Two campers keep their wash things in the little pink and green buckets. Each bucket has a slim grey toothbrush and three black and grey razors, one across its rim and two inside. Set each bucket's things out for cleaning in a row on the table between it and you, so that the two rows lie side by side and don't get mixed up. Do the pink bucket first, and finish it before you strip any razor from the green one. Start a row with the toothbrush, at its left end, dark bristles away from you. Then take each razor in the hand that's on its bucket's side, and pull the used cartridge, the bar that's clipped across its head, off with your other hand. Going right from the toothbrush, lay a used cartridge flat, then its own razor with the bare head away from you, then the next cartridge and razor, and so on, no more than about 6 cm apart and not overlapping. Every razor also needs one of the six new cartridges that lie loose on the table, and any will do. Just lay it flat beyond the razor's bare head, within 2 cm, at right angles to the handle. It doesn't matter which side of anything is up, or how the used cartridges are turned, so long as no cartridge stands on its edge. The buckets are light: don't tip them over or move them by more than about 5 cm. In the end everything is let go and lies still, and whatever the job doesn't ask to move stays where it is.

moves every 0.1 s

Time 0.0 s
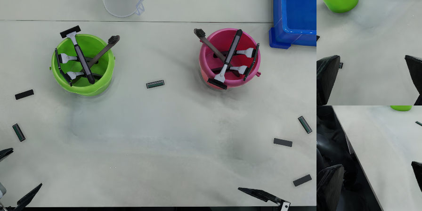C578 R532654234417540538541498591081e558618176 L440663253558554561564517425081e432623185

R501495513
R502490525501499501500
R502488537501499501460
R503489540501500501460
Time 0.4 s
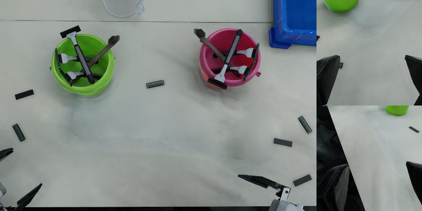C578 R533651243416540537539496592058e561620181 L440663253558554561564517425081e432623185

R503491539500501500460
R503493538499502500473
R504495539498502500486
R504495541498502500495
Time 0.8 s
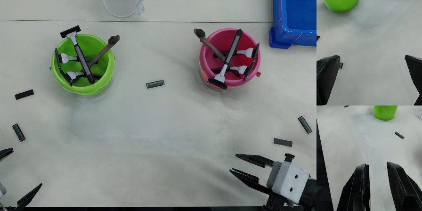C578 R533649257417540538539496592022e566623192 L440663253558554561564517425081e432623185

R503497526
R503497526
R503496531
R503493541501501499500
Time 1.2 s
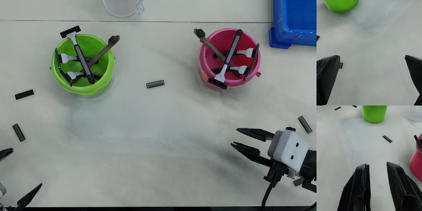C578 R534648266417540538540496591022e568625201 L440663253558554561564517425081e432623185

R503498526
R503498527
R504497533500502498500
R504494542500502497500
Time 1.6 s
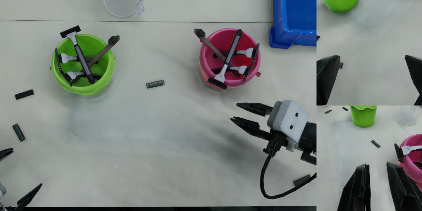C578 R534646277417540539541496591022e568626212 L440663253558554561564517425081e432623185

R504498527499502497500
R503499527499502497500
R502497533500503498500
R502494540501503498500
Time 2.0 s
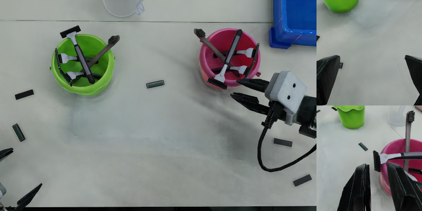C578 R534645289419542540543496590022e566625223 L440663253558554561564517425081e432623185

R503498529500503498500
R502499523500503497500
R499497521502502496500
R497494522502502496500
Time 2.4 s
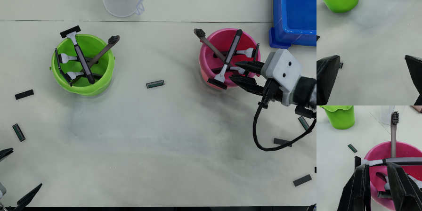C578 R534646296421545542545497589022e564624230 L440663253558554561564517425081e432623185

R498495520502503497500
R499494517502503498500
R499494514502502498500
R499493513502501498500
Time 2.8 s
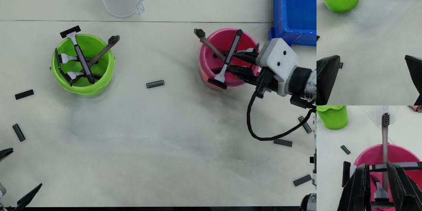C578 R533647301423547544547496588022e562623234 L440663253558554561564517425081e432623185

R499493512
R499493511502501499500
R499492511503501499500
R498491511503501498500
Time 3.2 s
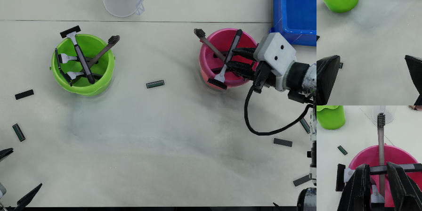C578 R533647303424548544548496587022e561623236 L440663253558554561564517425081e432623185

R499491510503501499500
R499491507503500499500
R500491506503500500500
R499490505504500499500
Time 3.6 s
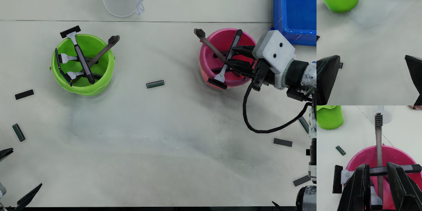C578 R533647304425549544549496587022e561622237 L440663253558554561564517425081e432623185

R499490505504500499500
R499489505504499499500
R501492505
R501495503
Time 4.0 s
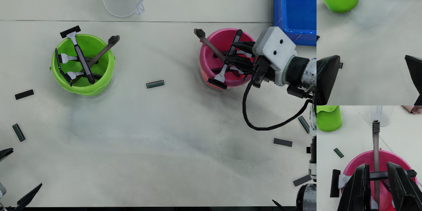C578 R533645305425548546549493587022e561622238 L440663253558554561564517425081e432623185

R501498501
hold
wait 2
R491503506
R482506512
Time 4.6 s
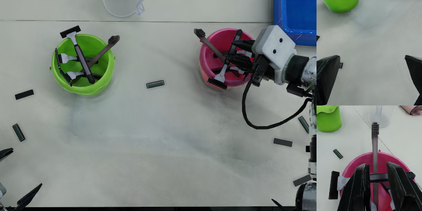C578 R531645306425548546548492587022e560622239 L440663253558554561564517425081e432623185

R475511516
R474515515
R478516513
R482515510
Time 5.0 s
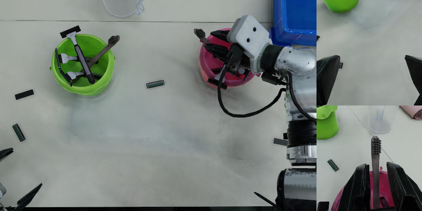C578 R523648312425547546549493587022e554622244 L440663253558554561564517425081e432623185

R489511506
R493508503
R496504501499499499478
R496502500499499499478
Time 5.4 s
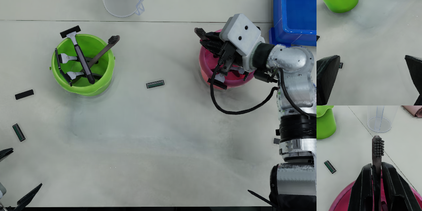C578 R521651313425548546549493587009e551621246 L440663253558554561564517425081e432623185

R496501500500499499490
R496501500500499499492
R497501500500499499492
R497501499500499500492
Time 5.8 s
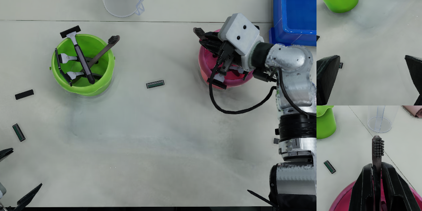C578 R521651313426549546548492587009e551621246 L440663253558554561564517425081e432623185

R496495500
R495489501
R490481503
R487476506
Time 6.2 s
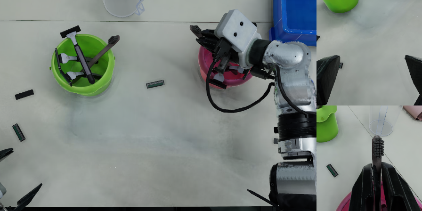C578 R519648313425549545548492588009e551621246 L440663253558554561564517425081e432623185

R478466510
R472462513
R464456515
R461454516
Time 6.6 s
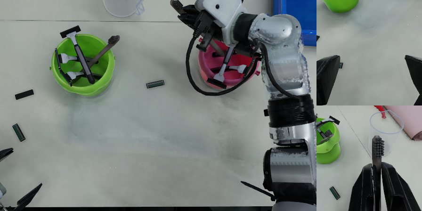C578 R507632319424547545547491588004e547615252 L440663253558554561564517425081e432623185

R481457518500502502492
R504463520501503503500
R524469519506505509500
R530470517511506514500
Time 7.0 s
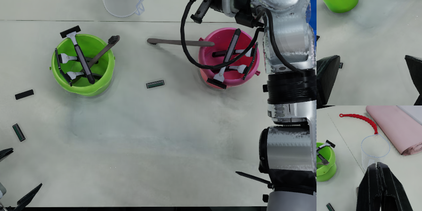C578 R508619326424541550551490585000e543605256 L440663253558554561564517425081e432623185

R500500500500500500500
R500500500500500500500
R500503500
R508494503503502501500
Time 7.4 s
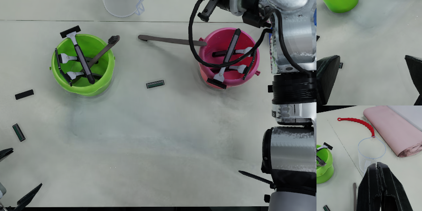C578 R509618326423540551551490585000e544606256 L440663253558554561564517425081e432623185

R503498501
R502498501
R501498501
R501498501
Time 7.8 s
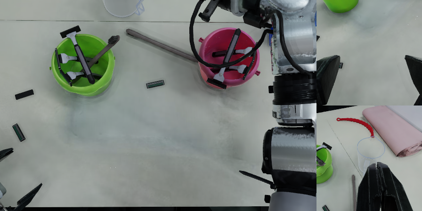C578 R509619326424539551552490585000e544606256 L440663253558554561564517425081e432623185

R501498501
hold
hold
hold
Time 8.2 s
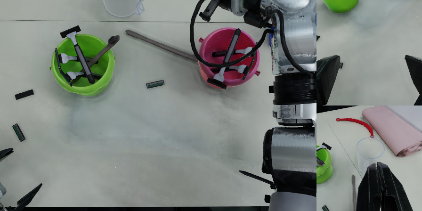C578 R510618326424539552552490585000e544606256 L440663253558554561564517425081e432623185

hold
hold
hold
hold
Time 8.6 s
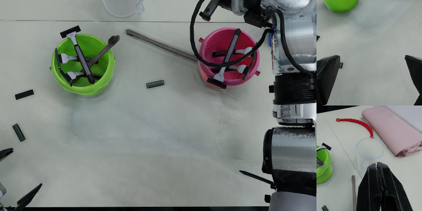C578 R510618326424539552552489585000e544606256 L440663253558554561564517425081e432623185

hold
R499509500501500495500
R498519501502500490500
R496531501504500484500
R494538500504500480500
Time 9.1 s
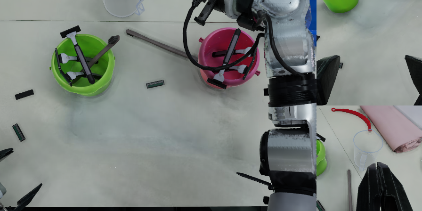C578 R509624327429546553551481584000e543608256 L440663253558554561564517425081e432623185

R494539499505500477500
R493537498506499476500
R494537497506500476500
R495536495506500476500
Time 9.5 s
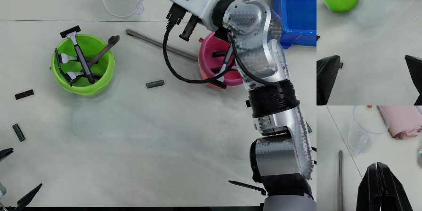C578 R507637326443560557543462582000e542612254 L440663253558554561564517425081e432623185

R496534494506501476500
R497532493506501477500
R498532491506501477500
R500531490506501476500
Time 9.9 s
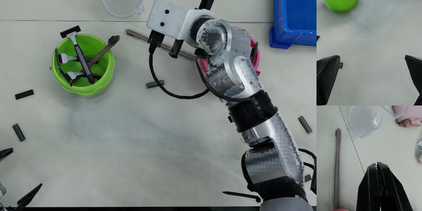C578 R506647324461569562531447579000e540617252 L440663253558554561564517425081e432623185

R501531488506501476500
R503531487506501476500
R504530486506501477500
R505526487506501480500
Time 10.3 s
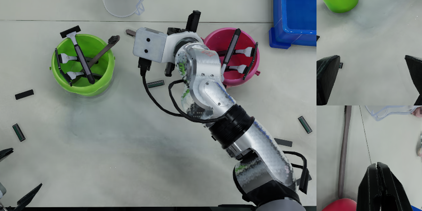C578 R506656320478572566517437576000e538621250 L440663253558554561564517425081e432623185

R505521489505501484500
R506517491504501487500
R504514492503501490500
R504512493503501491500
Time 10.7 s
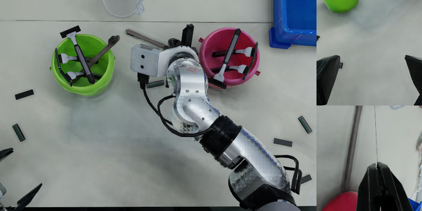C578 R508663317492572569506431572000e537624248 L440663253558554561564517425081e432623185

R503510494502501493500
R503509495502501494500
R503509495501501495500
R504510495501501495500
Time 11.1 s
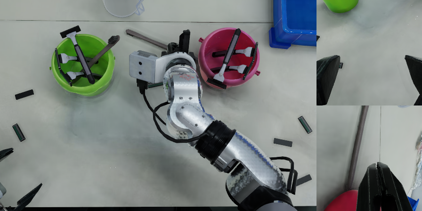C578 R508665315496570571501429571000e536625247 L440663253558554561564517425081e432623185

R504509495501501495500
R503509495501500495500
R502506496501500497500
R501505496
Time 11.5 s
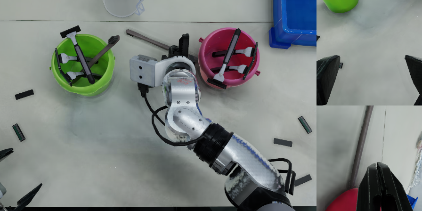C578 R509666315498570572499428570000e535626247 L440663253558554561564517425081e432623185

R501504497
R500503498
R500503498
R501503498
R500502498
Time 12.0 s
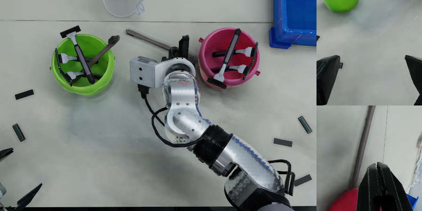C578 R509667314499570572498428570000e535627246 L440663253558554561564517425081e432623185

hold
hold
hold
hold
R499506507
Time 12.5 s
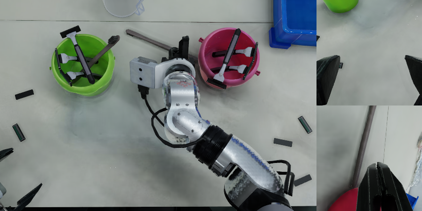C578 R509667314499569572498428569000e534626247 L440663253558554561564517425081e432623185

R498513514499500499500
R500516517
R501515516
R503515510
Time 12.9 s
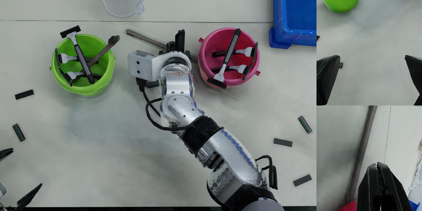C578 R508672319500570572497428570000e528624248 L440663253558554561564517425081e432623185

R504516506
R503514502
R505511501
R502507498498501502500
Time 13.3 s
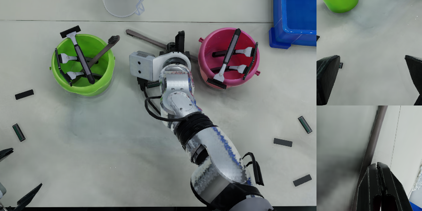C578 R509675320500569572497428569000e523622249 L440663253558554561564517425081e432623185

R501504495496502503500
R495504488492502506500
R493503484489503507500
R490503480486502508500
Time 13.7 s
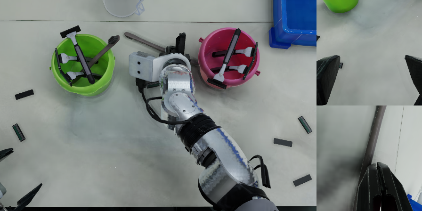C578 R508676317498574567503433574000e526624249 L440663253558554561564517425081e432623185

R490503478485502509500
R489503477485502509500
R490502478485503509500
R491501482488503508500
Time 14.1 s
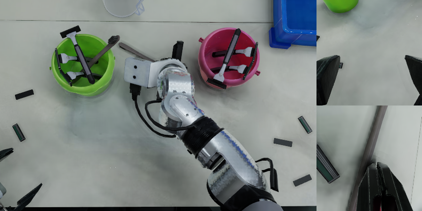C578 R504677310492584553511448584000e529625248 L440663253558554561564517425081e432623185

R493500486490503508500
R494493491493502505500
R496486495496501503500
R495483498504502507500
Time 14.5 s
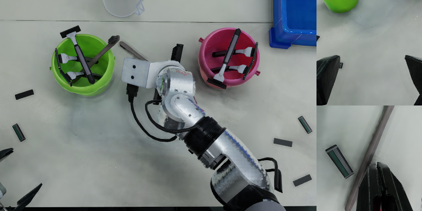C578 R503675307488588547516455588000e530625248 L440663253558554561564517425081e432623185

R493483501511504511500
R490485501515505516500
R490485503516506517500
R490486504515506519532
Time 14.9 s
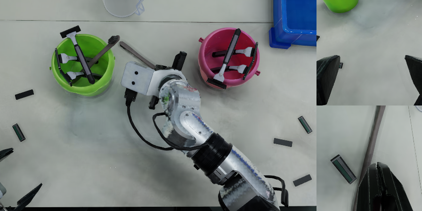C578 R501672306479578559528447580000e534631243 L440663253558554561564517425081e432623185

R489487504514506520532
R488490503512506521523
R486493501510506522505
R488495501506507523500
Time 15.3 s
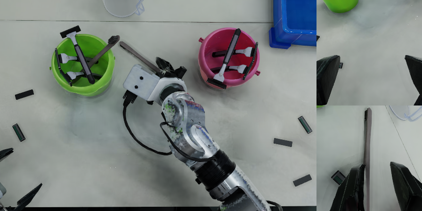C578 R498670306469561572548445568030e535636235 L440663253558554561564517425081e432623185

R489498500503508523500
R492501500498509522500
R493503499495510521500
R497503500491511519500
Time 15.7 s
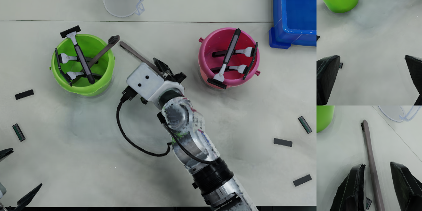C578 R496671307463554576568460562030e532638232 L440663253558554561564517425081e432623185

R499503500488511518500
R503502501486511514500
R503500501486510511500
R502498501488508508500
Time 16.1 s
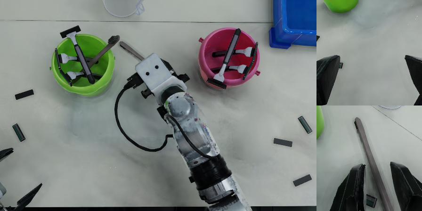C578 R498672307466560572580479556030e530638232 L440663253558554561564517425081e432623185

R499498500493504506500
R497499499497501503500
R495498498
R494498498
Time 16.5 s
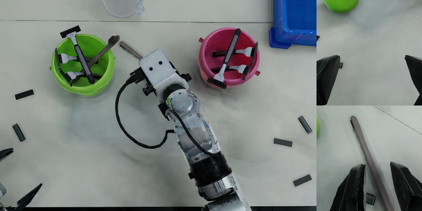C578 R499672307467562571583484554030e529637233 L440663253558554561564517425081e432623185

R494497499
R494498499
R495498499
R496498499
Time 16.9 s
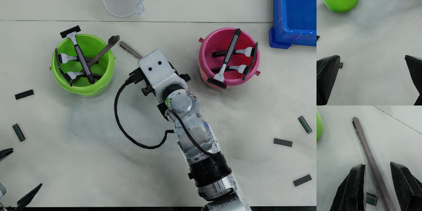C578 R498671307465562570583485554030e529637233 L440663253558554561564517425081e432623185

R498498500
hold
hold
hold
R501506500498499499500
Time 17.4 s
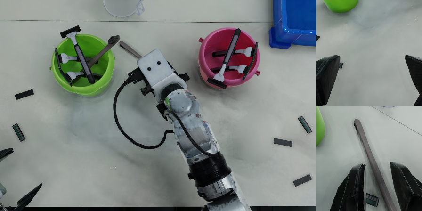C578 R497671307465562571583485554030e529637233 L440663253558554561564517425081e432623185

R501512501497497497500
R501516502496496495500
R501516503497495495500
R500513503497497496500
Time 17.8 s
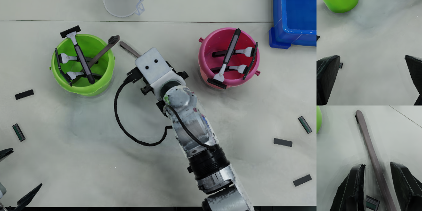C578 R497675308465566567579483558030e529635236 L440663253558554561564517425081e432623185

R499510504498498498500
R499506503
R500505501
R502505499499501500469
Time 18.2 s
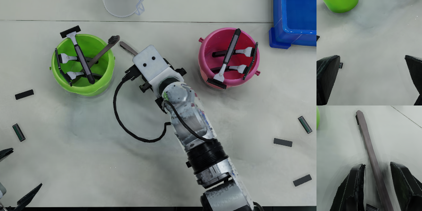C578 R496676309464566566578482560024e528634238 L440663253558554561564517425081e432623185

R503505498499501499469
R504504499499501499482
R503504498499500499491
R503504498499500500491
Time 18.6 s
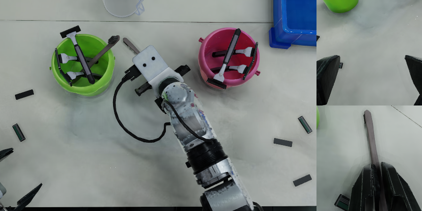C578 R496676310464566566578482560009e528634238 L440663253558554561564517425081e432623185

R503504498499501500491
R502497498
R502491499
R501480499
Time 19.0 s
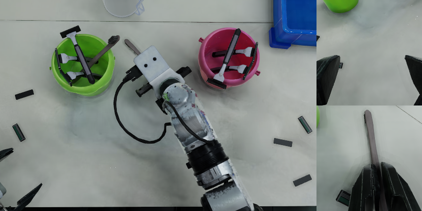C578 R497676308465568565579484559009e528634238 L440663253558554561564517425081e432623185

R499470501
R496458497504498500491
R496453492506498500491
R495458480511498502491
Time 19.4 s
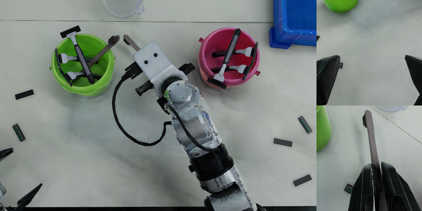C578 R497665306464567566578483560009e530636236 L440663253558554561564517425081e432623185

R495466471515498503491
R494470467518497504491
R494472479516498503491
R495472479516497504491
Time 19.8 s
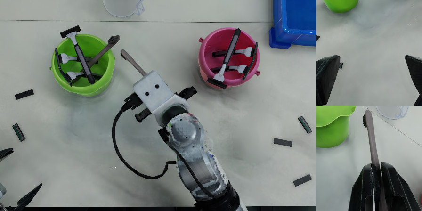C578 R496659295462556573578477558009e533641224 L440663253558554561564517425081e432623185

R497472474517497504491
R499471467519497505491
R496474479515497505491
R499474479515497506491
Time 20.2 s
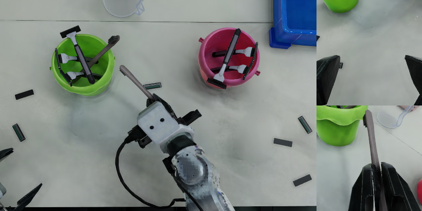C578 R497654285458544580578472556009e538642210 L440663253558554561564517425081e432623185

R505476474516497507491
R509476466518497508491
R513474469518497511492
R517476472516497514492
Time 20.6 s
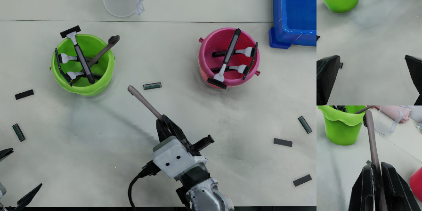C578 R503650273454529584578469554009e545639196 L440663253558554561564517425081e432623185

R523479473514498515492
R517482482510499512492
R521492488504501513492
R528501491498503515492
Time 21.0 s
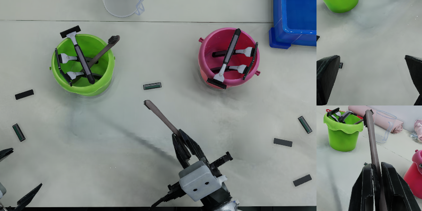C578 R508647268451516586581473552009e550633187 L440663253558554561564517425081e432623185

R530507490495503515492
R525510495491505514492
R520514499487507514492
R514519500482509513492
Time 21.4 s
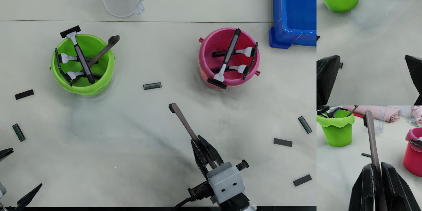C578 R517651266453517586587492549009e552630184 L440663253558554561564517425081e432623185

R508522499480510512492
R500521499479510510492
R495519499479510510492
R490519498478509509492
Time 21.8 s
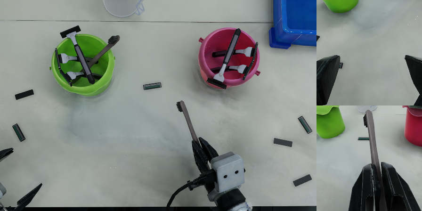C578 R519660266461536585592516535009e549632184 L440663253558554561564517425081e432623185

R485519496478509508492
R482518495479509507492
R482515494481508506492
R484512494485506505492
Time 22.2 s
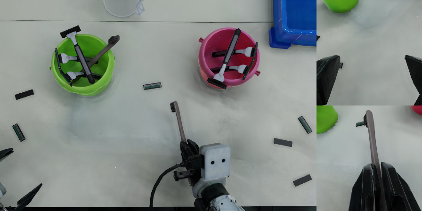C578 R514666266467550580593529521009e544636187 L440663253558554561564517425081e432623185

R486509494488504504492
R488506495491504503492
R489504495493503503492
R490502496494502502492
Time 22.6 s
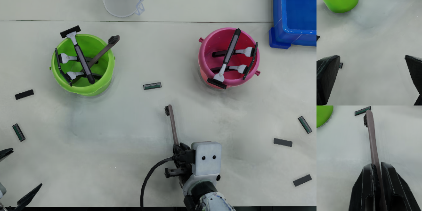C578 R511669265469559575594533512009e539638189 L440663253558554561564517425081e432623185

R491501497495502502492
R491501497496502503492
R491501497496502503492
R491501497496502503492
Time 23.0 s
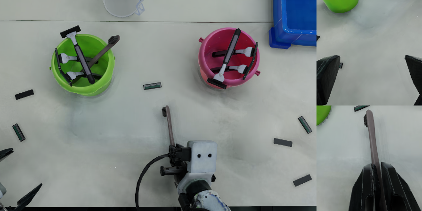C578 R509670264471563572593535507009e537639190 L440663253558554561564517425081e432623185

R493501497497501502492
R495500498
R496499499
R496498499
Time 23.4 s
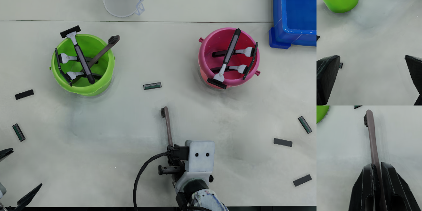C578 R508671264471565571594535506009e536639190 L440663253558554561564517425081e432623185

R496498498
R496498499
R497498499
R498498500
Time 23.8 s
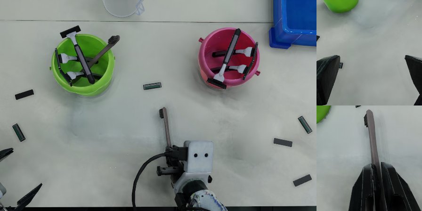C578 R507671264470565570593536506009e535639190 L440663253558554561564517425081e432623185

hold
hold
hold
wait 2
R500505500500502500492
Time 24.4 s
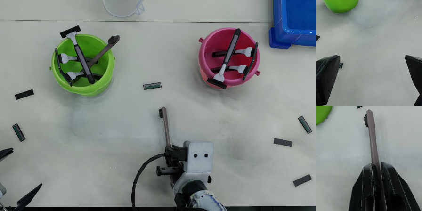C578 R507670264470564571593536506009e535639190 L440663253558554561564517425081e432623185

R500510500500505500492
R500512500500505500492
R501512500500505499492
R501509500500503499492
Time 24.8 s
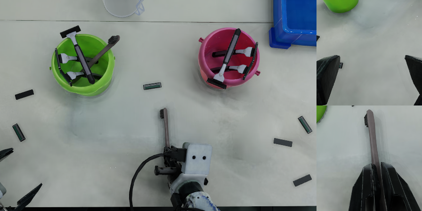C578 R507673264474564572593538500009e534639189 L440663253558554561564517425081e432623185

R500508500500503499492
R500505500500501499514
R500503500500500499510
R500502500500500499507
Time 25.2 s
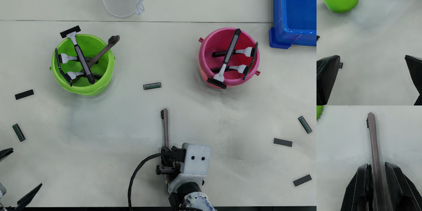C578 R507674264475564573592538498018e533638189 L440663253558554561564517425081e432623185

R501502500
R501502500
R500502499
R502495500
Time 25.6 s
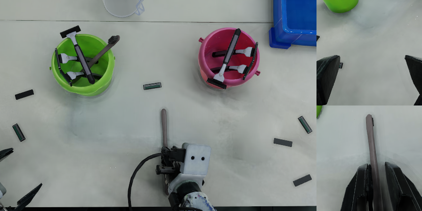C578 R507675264476564573593537498018e532639189 L440663253558554561564517425081e432623185

R503488501
R506477508
R508471515
R506478513500495498500
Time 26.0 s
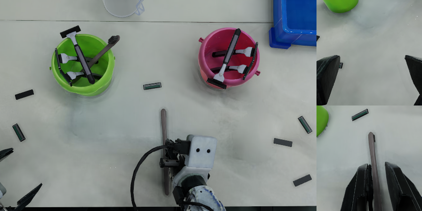C578 R509667268476563574593536499018e533640192 L440663253558554561564517425081e432623185

R503490505500490495500
R502497501501485492508
R500496502502482491508
R501495504503481491505
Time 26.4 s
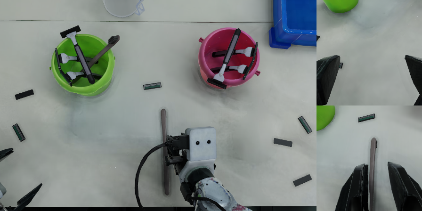C578 R509665269469564570595527517025e538641199 L440663253558554561564517425081e432623185

R502495505503480490500
R503494506503480490500
R504493507503480489500
R506493507503481490500
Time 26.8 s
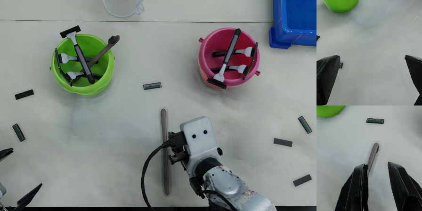C578 R510663271461566564590513542025e547641207 L440663253558554561564517425081e432623185

R507492508503481489500
R507492510503482489500
R507492510503481489500e530480531
R509493511502482489500e531475530
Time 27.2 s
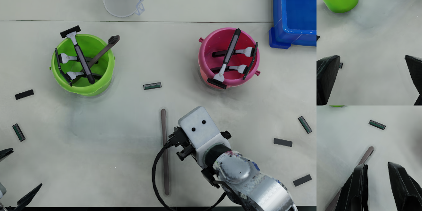C578 R512660274456570557578498563025e556635217 L440663253558554561564517425081e432623185

R509491512503482489500
R507488514503482490500
R510489515504482489500
R511488517504482489500
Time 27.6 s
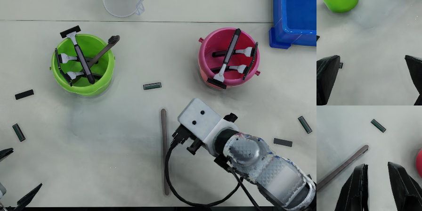C578 R514657277453575546559488580025e565625227 L440663253558554561564517425081e432623185

R513487519505483488500
R513486520506483488500
R513486520506483488500
R514485521506483488500
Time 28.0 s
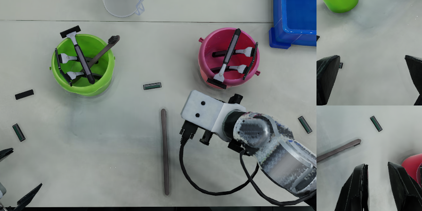C578 R517655281453580537536478591025e569615233 L440663253558554561564517425081e432623185

R514484522507483488500
R515484523507483488500
R514484523507483488500
R514483524507483487500
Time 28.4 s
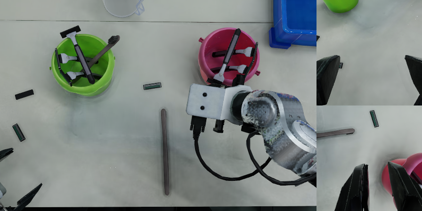C578 R521652285457585530510472595025e569608237 L440663253558554561564517425081e432623185

R515483524508483487500
R515482524508483487500
R515482523508483487500
R514481523508483488500
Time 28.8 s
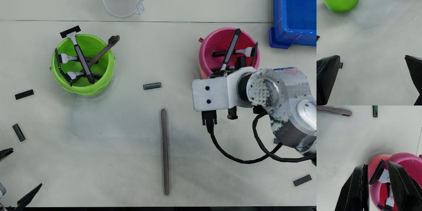C578 R525650290464590524483469593025e567603241 L440663253558554561564517425081e432623185

R513482523507482488500
R512482523507482488500
R512482522507482488500
R512482521507483488500
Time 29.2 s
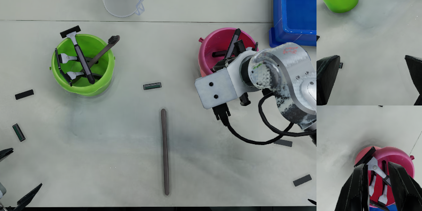C578 R527648293472594519459470586025e565601244 L440663253558554561564517425081e432623185

R511482520507483488500
R510483519507483488500
R509484518507484489500
R507486515506490493500
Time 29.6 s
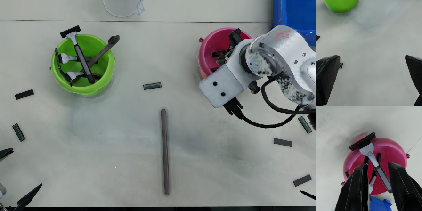C578 R530646297483597517434476571025e561599248 L440663253558554561564517425081e432623185

R506486514505490493500
R505485515505489492500
R503485515506490494500
R504487513506489493500
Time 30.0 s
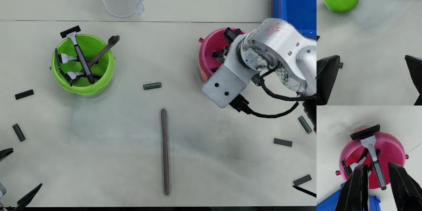C578 R532646298491598516422483560025e558598251 L440663253558554561564517425081e432623185

R505487513506486491500
R503487514505483490500
R503489513505483489500
R502489510504490494500
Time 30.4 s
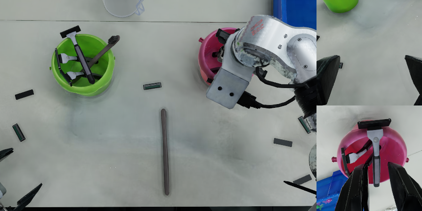C578 R533647300502599517409495541025e554597253 L440663253558554561564517425081e432623185

R502488509504496498500
R500487509504501502500
R498486509505502503500
R497486509505502503500
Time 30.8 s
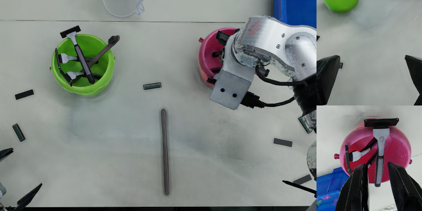C578 R534647300504599516408497539025e553596254 L440663253558554561564517425081e432623185

R498486509505502503500
R498489508504502502500
R499493505502501502500
R500496503
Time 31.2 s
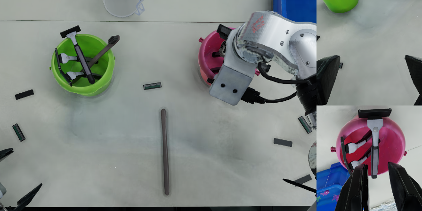C578 R533644302502598520408494540025e553595254 L440663253558554561564517425081e432623185

hold
hold
hold
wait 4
R500507501
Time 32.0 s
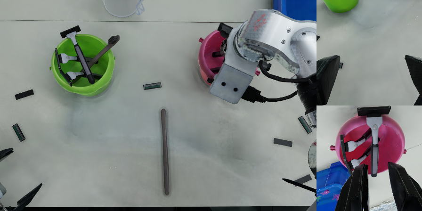C578 R533644302501598520409493540025e553595254 L440663253558554561564517425081e432623185

R500514503
R501521504
R504525503
R505522503
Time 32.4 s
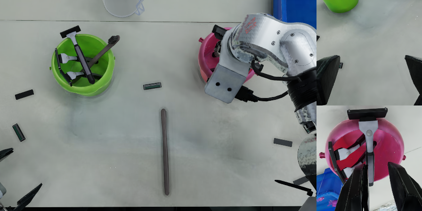C578 R532649304500598521409491539025e551598255 L440663253558554561564517425081e432623185

R505519502
R505513501
R505509499
R505506499499501498474
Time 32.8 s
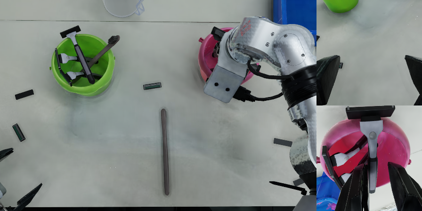C578 R532652305500598521409492540019e549599255 L440663253558554561564517425081e432623185

R504505498498501499474
R504504498499500499487
R504504498499500499489
R504504498499500498489
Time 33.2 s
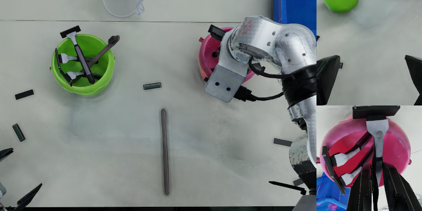C578 R532653305499598521409491540011e549599255 L440663253558554561564517425081e432623185

R504504498499501498489
R502498498
R502491498
R500487498498502500490
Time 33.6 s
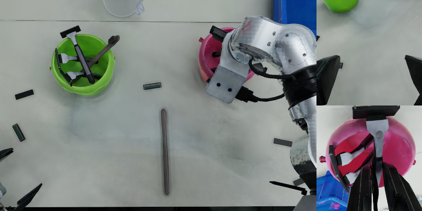C578 R533652304502598520409494540011e549599255 L440663253558554561564517425081e432623185

R492483500499502504490
R480482500499505510490 L501499500501503498500
R475483498498508513490 L502497501502505497500
R471483493497512517490 L507494502503508494472
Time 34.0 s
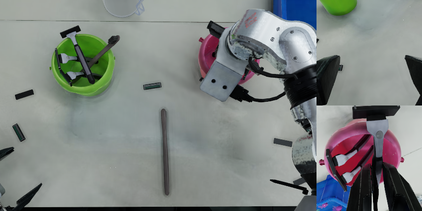C578 R529648302496599516413489547011e550598255 L441662253561552560561517423075e432623186

R469483488496514519490 L511492502503509493472
R468481482495515521490 L519488505504511492483
R466479479495514521490 L524485507504512491500
R467479476495514521490 L532483509504513491500
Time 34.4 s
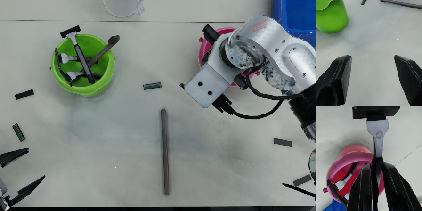C578 R522645297481597511424478561011e555599252 L446659255571545554554515417054e431624189

R468480474494514521490 L536480510504514491500
R477484484497509515490 L526487506502509494500
R479485484497509515490 L527486507502509494500
R480486482496510516490 L531485508503509493500
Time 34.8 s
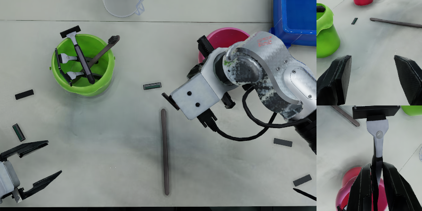C578 R514642288464593508440470574011e561601248 L457653258582536545543515411054e430626193

R483487484497509513490 L527486508503508494500
R482487484497509514490 L528486508503508494500
R482489482496511515490 L532485509503509493500
R487491485496509513490 L527487507502508494500
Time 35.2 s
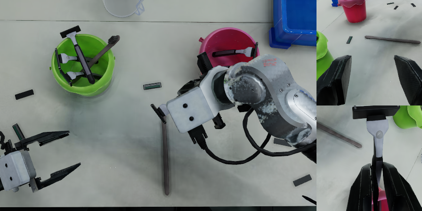C578 R509641281452587507454468583011e565602244 L466648261588528538535516408054e430628197

R486492485497509514490 L529487507502508493500
R486494485496511515490 L532485508503510493500
R488495487497509512490 L528486507503508494500
R488496489496509513490 L528487506502509493500
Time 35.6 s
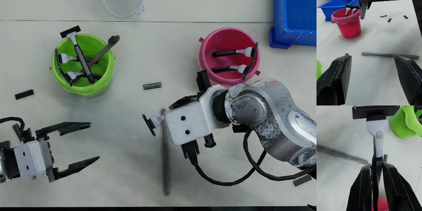C578 R505641275441580507468469589011e567605240 L475644263593522530527517405054e431631203

R490499490496510514490 L529487506502510493500
R492500491496509512490 L525488506503509494500
R492500494497509512490 L521493503501509494500
R493503496497509512490 L519493503502509494500
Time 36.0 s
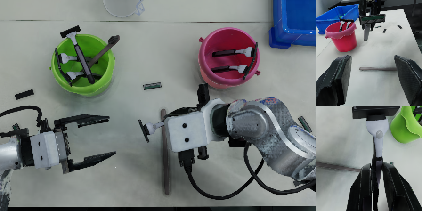C578 R503644271432573509483473595011e569608237 L483641265597514521518518403054e433633208

R494505495496509512490 L519492504502509493500
R495499499500505508490 L513495502502506496500
R495498501500504507490 L509497500501505496500
R496500502500504507490 L507497500502505497500
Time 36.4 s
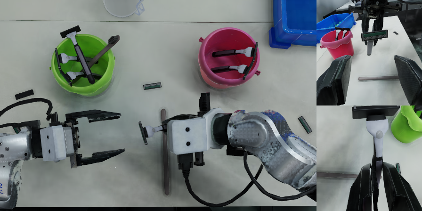C578 R502647270427568511492476597011e570611233 L487639266598509515513519403054e435634213

R497503501499504507490 L507496501502505496500
R497501502500504506490 L506496501502505497500e498498509
R497500502500504506490 L505496500502504497500e497497508
R497500502500504506490 L505496500502504497500
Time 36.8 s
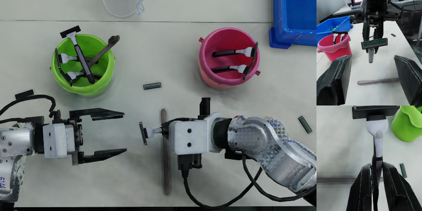C578 R502650269424564513498478598011e570614231 L488639266599507511509520402054e435634215

R497500502499503506490 L506496501502504496500
R497499503500503505490 L505496501501504497500
R498497503501502504490 L504497500501502498500
R498496503501501503490 L503497500
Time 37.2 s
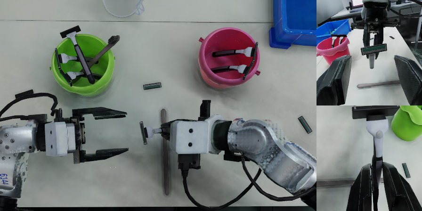C578 R502651269422562514501480598011e570615230 L488639266600505508507520402054e436634216

R498494503 L503496500
R498495502 L503496500
R498494502 L503496500
R498494502 L503497500
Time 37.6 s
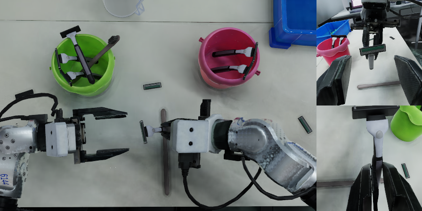C578 R502651269422561514502480598011e570615230 L489639266600504508507521402054e436634216

R499495501 L502498501
R499497500
hold
hold
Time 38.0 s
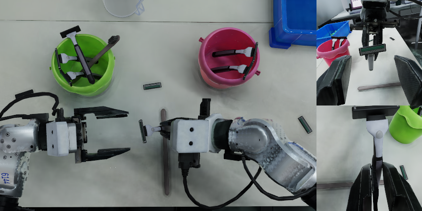C578 R501650270421560514502479598011e570615230 L489638266600504508507521403054e436634216

hold
L505502500497497499500
L511504499494494498500
L516505499492491498500
L518506500492490499500
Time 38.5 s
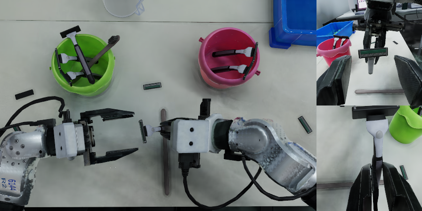C578 R502650270421560514502479598011e570615230 L492639266599501514514515402054e437635214

L515504501494493500500
L512503501497496500500
L508503501
L506502500
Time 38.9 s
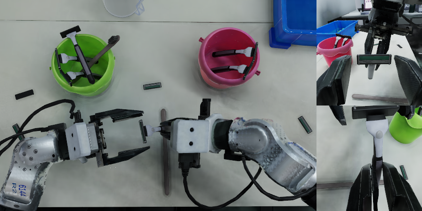C578 R502650270421560514502479598011e570615230 L496639267598500521521510403054e439636212

L503502499500500502460
L502502499500500502460
L501501499500500501461
L500502499500500501463
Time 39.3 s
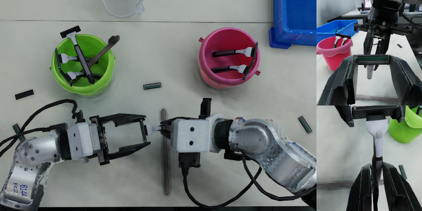C578 R502650270421560515502478598011e570615230 L497639267598501521521510403039e439636212

L500502499500500501463
L500502499500500501463
L498500499
L496498498
R504498500499505499490 L492495498
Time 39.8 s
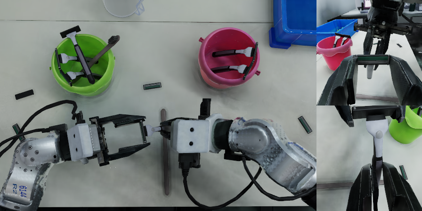C578 R502650270421560515502479598011e570615230 L497639267598501521521510403039e439636212

R508497500497510499490 L488493497
R517498501494517498490 L490494499
R523500503493521497490 L493497501
R525500502493522499490 L498498500499501504490
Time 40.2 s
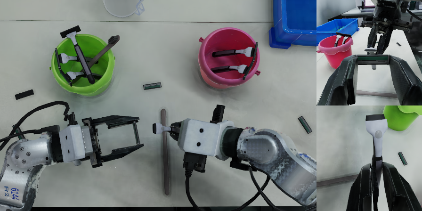C578 R506650269425562523517484597011e573613227 L494638266598503521521510403039e437635211

R528503503493522499490 L498500499498502509490
R532506505494523499490 L506508498496504516490
R532507506494523499490 L514516498495504519490
R530508506494521499490 L522527497495504520490
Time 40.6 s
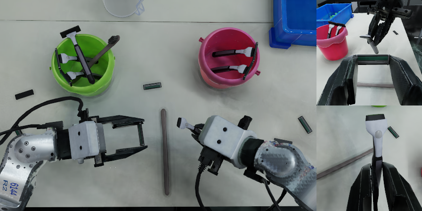C578 R518653269436567538545493589011e576609219 L497641265596521516514509401039e434633215

R527507506495519500490 L525533496495503519490
R523507505496516500490 L523530497495503516490
R520507505496515499490 L523531497495503516490
R518505505497515500490 L523533497496503516490
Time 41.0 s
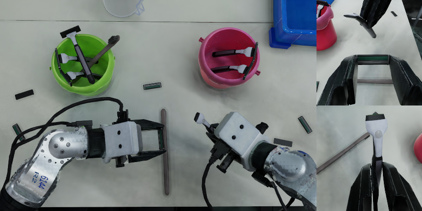C578 R524655270442569544559498581011e577608216 L504650265592538511509507401039e436634220

R518507504495516499490 L524535497496503516490
R516507503495516499490 L520537498495503517490
R512505503495515499490 L518534498495502517490
R509505501495514500490 L514531499496502515490
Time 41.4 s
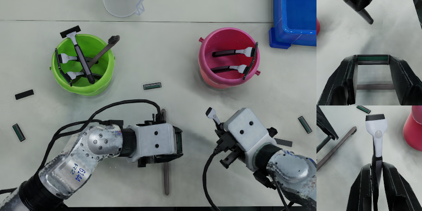C578 R529657271451571551573501569011e577608215 L513660264584554506504505400039e443635228

R506503499496510500490 L509524499497501512490
R504503499497506500490 L504521500498501509490
R503502499499503499490 L502517500498501508490
R503502499 L502515501499501506490
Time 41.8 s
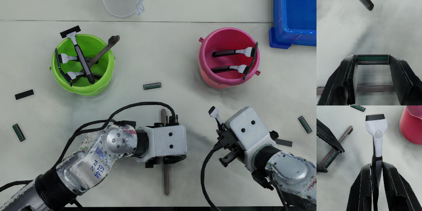C578 R530657271455572552578504562011e577609214 L515668263577564502502502400039e447635231

R502501500 L502512502499501505490
R502501500 L501510502499500504490
R502501500 L501507502500501504490
L501506502500501503490
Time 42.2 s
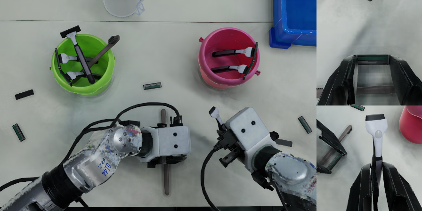C578 R530657271456573553579503562011e577609214 L516672263573568501501500400039e448635232

L501507503500500503490
L502507502500500503490
L502504502
L501501503
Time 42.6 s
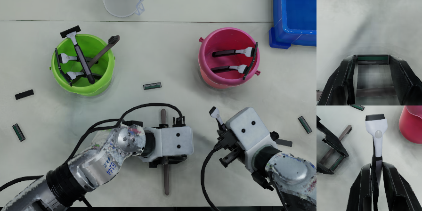C578 R530657271456573553579503562011e577609214 L516674262571570500500500400039e450635233

L500500503
L500499503
L500499502
L500499502
L500499502
L500499502
hold
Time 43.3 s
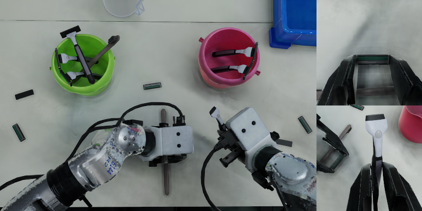C578 R531657271456573553579503562011e577609214 L516674263571571500500501400038e450635233

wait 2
L501504500
L501508500
L501507500500500500514
L500505499500501500510
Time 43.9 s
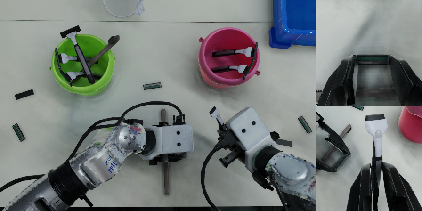C578 R531657271456573553579503562011e577609214 L516676264571571501501501400039e450635233

L500502498499501500508
L500501497
L500501498
L501501498
L499493498
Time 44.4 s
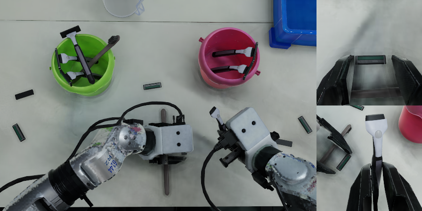C578 R531657271456573553579503562011e577609214 L516676264570571501501500400047e450635233

L498486499
R499500499498504500490 L494477499500500499500
R499500498497508500490 L490473501500500497500
R495500493495512500490 L481470501500500496500
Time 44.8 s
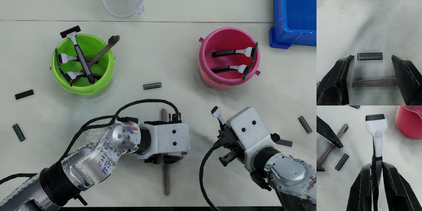C578 R531658271461574554583503556011e577610214 L513669264571571501500501400047e447634233

R492500490494515501490 L475469501499500495500
R492500490495511501490 L480477500499500496500
R490500488495511501490 L480477500499500495500
R489500485495513500490 L475476501499500495500
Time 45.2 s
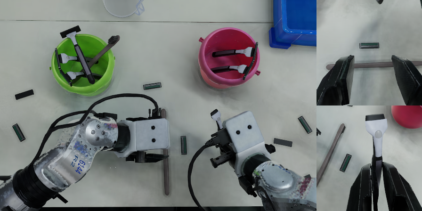C578 R529658268470577556591505541011e575613214 L505662264573568500500500400047e440631232

R487501484495512501490 L475478502500500495500
R488504481493513500490 L488484501501501496500
R487504480493516500490 L497491501
R485506479492518501490 L499496500
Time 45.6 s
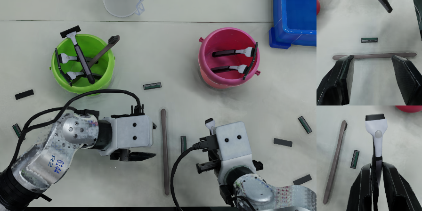C578 R526659263481581556597507523011e572620215 L500658264575566500499500400047e436630230

R488508480492518501490 L499498501
R492510487493515500490 L499498501
R495512491494511500490 L499498501
R497517494496505500490
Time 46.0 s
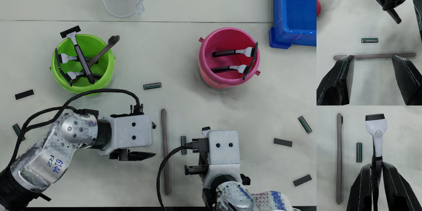C578 R524662260490584553600508505011e567628214 L500657265576566500499500400047e436629230

R498520496
R497521503
R495519509
R494519511
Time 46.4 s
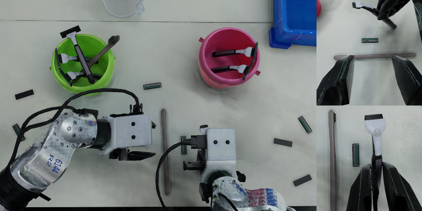C578 R524668262491584553600509503012e565629213 L500657265576565500500500400047e436629230

R495521507
R496520502
R496518499
R496515497
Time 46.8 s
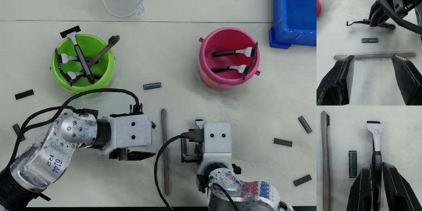C578 R523673265491584553600509503011e563631214 L500657265576565500500500400047e436629230

R495513496
R495509496499498500514
R496506495499498500510
R496504495498498500507
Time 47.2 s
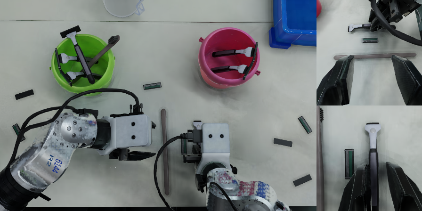C578 R524676265492585552600508503021e562632214 L500657265576565500500500400047e436629230

R494501497
R494501497
R494500497
R496492496
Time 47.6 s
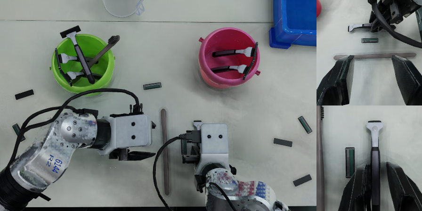C578 R523676264492585552600507504021e562632214 L500657265576565500500500400047e436629230

R497484496
R498474495
R499469495
R499476497501495501500
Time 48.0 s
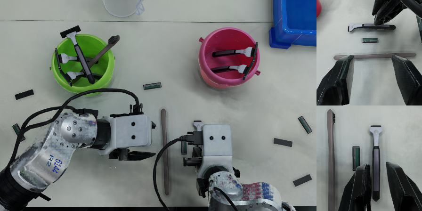C578 R523668263491585552600507505021e564630215 L500657265576565500500500400047e436629230

R500486499502490501500
R503490504503484500500
R503489508504480499500
R503486514505478497500
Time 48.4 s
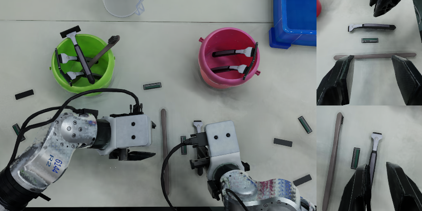C578 R524665264484583553598506521021e569625217 L500657265576565500500500400047e436629230

R504484517504478496500
R507483523504479494500
R510483525503479493500
R510483528502480491500
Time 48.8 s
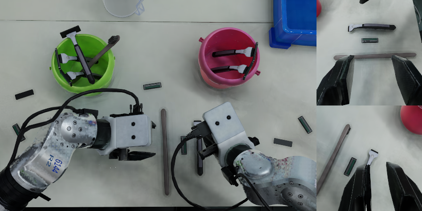C578 R525657272473582551586498550021e572616225 L500657265576565500500500400047e436629230

R514483532502481489500
R514484534502482488500
R517486534501483486500
R518487535500484484500
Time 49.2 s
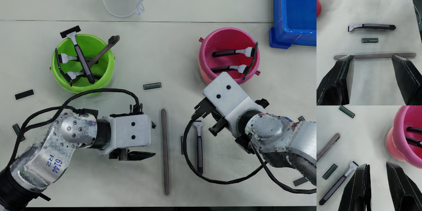C578 R528651284471584546570486570021e570608235 L500657265576565500500500400047e436629230

R519488536500485483500
R519492535499486482500
R517494534498486482500
R516496533498486482500
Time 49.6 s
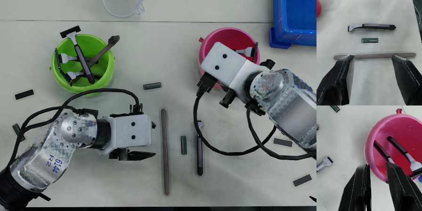C578 R531647295479590539551476583021e565600244 L500657265576565500500500400047e436629230

R517498531497487481500
R515500528497487481500
R514501526497488482500
R512500519498493487500
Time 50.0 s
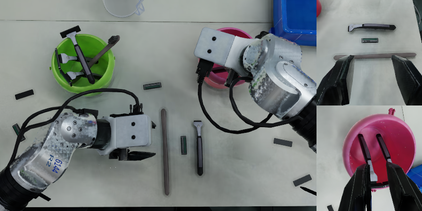C578 R534648302490594532532473591021e559596250 L500657265576565500500500400047e436629230

R511500516498493488500
R509500514498493488500
R507500515499493488500
R507499513499495490500
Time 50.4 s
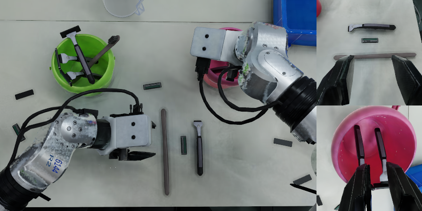C578 R536652305501597525518475595021e553596254 L500657265576565500500500400047e436629230

R506498511500496492500
R505498510500497493500
R504498509500497493500
R504497510500497493500
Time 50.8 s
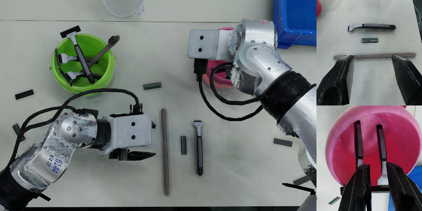C578 R536654306508597521510478597021e549596256 L500657265576565500500500400047e436629230

R504495509501497494500
R504494509502499496500
R504492508
R502491508
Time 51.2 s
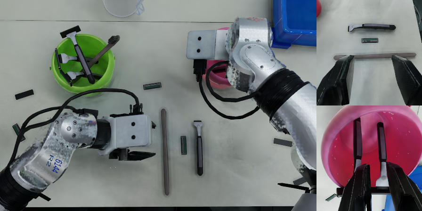C578 R537655306511597520507479598021e547597256 L500657265576565500500500400047e436629230

R502491507
R502491507
R502493505
R501496504
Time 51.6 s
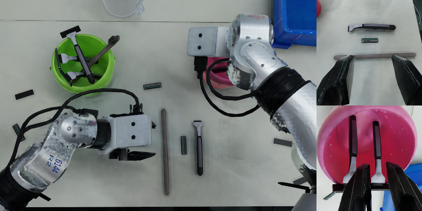C578 R537653307512597522507477597021e547596256 L500657265576565500500500400047e436629230

R501497502
hold
hold
hold
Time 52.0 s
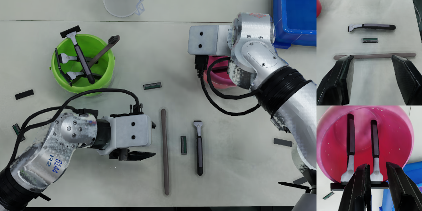C578 R537653308512597523508477597021e547596256 L500657265576565500500500400047e436629230

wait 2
R501507502
R503513505
R505520507
R506522507500501499500
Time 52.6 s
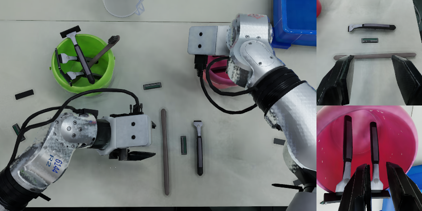C578 R538657309511597522508477597021e545599257 L500657265576565500500500400047e436629230

R505519506
R505516505
R505511503
R504508501
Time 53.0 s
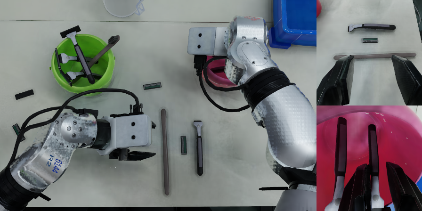C578 R538662311512597523508476597021e541603257 L500657265576565500500500400047e436629230

R504504500500500499479
R502503499499500499479
R502503498499500499490
R502503498499500499490
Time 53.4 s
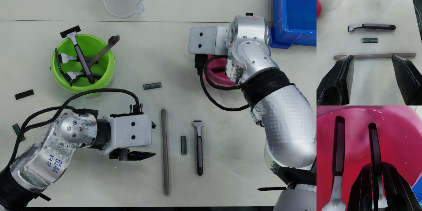C578 R539662312512597523508476597011e541603257 L500657265576565500500500400047e436629230

R501503498499499499490
R502497497
R503491496
R503481495
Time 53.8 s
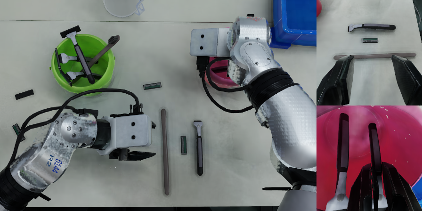C578 R540660310512597522507477597011e543602257 L500657265576565500500500400047e436629230

R501473496
R502470495501496501490
R501470494502492502490
R501472493503485503490
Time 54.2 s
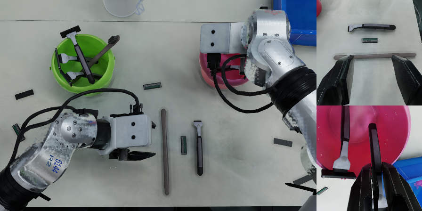C578 R543650309511596524503475597011e551595255 L500657265576565500500500400047e436629230

R497474493504479504490
R494475492505475505490
R491474492505474506490
R489473492506474506490
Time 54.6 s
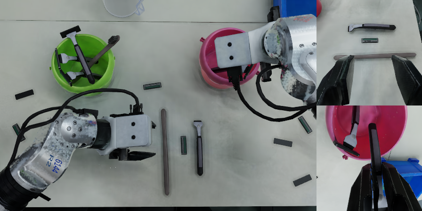C578 R544642305500596530480471594011e560589249 L500657265576565500500500400047e436629230

R488473491506474506490
R487474489507474507490
R486474488507474507490
R485474487508475508490
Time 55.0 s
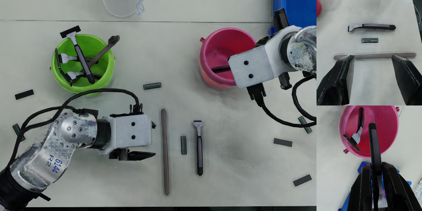C578 R543636301487593533460464584011e566587243 L500657265576565500500500400047e436629230

R485475485507475508490
R484475484508475508490
R483477483507475508490
R483478481508476509490
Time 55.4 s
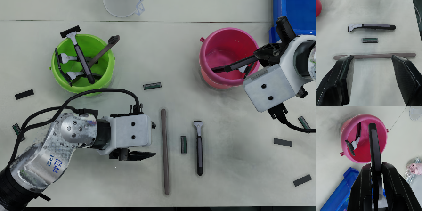C578 R539628295469589534439454565011e570585237 L500657265576565500500500400047e436629230

R483478480508476509490
R483478479508477509490
R481479478508476509490
R482481478508477510490
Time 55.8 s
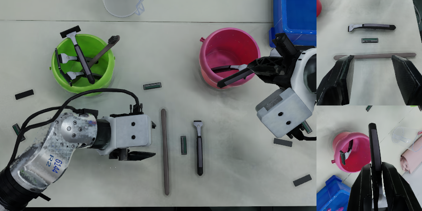C578 R535623289455584531430445545011e572584233 L500657265576565500500500400047e436629230

R482482477509477510490
R481483476509477510490
R482483476509477510490
R481485475510477510490
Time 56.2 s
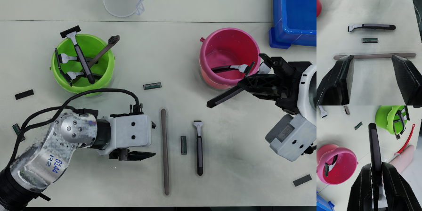C578 R529618280438575524427434517011e573585231 L500657265576565500500500400047e436629230

R482486475510478510490
R482488475511478509490 L501497499495500497500
R480489475511478509490 L501493499491501494500
R482491476511478509490 L503483500486502490505
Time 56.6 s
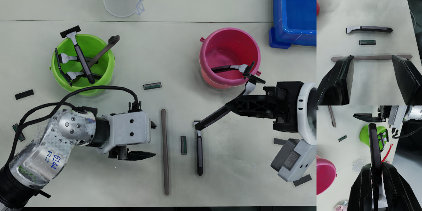C578 R524616273428567516431427494011e573586230 L500656264577563497499496400047e436629231

R482492476512479509490e503512499 L505474501483502487505
R483494478512479508490e502515500 L508465501482502486500
R483492479513480509490 L508461501481502487500
R488490487511485507490 L505470500486502491500
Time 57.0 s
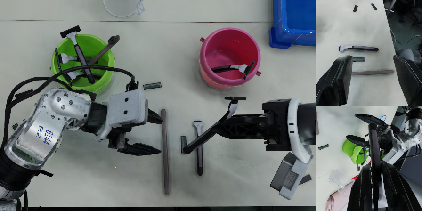C578 R519616265419559504443424471011e574590230 L503645265585550483494478403051e439628236

R491495488510487506490 L506469500486502491500
R490497487510486506490 L507466500485502490500
R491499488510488505490 L508466500486501490500
R491499489511487505490 L507465500485501490500
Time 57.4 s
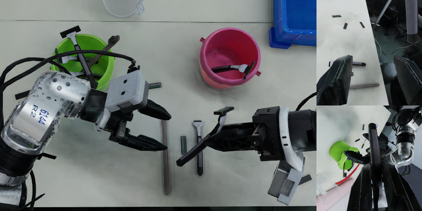C578 R516617260416554496454425453011e574596231 L505633265590536474488463408051e442625242

R492501489511486505490 L508465500485502490500
R493502490510487505490e500508500 L507468501486502491500
R496503492511489504490e501504497 L506474500486502491500e503490510
R498506495510491503490 L505477500487502492500e502491508
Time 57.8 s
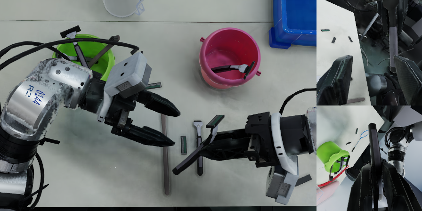C578 R514619257415551489465429439011e574599231 L508622265592522467481451415051e444623246

R494506494508490504490 L506480499489502492500
R497503497508492503490 L506484499491502494500
R498501497505495502490e502495496 L503488500494501496500
R499503498505495502490e504492495 L502490501494501496500
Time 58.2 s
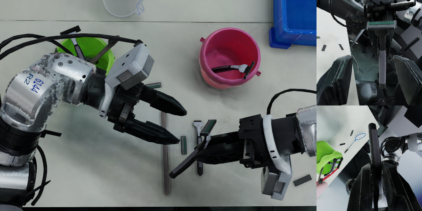C578 R513621256415550486472433431011e573603232 L509617265592513464477445420051e446621247

R499505497505494502490 L503492500493501495500
R496506496505493503490 L503492500493501494500
R498506497505494503490 L503493499493501495500
R498505497505494503490 L503493499493501495500
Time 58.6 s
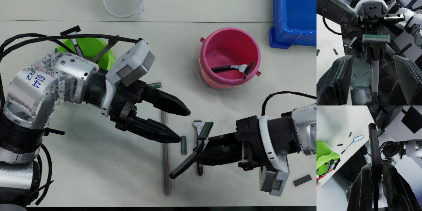C578 R513623256415550483478437426011e574602231 L510615265593506463473440424051e447622248

R498505498505494502490 L503494499493501495500
R499503498504495502490 L502495500495501496500e498497501
R499501498502497501490e501496499 L501497500497501498500e496496501
R499499498e502495498
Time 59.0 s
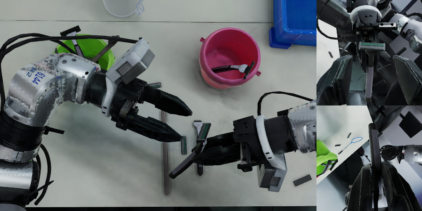C578 R513625256415550481481440422011e574602231 L510614265593501462471438427051e447621248

R499498498 L502498499
R498497497
R498497498
R499497498
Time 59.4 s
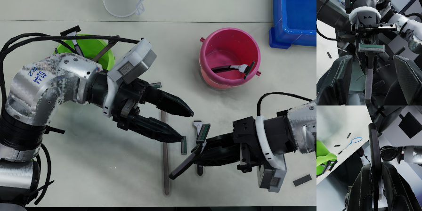C578 R512625255416550481482440422011e574601231 L511614265592500462470437428051e447621248

R499498499
hold
hold
hold
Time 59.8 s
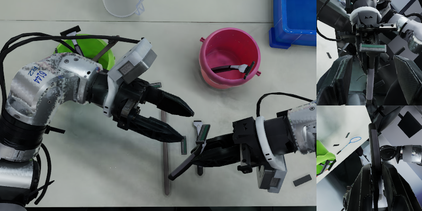C578 R512624255415549481483440422011e574601230 L511614265592500461470437428051e447621248

hold
L504500498501500499500
L508499495501501498500
L512498492502502497500
L513498491503503496500
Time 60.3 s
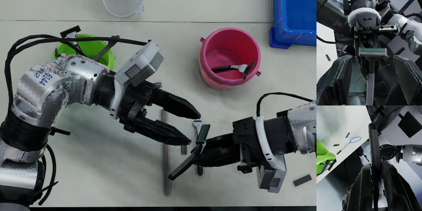C578 R512624255415549481482440422011e574601230 L514613264592498460468439428051e448622248

L511499493502502497500
L510500494
L507501496
Re501493499 L504501496
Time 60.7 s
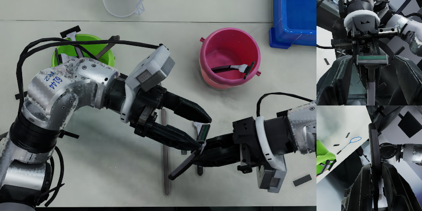C578 R512624255415549481482440422011e574601230 L517613262591497460466441427051e451623248

Re501493499 L502501497500501500460
L501501497500501500460
L501500498500501500462
L501500498500500499463
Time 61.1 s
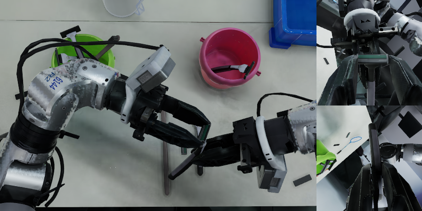C578 R512624255415550481482440422011e574600230 L517613262591498459466441427038e451623248

L501500498500500499463
L501500499501500499463
L500497501
L500495503
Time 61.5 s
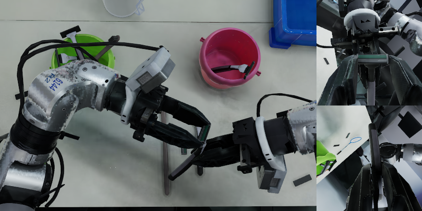C578 R512624255415549481482440422011e574600230 L517613262591498460466441427038e451623248

R504499501499503497490 L500492506
R508500501497506493490 L499489509
R515505501495510488490 L499491508
R521512500493513484490 L499496506
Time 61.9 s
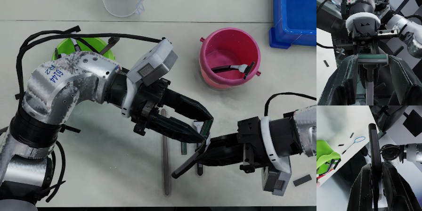C578 R513623256416552484477440424011e575598229 L517611263591497458465442427038e451621250

R527519500493515482490 L499500505503498504490
R527519498493514484490 L499503505507498508490
R530524498494514484490 L502514505512497513490
R530527497494514484490 L505524504514497516490
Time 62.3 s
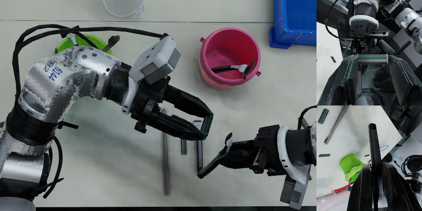C578 R525631255429570494448442437011e576593224 L518612264591508460471446421038e451619251

R529528497494513485490 L508535504515496516490
R526527497494512486490 L509541504515496516490
R521521498495509489490 L508535503512497512490
R519519498495508490490 L508536502511497511490
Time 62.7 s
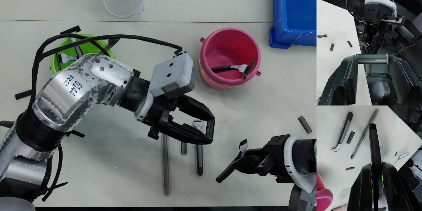C578 R532640254439579497433447448011e577591221 L521624265589529465481455413038e452620251

R519519498495509489490 L508539503511497511490
R521521496494510488490 L509544502512497512490
R519519496494510488490 L509544502512497512490
R518518496494509489490 L509545502512497512490
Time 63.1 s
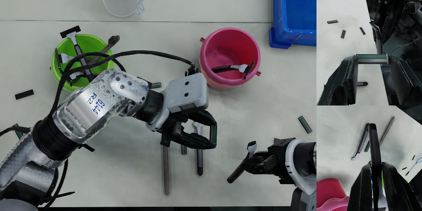C578 R538646254449586499422454458011e577592221 L525638264586544472488465407038e453623249

R517517496494509489490 L509545502512497511490
R512513496495506492490 L505533503509498508490
R511511496495507491490 L504533503509497509490
R511511496495507490490 L505537503510497511490
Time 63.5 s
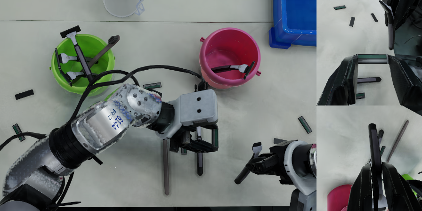C578 R541650253459591499414461467011e577593222 L528649264581555480493475404038e455625247

R512511496493509489490 L507543502511497512490
R510510495493509489490 L506543502512497513490
R508507495493509489490 L503539503512497512490
R506505495493508490490 L502532503511497511490
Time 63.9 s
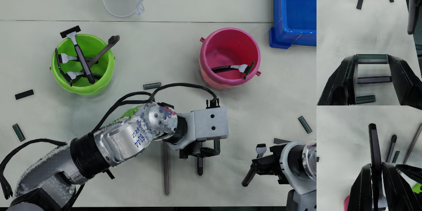C578 R544653253469595497408470477011e577594223 L530661264575566488497485401038e459628245

R504504496494506493490 L500525503509498509490
R503503496496504496490 L499521502507498507490
R503502496498502498490 L497518502505498506490
R502501498 L498516502505498505490
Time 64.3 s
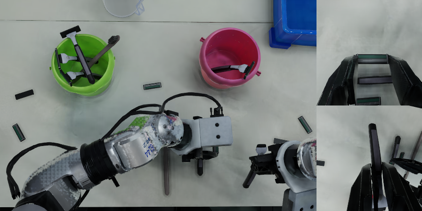C578 R544654252474596495405474483011e576594224 L531668264569572495499493400038e461629244

R503501498 L498513502504499505490
R503501498 L498512502504499504490
R502501498 L498511502503499504490
L498510502503499503490
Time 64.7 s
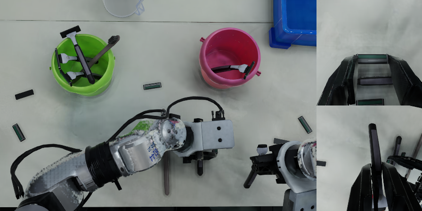C578 R545654252475597495405474484011e576594224 L531671264566575498500497400038e462630244

L498510501503499503490
L498509502503499503490
L498506501502499502490
L498504501
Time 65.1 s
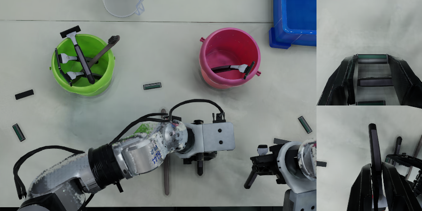C578 R545654252475597495405474484011e576594224 L531673264565576500500499400038e463630243

L498503501
L498503501
L498502501
L498502501
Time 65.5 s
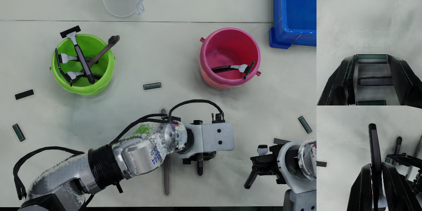C578 R545654252475597495405474484011e576594224 L531674264564576501501500400038e463630243

hold
hold
hold
hold
L501505501
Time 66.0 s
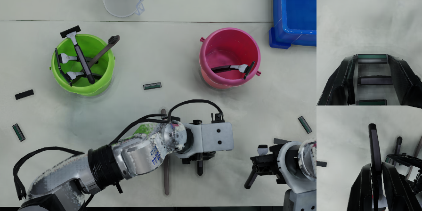C578 R545654252475597495405474484011e576594224 L531674264564577501501500400038e463630243

L502509501
L501508501500500500514
L500504500500500500510
L500501499500500500508
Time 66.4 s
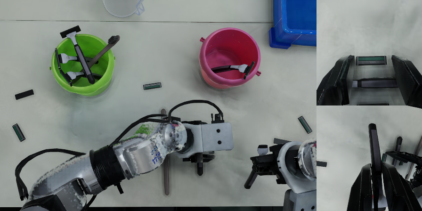C578 R545654252475597495405474484011e576594224 L531676265564576501501500400047e463631242

hold
hold
hold
L499493500
L498485500
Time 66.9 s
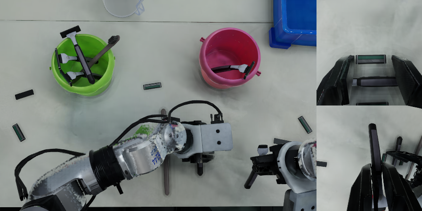C578 R545654252475597495405474484011e576594224 L530676264564577501501500400047e463631242

L494477501499500499500
L491473501499500496500
L483470501498500495500
L478468501498500494500
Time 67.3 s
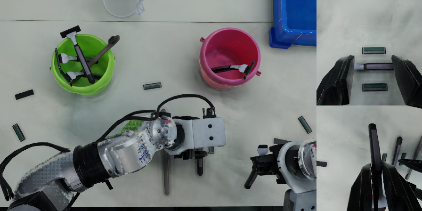C578 R545654252475597495405474484011e576594224 L525668266565576502502501400047e457629244

L484476499498500496500
R497501503499502498490 L482477500498500495500
R495502506498505495490 L478476500498501493500
R492501505497505497490 L477479502498500494500
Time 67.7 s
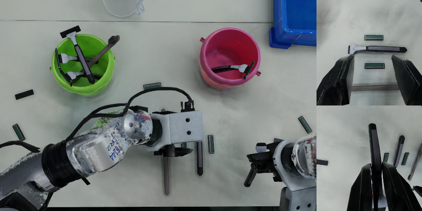C578 R544654253479598495403479486011e576595226 L516661267568573501503499400047e449627243

R486506510495509494490 L486479498499500493500
R480511517494511491490 L490480496499500493500
R479517517494512492490 L483480495500498494500
R489520509494511492490 L481479494500498493500
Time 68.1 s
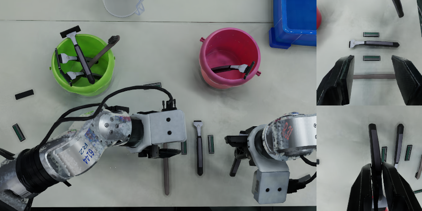C578 R539659259488599491401487498011e572600234 L511655265572569502504498400047e442626241

R498521504497507494490 L487484496500499495500
R498520502499503498490 L496490499500500496500
R499520508 L501494500
R497520516 L500497500
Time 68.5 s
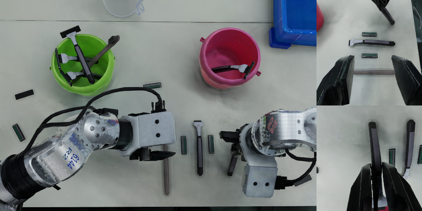C578 R538665261490599489401491504011e570605237 L509653265575567502504499400047e439626239

R496522518 L500498500
R498523514 L500498500
R499520509
R499517507
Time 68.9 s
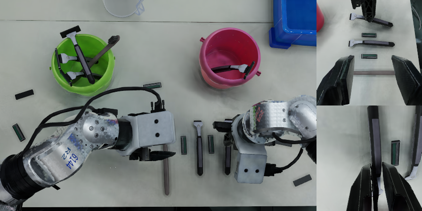C578 R537672265489599490401490504011e566609240 L509652265575566502504498400047e439626239

R500514504
R500512503
R500507501500499499514
R500504500500499499511
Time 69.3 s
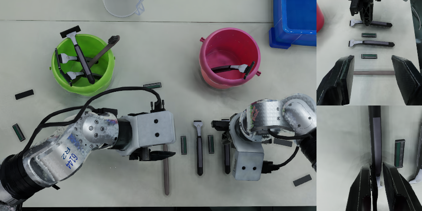C578 R537676266491599490400491503016e564611241 L509652265575566502504498400047e439626239

R499503498500499499508
R496499500
R496499501
R497499501
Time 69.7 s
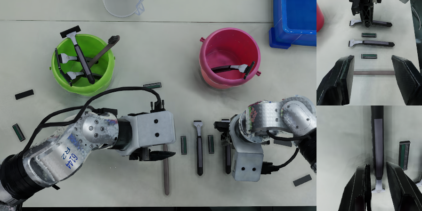C578 R538677266492599490400492503021e564611241 L508652265575566502504498400047e439626239

R498491501
R498483501
R498473501
R498468501
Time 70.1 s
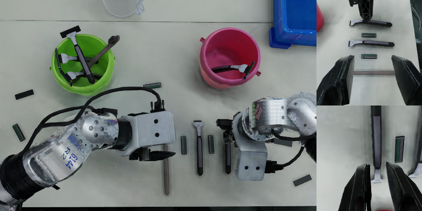C578 R538671267492599491400493503021e566608241 L509652265575566502504498400047e439626239

R497469501499505503500
R496474500499510504500
R496474502499517505500
R496471505500520506500
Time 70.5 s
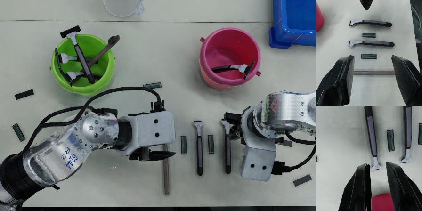C578 R539661267488599491402490516021e569603239 L509652265575566502504498400047e439626239

R495470510500522506500
R494472513500523506500e505493494
R494475516500524505500e503495497
R495476518499525505500
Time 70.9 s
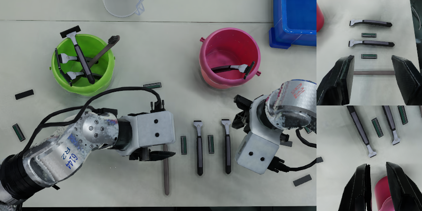C578 R538654270482598494409486538021e571600237 L509652265575566502504498400047e439626239

R496479520499525504500
R496482522499525504500
R497486523498525503500
R496488524498525503500
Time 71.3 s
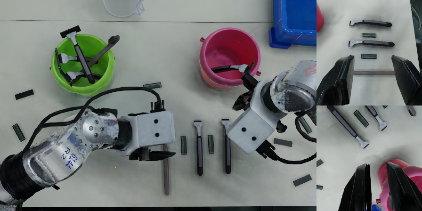C578 R536648277478598497425485565021e570599239 L509652265575566502504498400047e439626239

R497490525498525502500
R498492526498525501500
R498495526498525501500
R498497526497525500500e487495515
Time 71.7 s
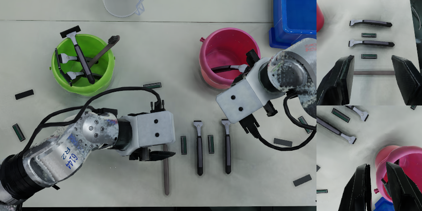C578 R535646285477597501444486582021e567599242 L509652265575566502504498400047e439626239

R499499525497526500500e486495515
R500503524497526499500
R500507521496526498500
R500505522497525497500
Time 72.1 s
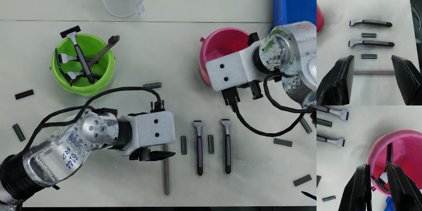C578 R534648293480598502473492596021e561599248 L509652265575566502504498400047e439626239

R501506521498525496500
R503507519498524496500
R504504514500517497500
R504503511500515496500
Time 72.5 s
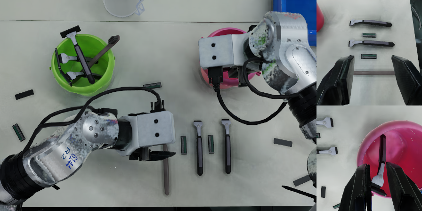C578 R533651298483599503495496600021e555600252 L509652265575566502504498400047e439626239

R503503510500514496500
R501503510500514496500
R501501508501510497500
R503501507501510496500
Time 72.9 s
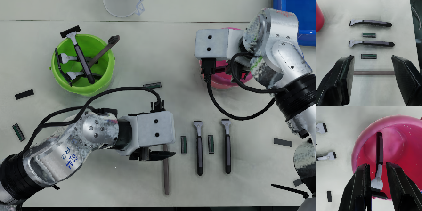C578 R534653300487599503511498599021e551601254 L509652265575566502504498400047e439626239

R502501506501510496500e492495504
R502502506501511496500e490495505
R501503504500511497500
R501504503500509497500
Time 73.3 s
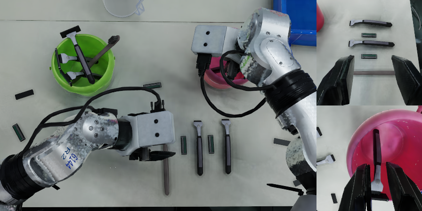C578 R534655301492600504522498598021e548601255 L509652265575566502504498400047e439626239

R501500503501505498500
R501497503
R500496503
R501496503
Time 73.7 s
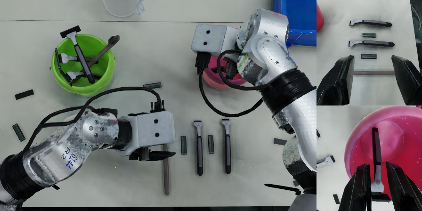C578 R535656301493600504525498597021e547601256 L509652265575566502504498400047e439626239

R500496503
R500497503
R500498502
hold
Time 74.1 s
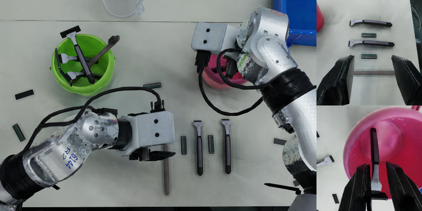C578 R534655302494600505525497597021e547601256 L509652265575566502504498400047e439626239

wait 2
R500507501 L500497500496501497500
R500514501 L500495500493501494500
R500521501500500499500 L499487501488502491505
R501523501 L497481501485503489505
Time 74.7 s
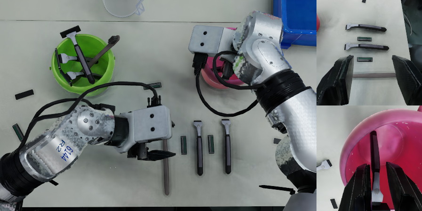C578 R534660302494600505525496597021e545603256 L508649264580560494501488401050e439626239

R501520501500501499500 L496472502483503487500
R503517501 L495467502483503486500
R503511501 L495461503483503485500
R503508500 L494458502482504485500
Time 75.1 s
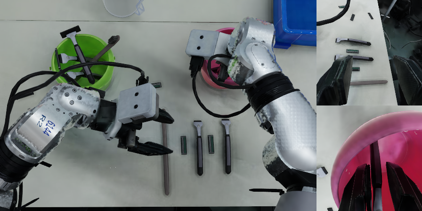C578 R533664303494600506526496596021e542606256 L507638264587544480493470405051e438623241

R502504500500500499479 L494456502482504485500
R502503499500500499479 L493456502481503486500
R502497499500499499488 L493458502481503486500
R503490499500499499488 L494459501481503486500
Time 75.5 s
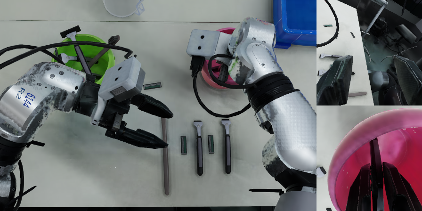C578 R534664303495600506526495596012e543605256 L505624265592524469483452414051e439620245

R506481500500500499488 L496464501482504485500
R506474501 L497467500482504485500
R507473499502495500490 L499475500482504485500
R508473498504490501490 L501480500481504486500
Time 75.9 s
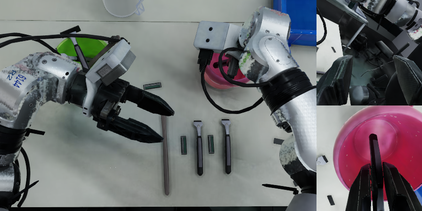C578 R537655303495600508525493597012e548601255 L504614265592502462470439426051e441619246

R506474496507484503490 L501488500488503490500
R502475496509480504490 L500493500494501495500
R498476494511477505490 L500496500
R496478492511476505490 L500497500e495495501
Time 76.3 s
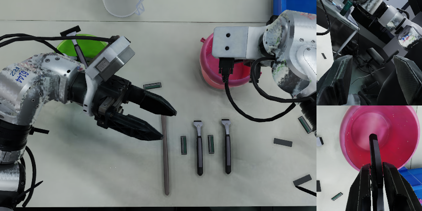C578 R541647302490598517505484599012e559596250 L504612265592493461466436431051e442620247

R493478490511476506490 L500498500e495494501
R491478490512476506490
R490479489512477506490 L502498500
R489479488512477507490
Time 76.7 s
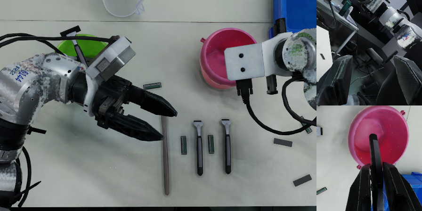C578 R541640299481595525483472594012e566594243 L504612265592492460465436432051e441619247

R487480486512477507490
R486480485512477507490
R484481484512477506490
R484482483512477506490
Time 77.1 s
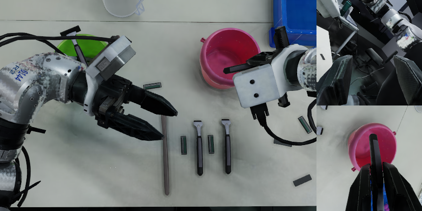C578 R537634293467589532460456581012e571591236 L505612265592492460465435432051e441619247

R484483482512478506490
R484484482512478507490
R482485481512478506490 Le496495500
R482486480512478506490 Le495495500
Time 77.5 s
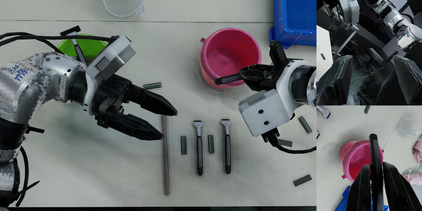C578 R533629287453582534445443562012e574590230 L504612265592493461466436432051e441618247

R482487479513478505490
R483488479513478506490
R482489478512478505490
R482490478512478505490
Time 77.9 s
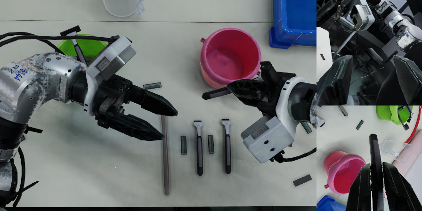C578 R527625281441574532436433537012e575589227 L505612265592492460465436432051e440617247

R482491478512479505490e503504494
R483493477512479505490e502505495
R482491479513479506490
R481489480514478505490
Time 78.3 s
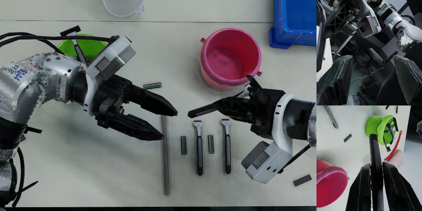C578 R521623274429566526434425510012e576590225 L505612265592492461465436432051e440617247

R483493479513479505490
R483495478512479505490
R484497479512479504490
R484497479512479504490
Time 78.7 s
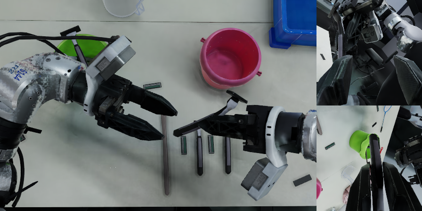C578 R515622267422560517438423486012e576591226 L504612265592492461465436432051e440617247

R485499480512479504490
R486500481512479504490 Le496495500
R487500483512479504490 Le496495501
R488500484512480504490
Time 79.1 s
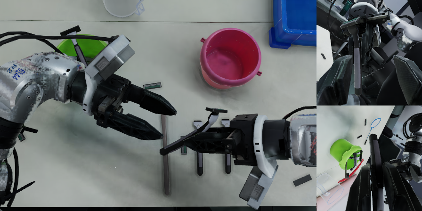C578 R510621261416554505449424459012e575594228 L504612265592493461466436432051e439616247

R490501485512480504490
R491502486511481504490
R495502491508488502490e496515506
R497503493507489502490
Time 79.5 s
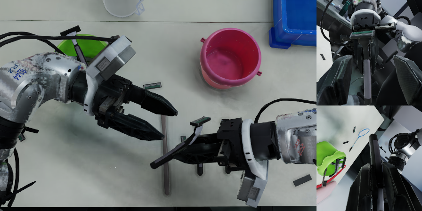C578 R506622257414550493464429440012e574599232 L505612265592493460465436432051e439616247

R497502493507488502490
R497502493507488502490
R498503494508488502490
R498503495509486503490
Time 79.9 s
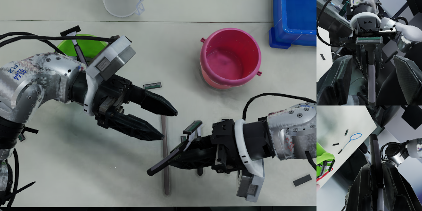C578 R504622254414548483478435428012e571604235 L505612265592492461465436432051e439616247

R499503496508487502490
R501505497509486501490e497499504
R501505497511484502490e498496504
R500505498507488502490
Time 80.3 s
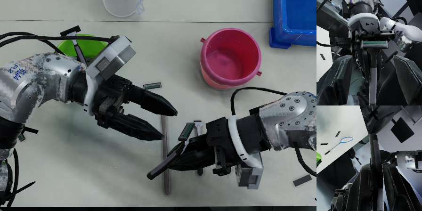C578 R504623253416548474491442419012e570605237 L504612265592492461465436432051e439616247

R500504498503494501490
hold
hold
hold
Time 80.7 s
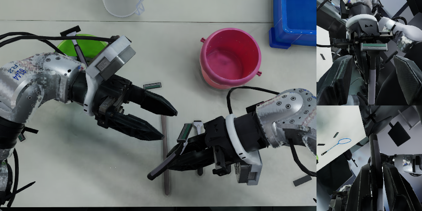C578 R504624253418549472496445417012e569605238 L504612265592492461465436432051e439616247

L504499497
L509498494501500500500
L513496490502501499500
L515496489503501498500
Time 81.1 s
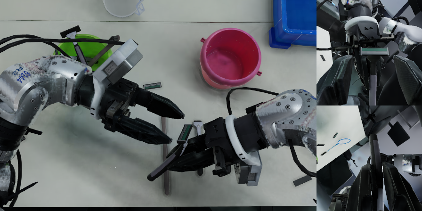C578 R504624253417549471496444417012e570605237 L508611263592493461466437431051e440617247

L513497491
Re503492498 L511497493
Re503491498 L507498495
L505499496
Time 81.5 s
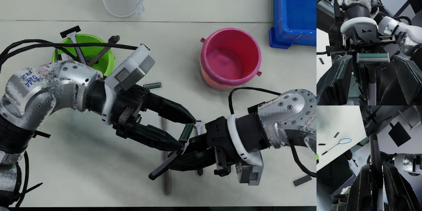C578 R504624253418549472496445416012e570603237 L511611262592493461465438430051e441618247

R498500499 L502499497500500500460
L501499498500500500460
L500500499500500500462
L500500499500500500463
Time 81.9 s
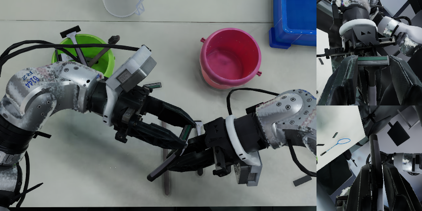C578 R504624253417548471496444417012e570603237 L511610261592493461465438430038e441618247

L500500499500500499463
L500500499500500499463
L501498501
L501496503
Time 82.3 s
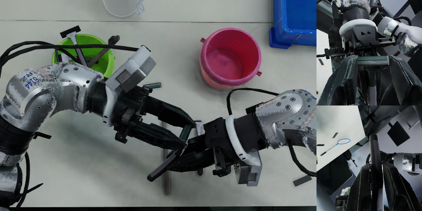C578 R504624253417548471496444417012e570603237 L511610261592493461465438430038e442618247

R503500501499503498490 L500493506
R506500501497506495490 L500490509
R513503501494509490490 L500492508
R519508499491511487490 L500495505
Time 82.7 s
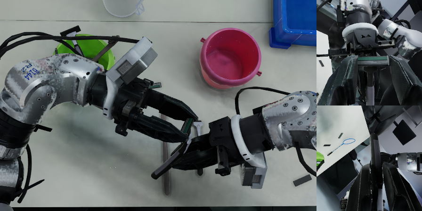C578 R506623254419553476487443419012e571601236 L511608263592493460465438430038e443616249

R525513499491512485490 L501499503504499503490
R526514498492512487490 L502501504507499506490
R531520497492512486490 L508511504512498511490
R534523496492512486490e509485479 L513521504514498513490
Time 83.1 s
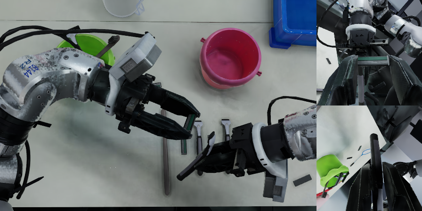C578 R516629253425564482465439429012e574597231 L513609264592502462470442424038e443615250

R523516497495508491490e506488486 L510518503510499510490
R522518497496507491490 L514523503511499509490
R523521496496507492490 L518530503512498510490
R527521496496508490490 L519531502512498510490
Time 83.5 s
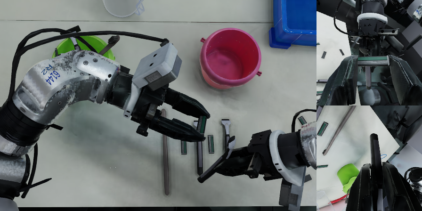C578 R523634252430570485453440436012e576593226 L517616265592515463476448418038e445615251

R526521497496508490490 L519532502511498509490
R526521497496507490490 L519535502511498509490
R529524496496508490490 L521538502512498510490
R529524496497508489490 L520540503512498510490
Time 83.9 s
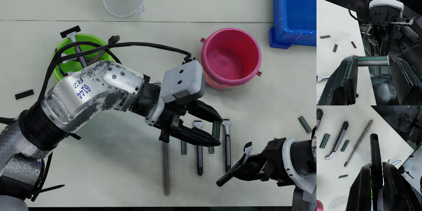C578 R532641251437577487441442443012e577591222 L525626264590528467482457412038e449617251

R529524496497509489490 L521541503511498510490
R528524497497509489490 L520541503511498509490
R528523496497509489490 L519541503511498510490
R527522496497509489490 L519542503511498510490
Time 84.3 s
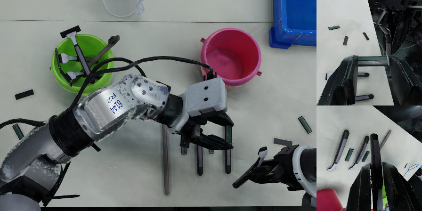C578 R540648249445583491430448451012e577590220 L532639264587540473487466407038e455620251

R527522496497509488490 L519541503511498510490
R524520496497509488490 L518541503512498510490
R522518495497509488490 L517542503512498510490
R519515494497509489490 L516542502512498510490
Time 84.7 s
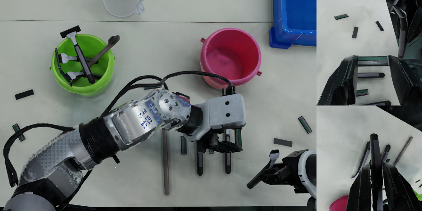C578 R548655249457590495418458461012e577590219 L540654265583553482493478403038e463623250

R516512495497510489490 L514539502513498511490
R512509496497509490490 L511535502512499511490
R508507495497509491490 L509530501511499510490
R506506494497507493490 L506523502509500508490
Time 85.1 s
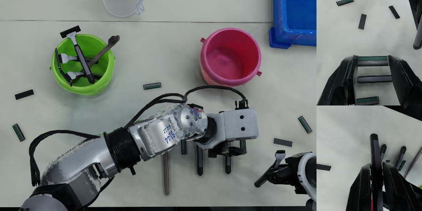C578 R552658249466594498411467469012e577590219 L544664265577562489496488401038e470624248

R503504494497504496490 L503519502508500506490
R503502495498502498490 L501516502507500506490
R503502495 L501514501507500505490
R503502495 L501512499505501504490
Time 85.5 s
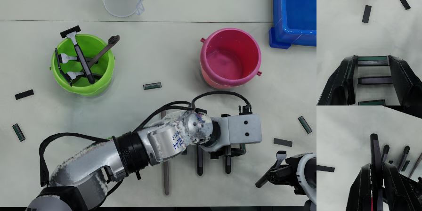C578 R552658249469595499409469473012e577590218 L545669265574567494498494400038e472624247

R503502495 L501511499504501503490
R502501496 L501510499504501503490
R502501498 L501510499504501503490
L500509499504501503490
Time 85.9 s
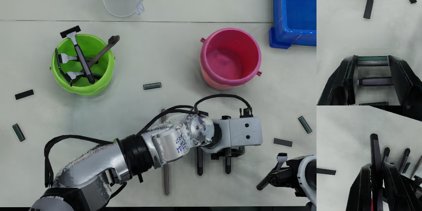C578 R553659248469595497408469474012e577590218 L546672265572569497498498400038e474625246

L500508499503501503490
L500505498503501502490
L501504498
L500502498
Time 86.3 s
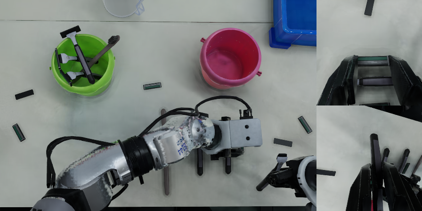C578 R553659248469595497408469474012e577590218 L545673266571570499499499400038e474625246

L501502498
L500502498
L501502498
L500502498
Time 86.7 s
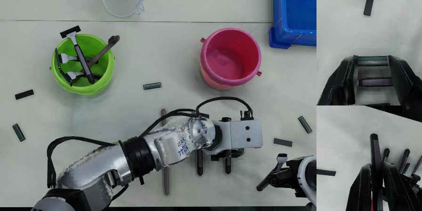C578 R553659248469595497408469474012e577590218 L546673265571571499498500400038e474625246

hold
hold
hold
hold
L501504500
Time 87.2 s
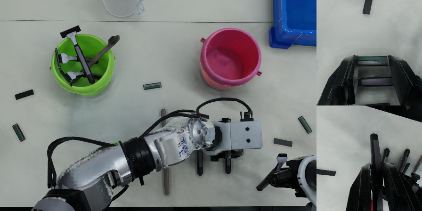C578 R553659248469595497408469474012e577590218 L546674265570571499497501400038e475625246

L501508499
L500508500499500500514
L499505500499500500510
L500501500500500500508
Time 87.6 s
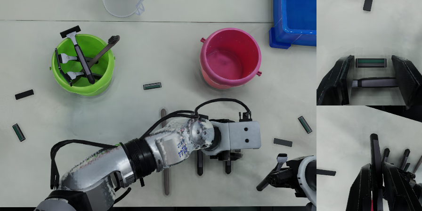C578 R553659248469595497408469474012e577590218 L546676265571571499498501400047e475625245

hold
hold
hold
L499493499
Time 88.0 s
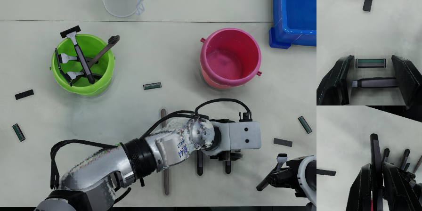C578 R553659248469595497408469474012e577590218 L546676265570571499497501400047e475625245

L498485499
L494478501
L492474503498500498500
R500500502499502497490 L484471505497500497500
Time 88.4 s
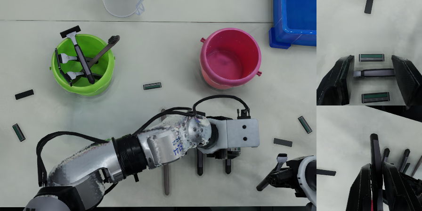C578 R553659248470595497408470474012e577590219 L542670266570571499497501400047e470624247

R500499504498505494490 L478469507497500496500
R498498510496508493490 L474468507497501496500
R498498514495509492490 L474468507497501495500
R498499511495507494490 L482475505497501495500
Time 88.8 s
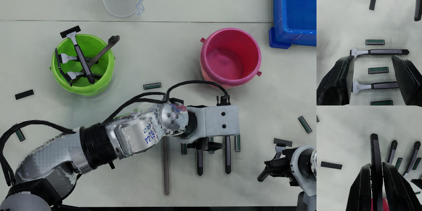C578 R553659252478597498405478480012e577594222 L533662269571570497497499400047e461622250

R500502508495508493490 L480478502498500495500
R501505511495509491490 L476480499499499496500
R497508510496508493490 L467479499499498496500
R499511504496506495490 L467478496499499496500
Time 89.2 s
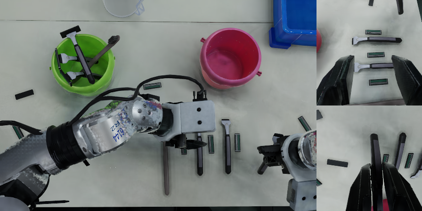C578 R553661256488599494401488491012e575598227 L522656269574568497498497400047e449621249

R500511500498504497490 L468479497500500496500
R498510502 L468479497500500497500
R497511501 L467479498500500496500
R498512502 L466478499500499496500
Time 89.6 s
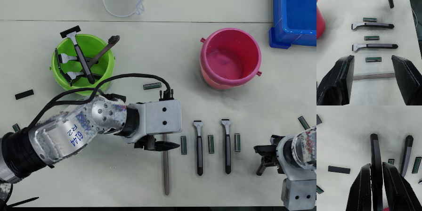C578 R553665255490599493401490494012e575600228 L509651268574567496498497400047e438617245

R498511507 L466478499500499496500
R497510513 L465477499501499496500e473490480
R496512515 L465478499501500496500e475489479
R497514513 L464477501502499496500
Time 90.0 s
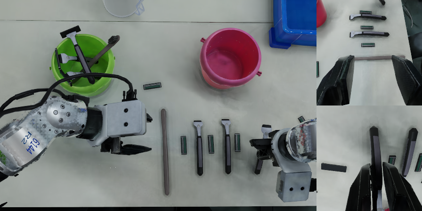C578 R552667259489599493401489494012e574603231 L498647266576565495498495400047e429614239

R498515510 L463477503502499496500
R498515508 L465478501501499495500
R498514507 L479483503502499496500
R498514505 L490488505502498497500
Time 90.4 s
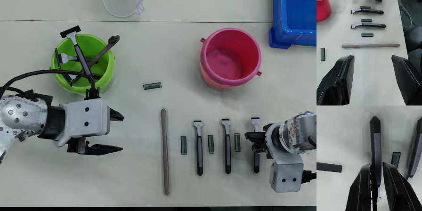C578 R551673262489599493401488495012e571607234 L486641266578563496498496400047e422609232

R499513504 L498493505
R499511503 L497496504
R500507502500500499514 L497497504
R499505501500500499509 L497497504
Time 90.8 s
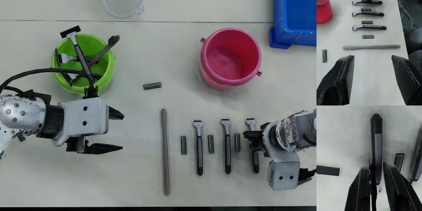C578 R552676263489599493401489495017e570609235 L486640266579562497499497400047e422609231

R498504500500500499506 L498497503
R497500501 L498498502
R496499501
R496499501
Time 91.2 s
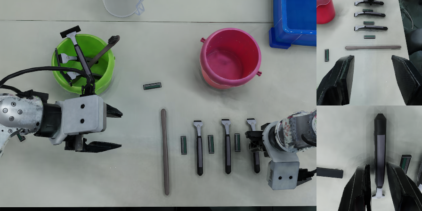C578 R552677263491599493401490496021e570609235 L486640267579561498500497400047e422608231

R497491501
R499483502
R499473501
R499468501
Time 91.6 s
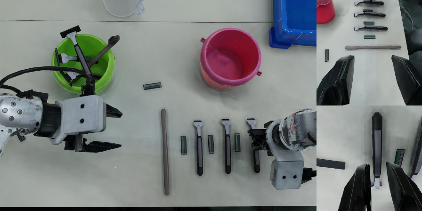C578 R553671264491599493401491496021e571607235 L486640267579561498500497400047e422608231

R488475506504498502500
R479486511509496502500
R468494517510496502531
R464496522510498501531
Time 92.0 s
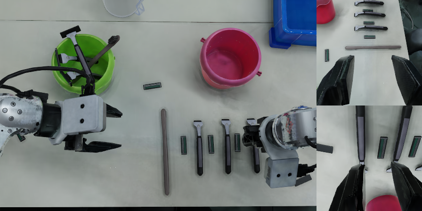C578 R546666267490600501401490490040e571605236 L486639267579561498500497400047e422608231

R461498523509499501519
R462499521508499500500
R462499521508499500500
R462499522507499499500
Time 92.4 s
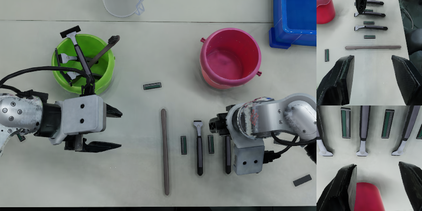C578 R534666273490599509401491488050e566608241 L486639267579561498500497400047e422608231

R475499515505500499500
R476500515504501499500
R474500518505501499500
R464500522507500500500
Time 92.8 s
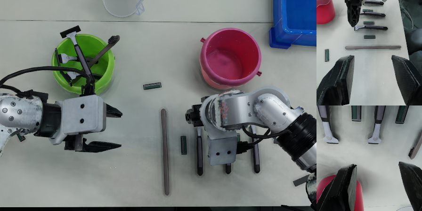C578 R521667279490599514401492486050e559612246 L486639267579561498500497400047e422608231

R478500517506501499500
R478500518506501498500
R474500520506500498500
R468501522507500498500
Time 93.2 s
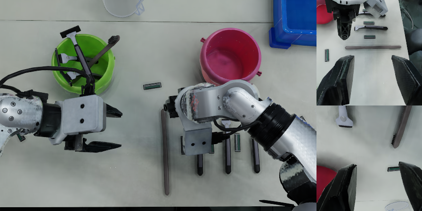C578 R511668284491598519401494485050e551613251 L486639267579561498500497400047e422608231

R478501518506500498500
R483501516506501498500
R485500515507500498500
R484500514507500498500
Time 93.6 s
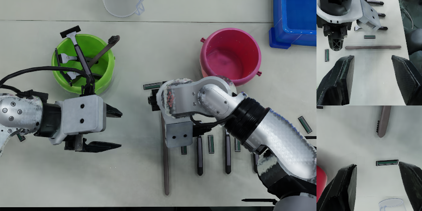C578 R505669289493597524401497485050e543614253 L486639267579561498500497400047e422608231

R487499513506500498500
R489498511505500498500
R492498509505500499500
R492498508504499499500
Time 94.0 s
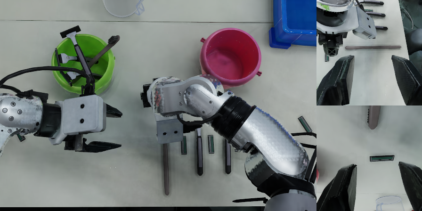C578 R502670291495596528401499486050e539614254 L486640267579561498500497400047e422608231

R492497508504499499500
R492498507504499499500
R493498507504499499500
R493497507504499500500
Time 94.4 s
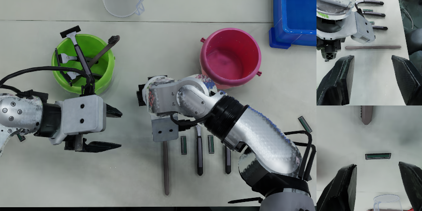C578 R500671292496595530401500486050e537615254 L486640267579561498500497400047e422608231

R495496505
R497496504
R497496503
R497496503
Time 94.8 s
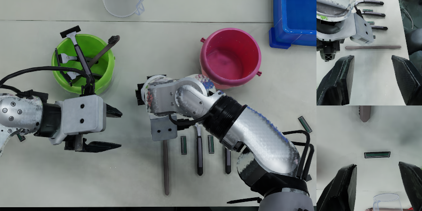C578 R499671293496595532401500486050e537614254 L486640267579561498500497400047e422608231

R497496503
R497497503
R498498501
hold
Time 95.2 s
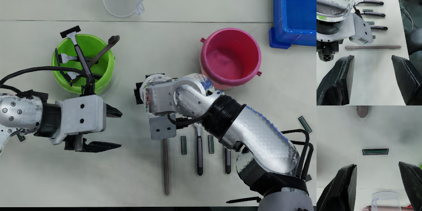C578 R499670294495594533401500485050e536614254 L486639267579561498500497400047e422608231

hold
hold
hold
R500506503
R499512505
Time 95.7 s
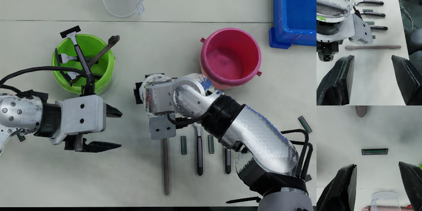C578 R498671294495594533401500485050e536614254 L486639267579561498500497400047e422608231

R500518507
R501519507
R502517507
R503514506
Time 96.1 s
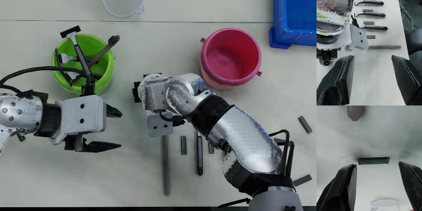C578 R497676296494594533401499485050e531615254 L486639267579561498500497400047e422608231

R503509505
R503506503
R503504501500501498460
R503504499499500498460
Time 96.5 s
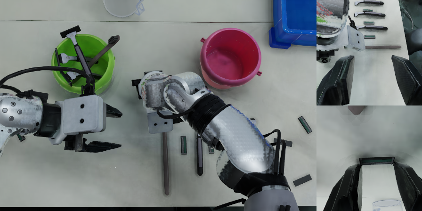C578 R498678298495594534401500486038e529615254 L486639267579561498500497400047e422608231

R501504498499500499462
R502504497499499499463
R502504497499499499463
R502503497499500499463
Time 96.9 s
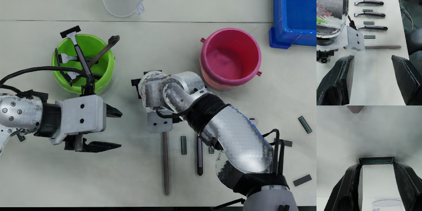C578 R498678298495594534401500485037e529615254 L486639267579561498500497400047e422608231

R505497496497500499490
R508490494496501499490
R516484489494502500490
R519479485492504502490
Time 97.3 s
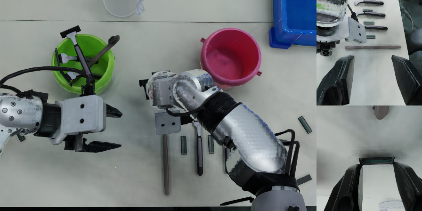C578 R504675296499595530401503488037e534614254 L486639267579561498500497400047e422608231

R524482480492504502490
R524486477493503503490
R523489478494503503490
R512490486497501503490
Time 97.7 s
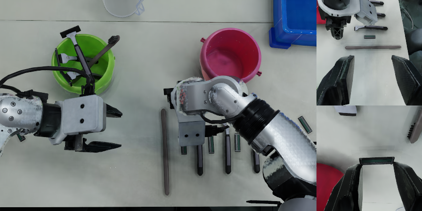C578 R515672288501598521400503492037e547615252 L486639267579561498500497400047e422608231

R508495489498502503490
R508500490499503502490
R511501491499504501490
R507500494500504502490
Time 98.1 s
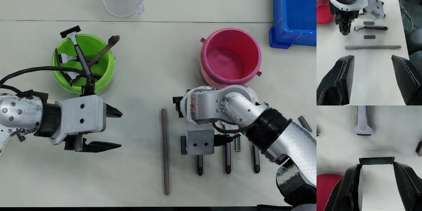C578 R518673284501598519400503494037e551616249 L486639267579561498500497400047e422608231

R506499496500503502490
R505499497500503502490
R504498498501503502490
R503499498501503502490
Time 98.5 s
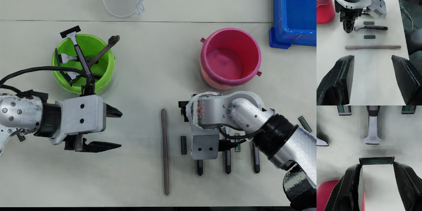C578 R521674282502598518400502497037e554617247 L486639267579561498500497400047e422608231

R503498499
R503498499500502501490
R504498499
R501498500
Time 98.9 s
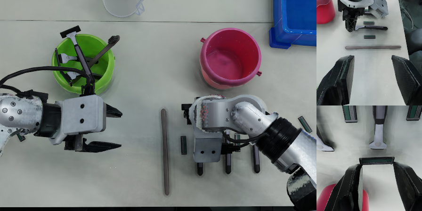C578 R523675280502598518400503498037e555617246 L486639267579561498500497400047e422608231

R500498501
R498497502
R498497502
R498497502
R498497502
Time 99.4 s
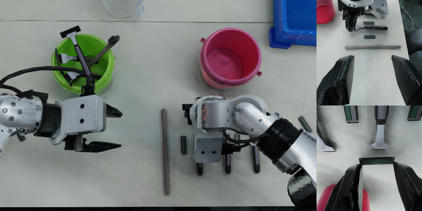C578 R523674281502598518400502498037e555617246 L486639267579561498500497400047e422608231

R499498502
hold
hold
hold
R501504502
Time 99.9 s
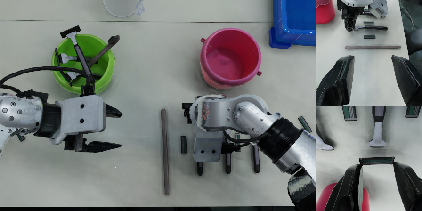C578 R522674281501598518400501499037e556617246 L486639267579561498500497400047e422608231

R500508503
R500509502
R501508501
R502505500501499499514
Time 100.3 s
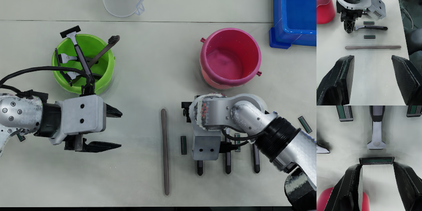C578 R522676282500598518400500500038e555617246 L486639267579561498500497400047e422608231

R501503500500499499509
R501501500500499499507
R500501500
hold
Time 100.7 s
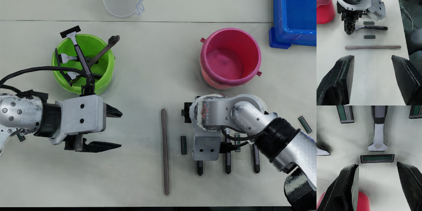C578 R522677281500598518400500500046e555618246 L486639267579561498500497400047e422608231

hold
R500495501
R500490500
R500480500
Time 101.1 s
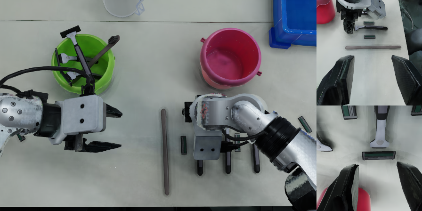C578 R523675282502598519400502500046e555617246 L486639267579561498500497400047e422608231

R498472499
R498478499499505504500
R498488498499509506500
R500495498498515509506
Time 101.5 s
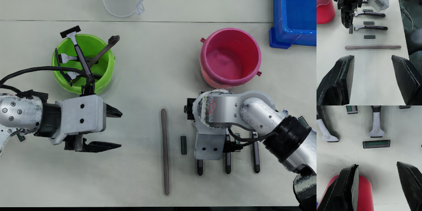C578 R523669281500598518400499505047e557615245 L486639267579561498500497400047e422608231

R502497498497519510506
R505497496497521511500
R506496495497522511500
R509496493497522511500
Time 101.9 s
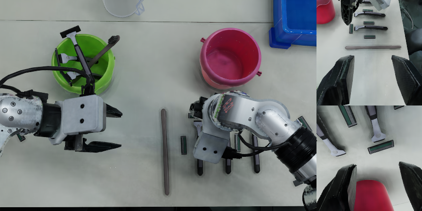C578 R526669279493599515405489529051e561616241 L486639267579561498500497400047e422608231

R509495493497522511500
R512496492497522511500
R512495491497522511500
R514496490497522511500
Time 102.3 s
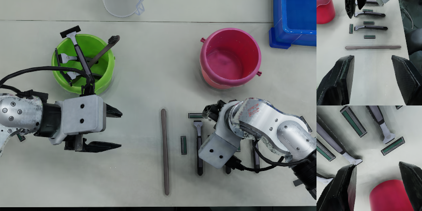C578 R531669276486598513418481553051e567617234 L486639267579561498500497400047e422608231

R515495489498522511500
R517496488498523510500
R518495488498523510500
R518495488498523510500
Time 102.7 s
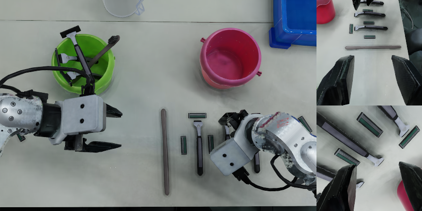C578 R537669271480597514434477572051e572615226 L486639267579561498500497400047e422608231

R520496488497522510500
R520496487497522510500
R522496487498522509500
R522496486498523509500
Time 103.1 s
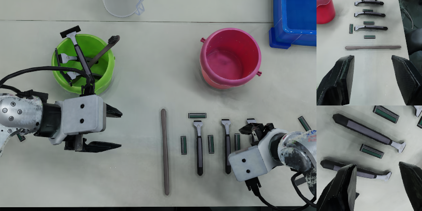C578 R546669264474595516462475589051e576610216 L486639267579561498500497400047e422608231

R522496487498523509500
R522497488498523508500e505487477
R523497488498523508500e503488478
R524496489499523508500
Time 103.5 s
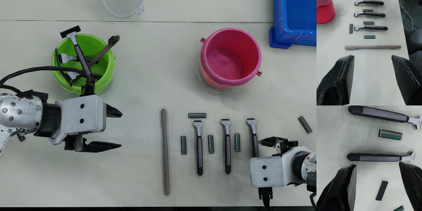C578 R553669258470594519490477597051e578606208 L486639267579561498500497400047e422608231

R525495489499523507500
R524496490499523507500
R523496490499523507500
R523497490498523507500
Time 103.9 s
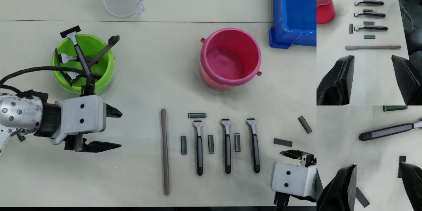C578 R561669253469592524515480597051e578601203 L486639267579561498500497400047e422608231

R523498490498523507500
R522499490498523507500
R522499489498523506500
R521500489498523506500
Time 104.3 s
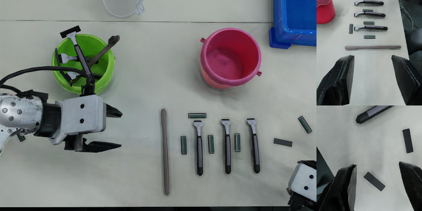C578 R568669249469590531544485589051e577601197 L486639267579561498500497400047e422608231

R520500489498523506500
R514501492498516504500
R513501492497516503500
R513502491497517503500
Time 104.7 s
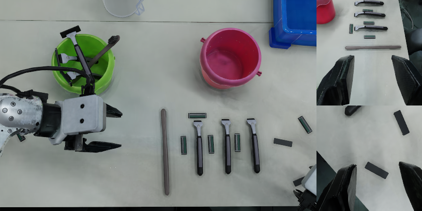C578 R573669247470588536562489578051e576601193 L486639267579561498500497400047e422608231

R512501492497516503500
R510502492497515504500
R509502493497514504500
R509502492498515504500
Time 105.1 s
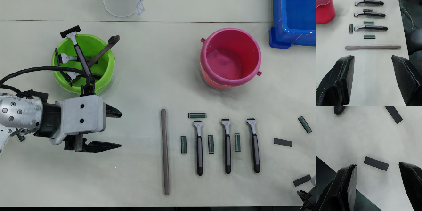C578 R575669246472587540574493567051e575602191 L486639267579561498500497400047e422608231

R508502492498511502500
R507502492497514503500
R507502493497518504500
R506502493497516504500
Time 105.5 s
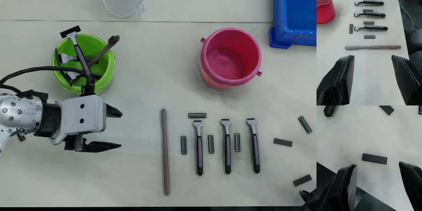C578 R577669245475587544584497553051e574603189 L486639267579561498500497400047e422608231

R505502494497517504500
R504502495497519504500
R503502494497515503500
R502502494498507502500
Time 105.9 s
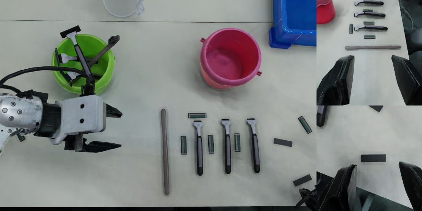C578 R578669245479586547592502538051e573604188 L486639267579561498500497400047e422608231

R502501494
R502502494
R502501495
R503502494
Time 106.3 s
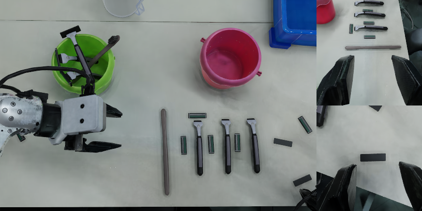C578 R578670245480586547593502537051e573604188 L486639267579561498500497400047e422608231

R502501495
R501500498
hold
hold
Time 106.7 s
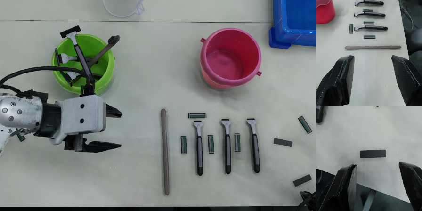C578 R578670244480587546593502537051e573604188 L486639267579561498500497400047e422608231

hold
R498506502
R497512503
R496518503
R496520503
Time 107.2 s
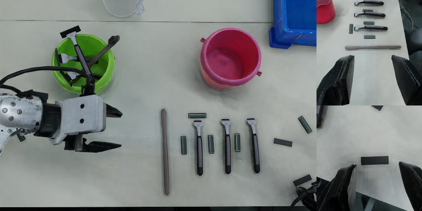C578 R577673246479586547593503537051e573607189 L486639267579561498500497400047e422608231

R497518502
R498515502
R499511500
R499508498
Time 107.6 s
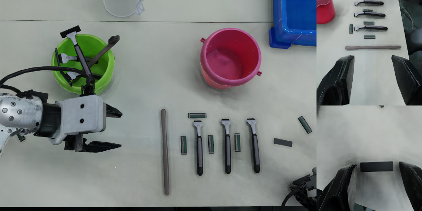C578 R576677248479586546593503537051e573610191 L486639267579561498500497400047e422608231

R500505498498499499460
R500504497498499499460
R498504495497499500461
R499504495498500500463
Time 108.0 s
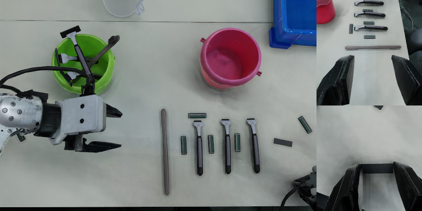C578 R576677248480586547593502537037e573610191 L486639267579561498500497400047e422608231

R499504496498500500463
R499504496498500500463
R496497498
R493491501499501501490
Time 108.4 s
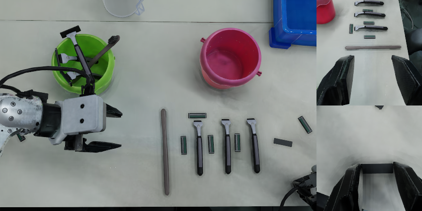C578 R576677248480586546593501537037e573610192 L486639267579561498500497400047e422608231

R485484511502505502490
R480479523506509502490
R473482529506510501490
R470486530505509502490
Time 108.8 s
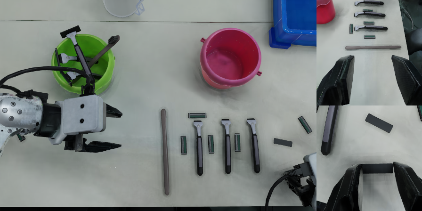C578 R569672254483585550596502529037e573611192 L486639267579561498500497400047e422608231

R469489529504508502490
R468494526501508502490
R467497525500507501490
R467499524500507501490
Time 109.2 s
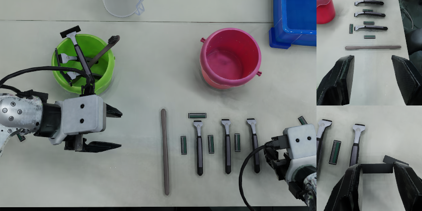C578 R558669266487582555598502519037e572619200 L486639267579561498500497400047e422608231

R476501514499504501490
R476502515498504500490
R474501520499505499490
R469502524499506501490
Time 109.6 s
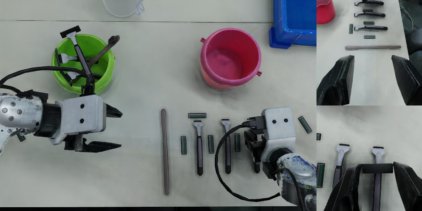C578 R549669273490582556599503513037e567627208 L486639267579561498500497400047e422608231

R478504516499504500490
R482506512498504499490
R484506511499504499490
R483505512499504500490
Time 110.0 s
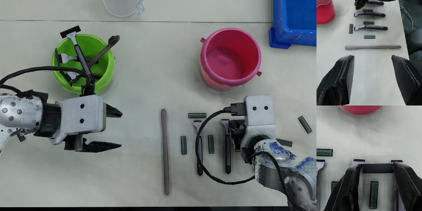C578 R543672278494583555600503507037e561633215 L486639267579561498500497400047e422608231

R487504510499504500490
R489502509
R490501508500502500490
R491500507
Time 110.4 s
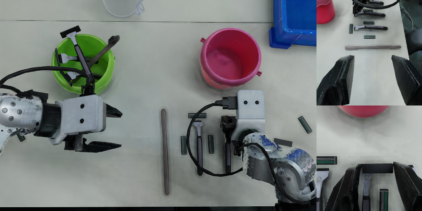C578 R541674280497585553600502503037e558635218 L486639267579561498500497400047e422608231

R491499508501501500490
R492498507
R492498508502501500490
R492498508
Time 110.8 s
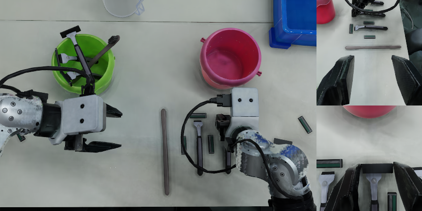C578 R538675281497585552600503501037e555636219 L486639267579561498500497400047e422608231

R494497508
R496496506
R497495505
R496495505
R496495505
R496495505
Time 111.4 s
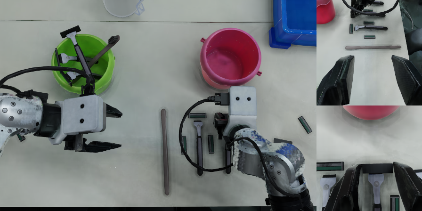C578 R538675281498585552600502501037e555636220 L486639267579561498500497400047e422608231

R497495505
R498496503
R499498502
hold
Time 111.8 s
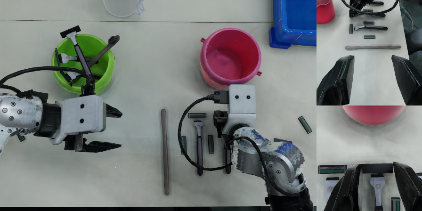C578 R537674282497584554600502501037e555636220 L486639267579561498500497400047e422608231

hold
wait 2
R501504501
R502508502
R503508501
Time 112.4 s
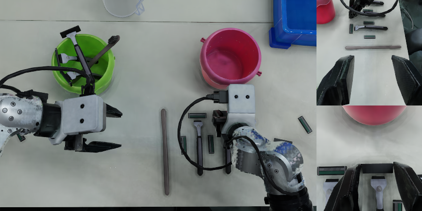C578 R537675283497584554600503501037e555636221 L486639267579561498500497400047e422608231

R503507501
R502504500499501499514
R502503499499501499509
R501501499499501500507
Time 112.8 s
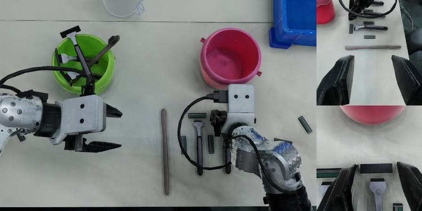C578 R537676283498584554600502501046e555636221 L486639267579561498500497400047e422608231

hold
hold
hold
R501496500
R501490500
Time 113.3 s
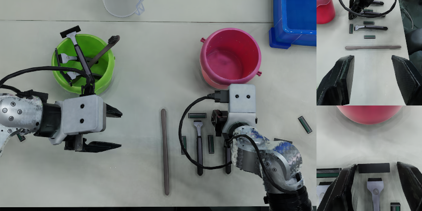C578 R538676283499585553600501500046e554636221 L486639267579561498500497400047e422608231

R499480500
R498472500
R508477493501502501500
R519486485501504501500
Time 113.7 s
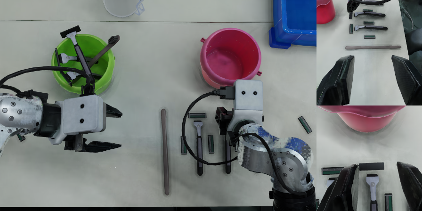C578 R540669282500584554600502498046e555636221 L486639267579561498500497400047e422608231

R529494479501505501522
R532495478501505501522e524489472
R529496480501504501513e523487473
R528497481502504502500
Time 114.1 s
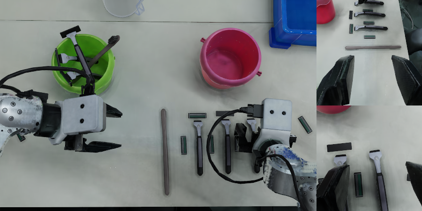C578 R551668274504585553600500492067e561633212 L486639267579561498500497400047e422608231

R527498481502504502500
R530498482502504500500
R523497489502503500500
R520499493501504500500
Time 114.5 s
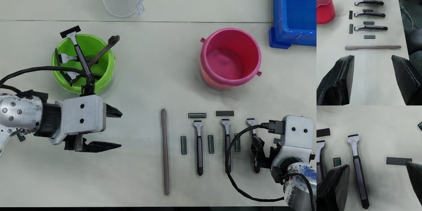C578 R559669267503585553599503488067e565629203 L486639267579561498500497400047e422608231

R519500494501504499500
R519502492500505499500
R518502493500504499500
R515502494500504499500
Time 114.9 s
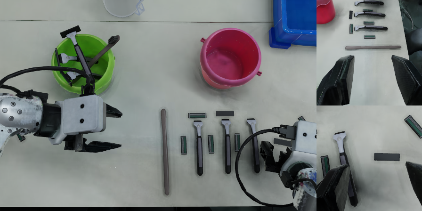C578 R563669265505585553599504485067e566627200 L486639267579561498500497400047e422608231

R513501495500503499500
R511501496
R511501496499503499500
R511501495499503499500
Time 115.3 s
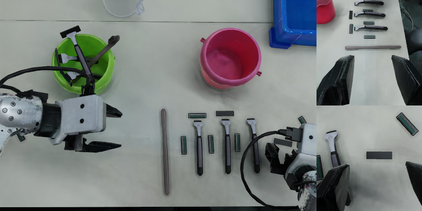C578 R566670264506585553598503483067e567626199 L486639267579561498500497400047e422608231

R511502495499503499500
R509502495
R508500497
R506500498
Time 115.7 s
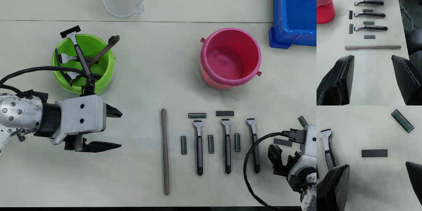C578 R567670263507585552598503481067e567626198 L486639267579561498500497400047e422608231

R505500498
R505500498
R504500498
R503500499
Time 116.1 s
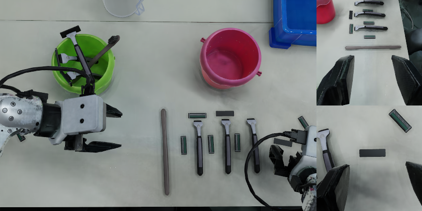C578 R568670262508585552598503481067e567626198 L486639267579561498500497400047e422608231

R502500499
R502500499
hold
hold
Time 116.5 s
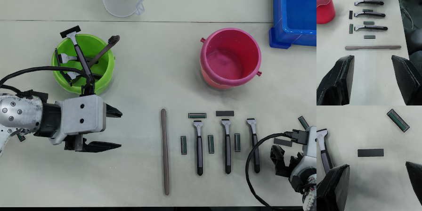C578 R569670262508585552598502480067e567626198 L486639267579561498500497400047e422608231

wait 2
R501505503
R502511506
R502516508
R502518509
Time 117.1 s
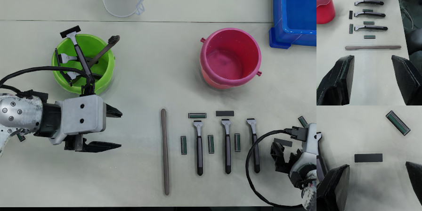C578 R570673264509585552598502480067e567626199 L486639267579561498500497400047e422608231

R501516507
R500514506
R498509504
R498506503
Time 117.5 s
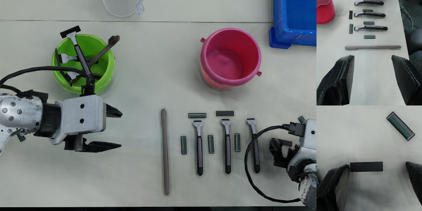C578 R571677266509585552598502480067e566627202 L486639267579561498500497400047e422608231

R497504500499500501460
R497504499499500501460
R496504498499500501460
R496504497498500501463
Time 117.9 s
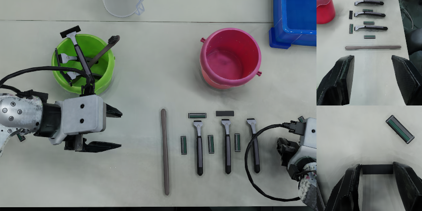C578 R571677267510584553598502479037e566628202 L486639267579561498500497400047e422608231

R496504497498500501463
R496504497498499501463
R495498500
R494492503499497501490
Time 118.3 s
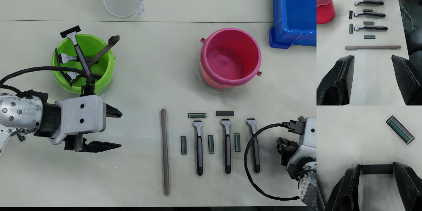C578 R571677267510585552598501479037e566628203 L486639267579561498500497400047e422608231

R487486510500494501490
R484481518502492501490
R476482526503490500490
R472488524501490500490
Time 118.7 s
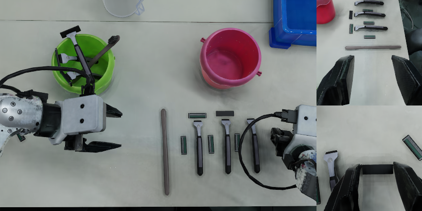C578 R566672272506584553599502487037e567628207 L486639267579561498500497400047e422608231

R471492521500491500490
R482496511499495500490
R486502507498495500490
R486505508499495501490
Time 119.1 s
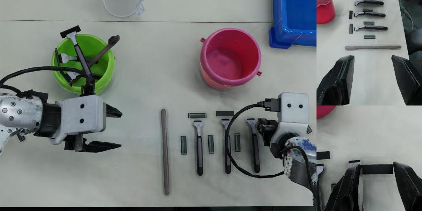C578 R558671278500585553600502497037e565629214 L486639267579561498500497400047e422608231

R485505511499495501490
R488504510499496500490
R490502509500496500490
R492502506500497500490
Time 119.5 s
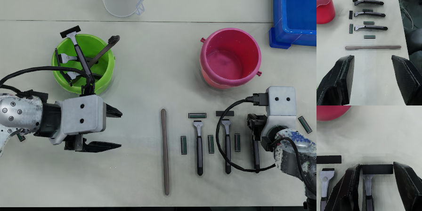C578 R554673280497586551600503501037e564629218 L486639267579561498500497400047e422608231

R493501506500497500490
R494500507
R494500508501498500490
R494500507
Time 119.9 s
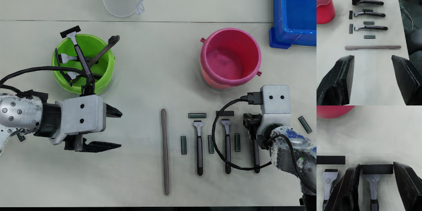C578 R552675281496587549600503504037e564630219 L486639267579561498500497400047e422608231

R495498508502498500490
R496497506
R498496506
R499495506
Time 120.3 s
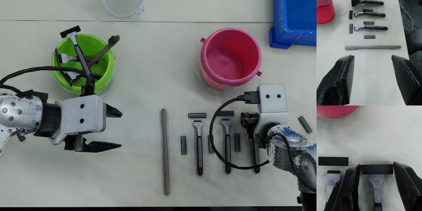C578 R551675281495587549600503505037e563630220 L486639267579561498500497400047e422608231

R499495505
R499495505
R500496504
R500497503
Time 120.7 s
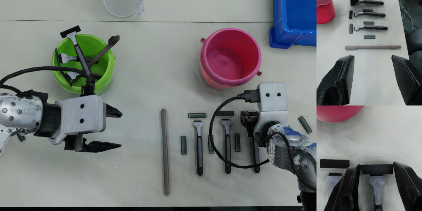C578 R551674282495586550600503505037e563630220 L486639267579561498500497400047e422608231

R500498502
hold
hold
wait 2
R500504501 L496496508501497498500
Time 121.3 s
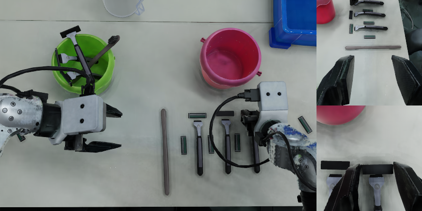C578 R551674283495586551600503505037e563630220 L486639267579561498500497400047e422608231

R501508502 L491492516501493496500
R501509501 L485490528501490494475
R501507500 L481490534501490494475
R500505500 L482492533502492495485
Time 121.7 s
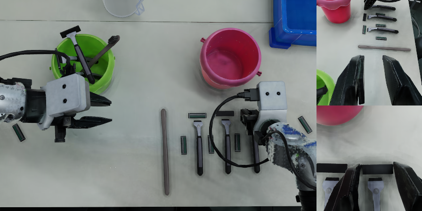C578 R551676283495586551600502505037e563630220 L481637276582557507510497401024e422609232

R500504499499500500514 L481495535503492496500
R500503499499500500509 L480499537503492496500
R499502499499500500507 L480500537502491496500
R499498499 L480505537502490496500
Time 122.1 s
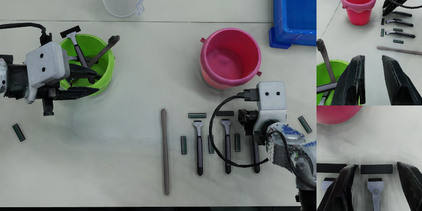C578 R551676284495586551600502505046e563630221 L475636288584551516520499402023e425611236

R499495499 L481510537502490496500
R499492499 L483512536503490496500
R499485500 L489520532503489496500
R499480499 L495528529504487496500
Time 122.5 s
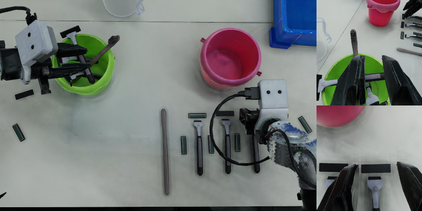C578 R551673284496586551600501505046e564629221 L471641300585545528532499405023e430614240

R499479499 L499528524504488496500
R506474503502500501500 L498516514503493499500
R512471507504500501500 L497506506502497500500
R512477507504500501500 L499500502
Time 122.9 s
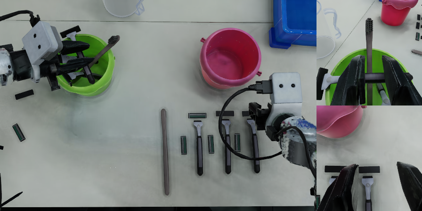C578 R554664285497584554600501505046e566627222 L471647304583542536540500408023e434618242

R510482508504500502500e512486500
R511486508504500502500e512485499
R513487509504500501500
R507491507503500502500
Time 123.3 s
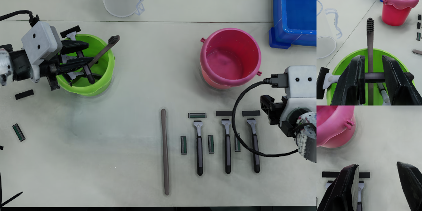C578 R558660288496582557600501505046e569623222 L471647304583542536540501408023e434618242

R508492506503500501500
R508493505
R509493505
R508495504502501500500
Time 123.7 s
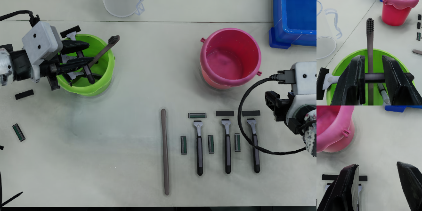C578 R560657289494581559600503507046e570620223 L471647304583542536540501408023e434618242

R508495504
R508495504
R508495504502502500500
R506496503
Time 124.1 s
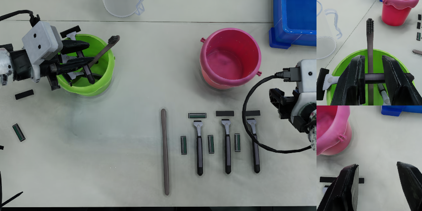C578 R561656290494580560600502506046e571619223 L471647304583542536540501408023e434618242

R504497502
R504499500
R504499500
R503499500
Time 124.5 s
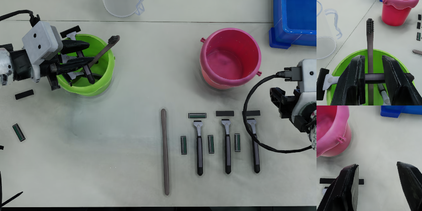C578 R562656291494579561600503506046e571620223 L471647304583542536540501408023e434618242

R503498501
R503499500
hold
hold
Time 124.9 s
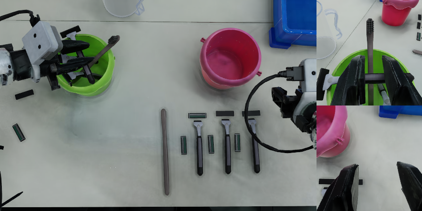C578 R562655291495579561600502505046e571619223 L471647304583542536540501408023e434618242

hold
hold
L506502503
L513505506499500501500
L517509508
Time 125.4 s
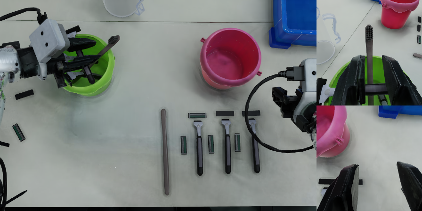C578 R562655291495579561600502505046e571619223 L475647306584541536539502408023e436618243

L516512509498498502500
L513512507498498502500
L510510506
L505508504
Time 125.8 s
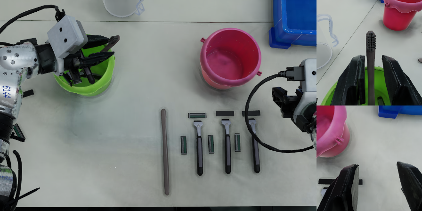C578 R562655291495579561600502505046e571619223 L480650308583543536540501408023e440619246

L503506502
L500503501499500500477
L500502500499500500477
L499502500500500500490
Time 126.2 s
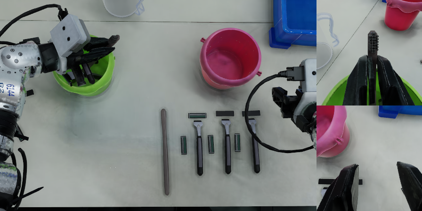C578 R562655291495579561600502505046e571619223 L480651309582543537540501409010e441619246

L499501500500500500492
L499501499500500500492
L499502499499500500492
L501496500
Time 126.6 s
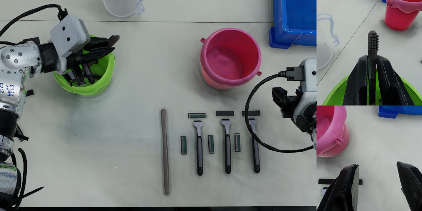C578 R562655291495579561600502505046e571619223 L480651309582543537540501408010e441619246

L503490501
L508482504
L513475506
L522467510
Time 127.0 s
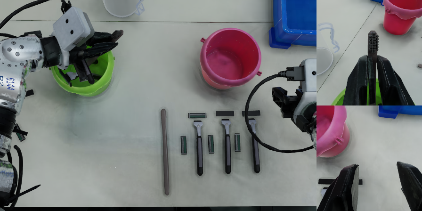C578 R562655291495579561600502505046e571619223 L483646310582544536540501408010e441616248

L528462512
L536455515
L540452516
L529449509498494495492
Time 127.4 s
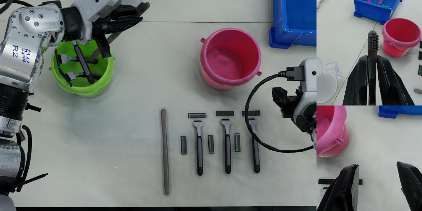C578 R562655291495579561600502505046e571619223 L495629316582543537540502408010e444611253

L516449501497487491492
L498460488495482488492
L491468480495482487492
L480486475493482490492
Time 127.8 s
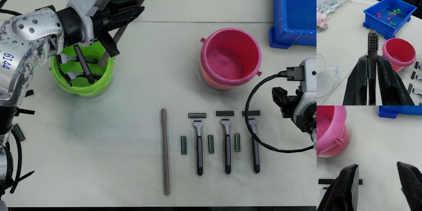C578 R562655291495579561600502505046e571619223 L493620313577538551559490420010e440612250

L477494473494484493492
L478499477495487495492
L477503479496489497492e494520481
L476508480495489498492e495520480
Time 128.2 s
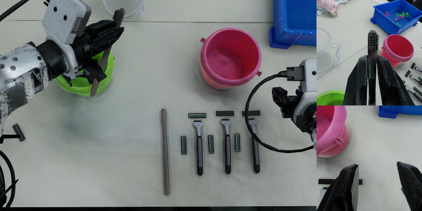C578 R562655291495579561600502505046e571619223 L485623305569540560571481432010e436619242

L472514479494488499492
L480508485496491499492
L481509485496492499492
L479514483495491500492
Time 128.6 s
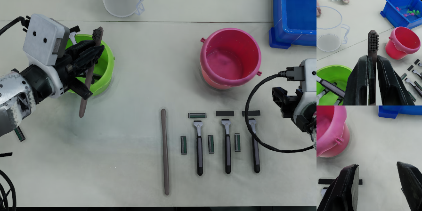C578 R562655291495579561600502505046e571619223 L477628299561545566579477443010e434624236

L474522479493490501492
L483513485496493501492
L483513485496493501492e490502478
L480518483495491502492e488501474
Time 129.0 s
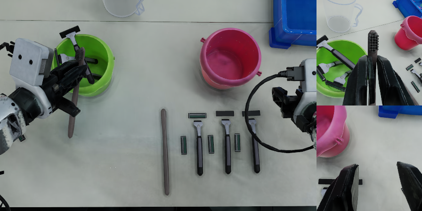C578 R562655291495579561600502505046e571619223 L469636293552552568585476454010e432627228

L476523479493489502492
L485513486496493500492
L483514486496492502492
L480519484495491503492
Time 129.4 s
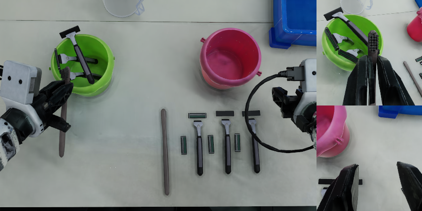C578 R562655291495579561600502505046e571619223 L462643287543558569590475465010e429628220

L475525479493488504492
L483515487495492503492
L482515487495491504492e496497482
L481518485494491505492e496496481
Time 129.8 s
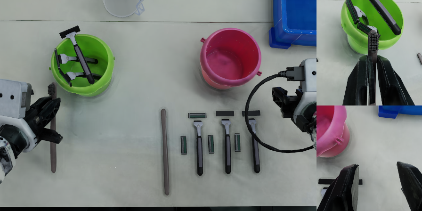C578 R562655291495579561600502505046e571619223 L454650282531566569595478478010e429629213

L481521482493490504492
L489514488496493502492
L490512489496494502492
L489511490496494503492
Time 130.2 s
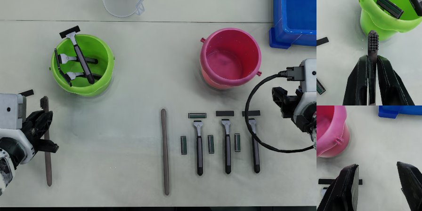C578 R562655291495579561600502505046e571619223 L450655278523571567597480487010e429629208

L489511490496494504492
L491510491497495503492
L492508492497496503492
L492507493498496503492
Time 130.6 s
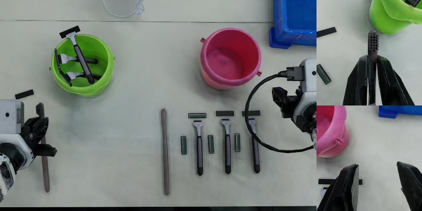C578 R562655291495579561600502505046e571619223 L447658276517573566598483493010e430629206

L493507493498496502492
L493508492497496502492
L493507494498496502492
L495505495498497502492
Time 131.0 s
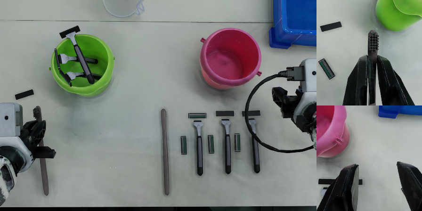C578 R562655291495579561600502505046e571619223 L446660274513575565599485497010e430630205

L496503496
L498502497
L499502497
L500501497
L499501497
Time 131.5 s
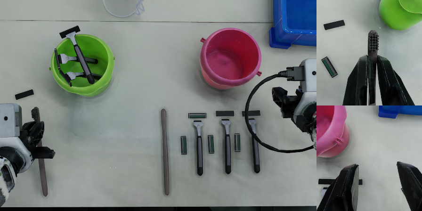C578 R562655291495579561600502505046e571619223 L445661274511576565599486498010e430630205

L500501497
L501501498
hold
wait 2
L500506500
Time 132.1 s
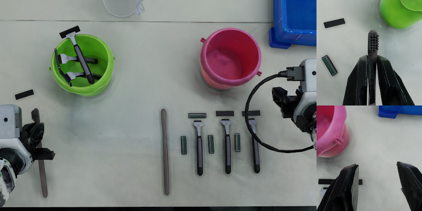C578 R562655291495579561600502505046e571619223 L445661273512576564599486498010e430630204

L501512501
L499515501
L498515501
L499518504
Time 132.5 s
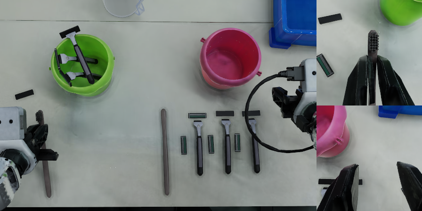C578 R562655291495579561600502505046e571619223 L446665274513576564599485498010e431631203

L501521507
L501524506
L501523505
L501520503
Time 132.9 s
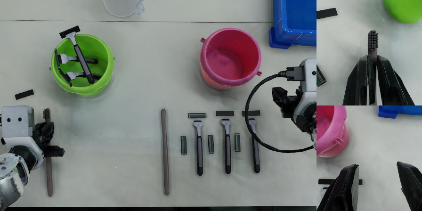C578 R562655291495579561600502505046e571619223 L447671275513575564599485498010e433632204

L501517502
L500514501
L500512501
L499508501500500501514
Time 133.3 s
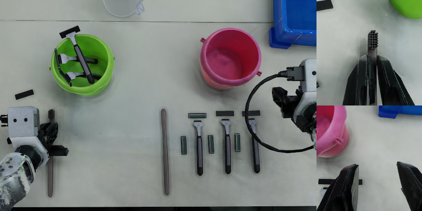C578 R562655291495579561600502505046e571619222 L447676276512576564599485499010e434633204

L499504501500500501510
L499501501500500501507
hold
hold
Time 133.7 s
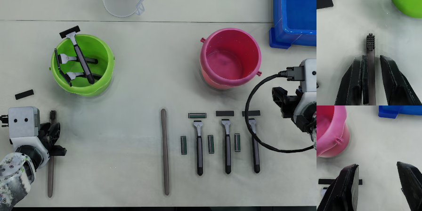C578 R562655291495579561600502505046e571619222 L447677276512576564599485499019e434633204

hold
L499494499
L499486496
L500475495
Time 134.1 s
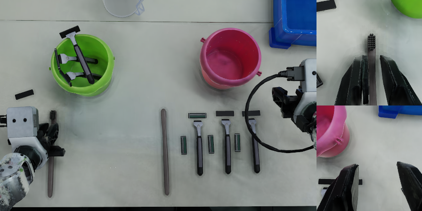C578 R562655291495579561600502505046e571619222 L446675276511576564599487499019e434633204

L500469495
L501463497503499497500
L502458499506498495500
L512451508509495492508
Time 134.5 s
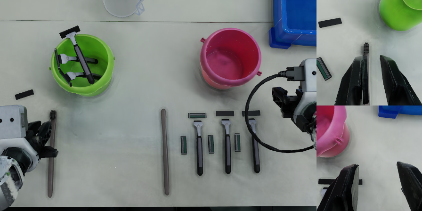C578 R562655291495579561600502505046e571619222 L446662275511573568599484501020e433632204

L522447516511493491508
L529458522509491492505
L529472523506491495500
L530482523503490496500
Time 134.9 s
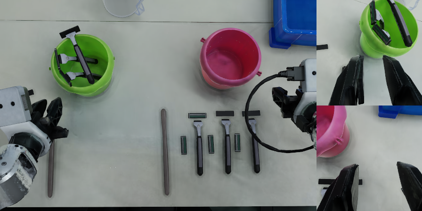C578 R562655291495579561600502505046e571619222 L455647284508563577596476511025e439636213

L522490516501493497500
L519497515500492499500
L517501516499491500500
L517500519500490501500
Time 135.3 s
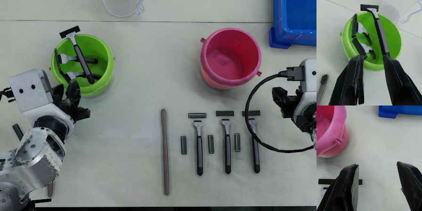C578 R562655291495579561600502505046e571619222 L462645290501562578594473520025e447639221

L513501516500491502500
L510501513500493502500
L507502511500493502500
L506502510500493502500
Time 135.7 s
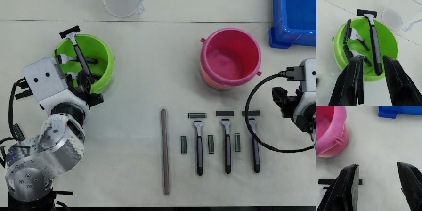C578 R562655291495579561600502505046e571619222 L464645294493562578592474529025e452639225

L505503509500493503500
L505502508500493503500
L505502508500494503500
L505501508500494502500
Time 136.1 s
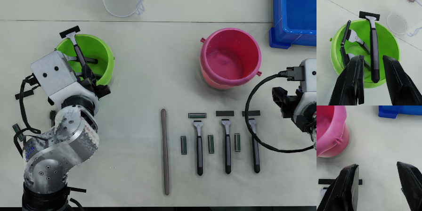C578 R562655291495579561600502505046e571619222 L465647297483563576589477539025e456639227

L504500506500496502500
L504499504
L504498502
L504498501
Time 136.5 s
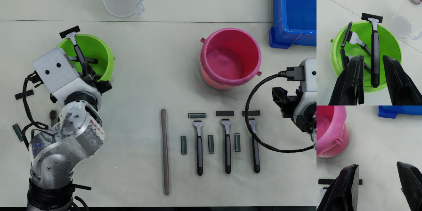C578 R562655291495579561600502505046e571619222 L465647298479563575588478542025e458639228

L505498501
L505497501
L504498501
L503498501
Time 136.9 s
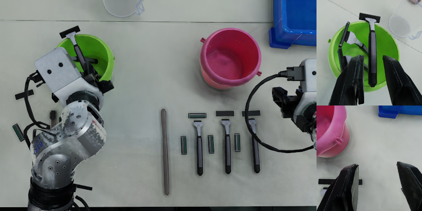C578 R562655291495579561600502505046e571619222 L465647298480562575588478541025e458639228

hold
hold
hold
hold
L498505505
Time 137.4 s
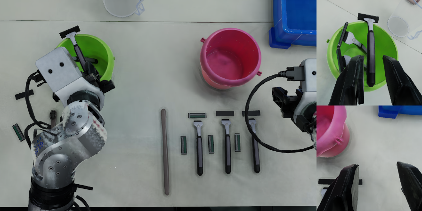C578 R562655291495579561600502505046e571619222 L466647298480562576589478541025e458639229

L497509511
L496513515
L495514517500501500500
R499499500500495500500 L495513514
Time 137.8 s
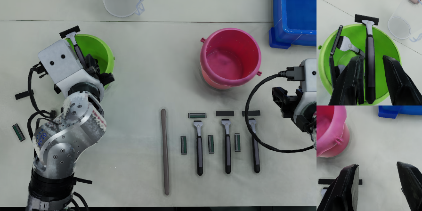C578 R562655291494579561600503506046e571619222 L465651303481562576589478540025e457638230

R498499500501490499500 L496511512
R495498500501484498505 L497507508
R490499499502480498506 L498504505
R484497498502478497500 L498501502500500501475
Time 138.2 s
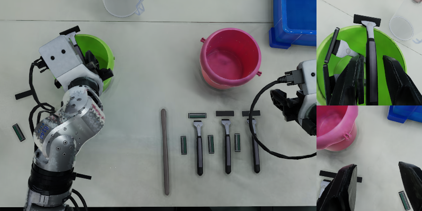C578 R561654290485578560597501524050e573615222 L465653306482563576589478540020e456638231

R479496498503477497500 L498500501500500500475
R475496497502477498500 L499493501501500500487
R472495498503476498500 L499488501501500500489
R469495497503476498500 L499483502501501500489
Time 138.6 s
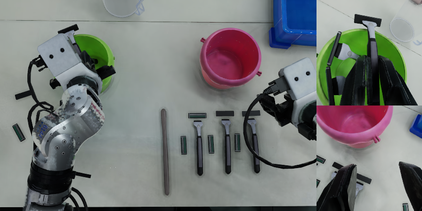C578 R552653289470577556587498549051e575611222 L464651306481562576589479540013e456637232

R466495496503477497500 L499483502501504500489
R463495495503477497500 L498487501502509501490
R462495494502477497500 L498491500503513502490
R460496493502477497500 L500493498504517502490
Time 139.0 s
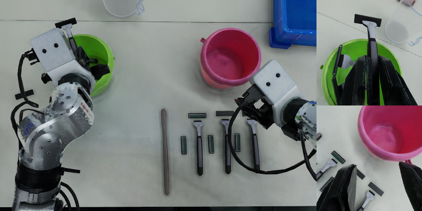C578 R541650288459576550573494568051e574610224 L463647306485560578593481532013e453636233

R459496493502477497500 L501494495504520503490
R457497492502477497500 L502493491504522503490
R458497492502477497500 L503492488504522503490
R471500494501485498500 L504494491503515501490
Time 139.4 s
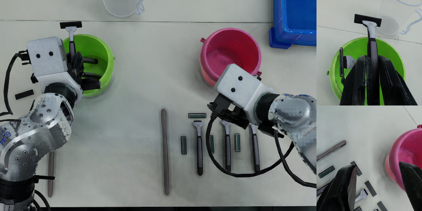C578 R525648286447576539549490587051e572610231 L463646303504557582599486505013e443634229

R472500494501485498500 L504494488502515501490
R467498494501483498500 L503493484502517502490
R472497496501486498500 L499494487502513503490
R472499494501485497500 L502493484503514502490
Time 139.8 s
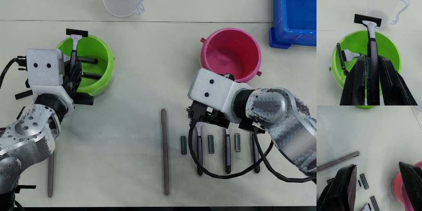C578 R516647285442576531534488593051e569611236 L464645299515556582599489489013e437632226

R469499494501483497500 L503494480503516502490
R474499496501486498500 L499494484502512503490
R475500496501486498500 L501493482502513503490
R470499495502483498500 L501494477502516503490
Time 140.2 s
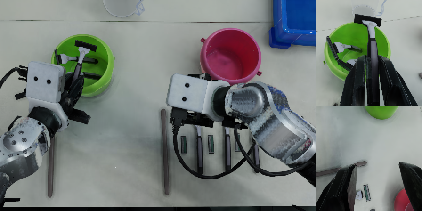C578 R505646283439577520514486598051e564610242 L466645291530556577595492469013e431629221

R461496495503478498500 L500495469502520505490
R463498495503478497500 L502493470503520505490
R467499495503478496500 L503494470503520504490
R471500495503479497500 L502495472502519504490
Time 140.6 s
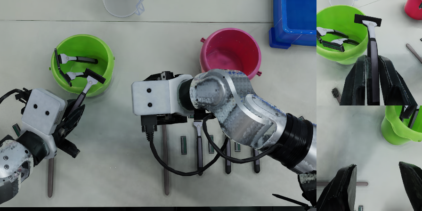C578 R492645280438578505487483598051e556609249 L467646279545559567584497446013e424623212

R481500498502485498500 L500495483502513503490
R485500499502486498500 L500496488502512503490
R485498499502486498500 L499500488501512503490
R484497499503486498500 L497502487500512504490
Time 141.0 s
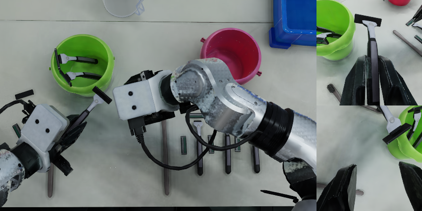C578 R487645279439579497472483594051e551608252 L468646273553560559575499434013e421618208

R489498500502491499500 L498500493501507502490
R492499500502491499500 L498501496501507502490
R492498500502490499500 L497504497500507502490
R491498500502490499500 L496506497499507502490
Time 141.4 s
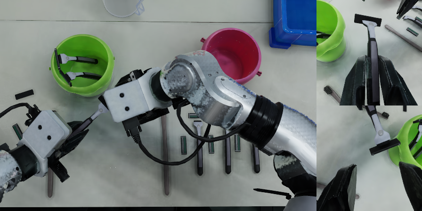C578 R484645279441580490460482590051e547608254 L469647270560562552566500425013e420615207

R492498500502491499500 L495506498498506502490e495489502
R493498500502492499500 L495506498498506502490e495490503
R494497501502494500500 L495504499499504502490
R494498500502489499500 L496501501
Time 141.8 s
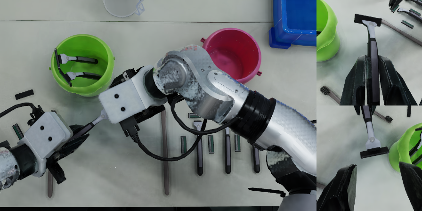C578 R482645279443581485452482586051e545607255 L470649268562564545560499420013e419613208

R493498499503483499500 L495499503
R494498500503485499500 L495499503
R497499501502492499500 L494499503
R499498501 L495499503
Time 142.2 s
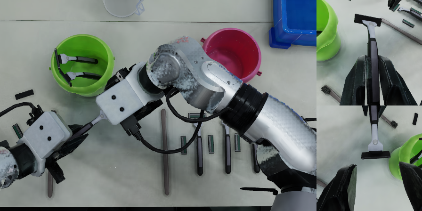C578 R481646278446581479441481579051e541607256 L469649268562564546560499420013e418613208

R498497501 L497499502
R497497501 L499499501
R497497501
R498498500
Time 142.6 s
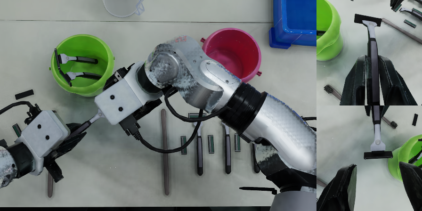C578 R481645278446582479440480578051e541606256 L468649269562564546560500420013e418613208

hold
hold
hold
R496504500
R493508500501500501500
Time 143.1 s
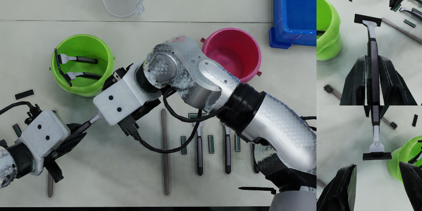C578 R480645278446582479440480577051e540607257 L468649269562564546560500420013e418613208

R491512500
R492514499501499501500
R493513498
R495511498
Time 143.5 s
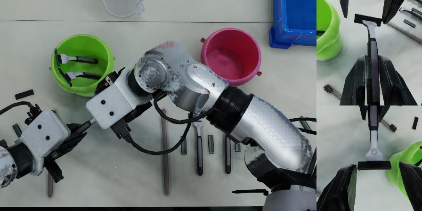C578 R477649278445581480439478576051e538608257 L468649269562564546560500420013e418613208

R498508499
R499506499
R500503500500501500460
R500503499500500500460
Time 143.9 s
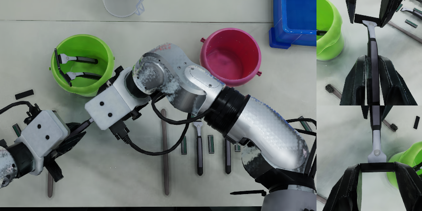C578 R476650278446582480439478576038e537609256 L468649269561564547561501421013e418613208

R500502499500500500461
R500502499499500500463
R500501500499501500463
R500501500500501500463
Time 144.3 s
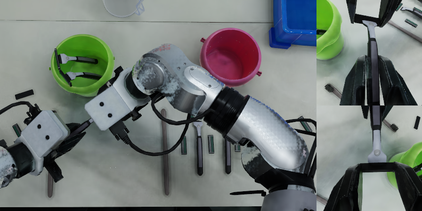C578 R476651278446581480439478576038e537609256 L468649269561564547561500421013e418613208

R502502502
R504503504
R507505507 L497498499500497499490
R510506510 L493497498500494499490
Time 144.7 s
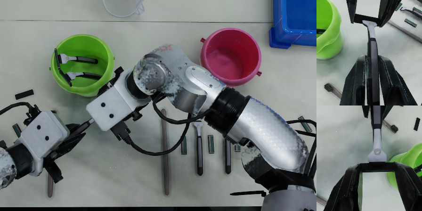C578 R476651278445581479438477575038e537609256 L468649268561564547561499421013e418613207

R509505509 L487500498500490499490
R508504508 L482504500500488500490
R500502500497502502490 L476510504501486499490
R498503499494506503490 L471515506501485499490
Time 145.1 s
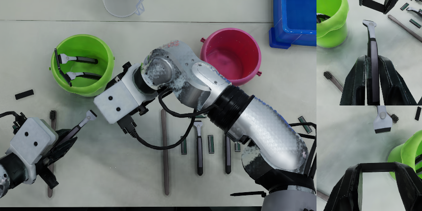C578 R479653281445581481441479578038e537610256 L463651267556563553571496430013e419613202

R489506494491511506490 L465523509501483500490
R481508489489514508490 L464528510501483501490
R483505490492510506490 L476521507501489502490
R479506487493509506490 L479521504500490502490
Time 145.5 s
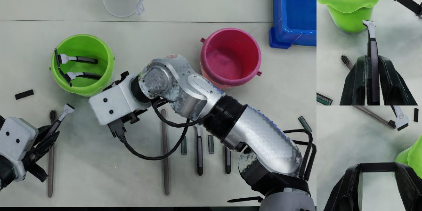C578 R475657278437576482454483587038e537615254 L453658270547562563582496442013e422617198

R473508484493510506490 L479521504500490501490
R473510481492510506490 L479522504500489501490
R472510482492511505490 L480521504500490501490
R471512481492512506490 L483519504500489501490
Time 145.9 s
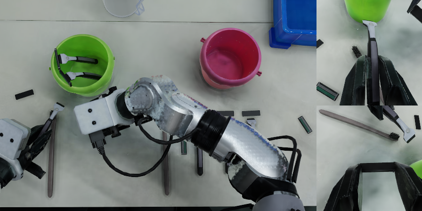C578 R467661273431571484465487593038e535619252 L448664272542561567587495451013e424620197

R471513480492511506490 L483518503500489501490
R473513481492511506490 L487514502500489501490
R477513485492510505490 L490510502500490501490
R481512487493509505490 L493508501500491500490
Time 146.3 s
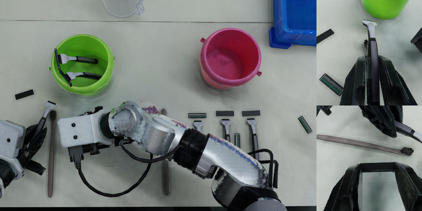C578 R457666267425565488479494598038e530625248 L444668273533560573592495462013e426623196

R486509491495507504490 L494506500500493500490
R490509493496505503490 L496505500500496501490
R492509494496504503490 L497503499
R494509494496503503490 L498503499
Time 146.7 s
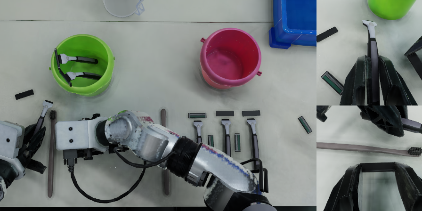C578 R454671265422562491488499599038e527628245 L443669273530559575594495467013e428624195

R495507495497502503490 L499503499
R495505495498501503490 L499503499
R495504495498501503490 L499502499
R495504495498501503490 L499502499
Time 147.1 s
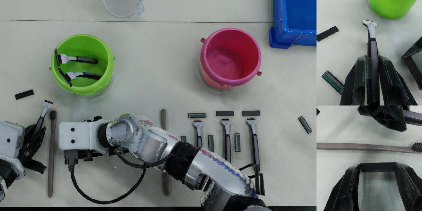C578 R453674265420560493492501600038e526629243 L443669273529560575594495467013e428624195

R495504494498501502490
R496503494
R496501495
R496500495
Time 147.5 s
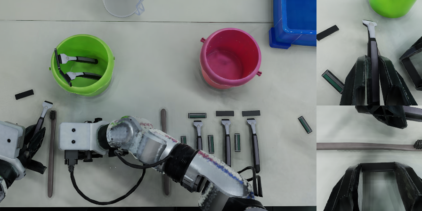C578 R453675265420560494494502600038e525630242 L443670273529560575594496467013e428624195

R496499495
R497499495
R497498495
R497498495
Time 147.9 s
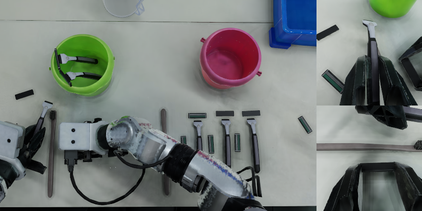C578 R453675265420559494494502600038e525630242 L443670273529560575594496467013e428624195

R497499495
R498499496
R499500497
hold
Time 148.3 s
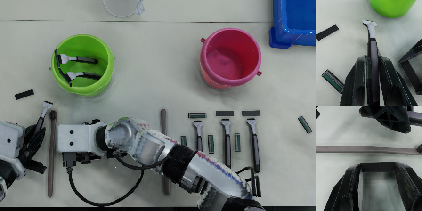C578 R452675264419559493492502600038e525630242 L443670273529560575594496467013e428624195

hold
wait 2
R500504500
R500507500
R500507500499501500514
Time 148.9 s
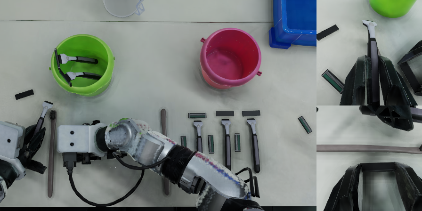C578 R452676263419559493493503600038e524630242 L443670273529560575594496467013e428624195

R500503500499500501510
R500501500500500500508
hold
hold
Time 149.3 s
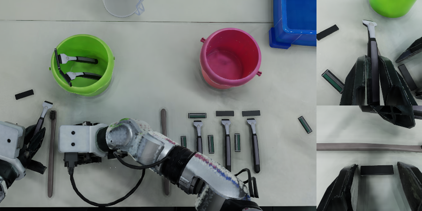C578 R452676263419558492493503600047e524630242 L443670273529560575594496467013e428624195

hold
R501493500
R503486500
R508476505
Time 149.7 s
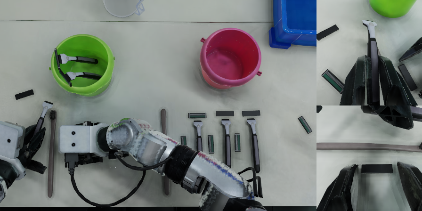C578 R453675263420559492492502600047e525630242 L443670273529560575594496467013e428624195

R511470509499501502500
R516466514499501503500 L504499498500497499490
R519466515498500503500 L509499495500493499490
R518469515499500503500 L513498495500492499490
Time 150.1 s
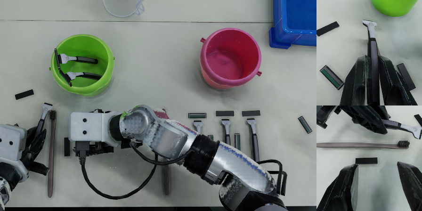C578 R460665268419559493493502600047e534628245 L444670272524560576596496473013e429625193

R520470517499500503500 L523497491500492499490
R521470519499501504500 L531498487500491498490
R523470521499501504500 L537497484500491497490
R521473509498500504500 L538499484501490499490
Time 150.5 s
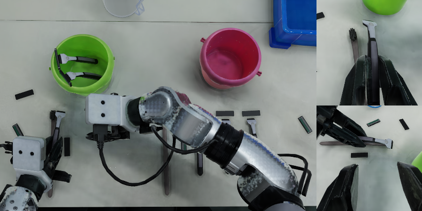C578 R468656273418556492493503600047e541624247 L452670268515560578599494486013e435628188

R519474498498499505500 L539501483501489499490
R521473488498499506500 L531505487501490499490
R525472484498499507500 L521506493501493499490
R518477488499499506500 L511505497501497500490
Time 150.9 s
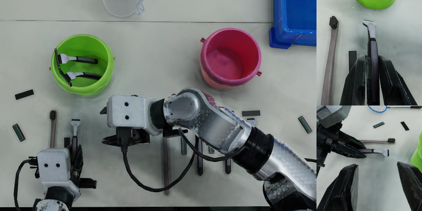C578 R476650269415552490491505599047e549623245 L461671264506559580600493498013e443631185

R507484495499499504500 L507510497
R500491500 L506511499
R501495503e499503498 L505512499
R501495504e499503498 L506510499
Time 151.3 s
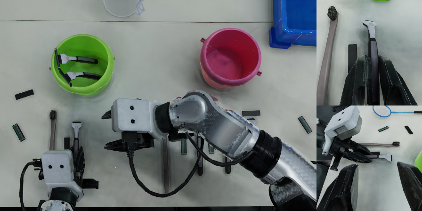C578 R476647267414549487489507599047e551623244 L460675264504560580600494499013e444631185

R501496506 L506506499500501499514
R503497506 L506503499500501498510
R501498504 L506500499500501498507
R501499503 L506500499
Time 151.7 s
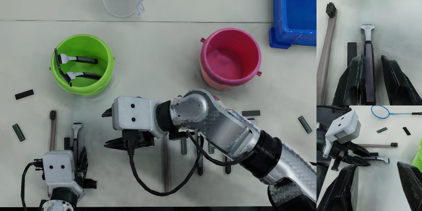C578 R477646268414549488490507599047e551623244 L460676264504559580600494499022e445632185

L506500499
L506500499
L505493497
L503486496
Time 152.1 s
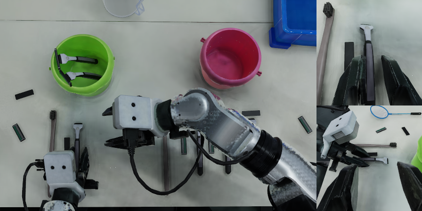C578 R477646269414549488490506599047e551623244 L461675263505559580600493498022e444631184

L502476494
L500472493
L500477498499505499500
L500485503499511498500
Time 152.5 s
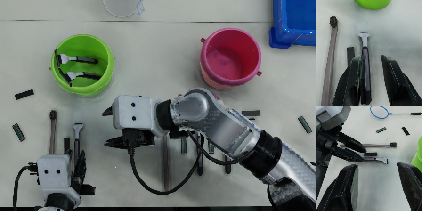C578 R477646269414549488490506599047e551623244 L461668261506560580600493497022e442629182

L499488509497517498500
L499485514496520498500
L500480519494521500500
L501478520493521501500
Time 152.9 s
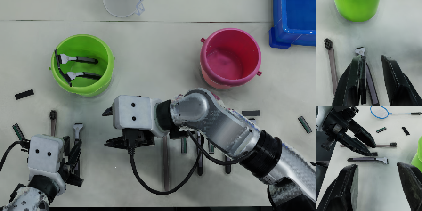C578 R477646269414549488490506599047e551623244 L462662268527563573595493471022e432627194

L502476522492521503500
L501476524492521504500
L500478525491520507500
L499479525490518508500
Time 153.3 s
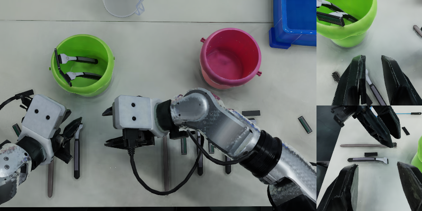C578 R477646268414549488490506599047e551623244 L463653276540568562586496449022e424624211

L500482526489517510500
L500486525487516511500
L498491524487515513500
L495494523487514515500
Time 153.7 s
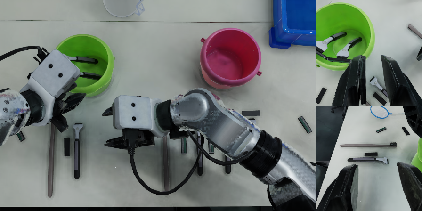C578 R477646268414549488490506599047e551623244 L467645287543580541569500427022e425611235

L493499522487512516500
L493502522487511517500
L492508520488510517500
L492510518488510518500
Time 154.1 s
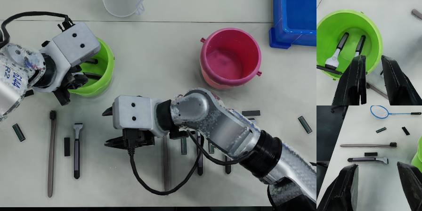C578 R477646268414549488490506599047e551623244 L468646293533592521554500416022e433600248

L491513516488509518500
L491512515490507516500
L490508512494504512500
L491505511497502509500
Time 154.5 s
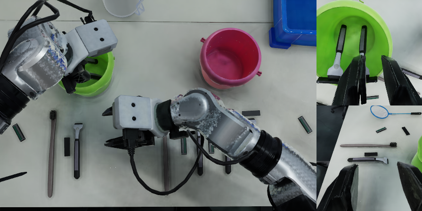C578 R477646268414549488490506599047e551623244 L467652295517598505544497410022e443597255

L494502510498501506500
L497500510499501505500
L496498510500500504500
L497497510500500504500
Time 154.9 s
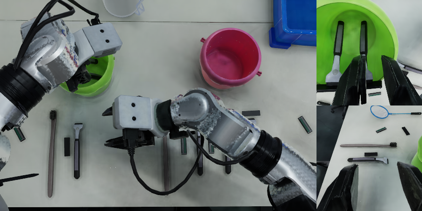C578 R477646268414549488490506599047e551623244 L467655295512599499541494409022e447598257

L498497510500501504500
L498496510501501504500
L497495510502500503500
L497493510503499502500
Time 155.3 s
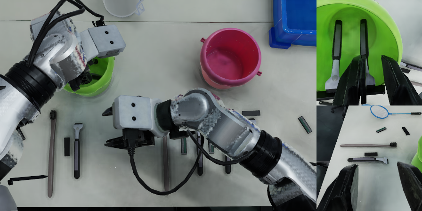C578 R477646268414549488490506599047e551623244 L466658295507600495539493408022e451599258

L498491509503498501500
L498490509503498500500
L499490509504498500500
L499490509504499500500
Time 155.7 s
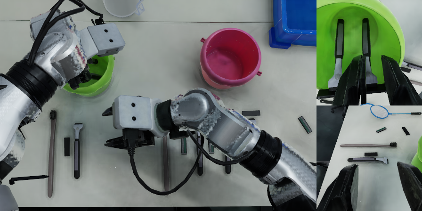C578 R477646268414549488490506599047e551623244 L466657296506600496540494408022e451599258

L500492507503499500500
L500495504
L499498503
hold
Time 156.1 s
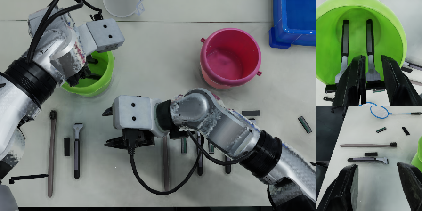C578 R477646268414549488490506599047e551623244 L466656297506600498540496409022e451598258

hold
hold
hold
R500497499496499502500 L501507500
R501494499492498504500 L500514499
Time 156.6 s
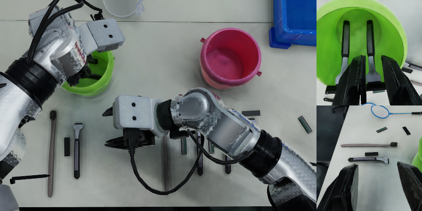C578 R477646268414549487489508599047e551623244 L466657298507600498540495409022e452599258

R503486499487497507505 L500520498
R505479499483497509505 L499523498
R508471499481496511500 L500520499
R511466498480496511500 L499517500
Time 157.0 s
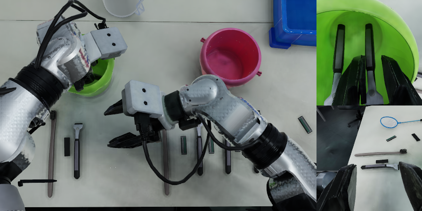C578 R478641268410538477485523596051e551622245 L467663297507600498540495408022e453603258

R513463498480496510500 L498511500
R514461497479496510500 L499507499
R513460497479495510500 L499504499500499501479
R513461497479495511500 L499503499499500501479
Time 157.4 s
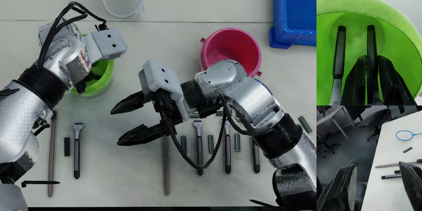C578 R483627267408518464475545586051e552619247 L467665297507600498540496409012e454604258

R511465497479496511500 L498497499499500501489
R509468496479496510500 L496491499499500501489
R505474497479496510500 L494482499499500501489
R502480497479495510500 L494475499
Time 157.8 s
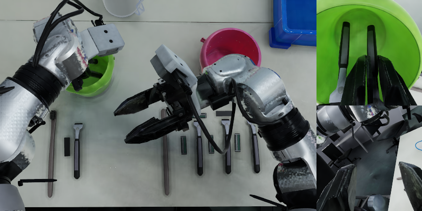C578 R486618266409497458465560572051e552618248 L465661298506600499541496409012e452601258

R501488498486497507500 L494471499501505500490
R501493499493498504500 L495470498502510499490
R501495500 L497470498504517497490
R501497500 L501471497505522496490
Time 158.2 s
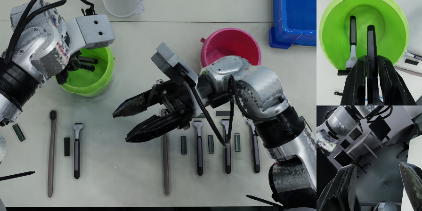C578 R486617266410489457461565565051e550618248 L463650299508600502531500405012e446595256

R500497500 L503473495506524495490
R500497499 L506474494507524495490
R500498500 L508475493508524494490
L509476492508524493490
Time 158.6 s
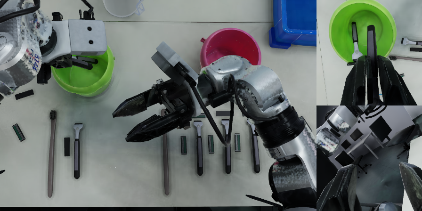C578 R486616266411488457460565565051e550618248 L462641297515599508505507400012e437590252

L509479491508524492490
L511480490509524492490
Re504495501 L511483487509523492490
Re504495501 L512484486509523492490
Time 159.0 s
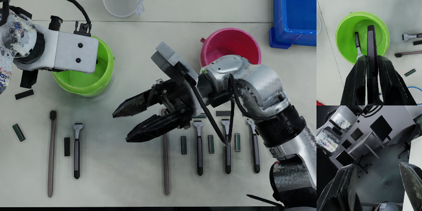C578 R486616265411489456460565565051e551618248 L464634293524596512480518404012e431588247

L514486485509523492490
L515487484509523491490
L515489483510523490490
L515489482510522490490
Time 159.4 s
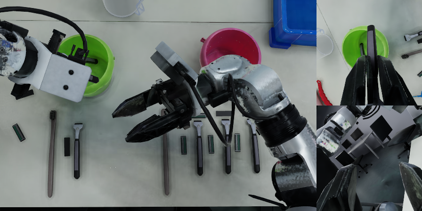C578 R486616265411488456460565565051e551617249 L466631289535592515458530414012e426588241

L516490481510522490490
L517490481510522490490
L516492480511522490490
L516493480511522490490
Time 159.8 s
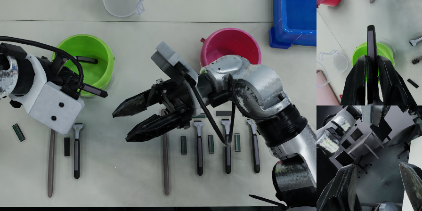C578 R486616266411488456460565565051e551617249 L470629282548586516443545431012e423588236

L515494480512522491490
L515495480512522491490
L513496480512521491490
L513497479512521491490
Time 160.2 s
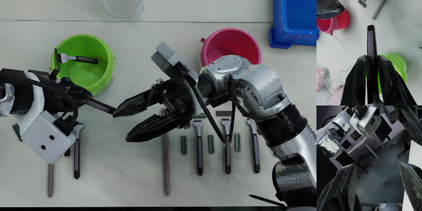C578 R486616266411488456460565565051e551617249 L474628276560579514433559454012e421589233

L513497479512520492490
L513498479512520492490
Re503495501 L512499480512520492490
Re504495501 L512499480513520492490
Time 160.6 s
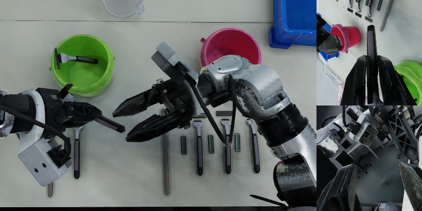C578 R486616266411489456460565565051e551616249 L478628270569572510431569481012e420589231

L511499481513520492490
L511500481513519492490
L510500481513520493490
L510500482513520493490
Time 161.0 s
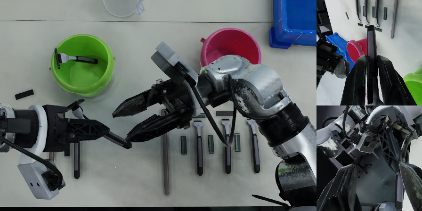C578 R486616266411488456460565565051e552616249 L481628264576564505435576508012e419591230

L510500482513520493490
L509501483513519493490
L508500484514519494490
L507499486514519494490
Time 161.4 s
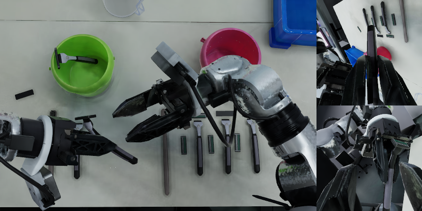C578 R486616265411488456460565565051e552616249 L484629259581559496446577535012e419594231

L506499487514519494490
L505500488513517495490
L504499491509512497490
L503499492509512497490
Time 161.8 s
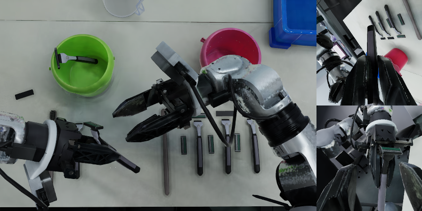C578 R486616266411488456460565565051e552615249 L485629256582556489458572555012e420598232

L503499492509513496490
L503499493508512496490
L502499493510513497490
L502499493511515497490
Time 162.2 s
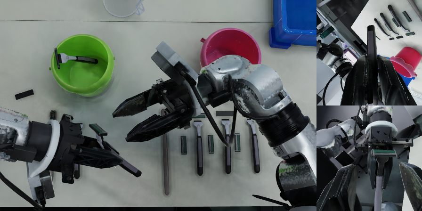C578 R486616266411488456460565565051e552615249 L486629255582554483470566569012e421600233

L501499493514518497490
L501498495514518497490
L500498497510512498490
L500499497504506498490
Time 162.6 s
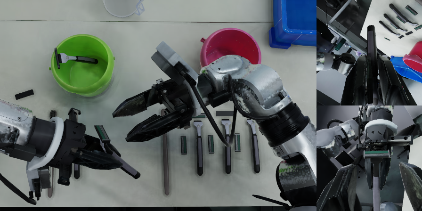C578 R486616266411488456460565565051e552615249 L486628254580555477484556581012e421602234

L500500496
L501500496
L501500496
L501500497
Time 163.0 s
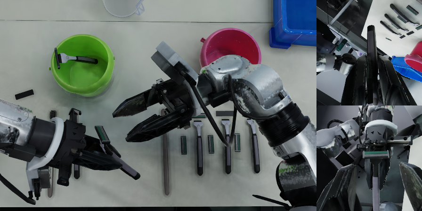C578 R486616266411488456460565565051e552615249 L486628254580555476486556582012e421602234

L500500498
hold
hold
hold
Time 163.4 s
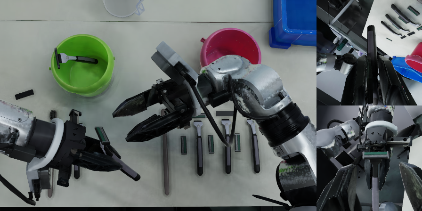C578 R486616266411488456460565565051e552616249 L486628253581554476486557581012e421602234

hold
R495500497
R489501494
R485500491499499500500
R483500490
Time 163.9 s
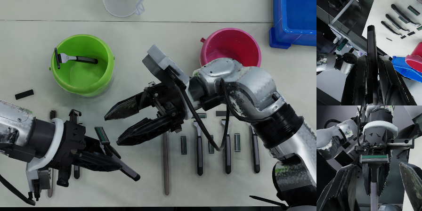C578 R482616264411489456460565565051e551616249 L486628253581554476486557581012e421602234

R486499492
R488499492
R493499495
R496499496
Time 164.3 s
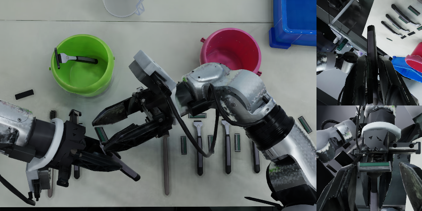C578 R479616262411489456461565565051e549617249 L486628253581554476486557581012e421602234

R498499498499500500460 Le499494499
R499499498499499500460 Le499494499
R499500499499500500461
R500501499499500500463 L502500499
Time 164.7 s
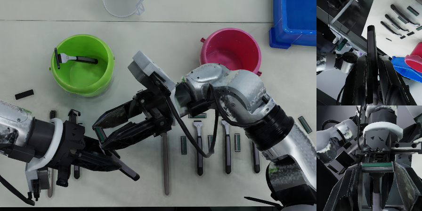C578 R479616262411489456460566564038e549617249 L486628253580554476486556581012e421600233

R499501499500500500463
R499501499500500500463
R499498501
R499496504
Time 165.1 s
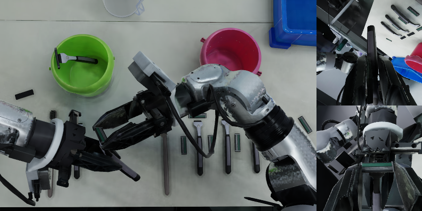C578 R479616262411489456460566564038e549618249 L486629253580554476486557581012e421600233

R499492507 L498499500499497503490
R498489510 L494499501498493506490
R499491508 L488503499495489510490
R500495507 L483508497493487513490
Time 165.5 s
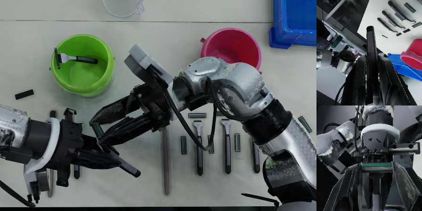C578 R478614263412488454459566563038e548616251 L486626254581556481480556580012e420598233

R501499506504503498490 L477517495491485515490
R501501505508503495490 L477517497492484514490
R497510503514503492490 L475522496492485514490
R495519503517504490490 L474525495492485514490
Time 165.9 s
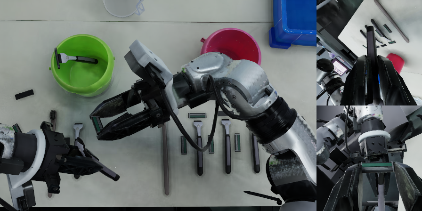C578 R477615265409499458466562571038e548615251 L477634252571569489453558567012e418594227

R493531502518504490490 L473529494492486514490
R492539501518504490490 L474528495493487514490
R493533500513503492490 L480522496495491511490
R493534498512503492490 L481521495495492510490
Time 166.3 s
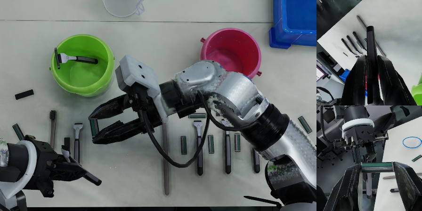C578 R474626266408516464476551583038e548617250 L469642251563578493438556555012e417591224

R493537498512503492490 L480522495494492510490
R492541497513502492490 L479524494493492511490
R491542498514502492490 L479524494493492512490
R492543498514502492490 L479524494493491513490
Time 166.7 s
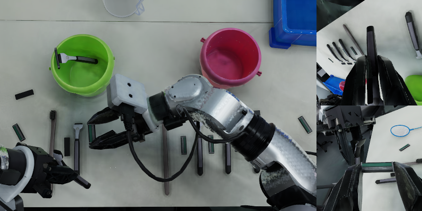C578 R471639265409529471484540590038e547621248 L464649249554584493427551546012e417592223

R492544498513503492490 L479524493493491513490
R493544498513503492490 L481522492492492513490
R493545498514503492490 L482520492492492513490
R494543498514502492490 L484518492492493512490
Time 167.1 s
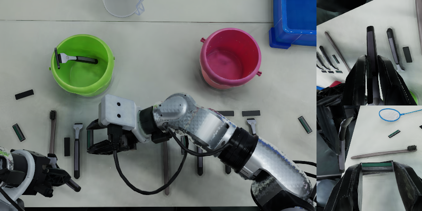C578 R468654265411540480491527596038e545625245 L459656248543590491417544535012e417594224

R495541498514502491490 L486514493492493513490
R496536497513502491490 L489511495492494513490
R497531497511502492490 L491507494493494512490
R499524497509501494490 L491506493494495509490
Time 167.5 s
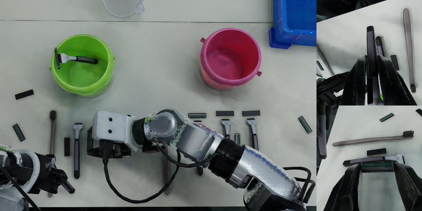C578 R467665265414550490497514599038e542628243 L457659247533594488410535527012e418596226

R500520497507500495490e496509492 L493504494496497506490
R500517497506500496490 L495503497498499503490
R500514498505500496490 L496502498
R502512500504500496490 L495502498
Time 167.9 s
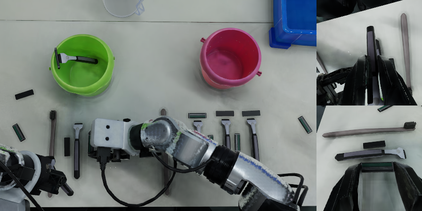C578 R466669264416554494498509600038e541631241 L457659246531594487409533525012e418596226

R501511498503500497490 L495502498
R500511496503499498490 L495501499
R500510496503499498490 L496501500
R500510496503499498490 L497501499
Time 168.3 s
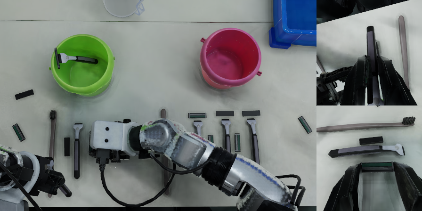C578 R466672265417556497500505600038e540631241 L456660246530594486409533524012e418596226

R501509495502499498490
R500507495
R500505495
R500504495
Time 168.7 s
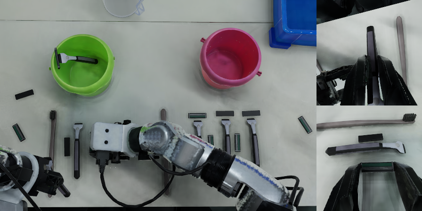C578 R466673265418557499501503600038e540632240 L455660246529595486408532524012e418596226

R500503495
R500503495
R500502496
R500501497
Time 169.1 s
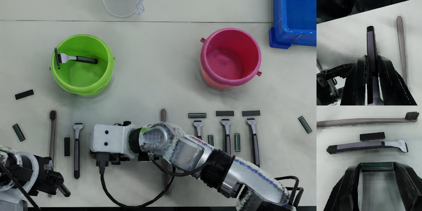C578 R467674264418557498500503600038e540632240 L455660246529595486408532524012e418596226

R500501498
hold
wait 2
R500504500
R500507500
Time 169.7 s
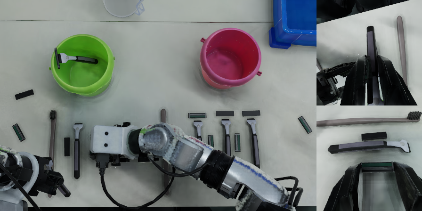C578 R466674264418557498499503600038e540632240 L455660246529595486408532524012e418596226

R500507500500500499514
R501504501500500499510
R501502501500500499508
hold
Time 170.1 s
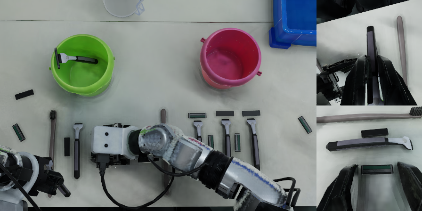C578 R466676264418558497499503600047e539632240 L455660246529595486408532524012e418596226

hold
hold
R502493501
R503485501
R510476501
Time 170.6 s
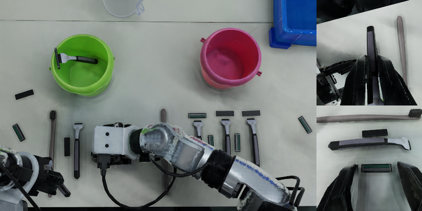C578 R468674264419559497498502600047e542631240 L455660246529595486408532524012e418596226

R516471503499501502500
R523468504499501503500 L504500503498498503490
R526468505498501503500 L508499505497497505490
R526471505 L512499503496495504490
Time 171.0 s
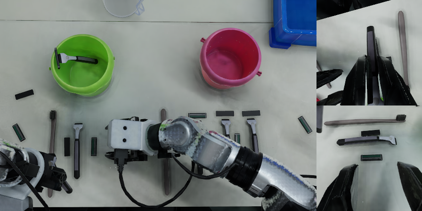C578 R475666265418558498499502600047e549628240 L456659248526596487407529524012e418597228

R527472506 L517500505495494505490
R529472507 L525501510495494506490
R531472508 L531500513494493505490
R531472508 L527502512494492507490
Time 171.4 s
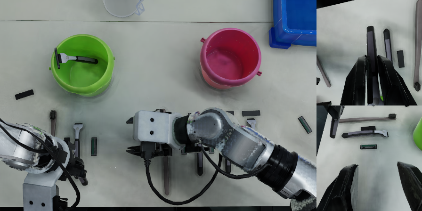C578 R487657267418558497499504600047e559622239 L465659252520597485404522517012e423602236

R532472508499501503500 L527504512494492508490
R531472508500501503500 L527505513494493508490
R519479506500501503500 L519509509495493507490
R507488503 L511513506495493507490
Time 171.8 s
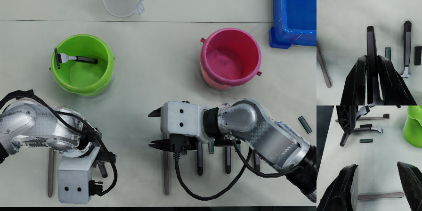C578 R496650269417556497499504600047e565617237 L474662256513597480401515509012e430607244

R501495502e500504497 L504517503497495505490
R502497503e500504497 L503518502499498502490
R502498504 L500518509
R503498504 L502517516
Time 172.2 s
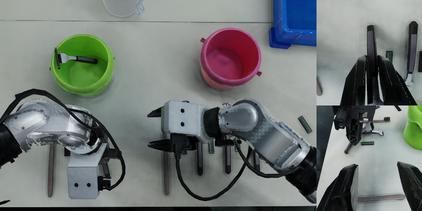C578 R496649268416555496499505600047e565617236 L474667256511597479401512505012e433609245

R502499503 L502519517
R501498502 L500521514
R501499502 L499519510
L498516507
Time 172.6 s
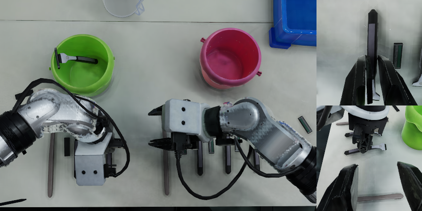C578 R496648269416555497500504600047e565617236 L476674262513597479401514505013e438613248

L498513504
L499511503
L499507502500501502514
L499504501500501502510
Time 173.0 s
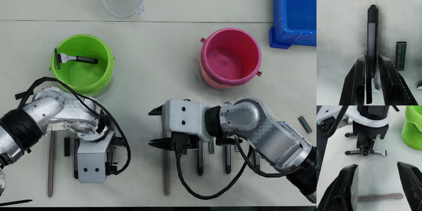C578 R496648269416555497500504600047e565617236 L476677262511597479401513505018e440614249

L498503500500500502507
hold
hold
L502499501
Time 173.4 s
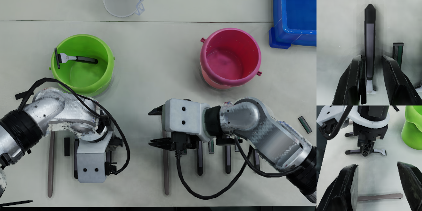C578 R496648269416555497500504600047e565617236 L475677262510597479401511505022e440614248

L501491501
L501483502
L502473501
L503467501
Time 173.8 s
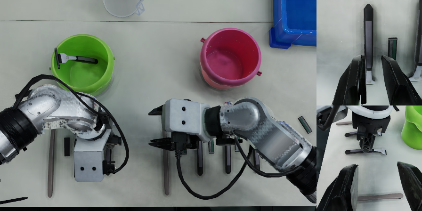C578 R496648269416555497500505600047e565617236 L474672263508598480401510505022e438611249

L504468501500495497500
L504472501501490496500
L503472504503484496500
L503470508504481496500
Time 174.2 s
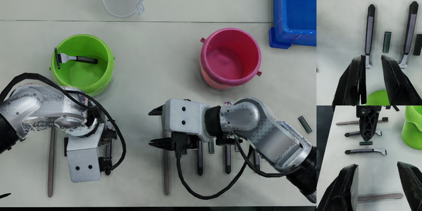C578 R496649269416555497500505600047e565617236 L474662264512598484401511493022e433606247

L502471512504478496500
L501472515504477497500
L499476520505477497500
L497478522505477498500
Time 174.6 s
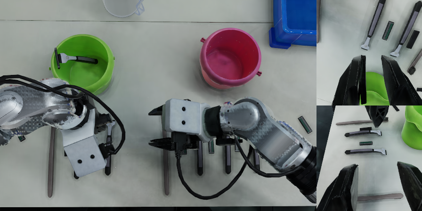C578 R496649269416555497500505600047e565617236 L473655269517598492405513471022e429602245

L495483525505476499500e497487499
L495484526505476499500e499488501
L493490527504476500500
L492494526504476500500
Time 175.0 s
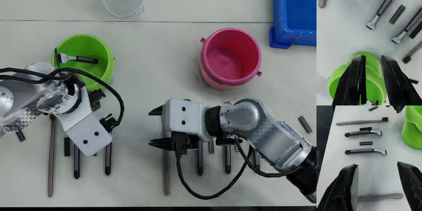C578 R496649269416555497500505600047e565617236 L471650278517599503418516445022e429599245

L491495529505476501500
L491496530505475501500
L491497532506476502500
L489499532507475503500
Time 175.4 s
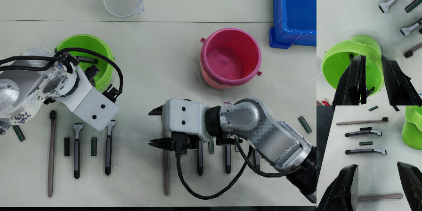C578 R496648269416555497500505600047e565617236 L469650287513598511436517425022e431600247

L489501530507476504500
L488502529507476505500
L491500520506484503500
L491500519506484503500
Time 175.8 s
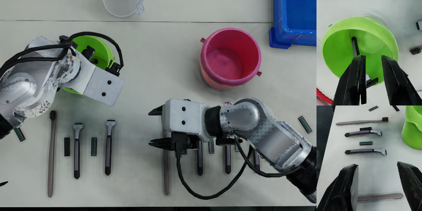C578 R496649269416555497500505600047e565617236 L466651294505598519454519413022e435601250

L492500517506484503500
L493501516506485504500
L493500515506485504500
L494500513506487504500
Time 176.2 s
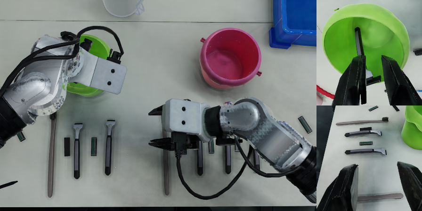C578 R496649269416555497500505600047e565617236 L465653298498597523468521408022e438603251

L494500513506487503500
L494499511506489503500
L495499510506489503500
L496500510506488504500
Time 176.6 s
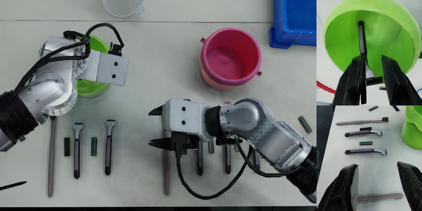C578 R496649269416555497500505600047e565617236 L464655300492596526479524405022e440604253

L496500510507486504500
L495499509506489504500
L495497507505493503500
L496495506504497502500
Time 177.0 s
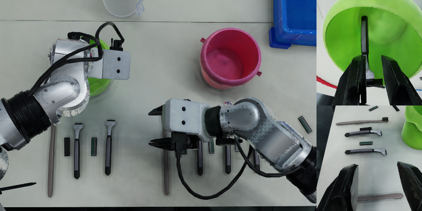C578 R496649269416555497500505600047e565617236 L463656301486595528489527404022e443605254

L499495505503499501500
L500495505
L500495505
L500496503
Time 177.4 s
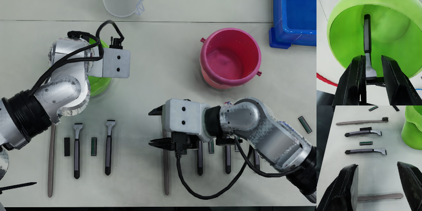C578 R496649269416555497500505600047e565617236 L463655302485594530489529405022e443605254

L500498502
hold
hold
hold
L498506503
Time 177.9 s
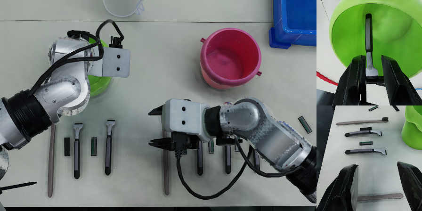C578 R496649269416555497500505600047e565617236 L463655303484594531489530405022e444605254

L496512506
L495519507
L494522506
L495520504
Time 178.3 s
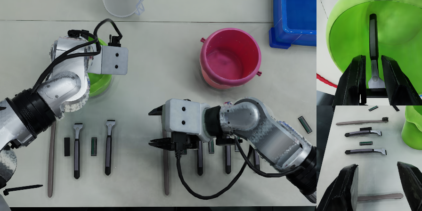C578 R496649269416555497500505600047e565617236 L461660306484593532489531406022e445608254

L496517503
L498512501
L499509499
L499506498498500500479
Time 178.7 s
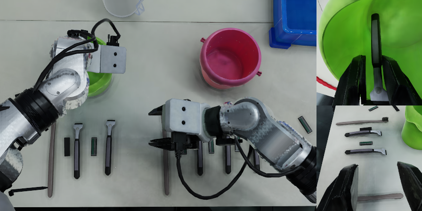C578 R496649269416555497500505600047e565617236 L460663307484593532489531406016e446609254

L500505497498500500479
L500504497498500500491
L501504496498500499491
L501504496498500499491
L501498496
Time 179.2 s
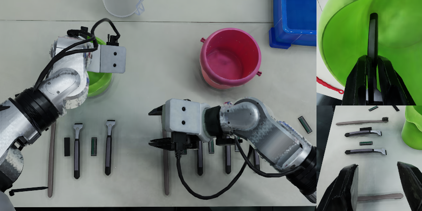C578 R496649269416555497500505600047e565617236 L460663307484593532489531406011e446609254

L499492495
L499482494
L498473496
L500468498502504500491
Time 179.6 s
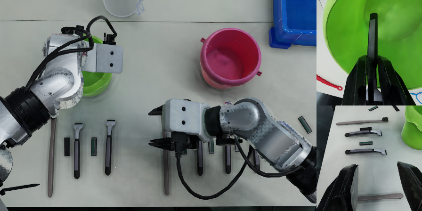C578 R496649269416555497500505600047e565617236 L459658305484594530489529405011e443606254

L501467500502508499491
L503470502504515498491
L505473502505520497491
L508475500505523496491
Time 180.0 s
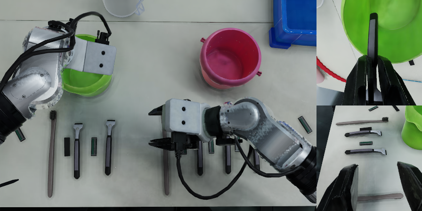C578 R496649269416555497500505600047e565617236 L458648305491593535474532409011e437601251

L510476499505524495491
L511477496505524494491
L512477494506524494491
L514478492506525494491
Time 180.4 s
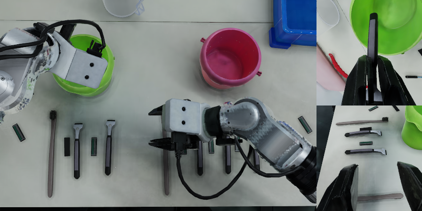C578 R496649269416555497500505600047e565617236 L460641304506591541452538421011e431597247

L514478490507525494491
L514479488507524493491
L515479486507523493491
L517479484507524493491
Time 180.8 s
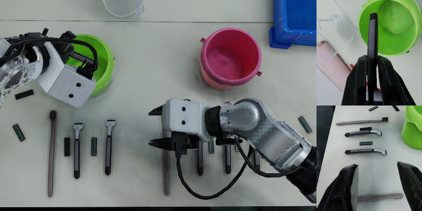C578 R496649269416555497500505600047e565617236 L464635299523587543436547439011e426594241

L517480483507524493491
L517481481507523493491
L517482480507523492491
L516482478508523492491
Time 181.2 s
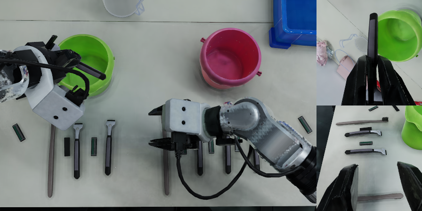C578 R496649269416555497500505600047e565617236 L468630293541582541426556462011e423592237

L517483477508523492491
L516483476508522493491e494500489
L517485476508522493491e496502491
L515484477510522493491
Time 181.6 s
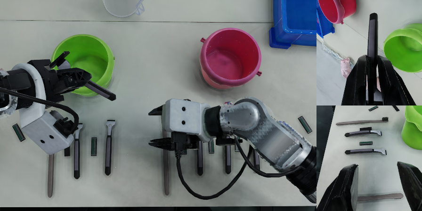C578 R496649269416555497500505600047e565617236 L474626284557575534424564487011e421592233

L515484477511522493491
L515487475510522493491
L515490475509522494491
R500497499496499503500 L514491475510521494491
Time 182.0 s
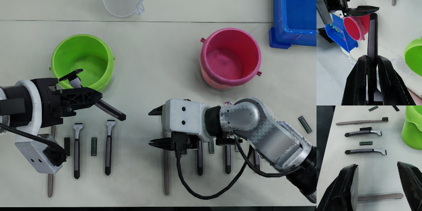C578 R496649269417555497500505600047e565617236 L479622276571566525430570513011e420591231

R500494499492497505500 L513492475510521494491
R498485499487496509505 L512493475511521494491
R496477499484495511505 L512494476511521494491
R495467498482495512500 L512496477511520494491
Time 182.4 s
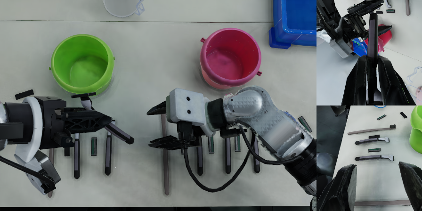C578 R496644269412546485493519598051e563617238 L483621268580558513442572538011e419592230

R495462498481494512500 L512497478511520494491
R494458496480494512500 L511498480512520494491
R493456496480494512500 L509499481513520495491
R495470497486497508500 L505500488509513497491
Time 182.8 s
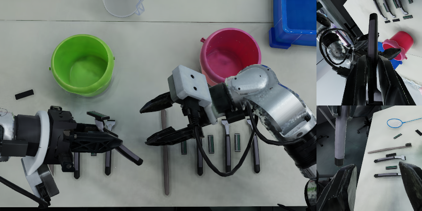C578 R494631268409529471483538591051e561614243 L487620260586551500458570558011e419597231

R495472497487497508500 L503501491508512498491e502515503
R495473497487496508500 L504501492508511497491e503516504
R495471498488496508500 L503502491508512497491
R496475498488497507500 L501503494508510498491
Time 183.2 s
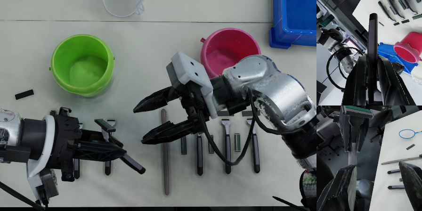C578 R492624267408518465477548585051e559613245 L488621258587549493469566568011e420601232

R496479498489497507500 L501504494507510498491
R496482498490497506500 L501504495506508499491
R497484499493498505500 L500503496506507499491
R498487499494498504500 L500502497504506499491
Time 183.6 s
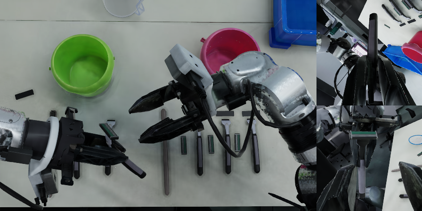C578 R491618266409508460471556578051e557613247 L489622256587547486479561576011e421604233

R498490499496498504500 L500502498503504499491e499497498
R497491499495498505500 L500503498504505500491e499497499
R497490499493498505500 L500505498505507499491
R496489498491497506500 L501506497506509498491
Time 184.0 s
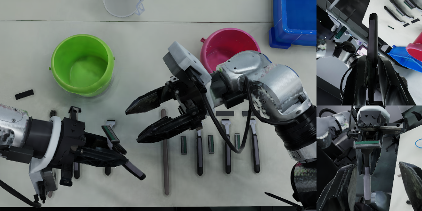C578 R490616266409501458467560573051e556613248 L489623255587547482485557581011e422605233

R497489498490497506500 L500506498507509498491
R498491499494497505500 L500505498505506499491
R499494500497498503500 L500503499502503500491
R499496500
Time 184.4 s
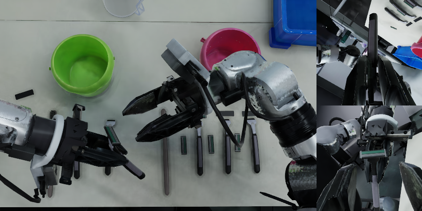C578 R490614266410494456462563568051e555614248 L489624255586547479491553584011e422606233

R499497500
R499497500
R499497500
R499498499
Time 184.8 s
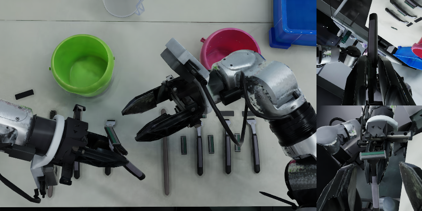C578 R489614266410494456462563568051e554613249 L489624255586547479491554584011e422606234

hold
hold
hold
hold
R495500496
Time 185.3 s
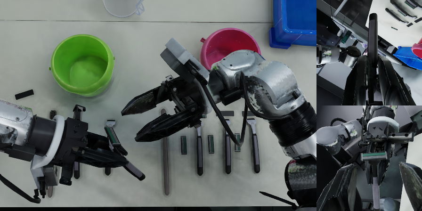C578 R489614265411493456462563568051e554614249 L489624255586547479492554584011e422606234

R491501493502500501500
R487501491
R486500491502499502500
R487499492
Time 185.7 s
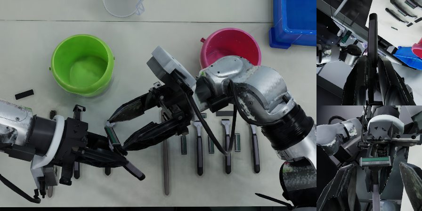C578 R484614262411493454460561569051e553615249 L489624255586547479491554584011e422606233

R489499494 Le498494498
R494500497 Le497493498
R497500498
R499501500499501501460 L502498499
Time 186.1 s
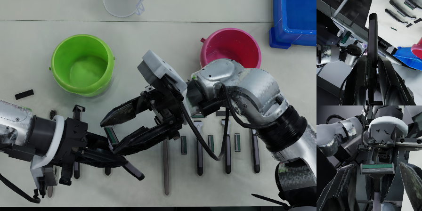C578 R482614261411493454460560569045e552616249 L489625255586547479491554584011e421604233

R500500500499501501460
R500500500500501501461
R500500500500500500463
R500500500500500500463
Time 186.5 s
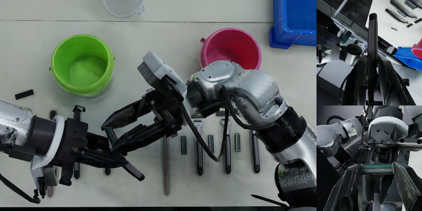C578 R482613261411492455459560569038e552616248 L489625255585547478491554584011e421604233

R500501500500500500463
R500498502
R500496504
R500493507 L496500500499497502491
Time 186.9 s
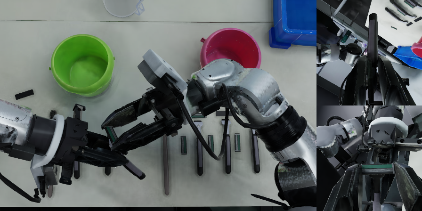C578 R482613261411492454459560569038e552616249 L489624255586547479491553584011e421604233

R501490509 L492501499498495505491
R501492508 L487509496495492509491
R502496505 L485518493493491512491
R501501503503502497490 L487523491493490511491
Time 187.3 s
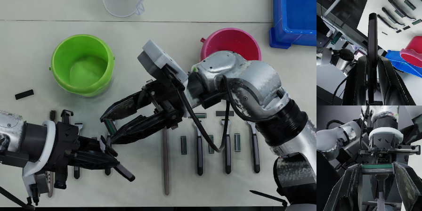C578 R482611264411492455459560569038e551614250 L485628254583554485478556580011e419601230

R501502503507503495490 L488528489493490512491
R500512503513504492490 L489532488493490513491
R499521503516504490490 L491532488493490513491
R499533503517505489490 L493530488492491512491
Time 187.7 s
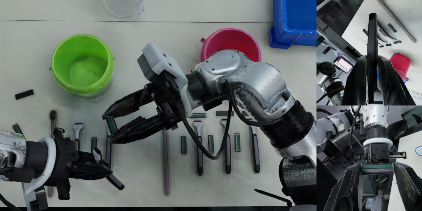C578 R482615265409506459468553579038e552614250 L481638251575565490460558571011e418601226

R499542502516505489490 L494529487492491511491
R499537501513504492490 L495523489493494509491
R499537500512503493490 L496520490493494508491
R499540500512504492490 L496519491493494509491
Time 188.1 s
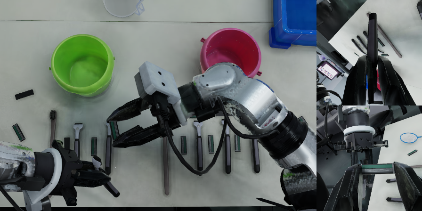C578 R482628265409520465477544587038e554617247 L479646248568572492447557563011e418602225

R499542500512504492490 L496519490493494509491
R499542499512503492490 L497518490493494509491
R499543499512503492490 L497517491493494509491
R499542499512503493490 L498515491492494508491
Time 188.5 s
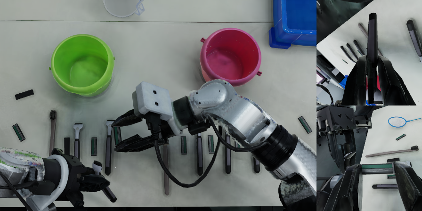C578 R481642264409533473484534593038e554621244 L478651246561579492437554555011e418603226

R498543498512503493490 L498513491492494508491
R498544498513503492490 L498512492492494509491
R499543499512503492490 L498511492492494509491
R500541499513503492490 L498509492491494509491
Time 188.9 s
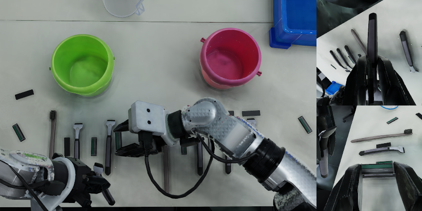C578 R481656264412543482491522597038e553626240 L478654245553584491427551546011e419604228

R500537499512502492490 L498507492491494509491
R501532498511502492490 L499505493492495507491
R500525498509501494490 L499504493493496506491
R501521497507501495490 L499503494496498503491
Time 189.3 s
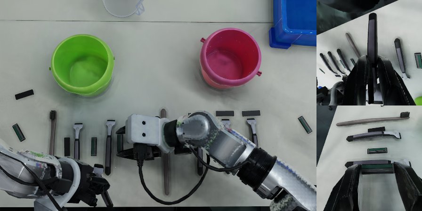C578 R480666264415551490496511599038e552628238 L477656244547588488421547539011e420604230

R500517498505501496490 L499502495497500501491
R501515497504501496490 L499502496
R500513497504500497490 L499502496
R500512497503500497490 L500501496
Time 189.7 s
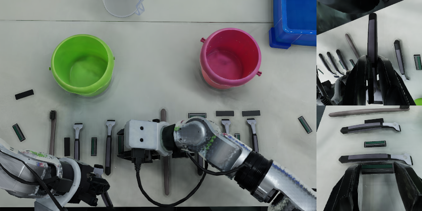C578 R481670264416554494498507600038e552629237 L477656244547588488420548537011e420604230

R500511497503499498490 L500501497
R501510497502500498490 L500501497
R501510496502500498490 L500501498
R500509496502500498490
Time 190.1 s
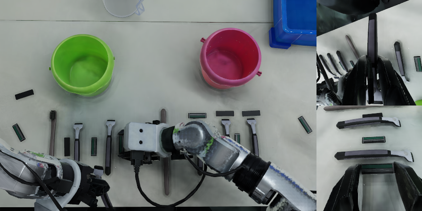C578 R481672264417556496499505600038e551630237 L477656243546588487420548537011e420604230

R500507496
R500505496
R500504496
R500503496
R500503496
R500503496
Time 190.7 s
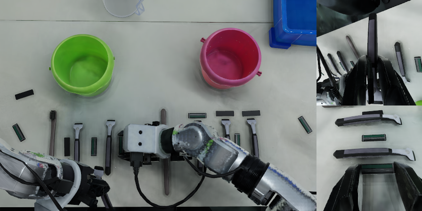C578 R481673264418557497499503600038e551630236 L477656243546588486421548538011e420604230

R500502497
R499501498
hold
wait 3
R500504500
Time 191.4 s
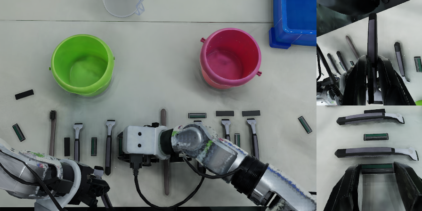C578 R481674263418557497498503600038e551631236 L477656243546588487421548538011e420604230

R500508500
R501508501500500499514
R502505501500500499510
R502502500500500499508
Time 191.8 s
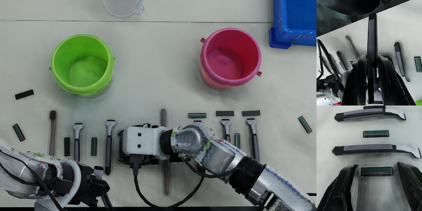C578 R480676263418557497498503600047e550631236 L477656243546588487421548538011e420604230

hold
hold
hold
R502494500
R504486501
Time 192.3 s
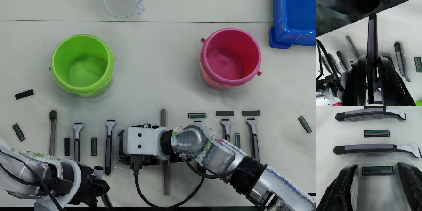C578 R481675263419558497498503600047e551631236 L477656243546588487421548538011e420604230

R510477502
R514471504
R522469505 L501500501499498503491
R526469506 L502500503497496505491
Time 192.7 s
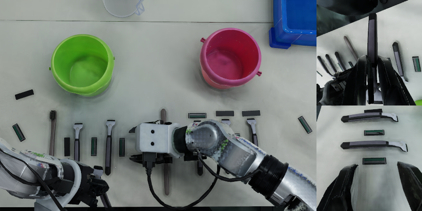C578 R488667264419559497498502600047e558626235 L477656244544589487419546537011e421604231

R524472506 L503499502496494505491
R525472506500501503500 L506502507494493506491
R527472506500501503500 L509504513493491509491
R529473507 L512504516492491509491
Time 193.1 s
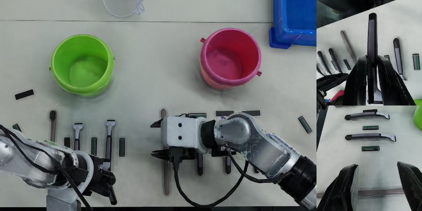C578 R499659266419559497499503600047e566620233 L480657247538591486413540530011e424606237

R528472507500500503500 L512506519491489511491
R530472507500500503500 L513508523491489511491
R531473508 L515508525492489511491
R519481506 L513511525491487513491
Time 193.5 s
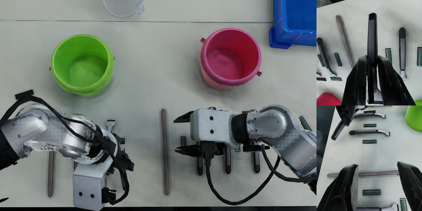C578 R509651267418558496498503600047e571614230 L486660255528594481406531517011e433609245

R508490505 L513512526491486514491
R501495504 L508513520492487513491
R502497504 L503513513493489511491
R502497504 L499516507496493506491
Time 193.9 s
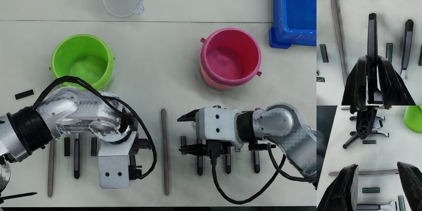C578 R509650267418557496497503600047e571613230 L489665260517595475402518502011e442612251

R502497504 L500517505499497502491
R501498503 L501519509
R501499502 L503520514
L502520514
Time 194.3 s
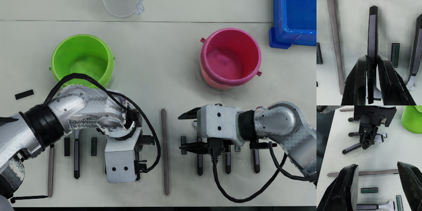C578 R510650268417556497498503600047e571613230 L490670261518595474402519500011e445614252

L499519512
L498515509
L498512507
L498507505501500502514
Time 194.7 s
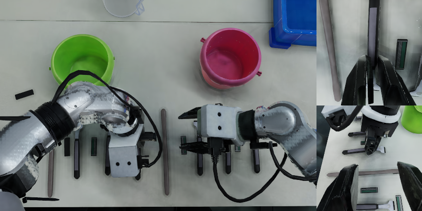C578 R510650268417556497498503600047e571613230 L491677263517595474402518500012e450616252

L497503504501500502511
L499500503501500501509
L500498503
L500498503
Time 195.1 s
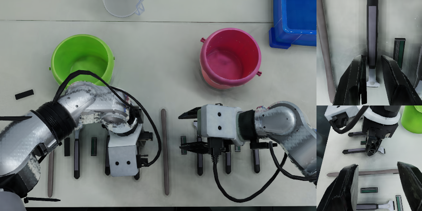C578 R510650268417556497498503600047e571613230 L490677264516595474401517500021e450616252

L501498503
L500490503
L500484503
L502484501
L504485501
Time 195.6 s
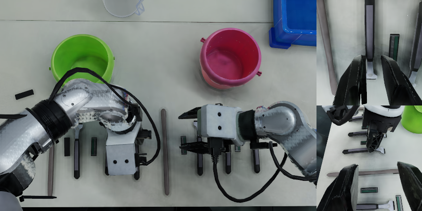C578 R510650268417556497498503600047e571613230 L489674265515596475401515501021e449615253

L503486501
L503486501
L503488501
L503490501
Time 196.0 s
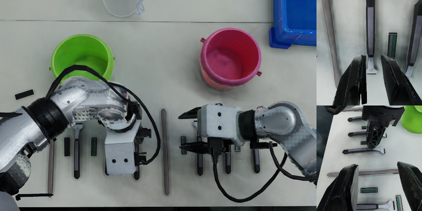C578 R510650268417556497498503600047e571613230 L489671265515596475401515501021e448613253

L503490501
L503490501
L503490501
L503492501
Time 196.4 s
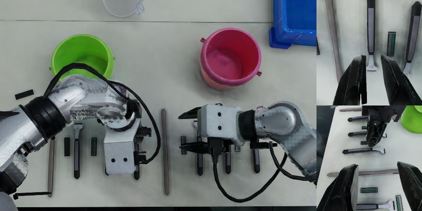C578 R510650268417556497498503600047e571613230 L489668265515596475401515501021e447612253

L503494501
L503496501
L502496501
L502496501
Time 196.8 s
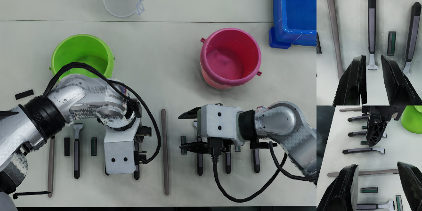C578 R510650268417556497498503600047e571613230 L489668265515596475401516500021e447612253

L502497501
hold
hold
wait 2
L499500500499495499500
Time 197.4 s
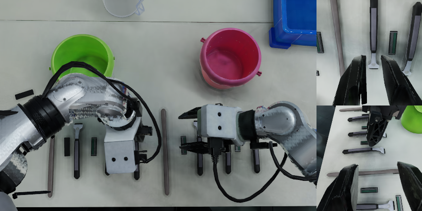C578 R510650268417556497498503600047e571613230 L490667265516595475401517500021e446612253

L499499500498490499500
L496499500496483498531
L494498499495480498531
L489499500495478497519
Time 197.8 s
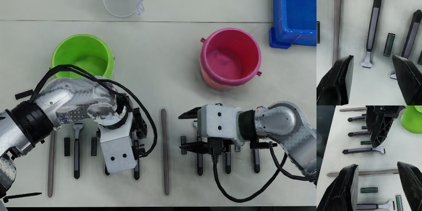C578 R510650268417556497498503600047e571613230 L487667266522594475404517480050e442612251

L487498500495478497500
L483499500495477497500
L480499500495477497500
L476499500496477497500
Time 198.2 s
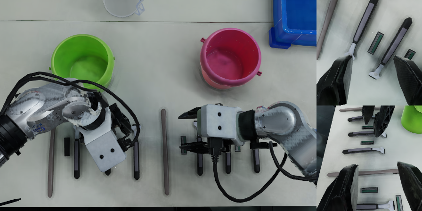C578 R510650268417556497498503600047e571613230 L480667266531592477414517453051e434612246

L474499500496477497500
L472500500496477497500
L471500500496477497500
L468501501496477497500
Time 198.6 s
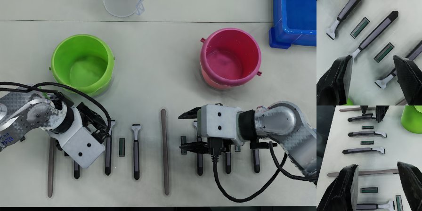C578 R510650268417556497498503600047e571613230 L470667266539590482431516430051e427609239

L466501501496477497500
L464501502496477497500
L461502502497476498500
L461502502497476498500
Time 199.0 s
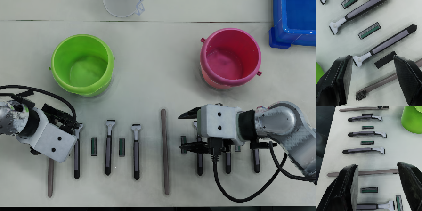C578 R510650268417556497498503600047e571613230 L459667266545588488450514415051e422607233

L461502501497476498500
L461502501497476498500
L460503501496476498500
L461503502496476498500
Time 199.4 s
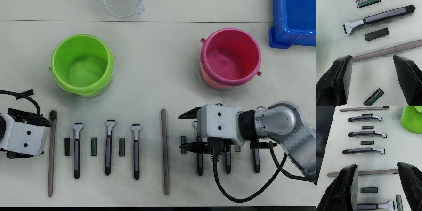C578 R510650268417556497498503600047e571613230 L446668267550587499479511403051e419605228

L461503501497476499500
L463503500497476499500
L467503500497478500500
L475502500498483500500
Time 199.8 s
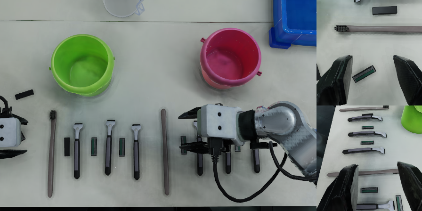C578 R510650268417556497498503600047e571613230 L436669268552585509505508400051e419605225

L478503499497484500500
L479503498497485500500
L480503498497485501500
L484503497497489501500
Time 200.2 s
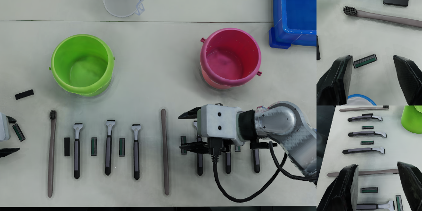C578 R510650268417556497498503600047e571613230 L431670268551585515520505402051e418605224

L485503497497488501500
L485503497498486500500
L485504496497484500500
L487502497498488501500
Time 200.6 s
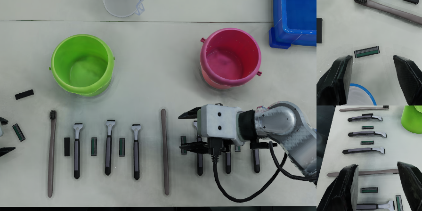C578 R510650268417556497498503600047e571613230 L428670269549584521535503406051e418605223

L490503498497485500500
L490504498496481500500
L492503497497485500500
L494502497498492501500
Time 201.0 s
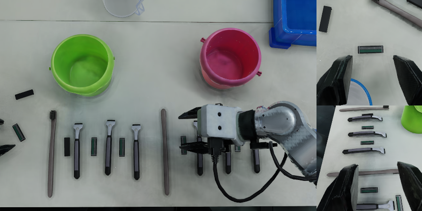C578 R510650268417556497498503600047e571613230 L427671269547584527550500413051e417604222

L494501496499497502500
L493502495498498502500
L493502495
L494502495
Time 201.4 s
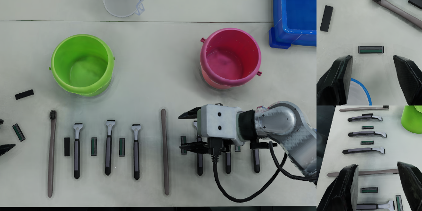C578 R510650268417556497498503600047e571613230 L427671269546584528551500414051e417603221

L495502496
L496501497
L498500499
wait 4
R503500500501499496500 L501506501
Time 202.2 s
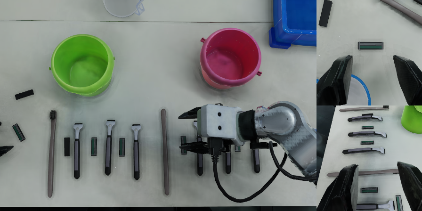C578 R510650268417556497499503600047e571612230 L426671269545585527552500415051e417604221

R505499500503497492500 L503512502
R514501501505494486505 L506517504500501500500
R521504501505492482505 L508519503
R532508502505492480500 L507516503
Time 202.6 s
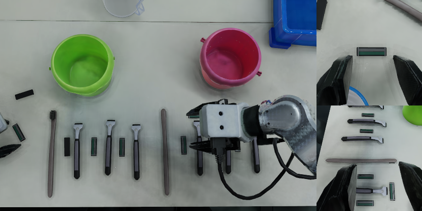C578 R514649269425566496493498600051e572609231 L428676270546585527552499414051e418607223

R538510503505492481500 L505513502
R531509503504495486500 L504508502
R532508504504495488500 L503506500
R535509504504495487500 L503506499
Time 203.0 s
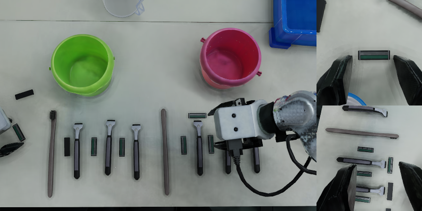C578 R526652269440580494485496599051e573605230 L428678271546585527551500414052e419609224

R541510506505494486500 L504507499
R542510506504494486500 L503507498499501501460
R543510506504494487500 L504506498499501500460
R544511506504494487500 L502506498499500501461
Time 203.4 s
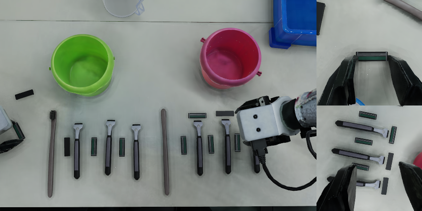C578 R540655271453588495477494597051e574603230 L429678271546584527550500413038e419610224

R531508504503496491500 L502506498499500501464
R531509503502496490500 L503503498499499501464
R535509504502496489500 L504499499500498500464
R543512505503495487500 L505496499
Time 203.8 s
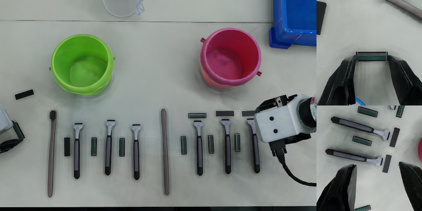C578 R551658272465593496471493595051e574603230 L429677271544585528551501414038e419609223

R530509503502497491500 L504496499
R530510503502496490500 L507495501501497498490
R534510504502495489500 L509494503502494498490
R543513505503494486500 L510493503502493497490
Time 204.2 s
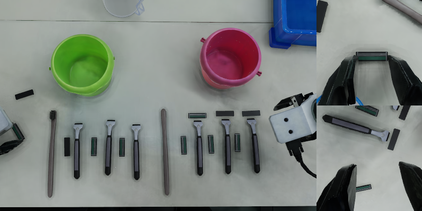C578 R560661274474597497466494594051e573604231 L429676271543585529554501416038e418607222

R545515503503494484500 L517492505503489496490
R545517503503493482500 L523490506504486495490
R535514501502494485500 L522491506503488496490
R528514500502493484500 L530491508503486495490
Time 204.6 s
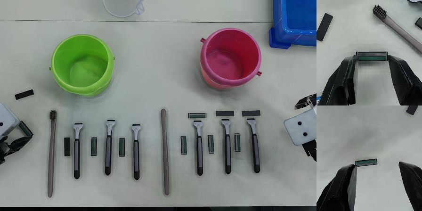C578 R574666276493600501457497590051e572606234 L434673273540583539567503426038e417603220

R524515500502492482500 L537492509503483495490
R517511500501495486500 L545492509502481495490
R511506498500498492500 L547493509502481495490
R505503498 L538496506501486496490
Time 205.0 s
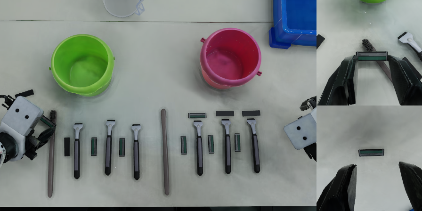C578 R578669276505600503451500587051e571606234 L447671276533580550582502443038e417604220

R504502498 L538497505501487496490
R504501497 L540497507501485497490
R503501498 L538497506500487497490
R503501498 L538498505499486498490
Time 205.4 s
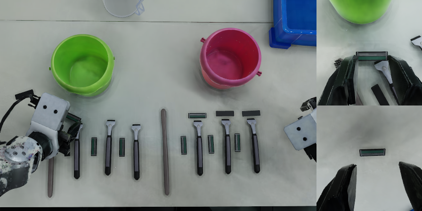C578 R579669276506600502452501587051e572606234 L457671278527579556590500457038e419610223

R502501499 L536500505499486499490
L535500503500488498490
L527501502500488500490e519527507
L524501501499489500490
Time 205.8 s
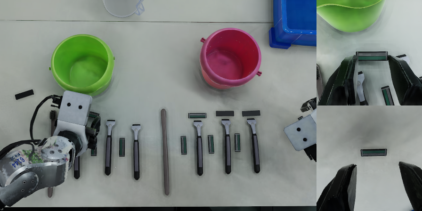C578 R579669276507600502451501587051e572606234 L468672280515579559597500475038e425620227

L524500503500491498490
L516499504500491500490
L513498503500495499490
L513499501500495499490
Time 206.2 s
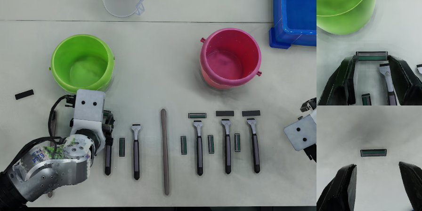C578 R579669276506600502451501587051e572606234 L472673281509580559599501484038e430626228

L512501500500495499490
L514502500500495498490
L512501501500496499490
L512500501501496499490
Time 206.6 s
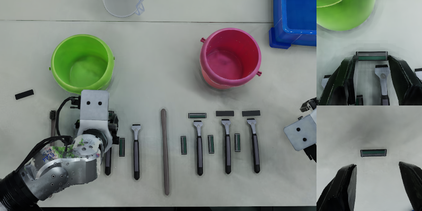C578 R579670276506600502451501587051e571606234 L474674281504581559600501491038e434628229

L513500501501496499490
L512500501501496499490
L509498501
L507496502
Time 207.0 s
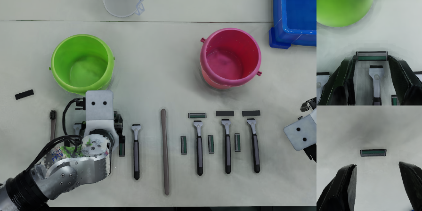C578 R579669276506600502451501587051e571606234 L475676281500581558600502498038e437630229

L507496501
L508496501502502499490
L508495501502502499490
L507496501
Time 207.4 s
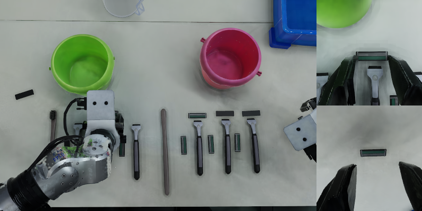C578 R579669276506600502451501587051e571606234 L476675281500581559600502498038e437631230

L505497501
L503498500
L502499500
hold
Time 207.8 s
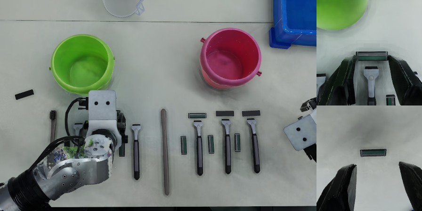C578 R579669276506600502451501587051e571606234 L477675281501580559600501496038e437631230

hold
hold
R501506500 L499505499
R502512500 L498510499
R504518499 L498511499
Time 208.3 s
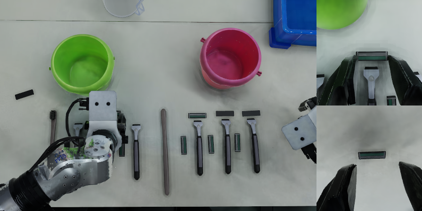C578 R579672276506600503452501588051e570607235 L477676281501580560600501496038e437631229

R505519499 L498510499
R504517499 L498506499500499500514
R504514499 L498504499500499500510
R504509498 L498497499499499500508
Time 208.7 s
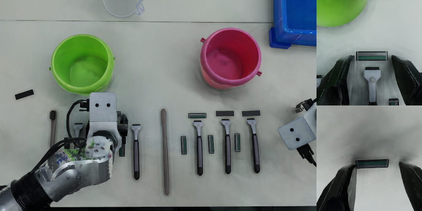C578 R579677277506600503452500587051e568610237 L477677281501580560600501496047e437631229

R503505497 L498492499
R502505497499500499460 L499481499
R502504496499500499460 L500473500
R497498497499500500461 L489478498499497499500
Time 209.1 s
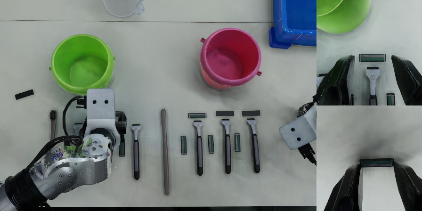C578 R580677277507600503451501587037e568610238 L476671281500580560600502497047e436629230

R493491498499499500463 L477487496499494499500
R489488498498496501463 L465495498499492499506
R484488502499493504463 L462497501499492498506
R485492500499491504490 L464498503500493498500
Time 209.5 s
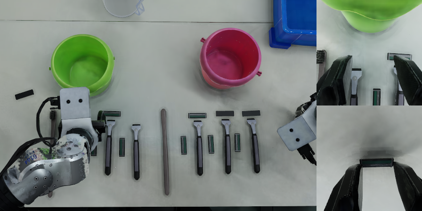C578 R577674277507600502447502585037e569608236 L464669281495581559600503505052e429625226

R479491501499489504490 L464499504500493498500
R472490501499487504490 L462500505500493498500
R466489502499485505490 L460501506500493499500
R463490502500486505490 L460501507500492499500e491492489
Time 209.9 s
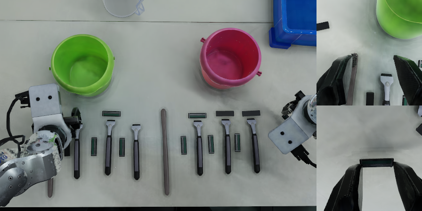C578 R568671277502600501434501575037e570607236 L451670282492581559599502511052e424621223

R459491502500486505490 L461502507500492499500e494495490
R456492502500486504490 L458502508500491499500
R467493502500490503490 L467500507501493500500
R465495502501491503490 L469501507501491501500
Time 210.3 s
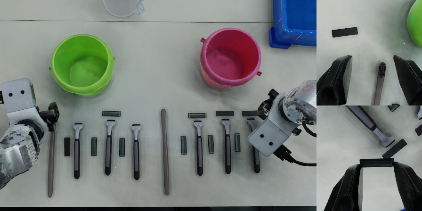C578 R557669277499600500424499565037e569607237 L441671284489581557598501518052e423619220

R463495502501490503490 L471502508500489501500
R455495502501488503490 L466503510500487501500
R466496501500491502490e492509506 L473502508501489500500
R467498500500492501490e490510507 L483501504501493500500
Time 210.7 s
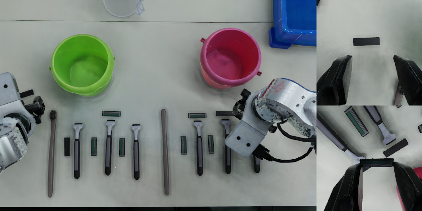C578 R544668277496600500417497556037e567609239 L433672287482581556596502528052e423619221

R464497502501491501490 L492499502501496500500
R458497502502490501490 L494499500
R468497502501492501490 L495498500
R469499501501492501490 L495498501e502504498
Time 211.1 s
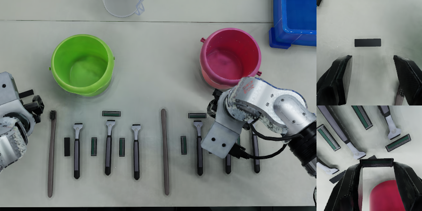C578 R531668278495600500411495546037e562613243 L433672287482581556595501530052e423619221

R466499501501491500490 L495498501e502504498
R458500501501489500490 L495499500
R469499501501492500490 L495499500
R470501500501492499490 L498501499
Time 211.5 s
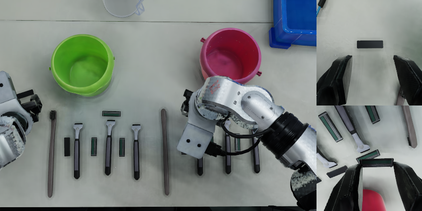C578 R519668278494600500407494537037e556614247 L432672287481581556595501531052e423620221

R467502501502491499490e478497513
R458502501502488499490e471497516
R471502500501492499490
R470505497500491499490
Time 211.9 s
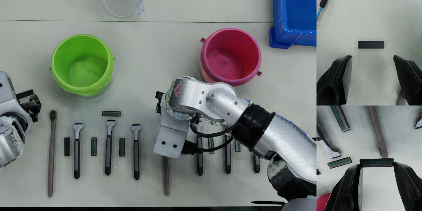C578 R507669279496600502403496525037e546614252 L431672287481580556595501532052e423620221

R470505499501490499490
R467505500502489498490
R474504501502491498490
R483503501501493499490
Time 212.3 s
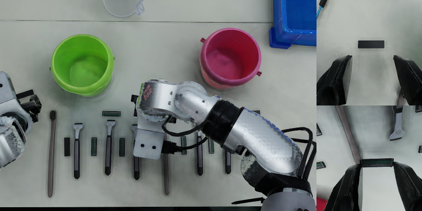C578 R497670279497600503401497515037e537614254 L431672287481581556595501532052e423620221

R487504500501493498490
R488505499501493498490
R487505499501492498490
R489504499501493499490
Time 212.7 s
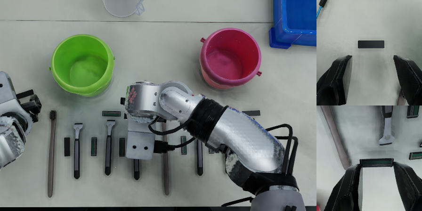C578 R493672279499600503400499508037e532614255 L431672287481581556595501532052e423620221

R492503500501494499490
R492503499501495499490
R492502499501495499490
R492502499501495499490
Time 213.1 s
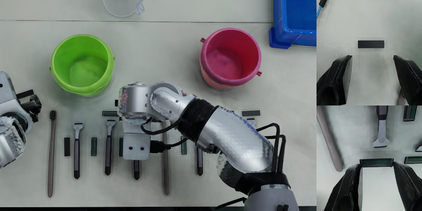C578 R491674279501600504400501503037e528614255 L431672287481581556595501532052e423621221

R493502500501495499490 Le503505499
R494501499501496499490 Le503505499
R496500499
R497499499 L498498501
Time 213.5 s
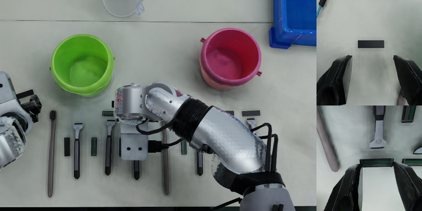C578 R490674279502600505400502500037e526614254 L431672287481581556595501531052e424621220

R497499499
R497499499
R497499499
R497499499
hold
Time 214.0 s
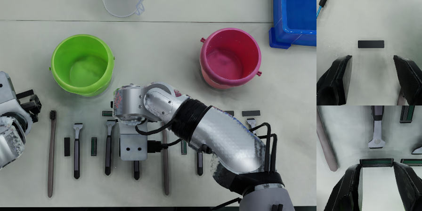C578 R490674279502600506400502499037e526614254 L431672287481581556595501531052e424621220

hold
hold
hold
R500504501 L499505503
R500508501 L498510506
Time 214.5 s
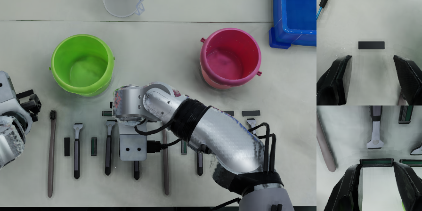C578 R489675279501600506400501499037e526614254 L431672288480580556595501532052e425622221

R502509502 L496515508
R502508501 L496518508
R502505500499501500514 L496516507
R501503499499501500509 L496514505
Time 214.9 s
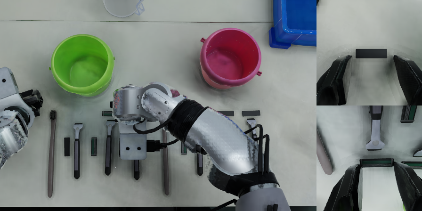C578 R489676279501600506400501499038e524614254 L430677291481580556595500532052e427624223

R501497499499501500507 L497509503
R501492499 L498507501
R500482499 L500506497498501500460
R498473499 L501506495497501500460
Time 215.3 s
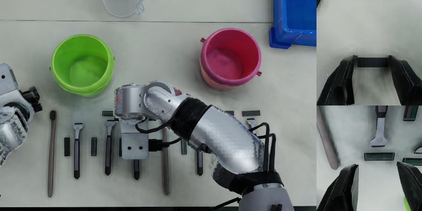C578 R490673279502600506400503498046e527613255 L430677293481579558595499532039e427624225

R510471500 L503501493497502500461
R522474500500500502500 L505495492497503500464
R532479501500499503518 L510492491497504500464
R531483498499498503518 L516490494498505498464
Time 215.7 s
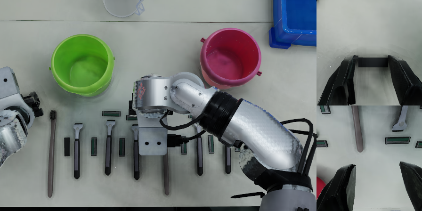C578 R500665281502600507400502499057e537610256 L431677290482581555596502528038e426623224

R533485498498499503511 L518488497500506498490
R522490498498499503500 L513490498500504498490
R523491499499499503500e523488497 L516492495500505499490
R527490500e524486495 L522492493500505499490
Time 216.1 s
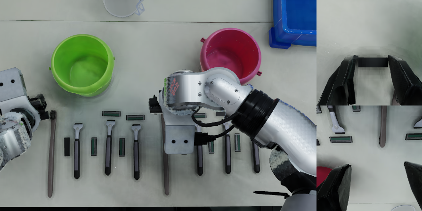C578 R508661281500600507400500498063e546608255 L435674289485582555597502524038e426622223

R538489501 L527490492500507498490
R525492499 L522492494500505498490
R526492500 L526495492499506498490
R529490501499499503500 L529497490499506499490
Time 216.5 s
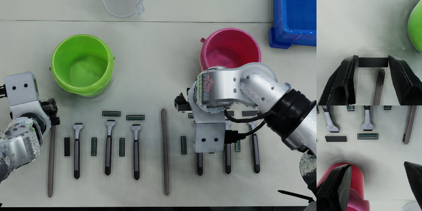C578 R522658282500600507400501497063e554603252 L443672286489582556599502517038e426623222

R537488503 L535498487499508498490
R527491502 L528498489499506498490
R523493503 L524501491499506498490
R521493504501500502500 L521505492499506498490
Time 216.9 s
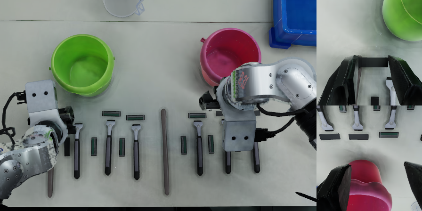C578 R531656282499600506400499496063e560600249 L452672283493583555599501510038e427625222

R522493504 L519506493499506499490
R518494503 L515504495500505500490
R514495503 L513503496500504499490
R512496503 L511502497500503499490
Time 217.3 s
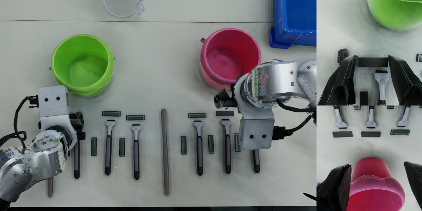C578 R537654282498600506400498495063e562599248 L456674281496584555600501506038e428626222

R511496503 L510502497
R509497502501501501500 L509502497500503499490
R509497502 L508501498500503499490
R508497502 L508501498
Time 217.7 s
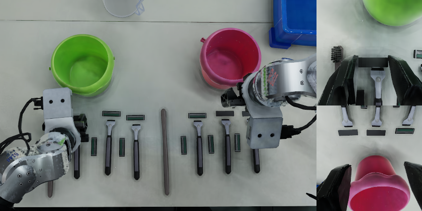C578 R539653283497600507400498495063e562598247 L457675280496584554600501504038e429627222

R509497502 L508501498
R507497502 L508500499501502499490
R505498502 L506499500
R503498502 L504499500
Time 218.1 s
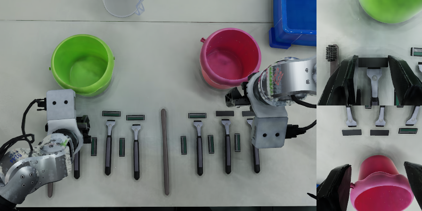C578 R541653283497600506400498495063e563598247 L459675279497584554600501503038e429627222

R502498502 L504499500
R502498501 L504499500
R502498501 L503499499
L502499500
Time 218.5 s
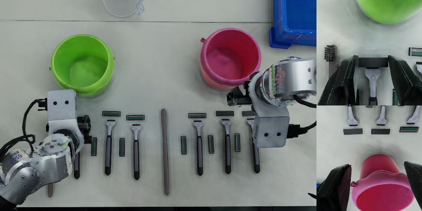C578 R542653283497600507400497496063e563598247 L459675279498584555600501502038e429627222

hold
hold
hold
L500504501
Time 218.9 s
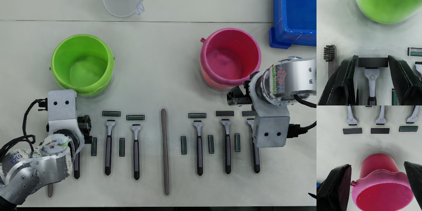C578 R542652283497600507400497496063e563598247 L459675279498584555600501502038e429627222

L500507503
L498508503
L498507503
L498504501500500501514
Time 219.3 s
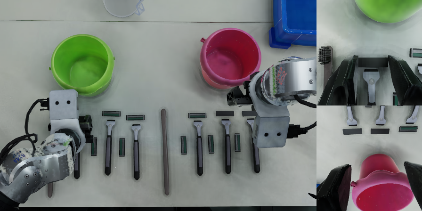C578 R542653283497600507400497496063e563598246 L460677280499584555600500502038e430628222

L498502501500500501510
L498500501500500501508
L498500501
L498500501
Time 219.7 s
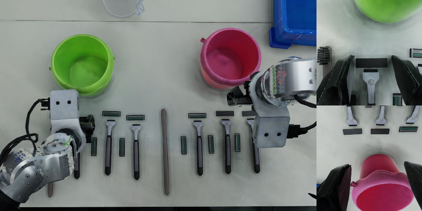C578 R542653283497600507400497496063e563598246 L460677280499584555600500502047e430628222

L498501500
L498496500
L499490500
L501479501
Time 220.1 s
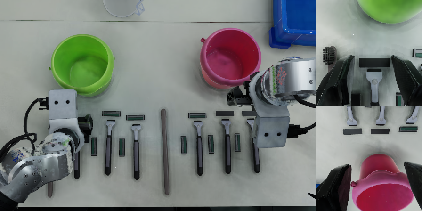C578 R542653283497600507400497496063e563598246 L459676280497584555600502502047e429627222

L503471501
L496469502503501499500
L491469504506502499500
L480467509509502500519
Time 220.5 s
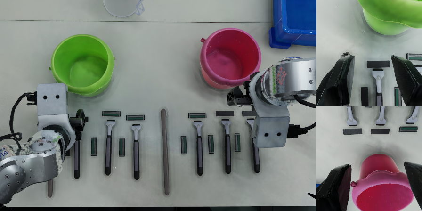C578 R542653283497600507400497496063e563598246 L456666281497581558600503501050e426623222

L473465512510502500519
L467465515512502501511
L466467516514502501500
L478477513511501500500e493490488
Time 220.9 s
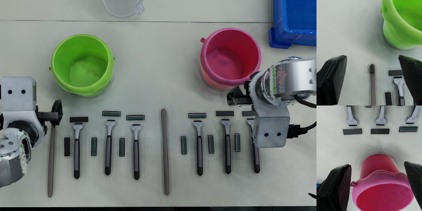C578 R542653283497600507400497496063e563598246 L445656285497574567600505499065e420615218

L489485510507500500500
L498492506503500499500
L497496502
L497497502
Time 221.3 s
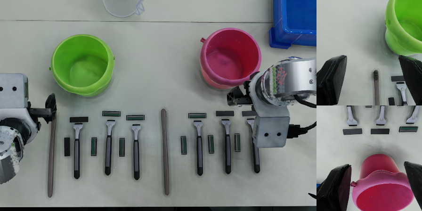C578 R542653283497600507400497496063e563598246 L444654286498572570600505498065e420615217

L497497501
L498498501
hold
hold
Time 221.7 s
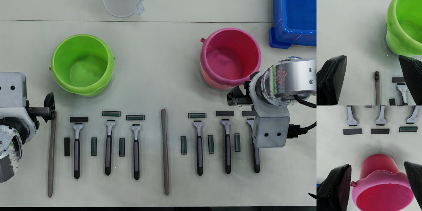C578 R542653283497600507400497496063e563598246 L443653287498571570600505498065e420615217

hold
hold
hold
hold
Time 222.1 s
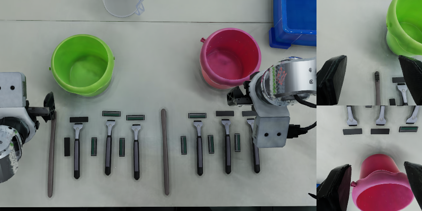C578 R542653283497600507400497496063e563598246 L443653287498571570600505499065e420615217

hold
hold
hold
hold
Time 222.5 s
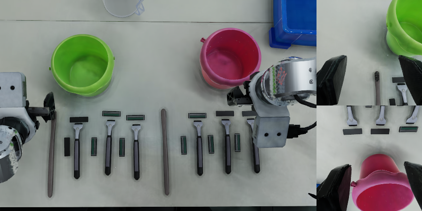C578 R542653283497600507400497496063e563598246 L443653287498571570600505499065e420615217

hold
hold
hold
hold
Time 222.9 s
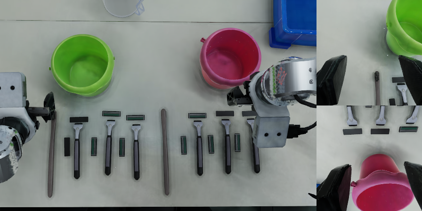C578 R542653283497600507400497496063e563598246 L443653287498571570600505499065e420615217

done
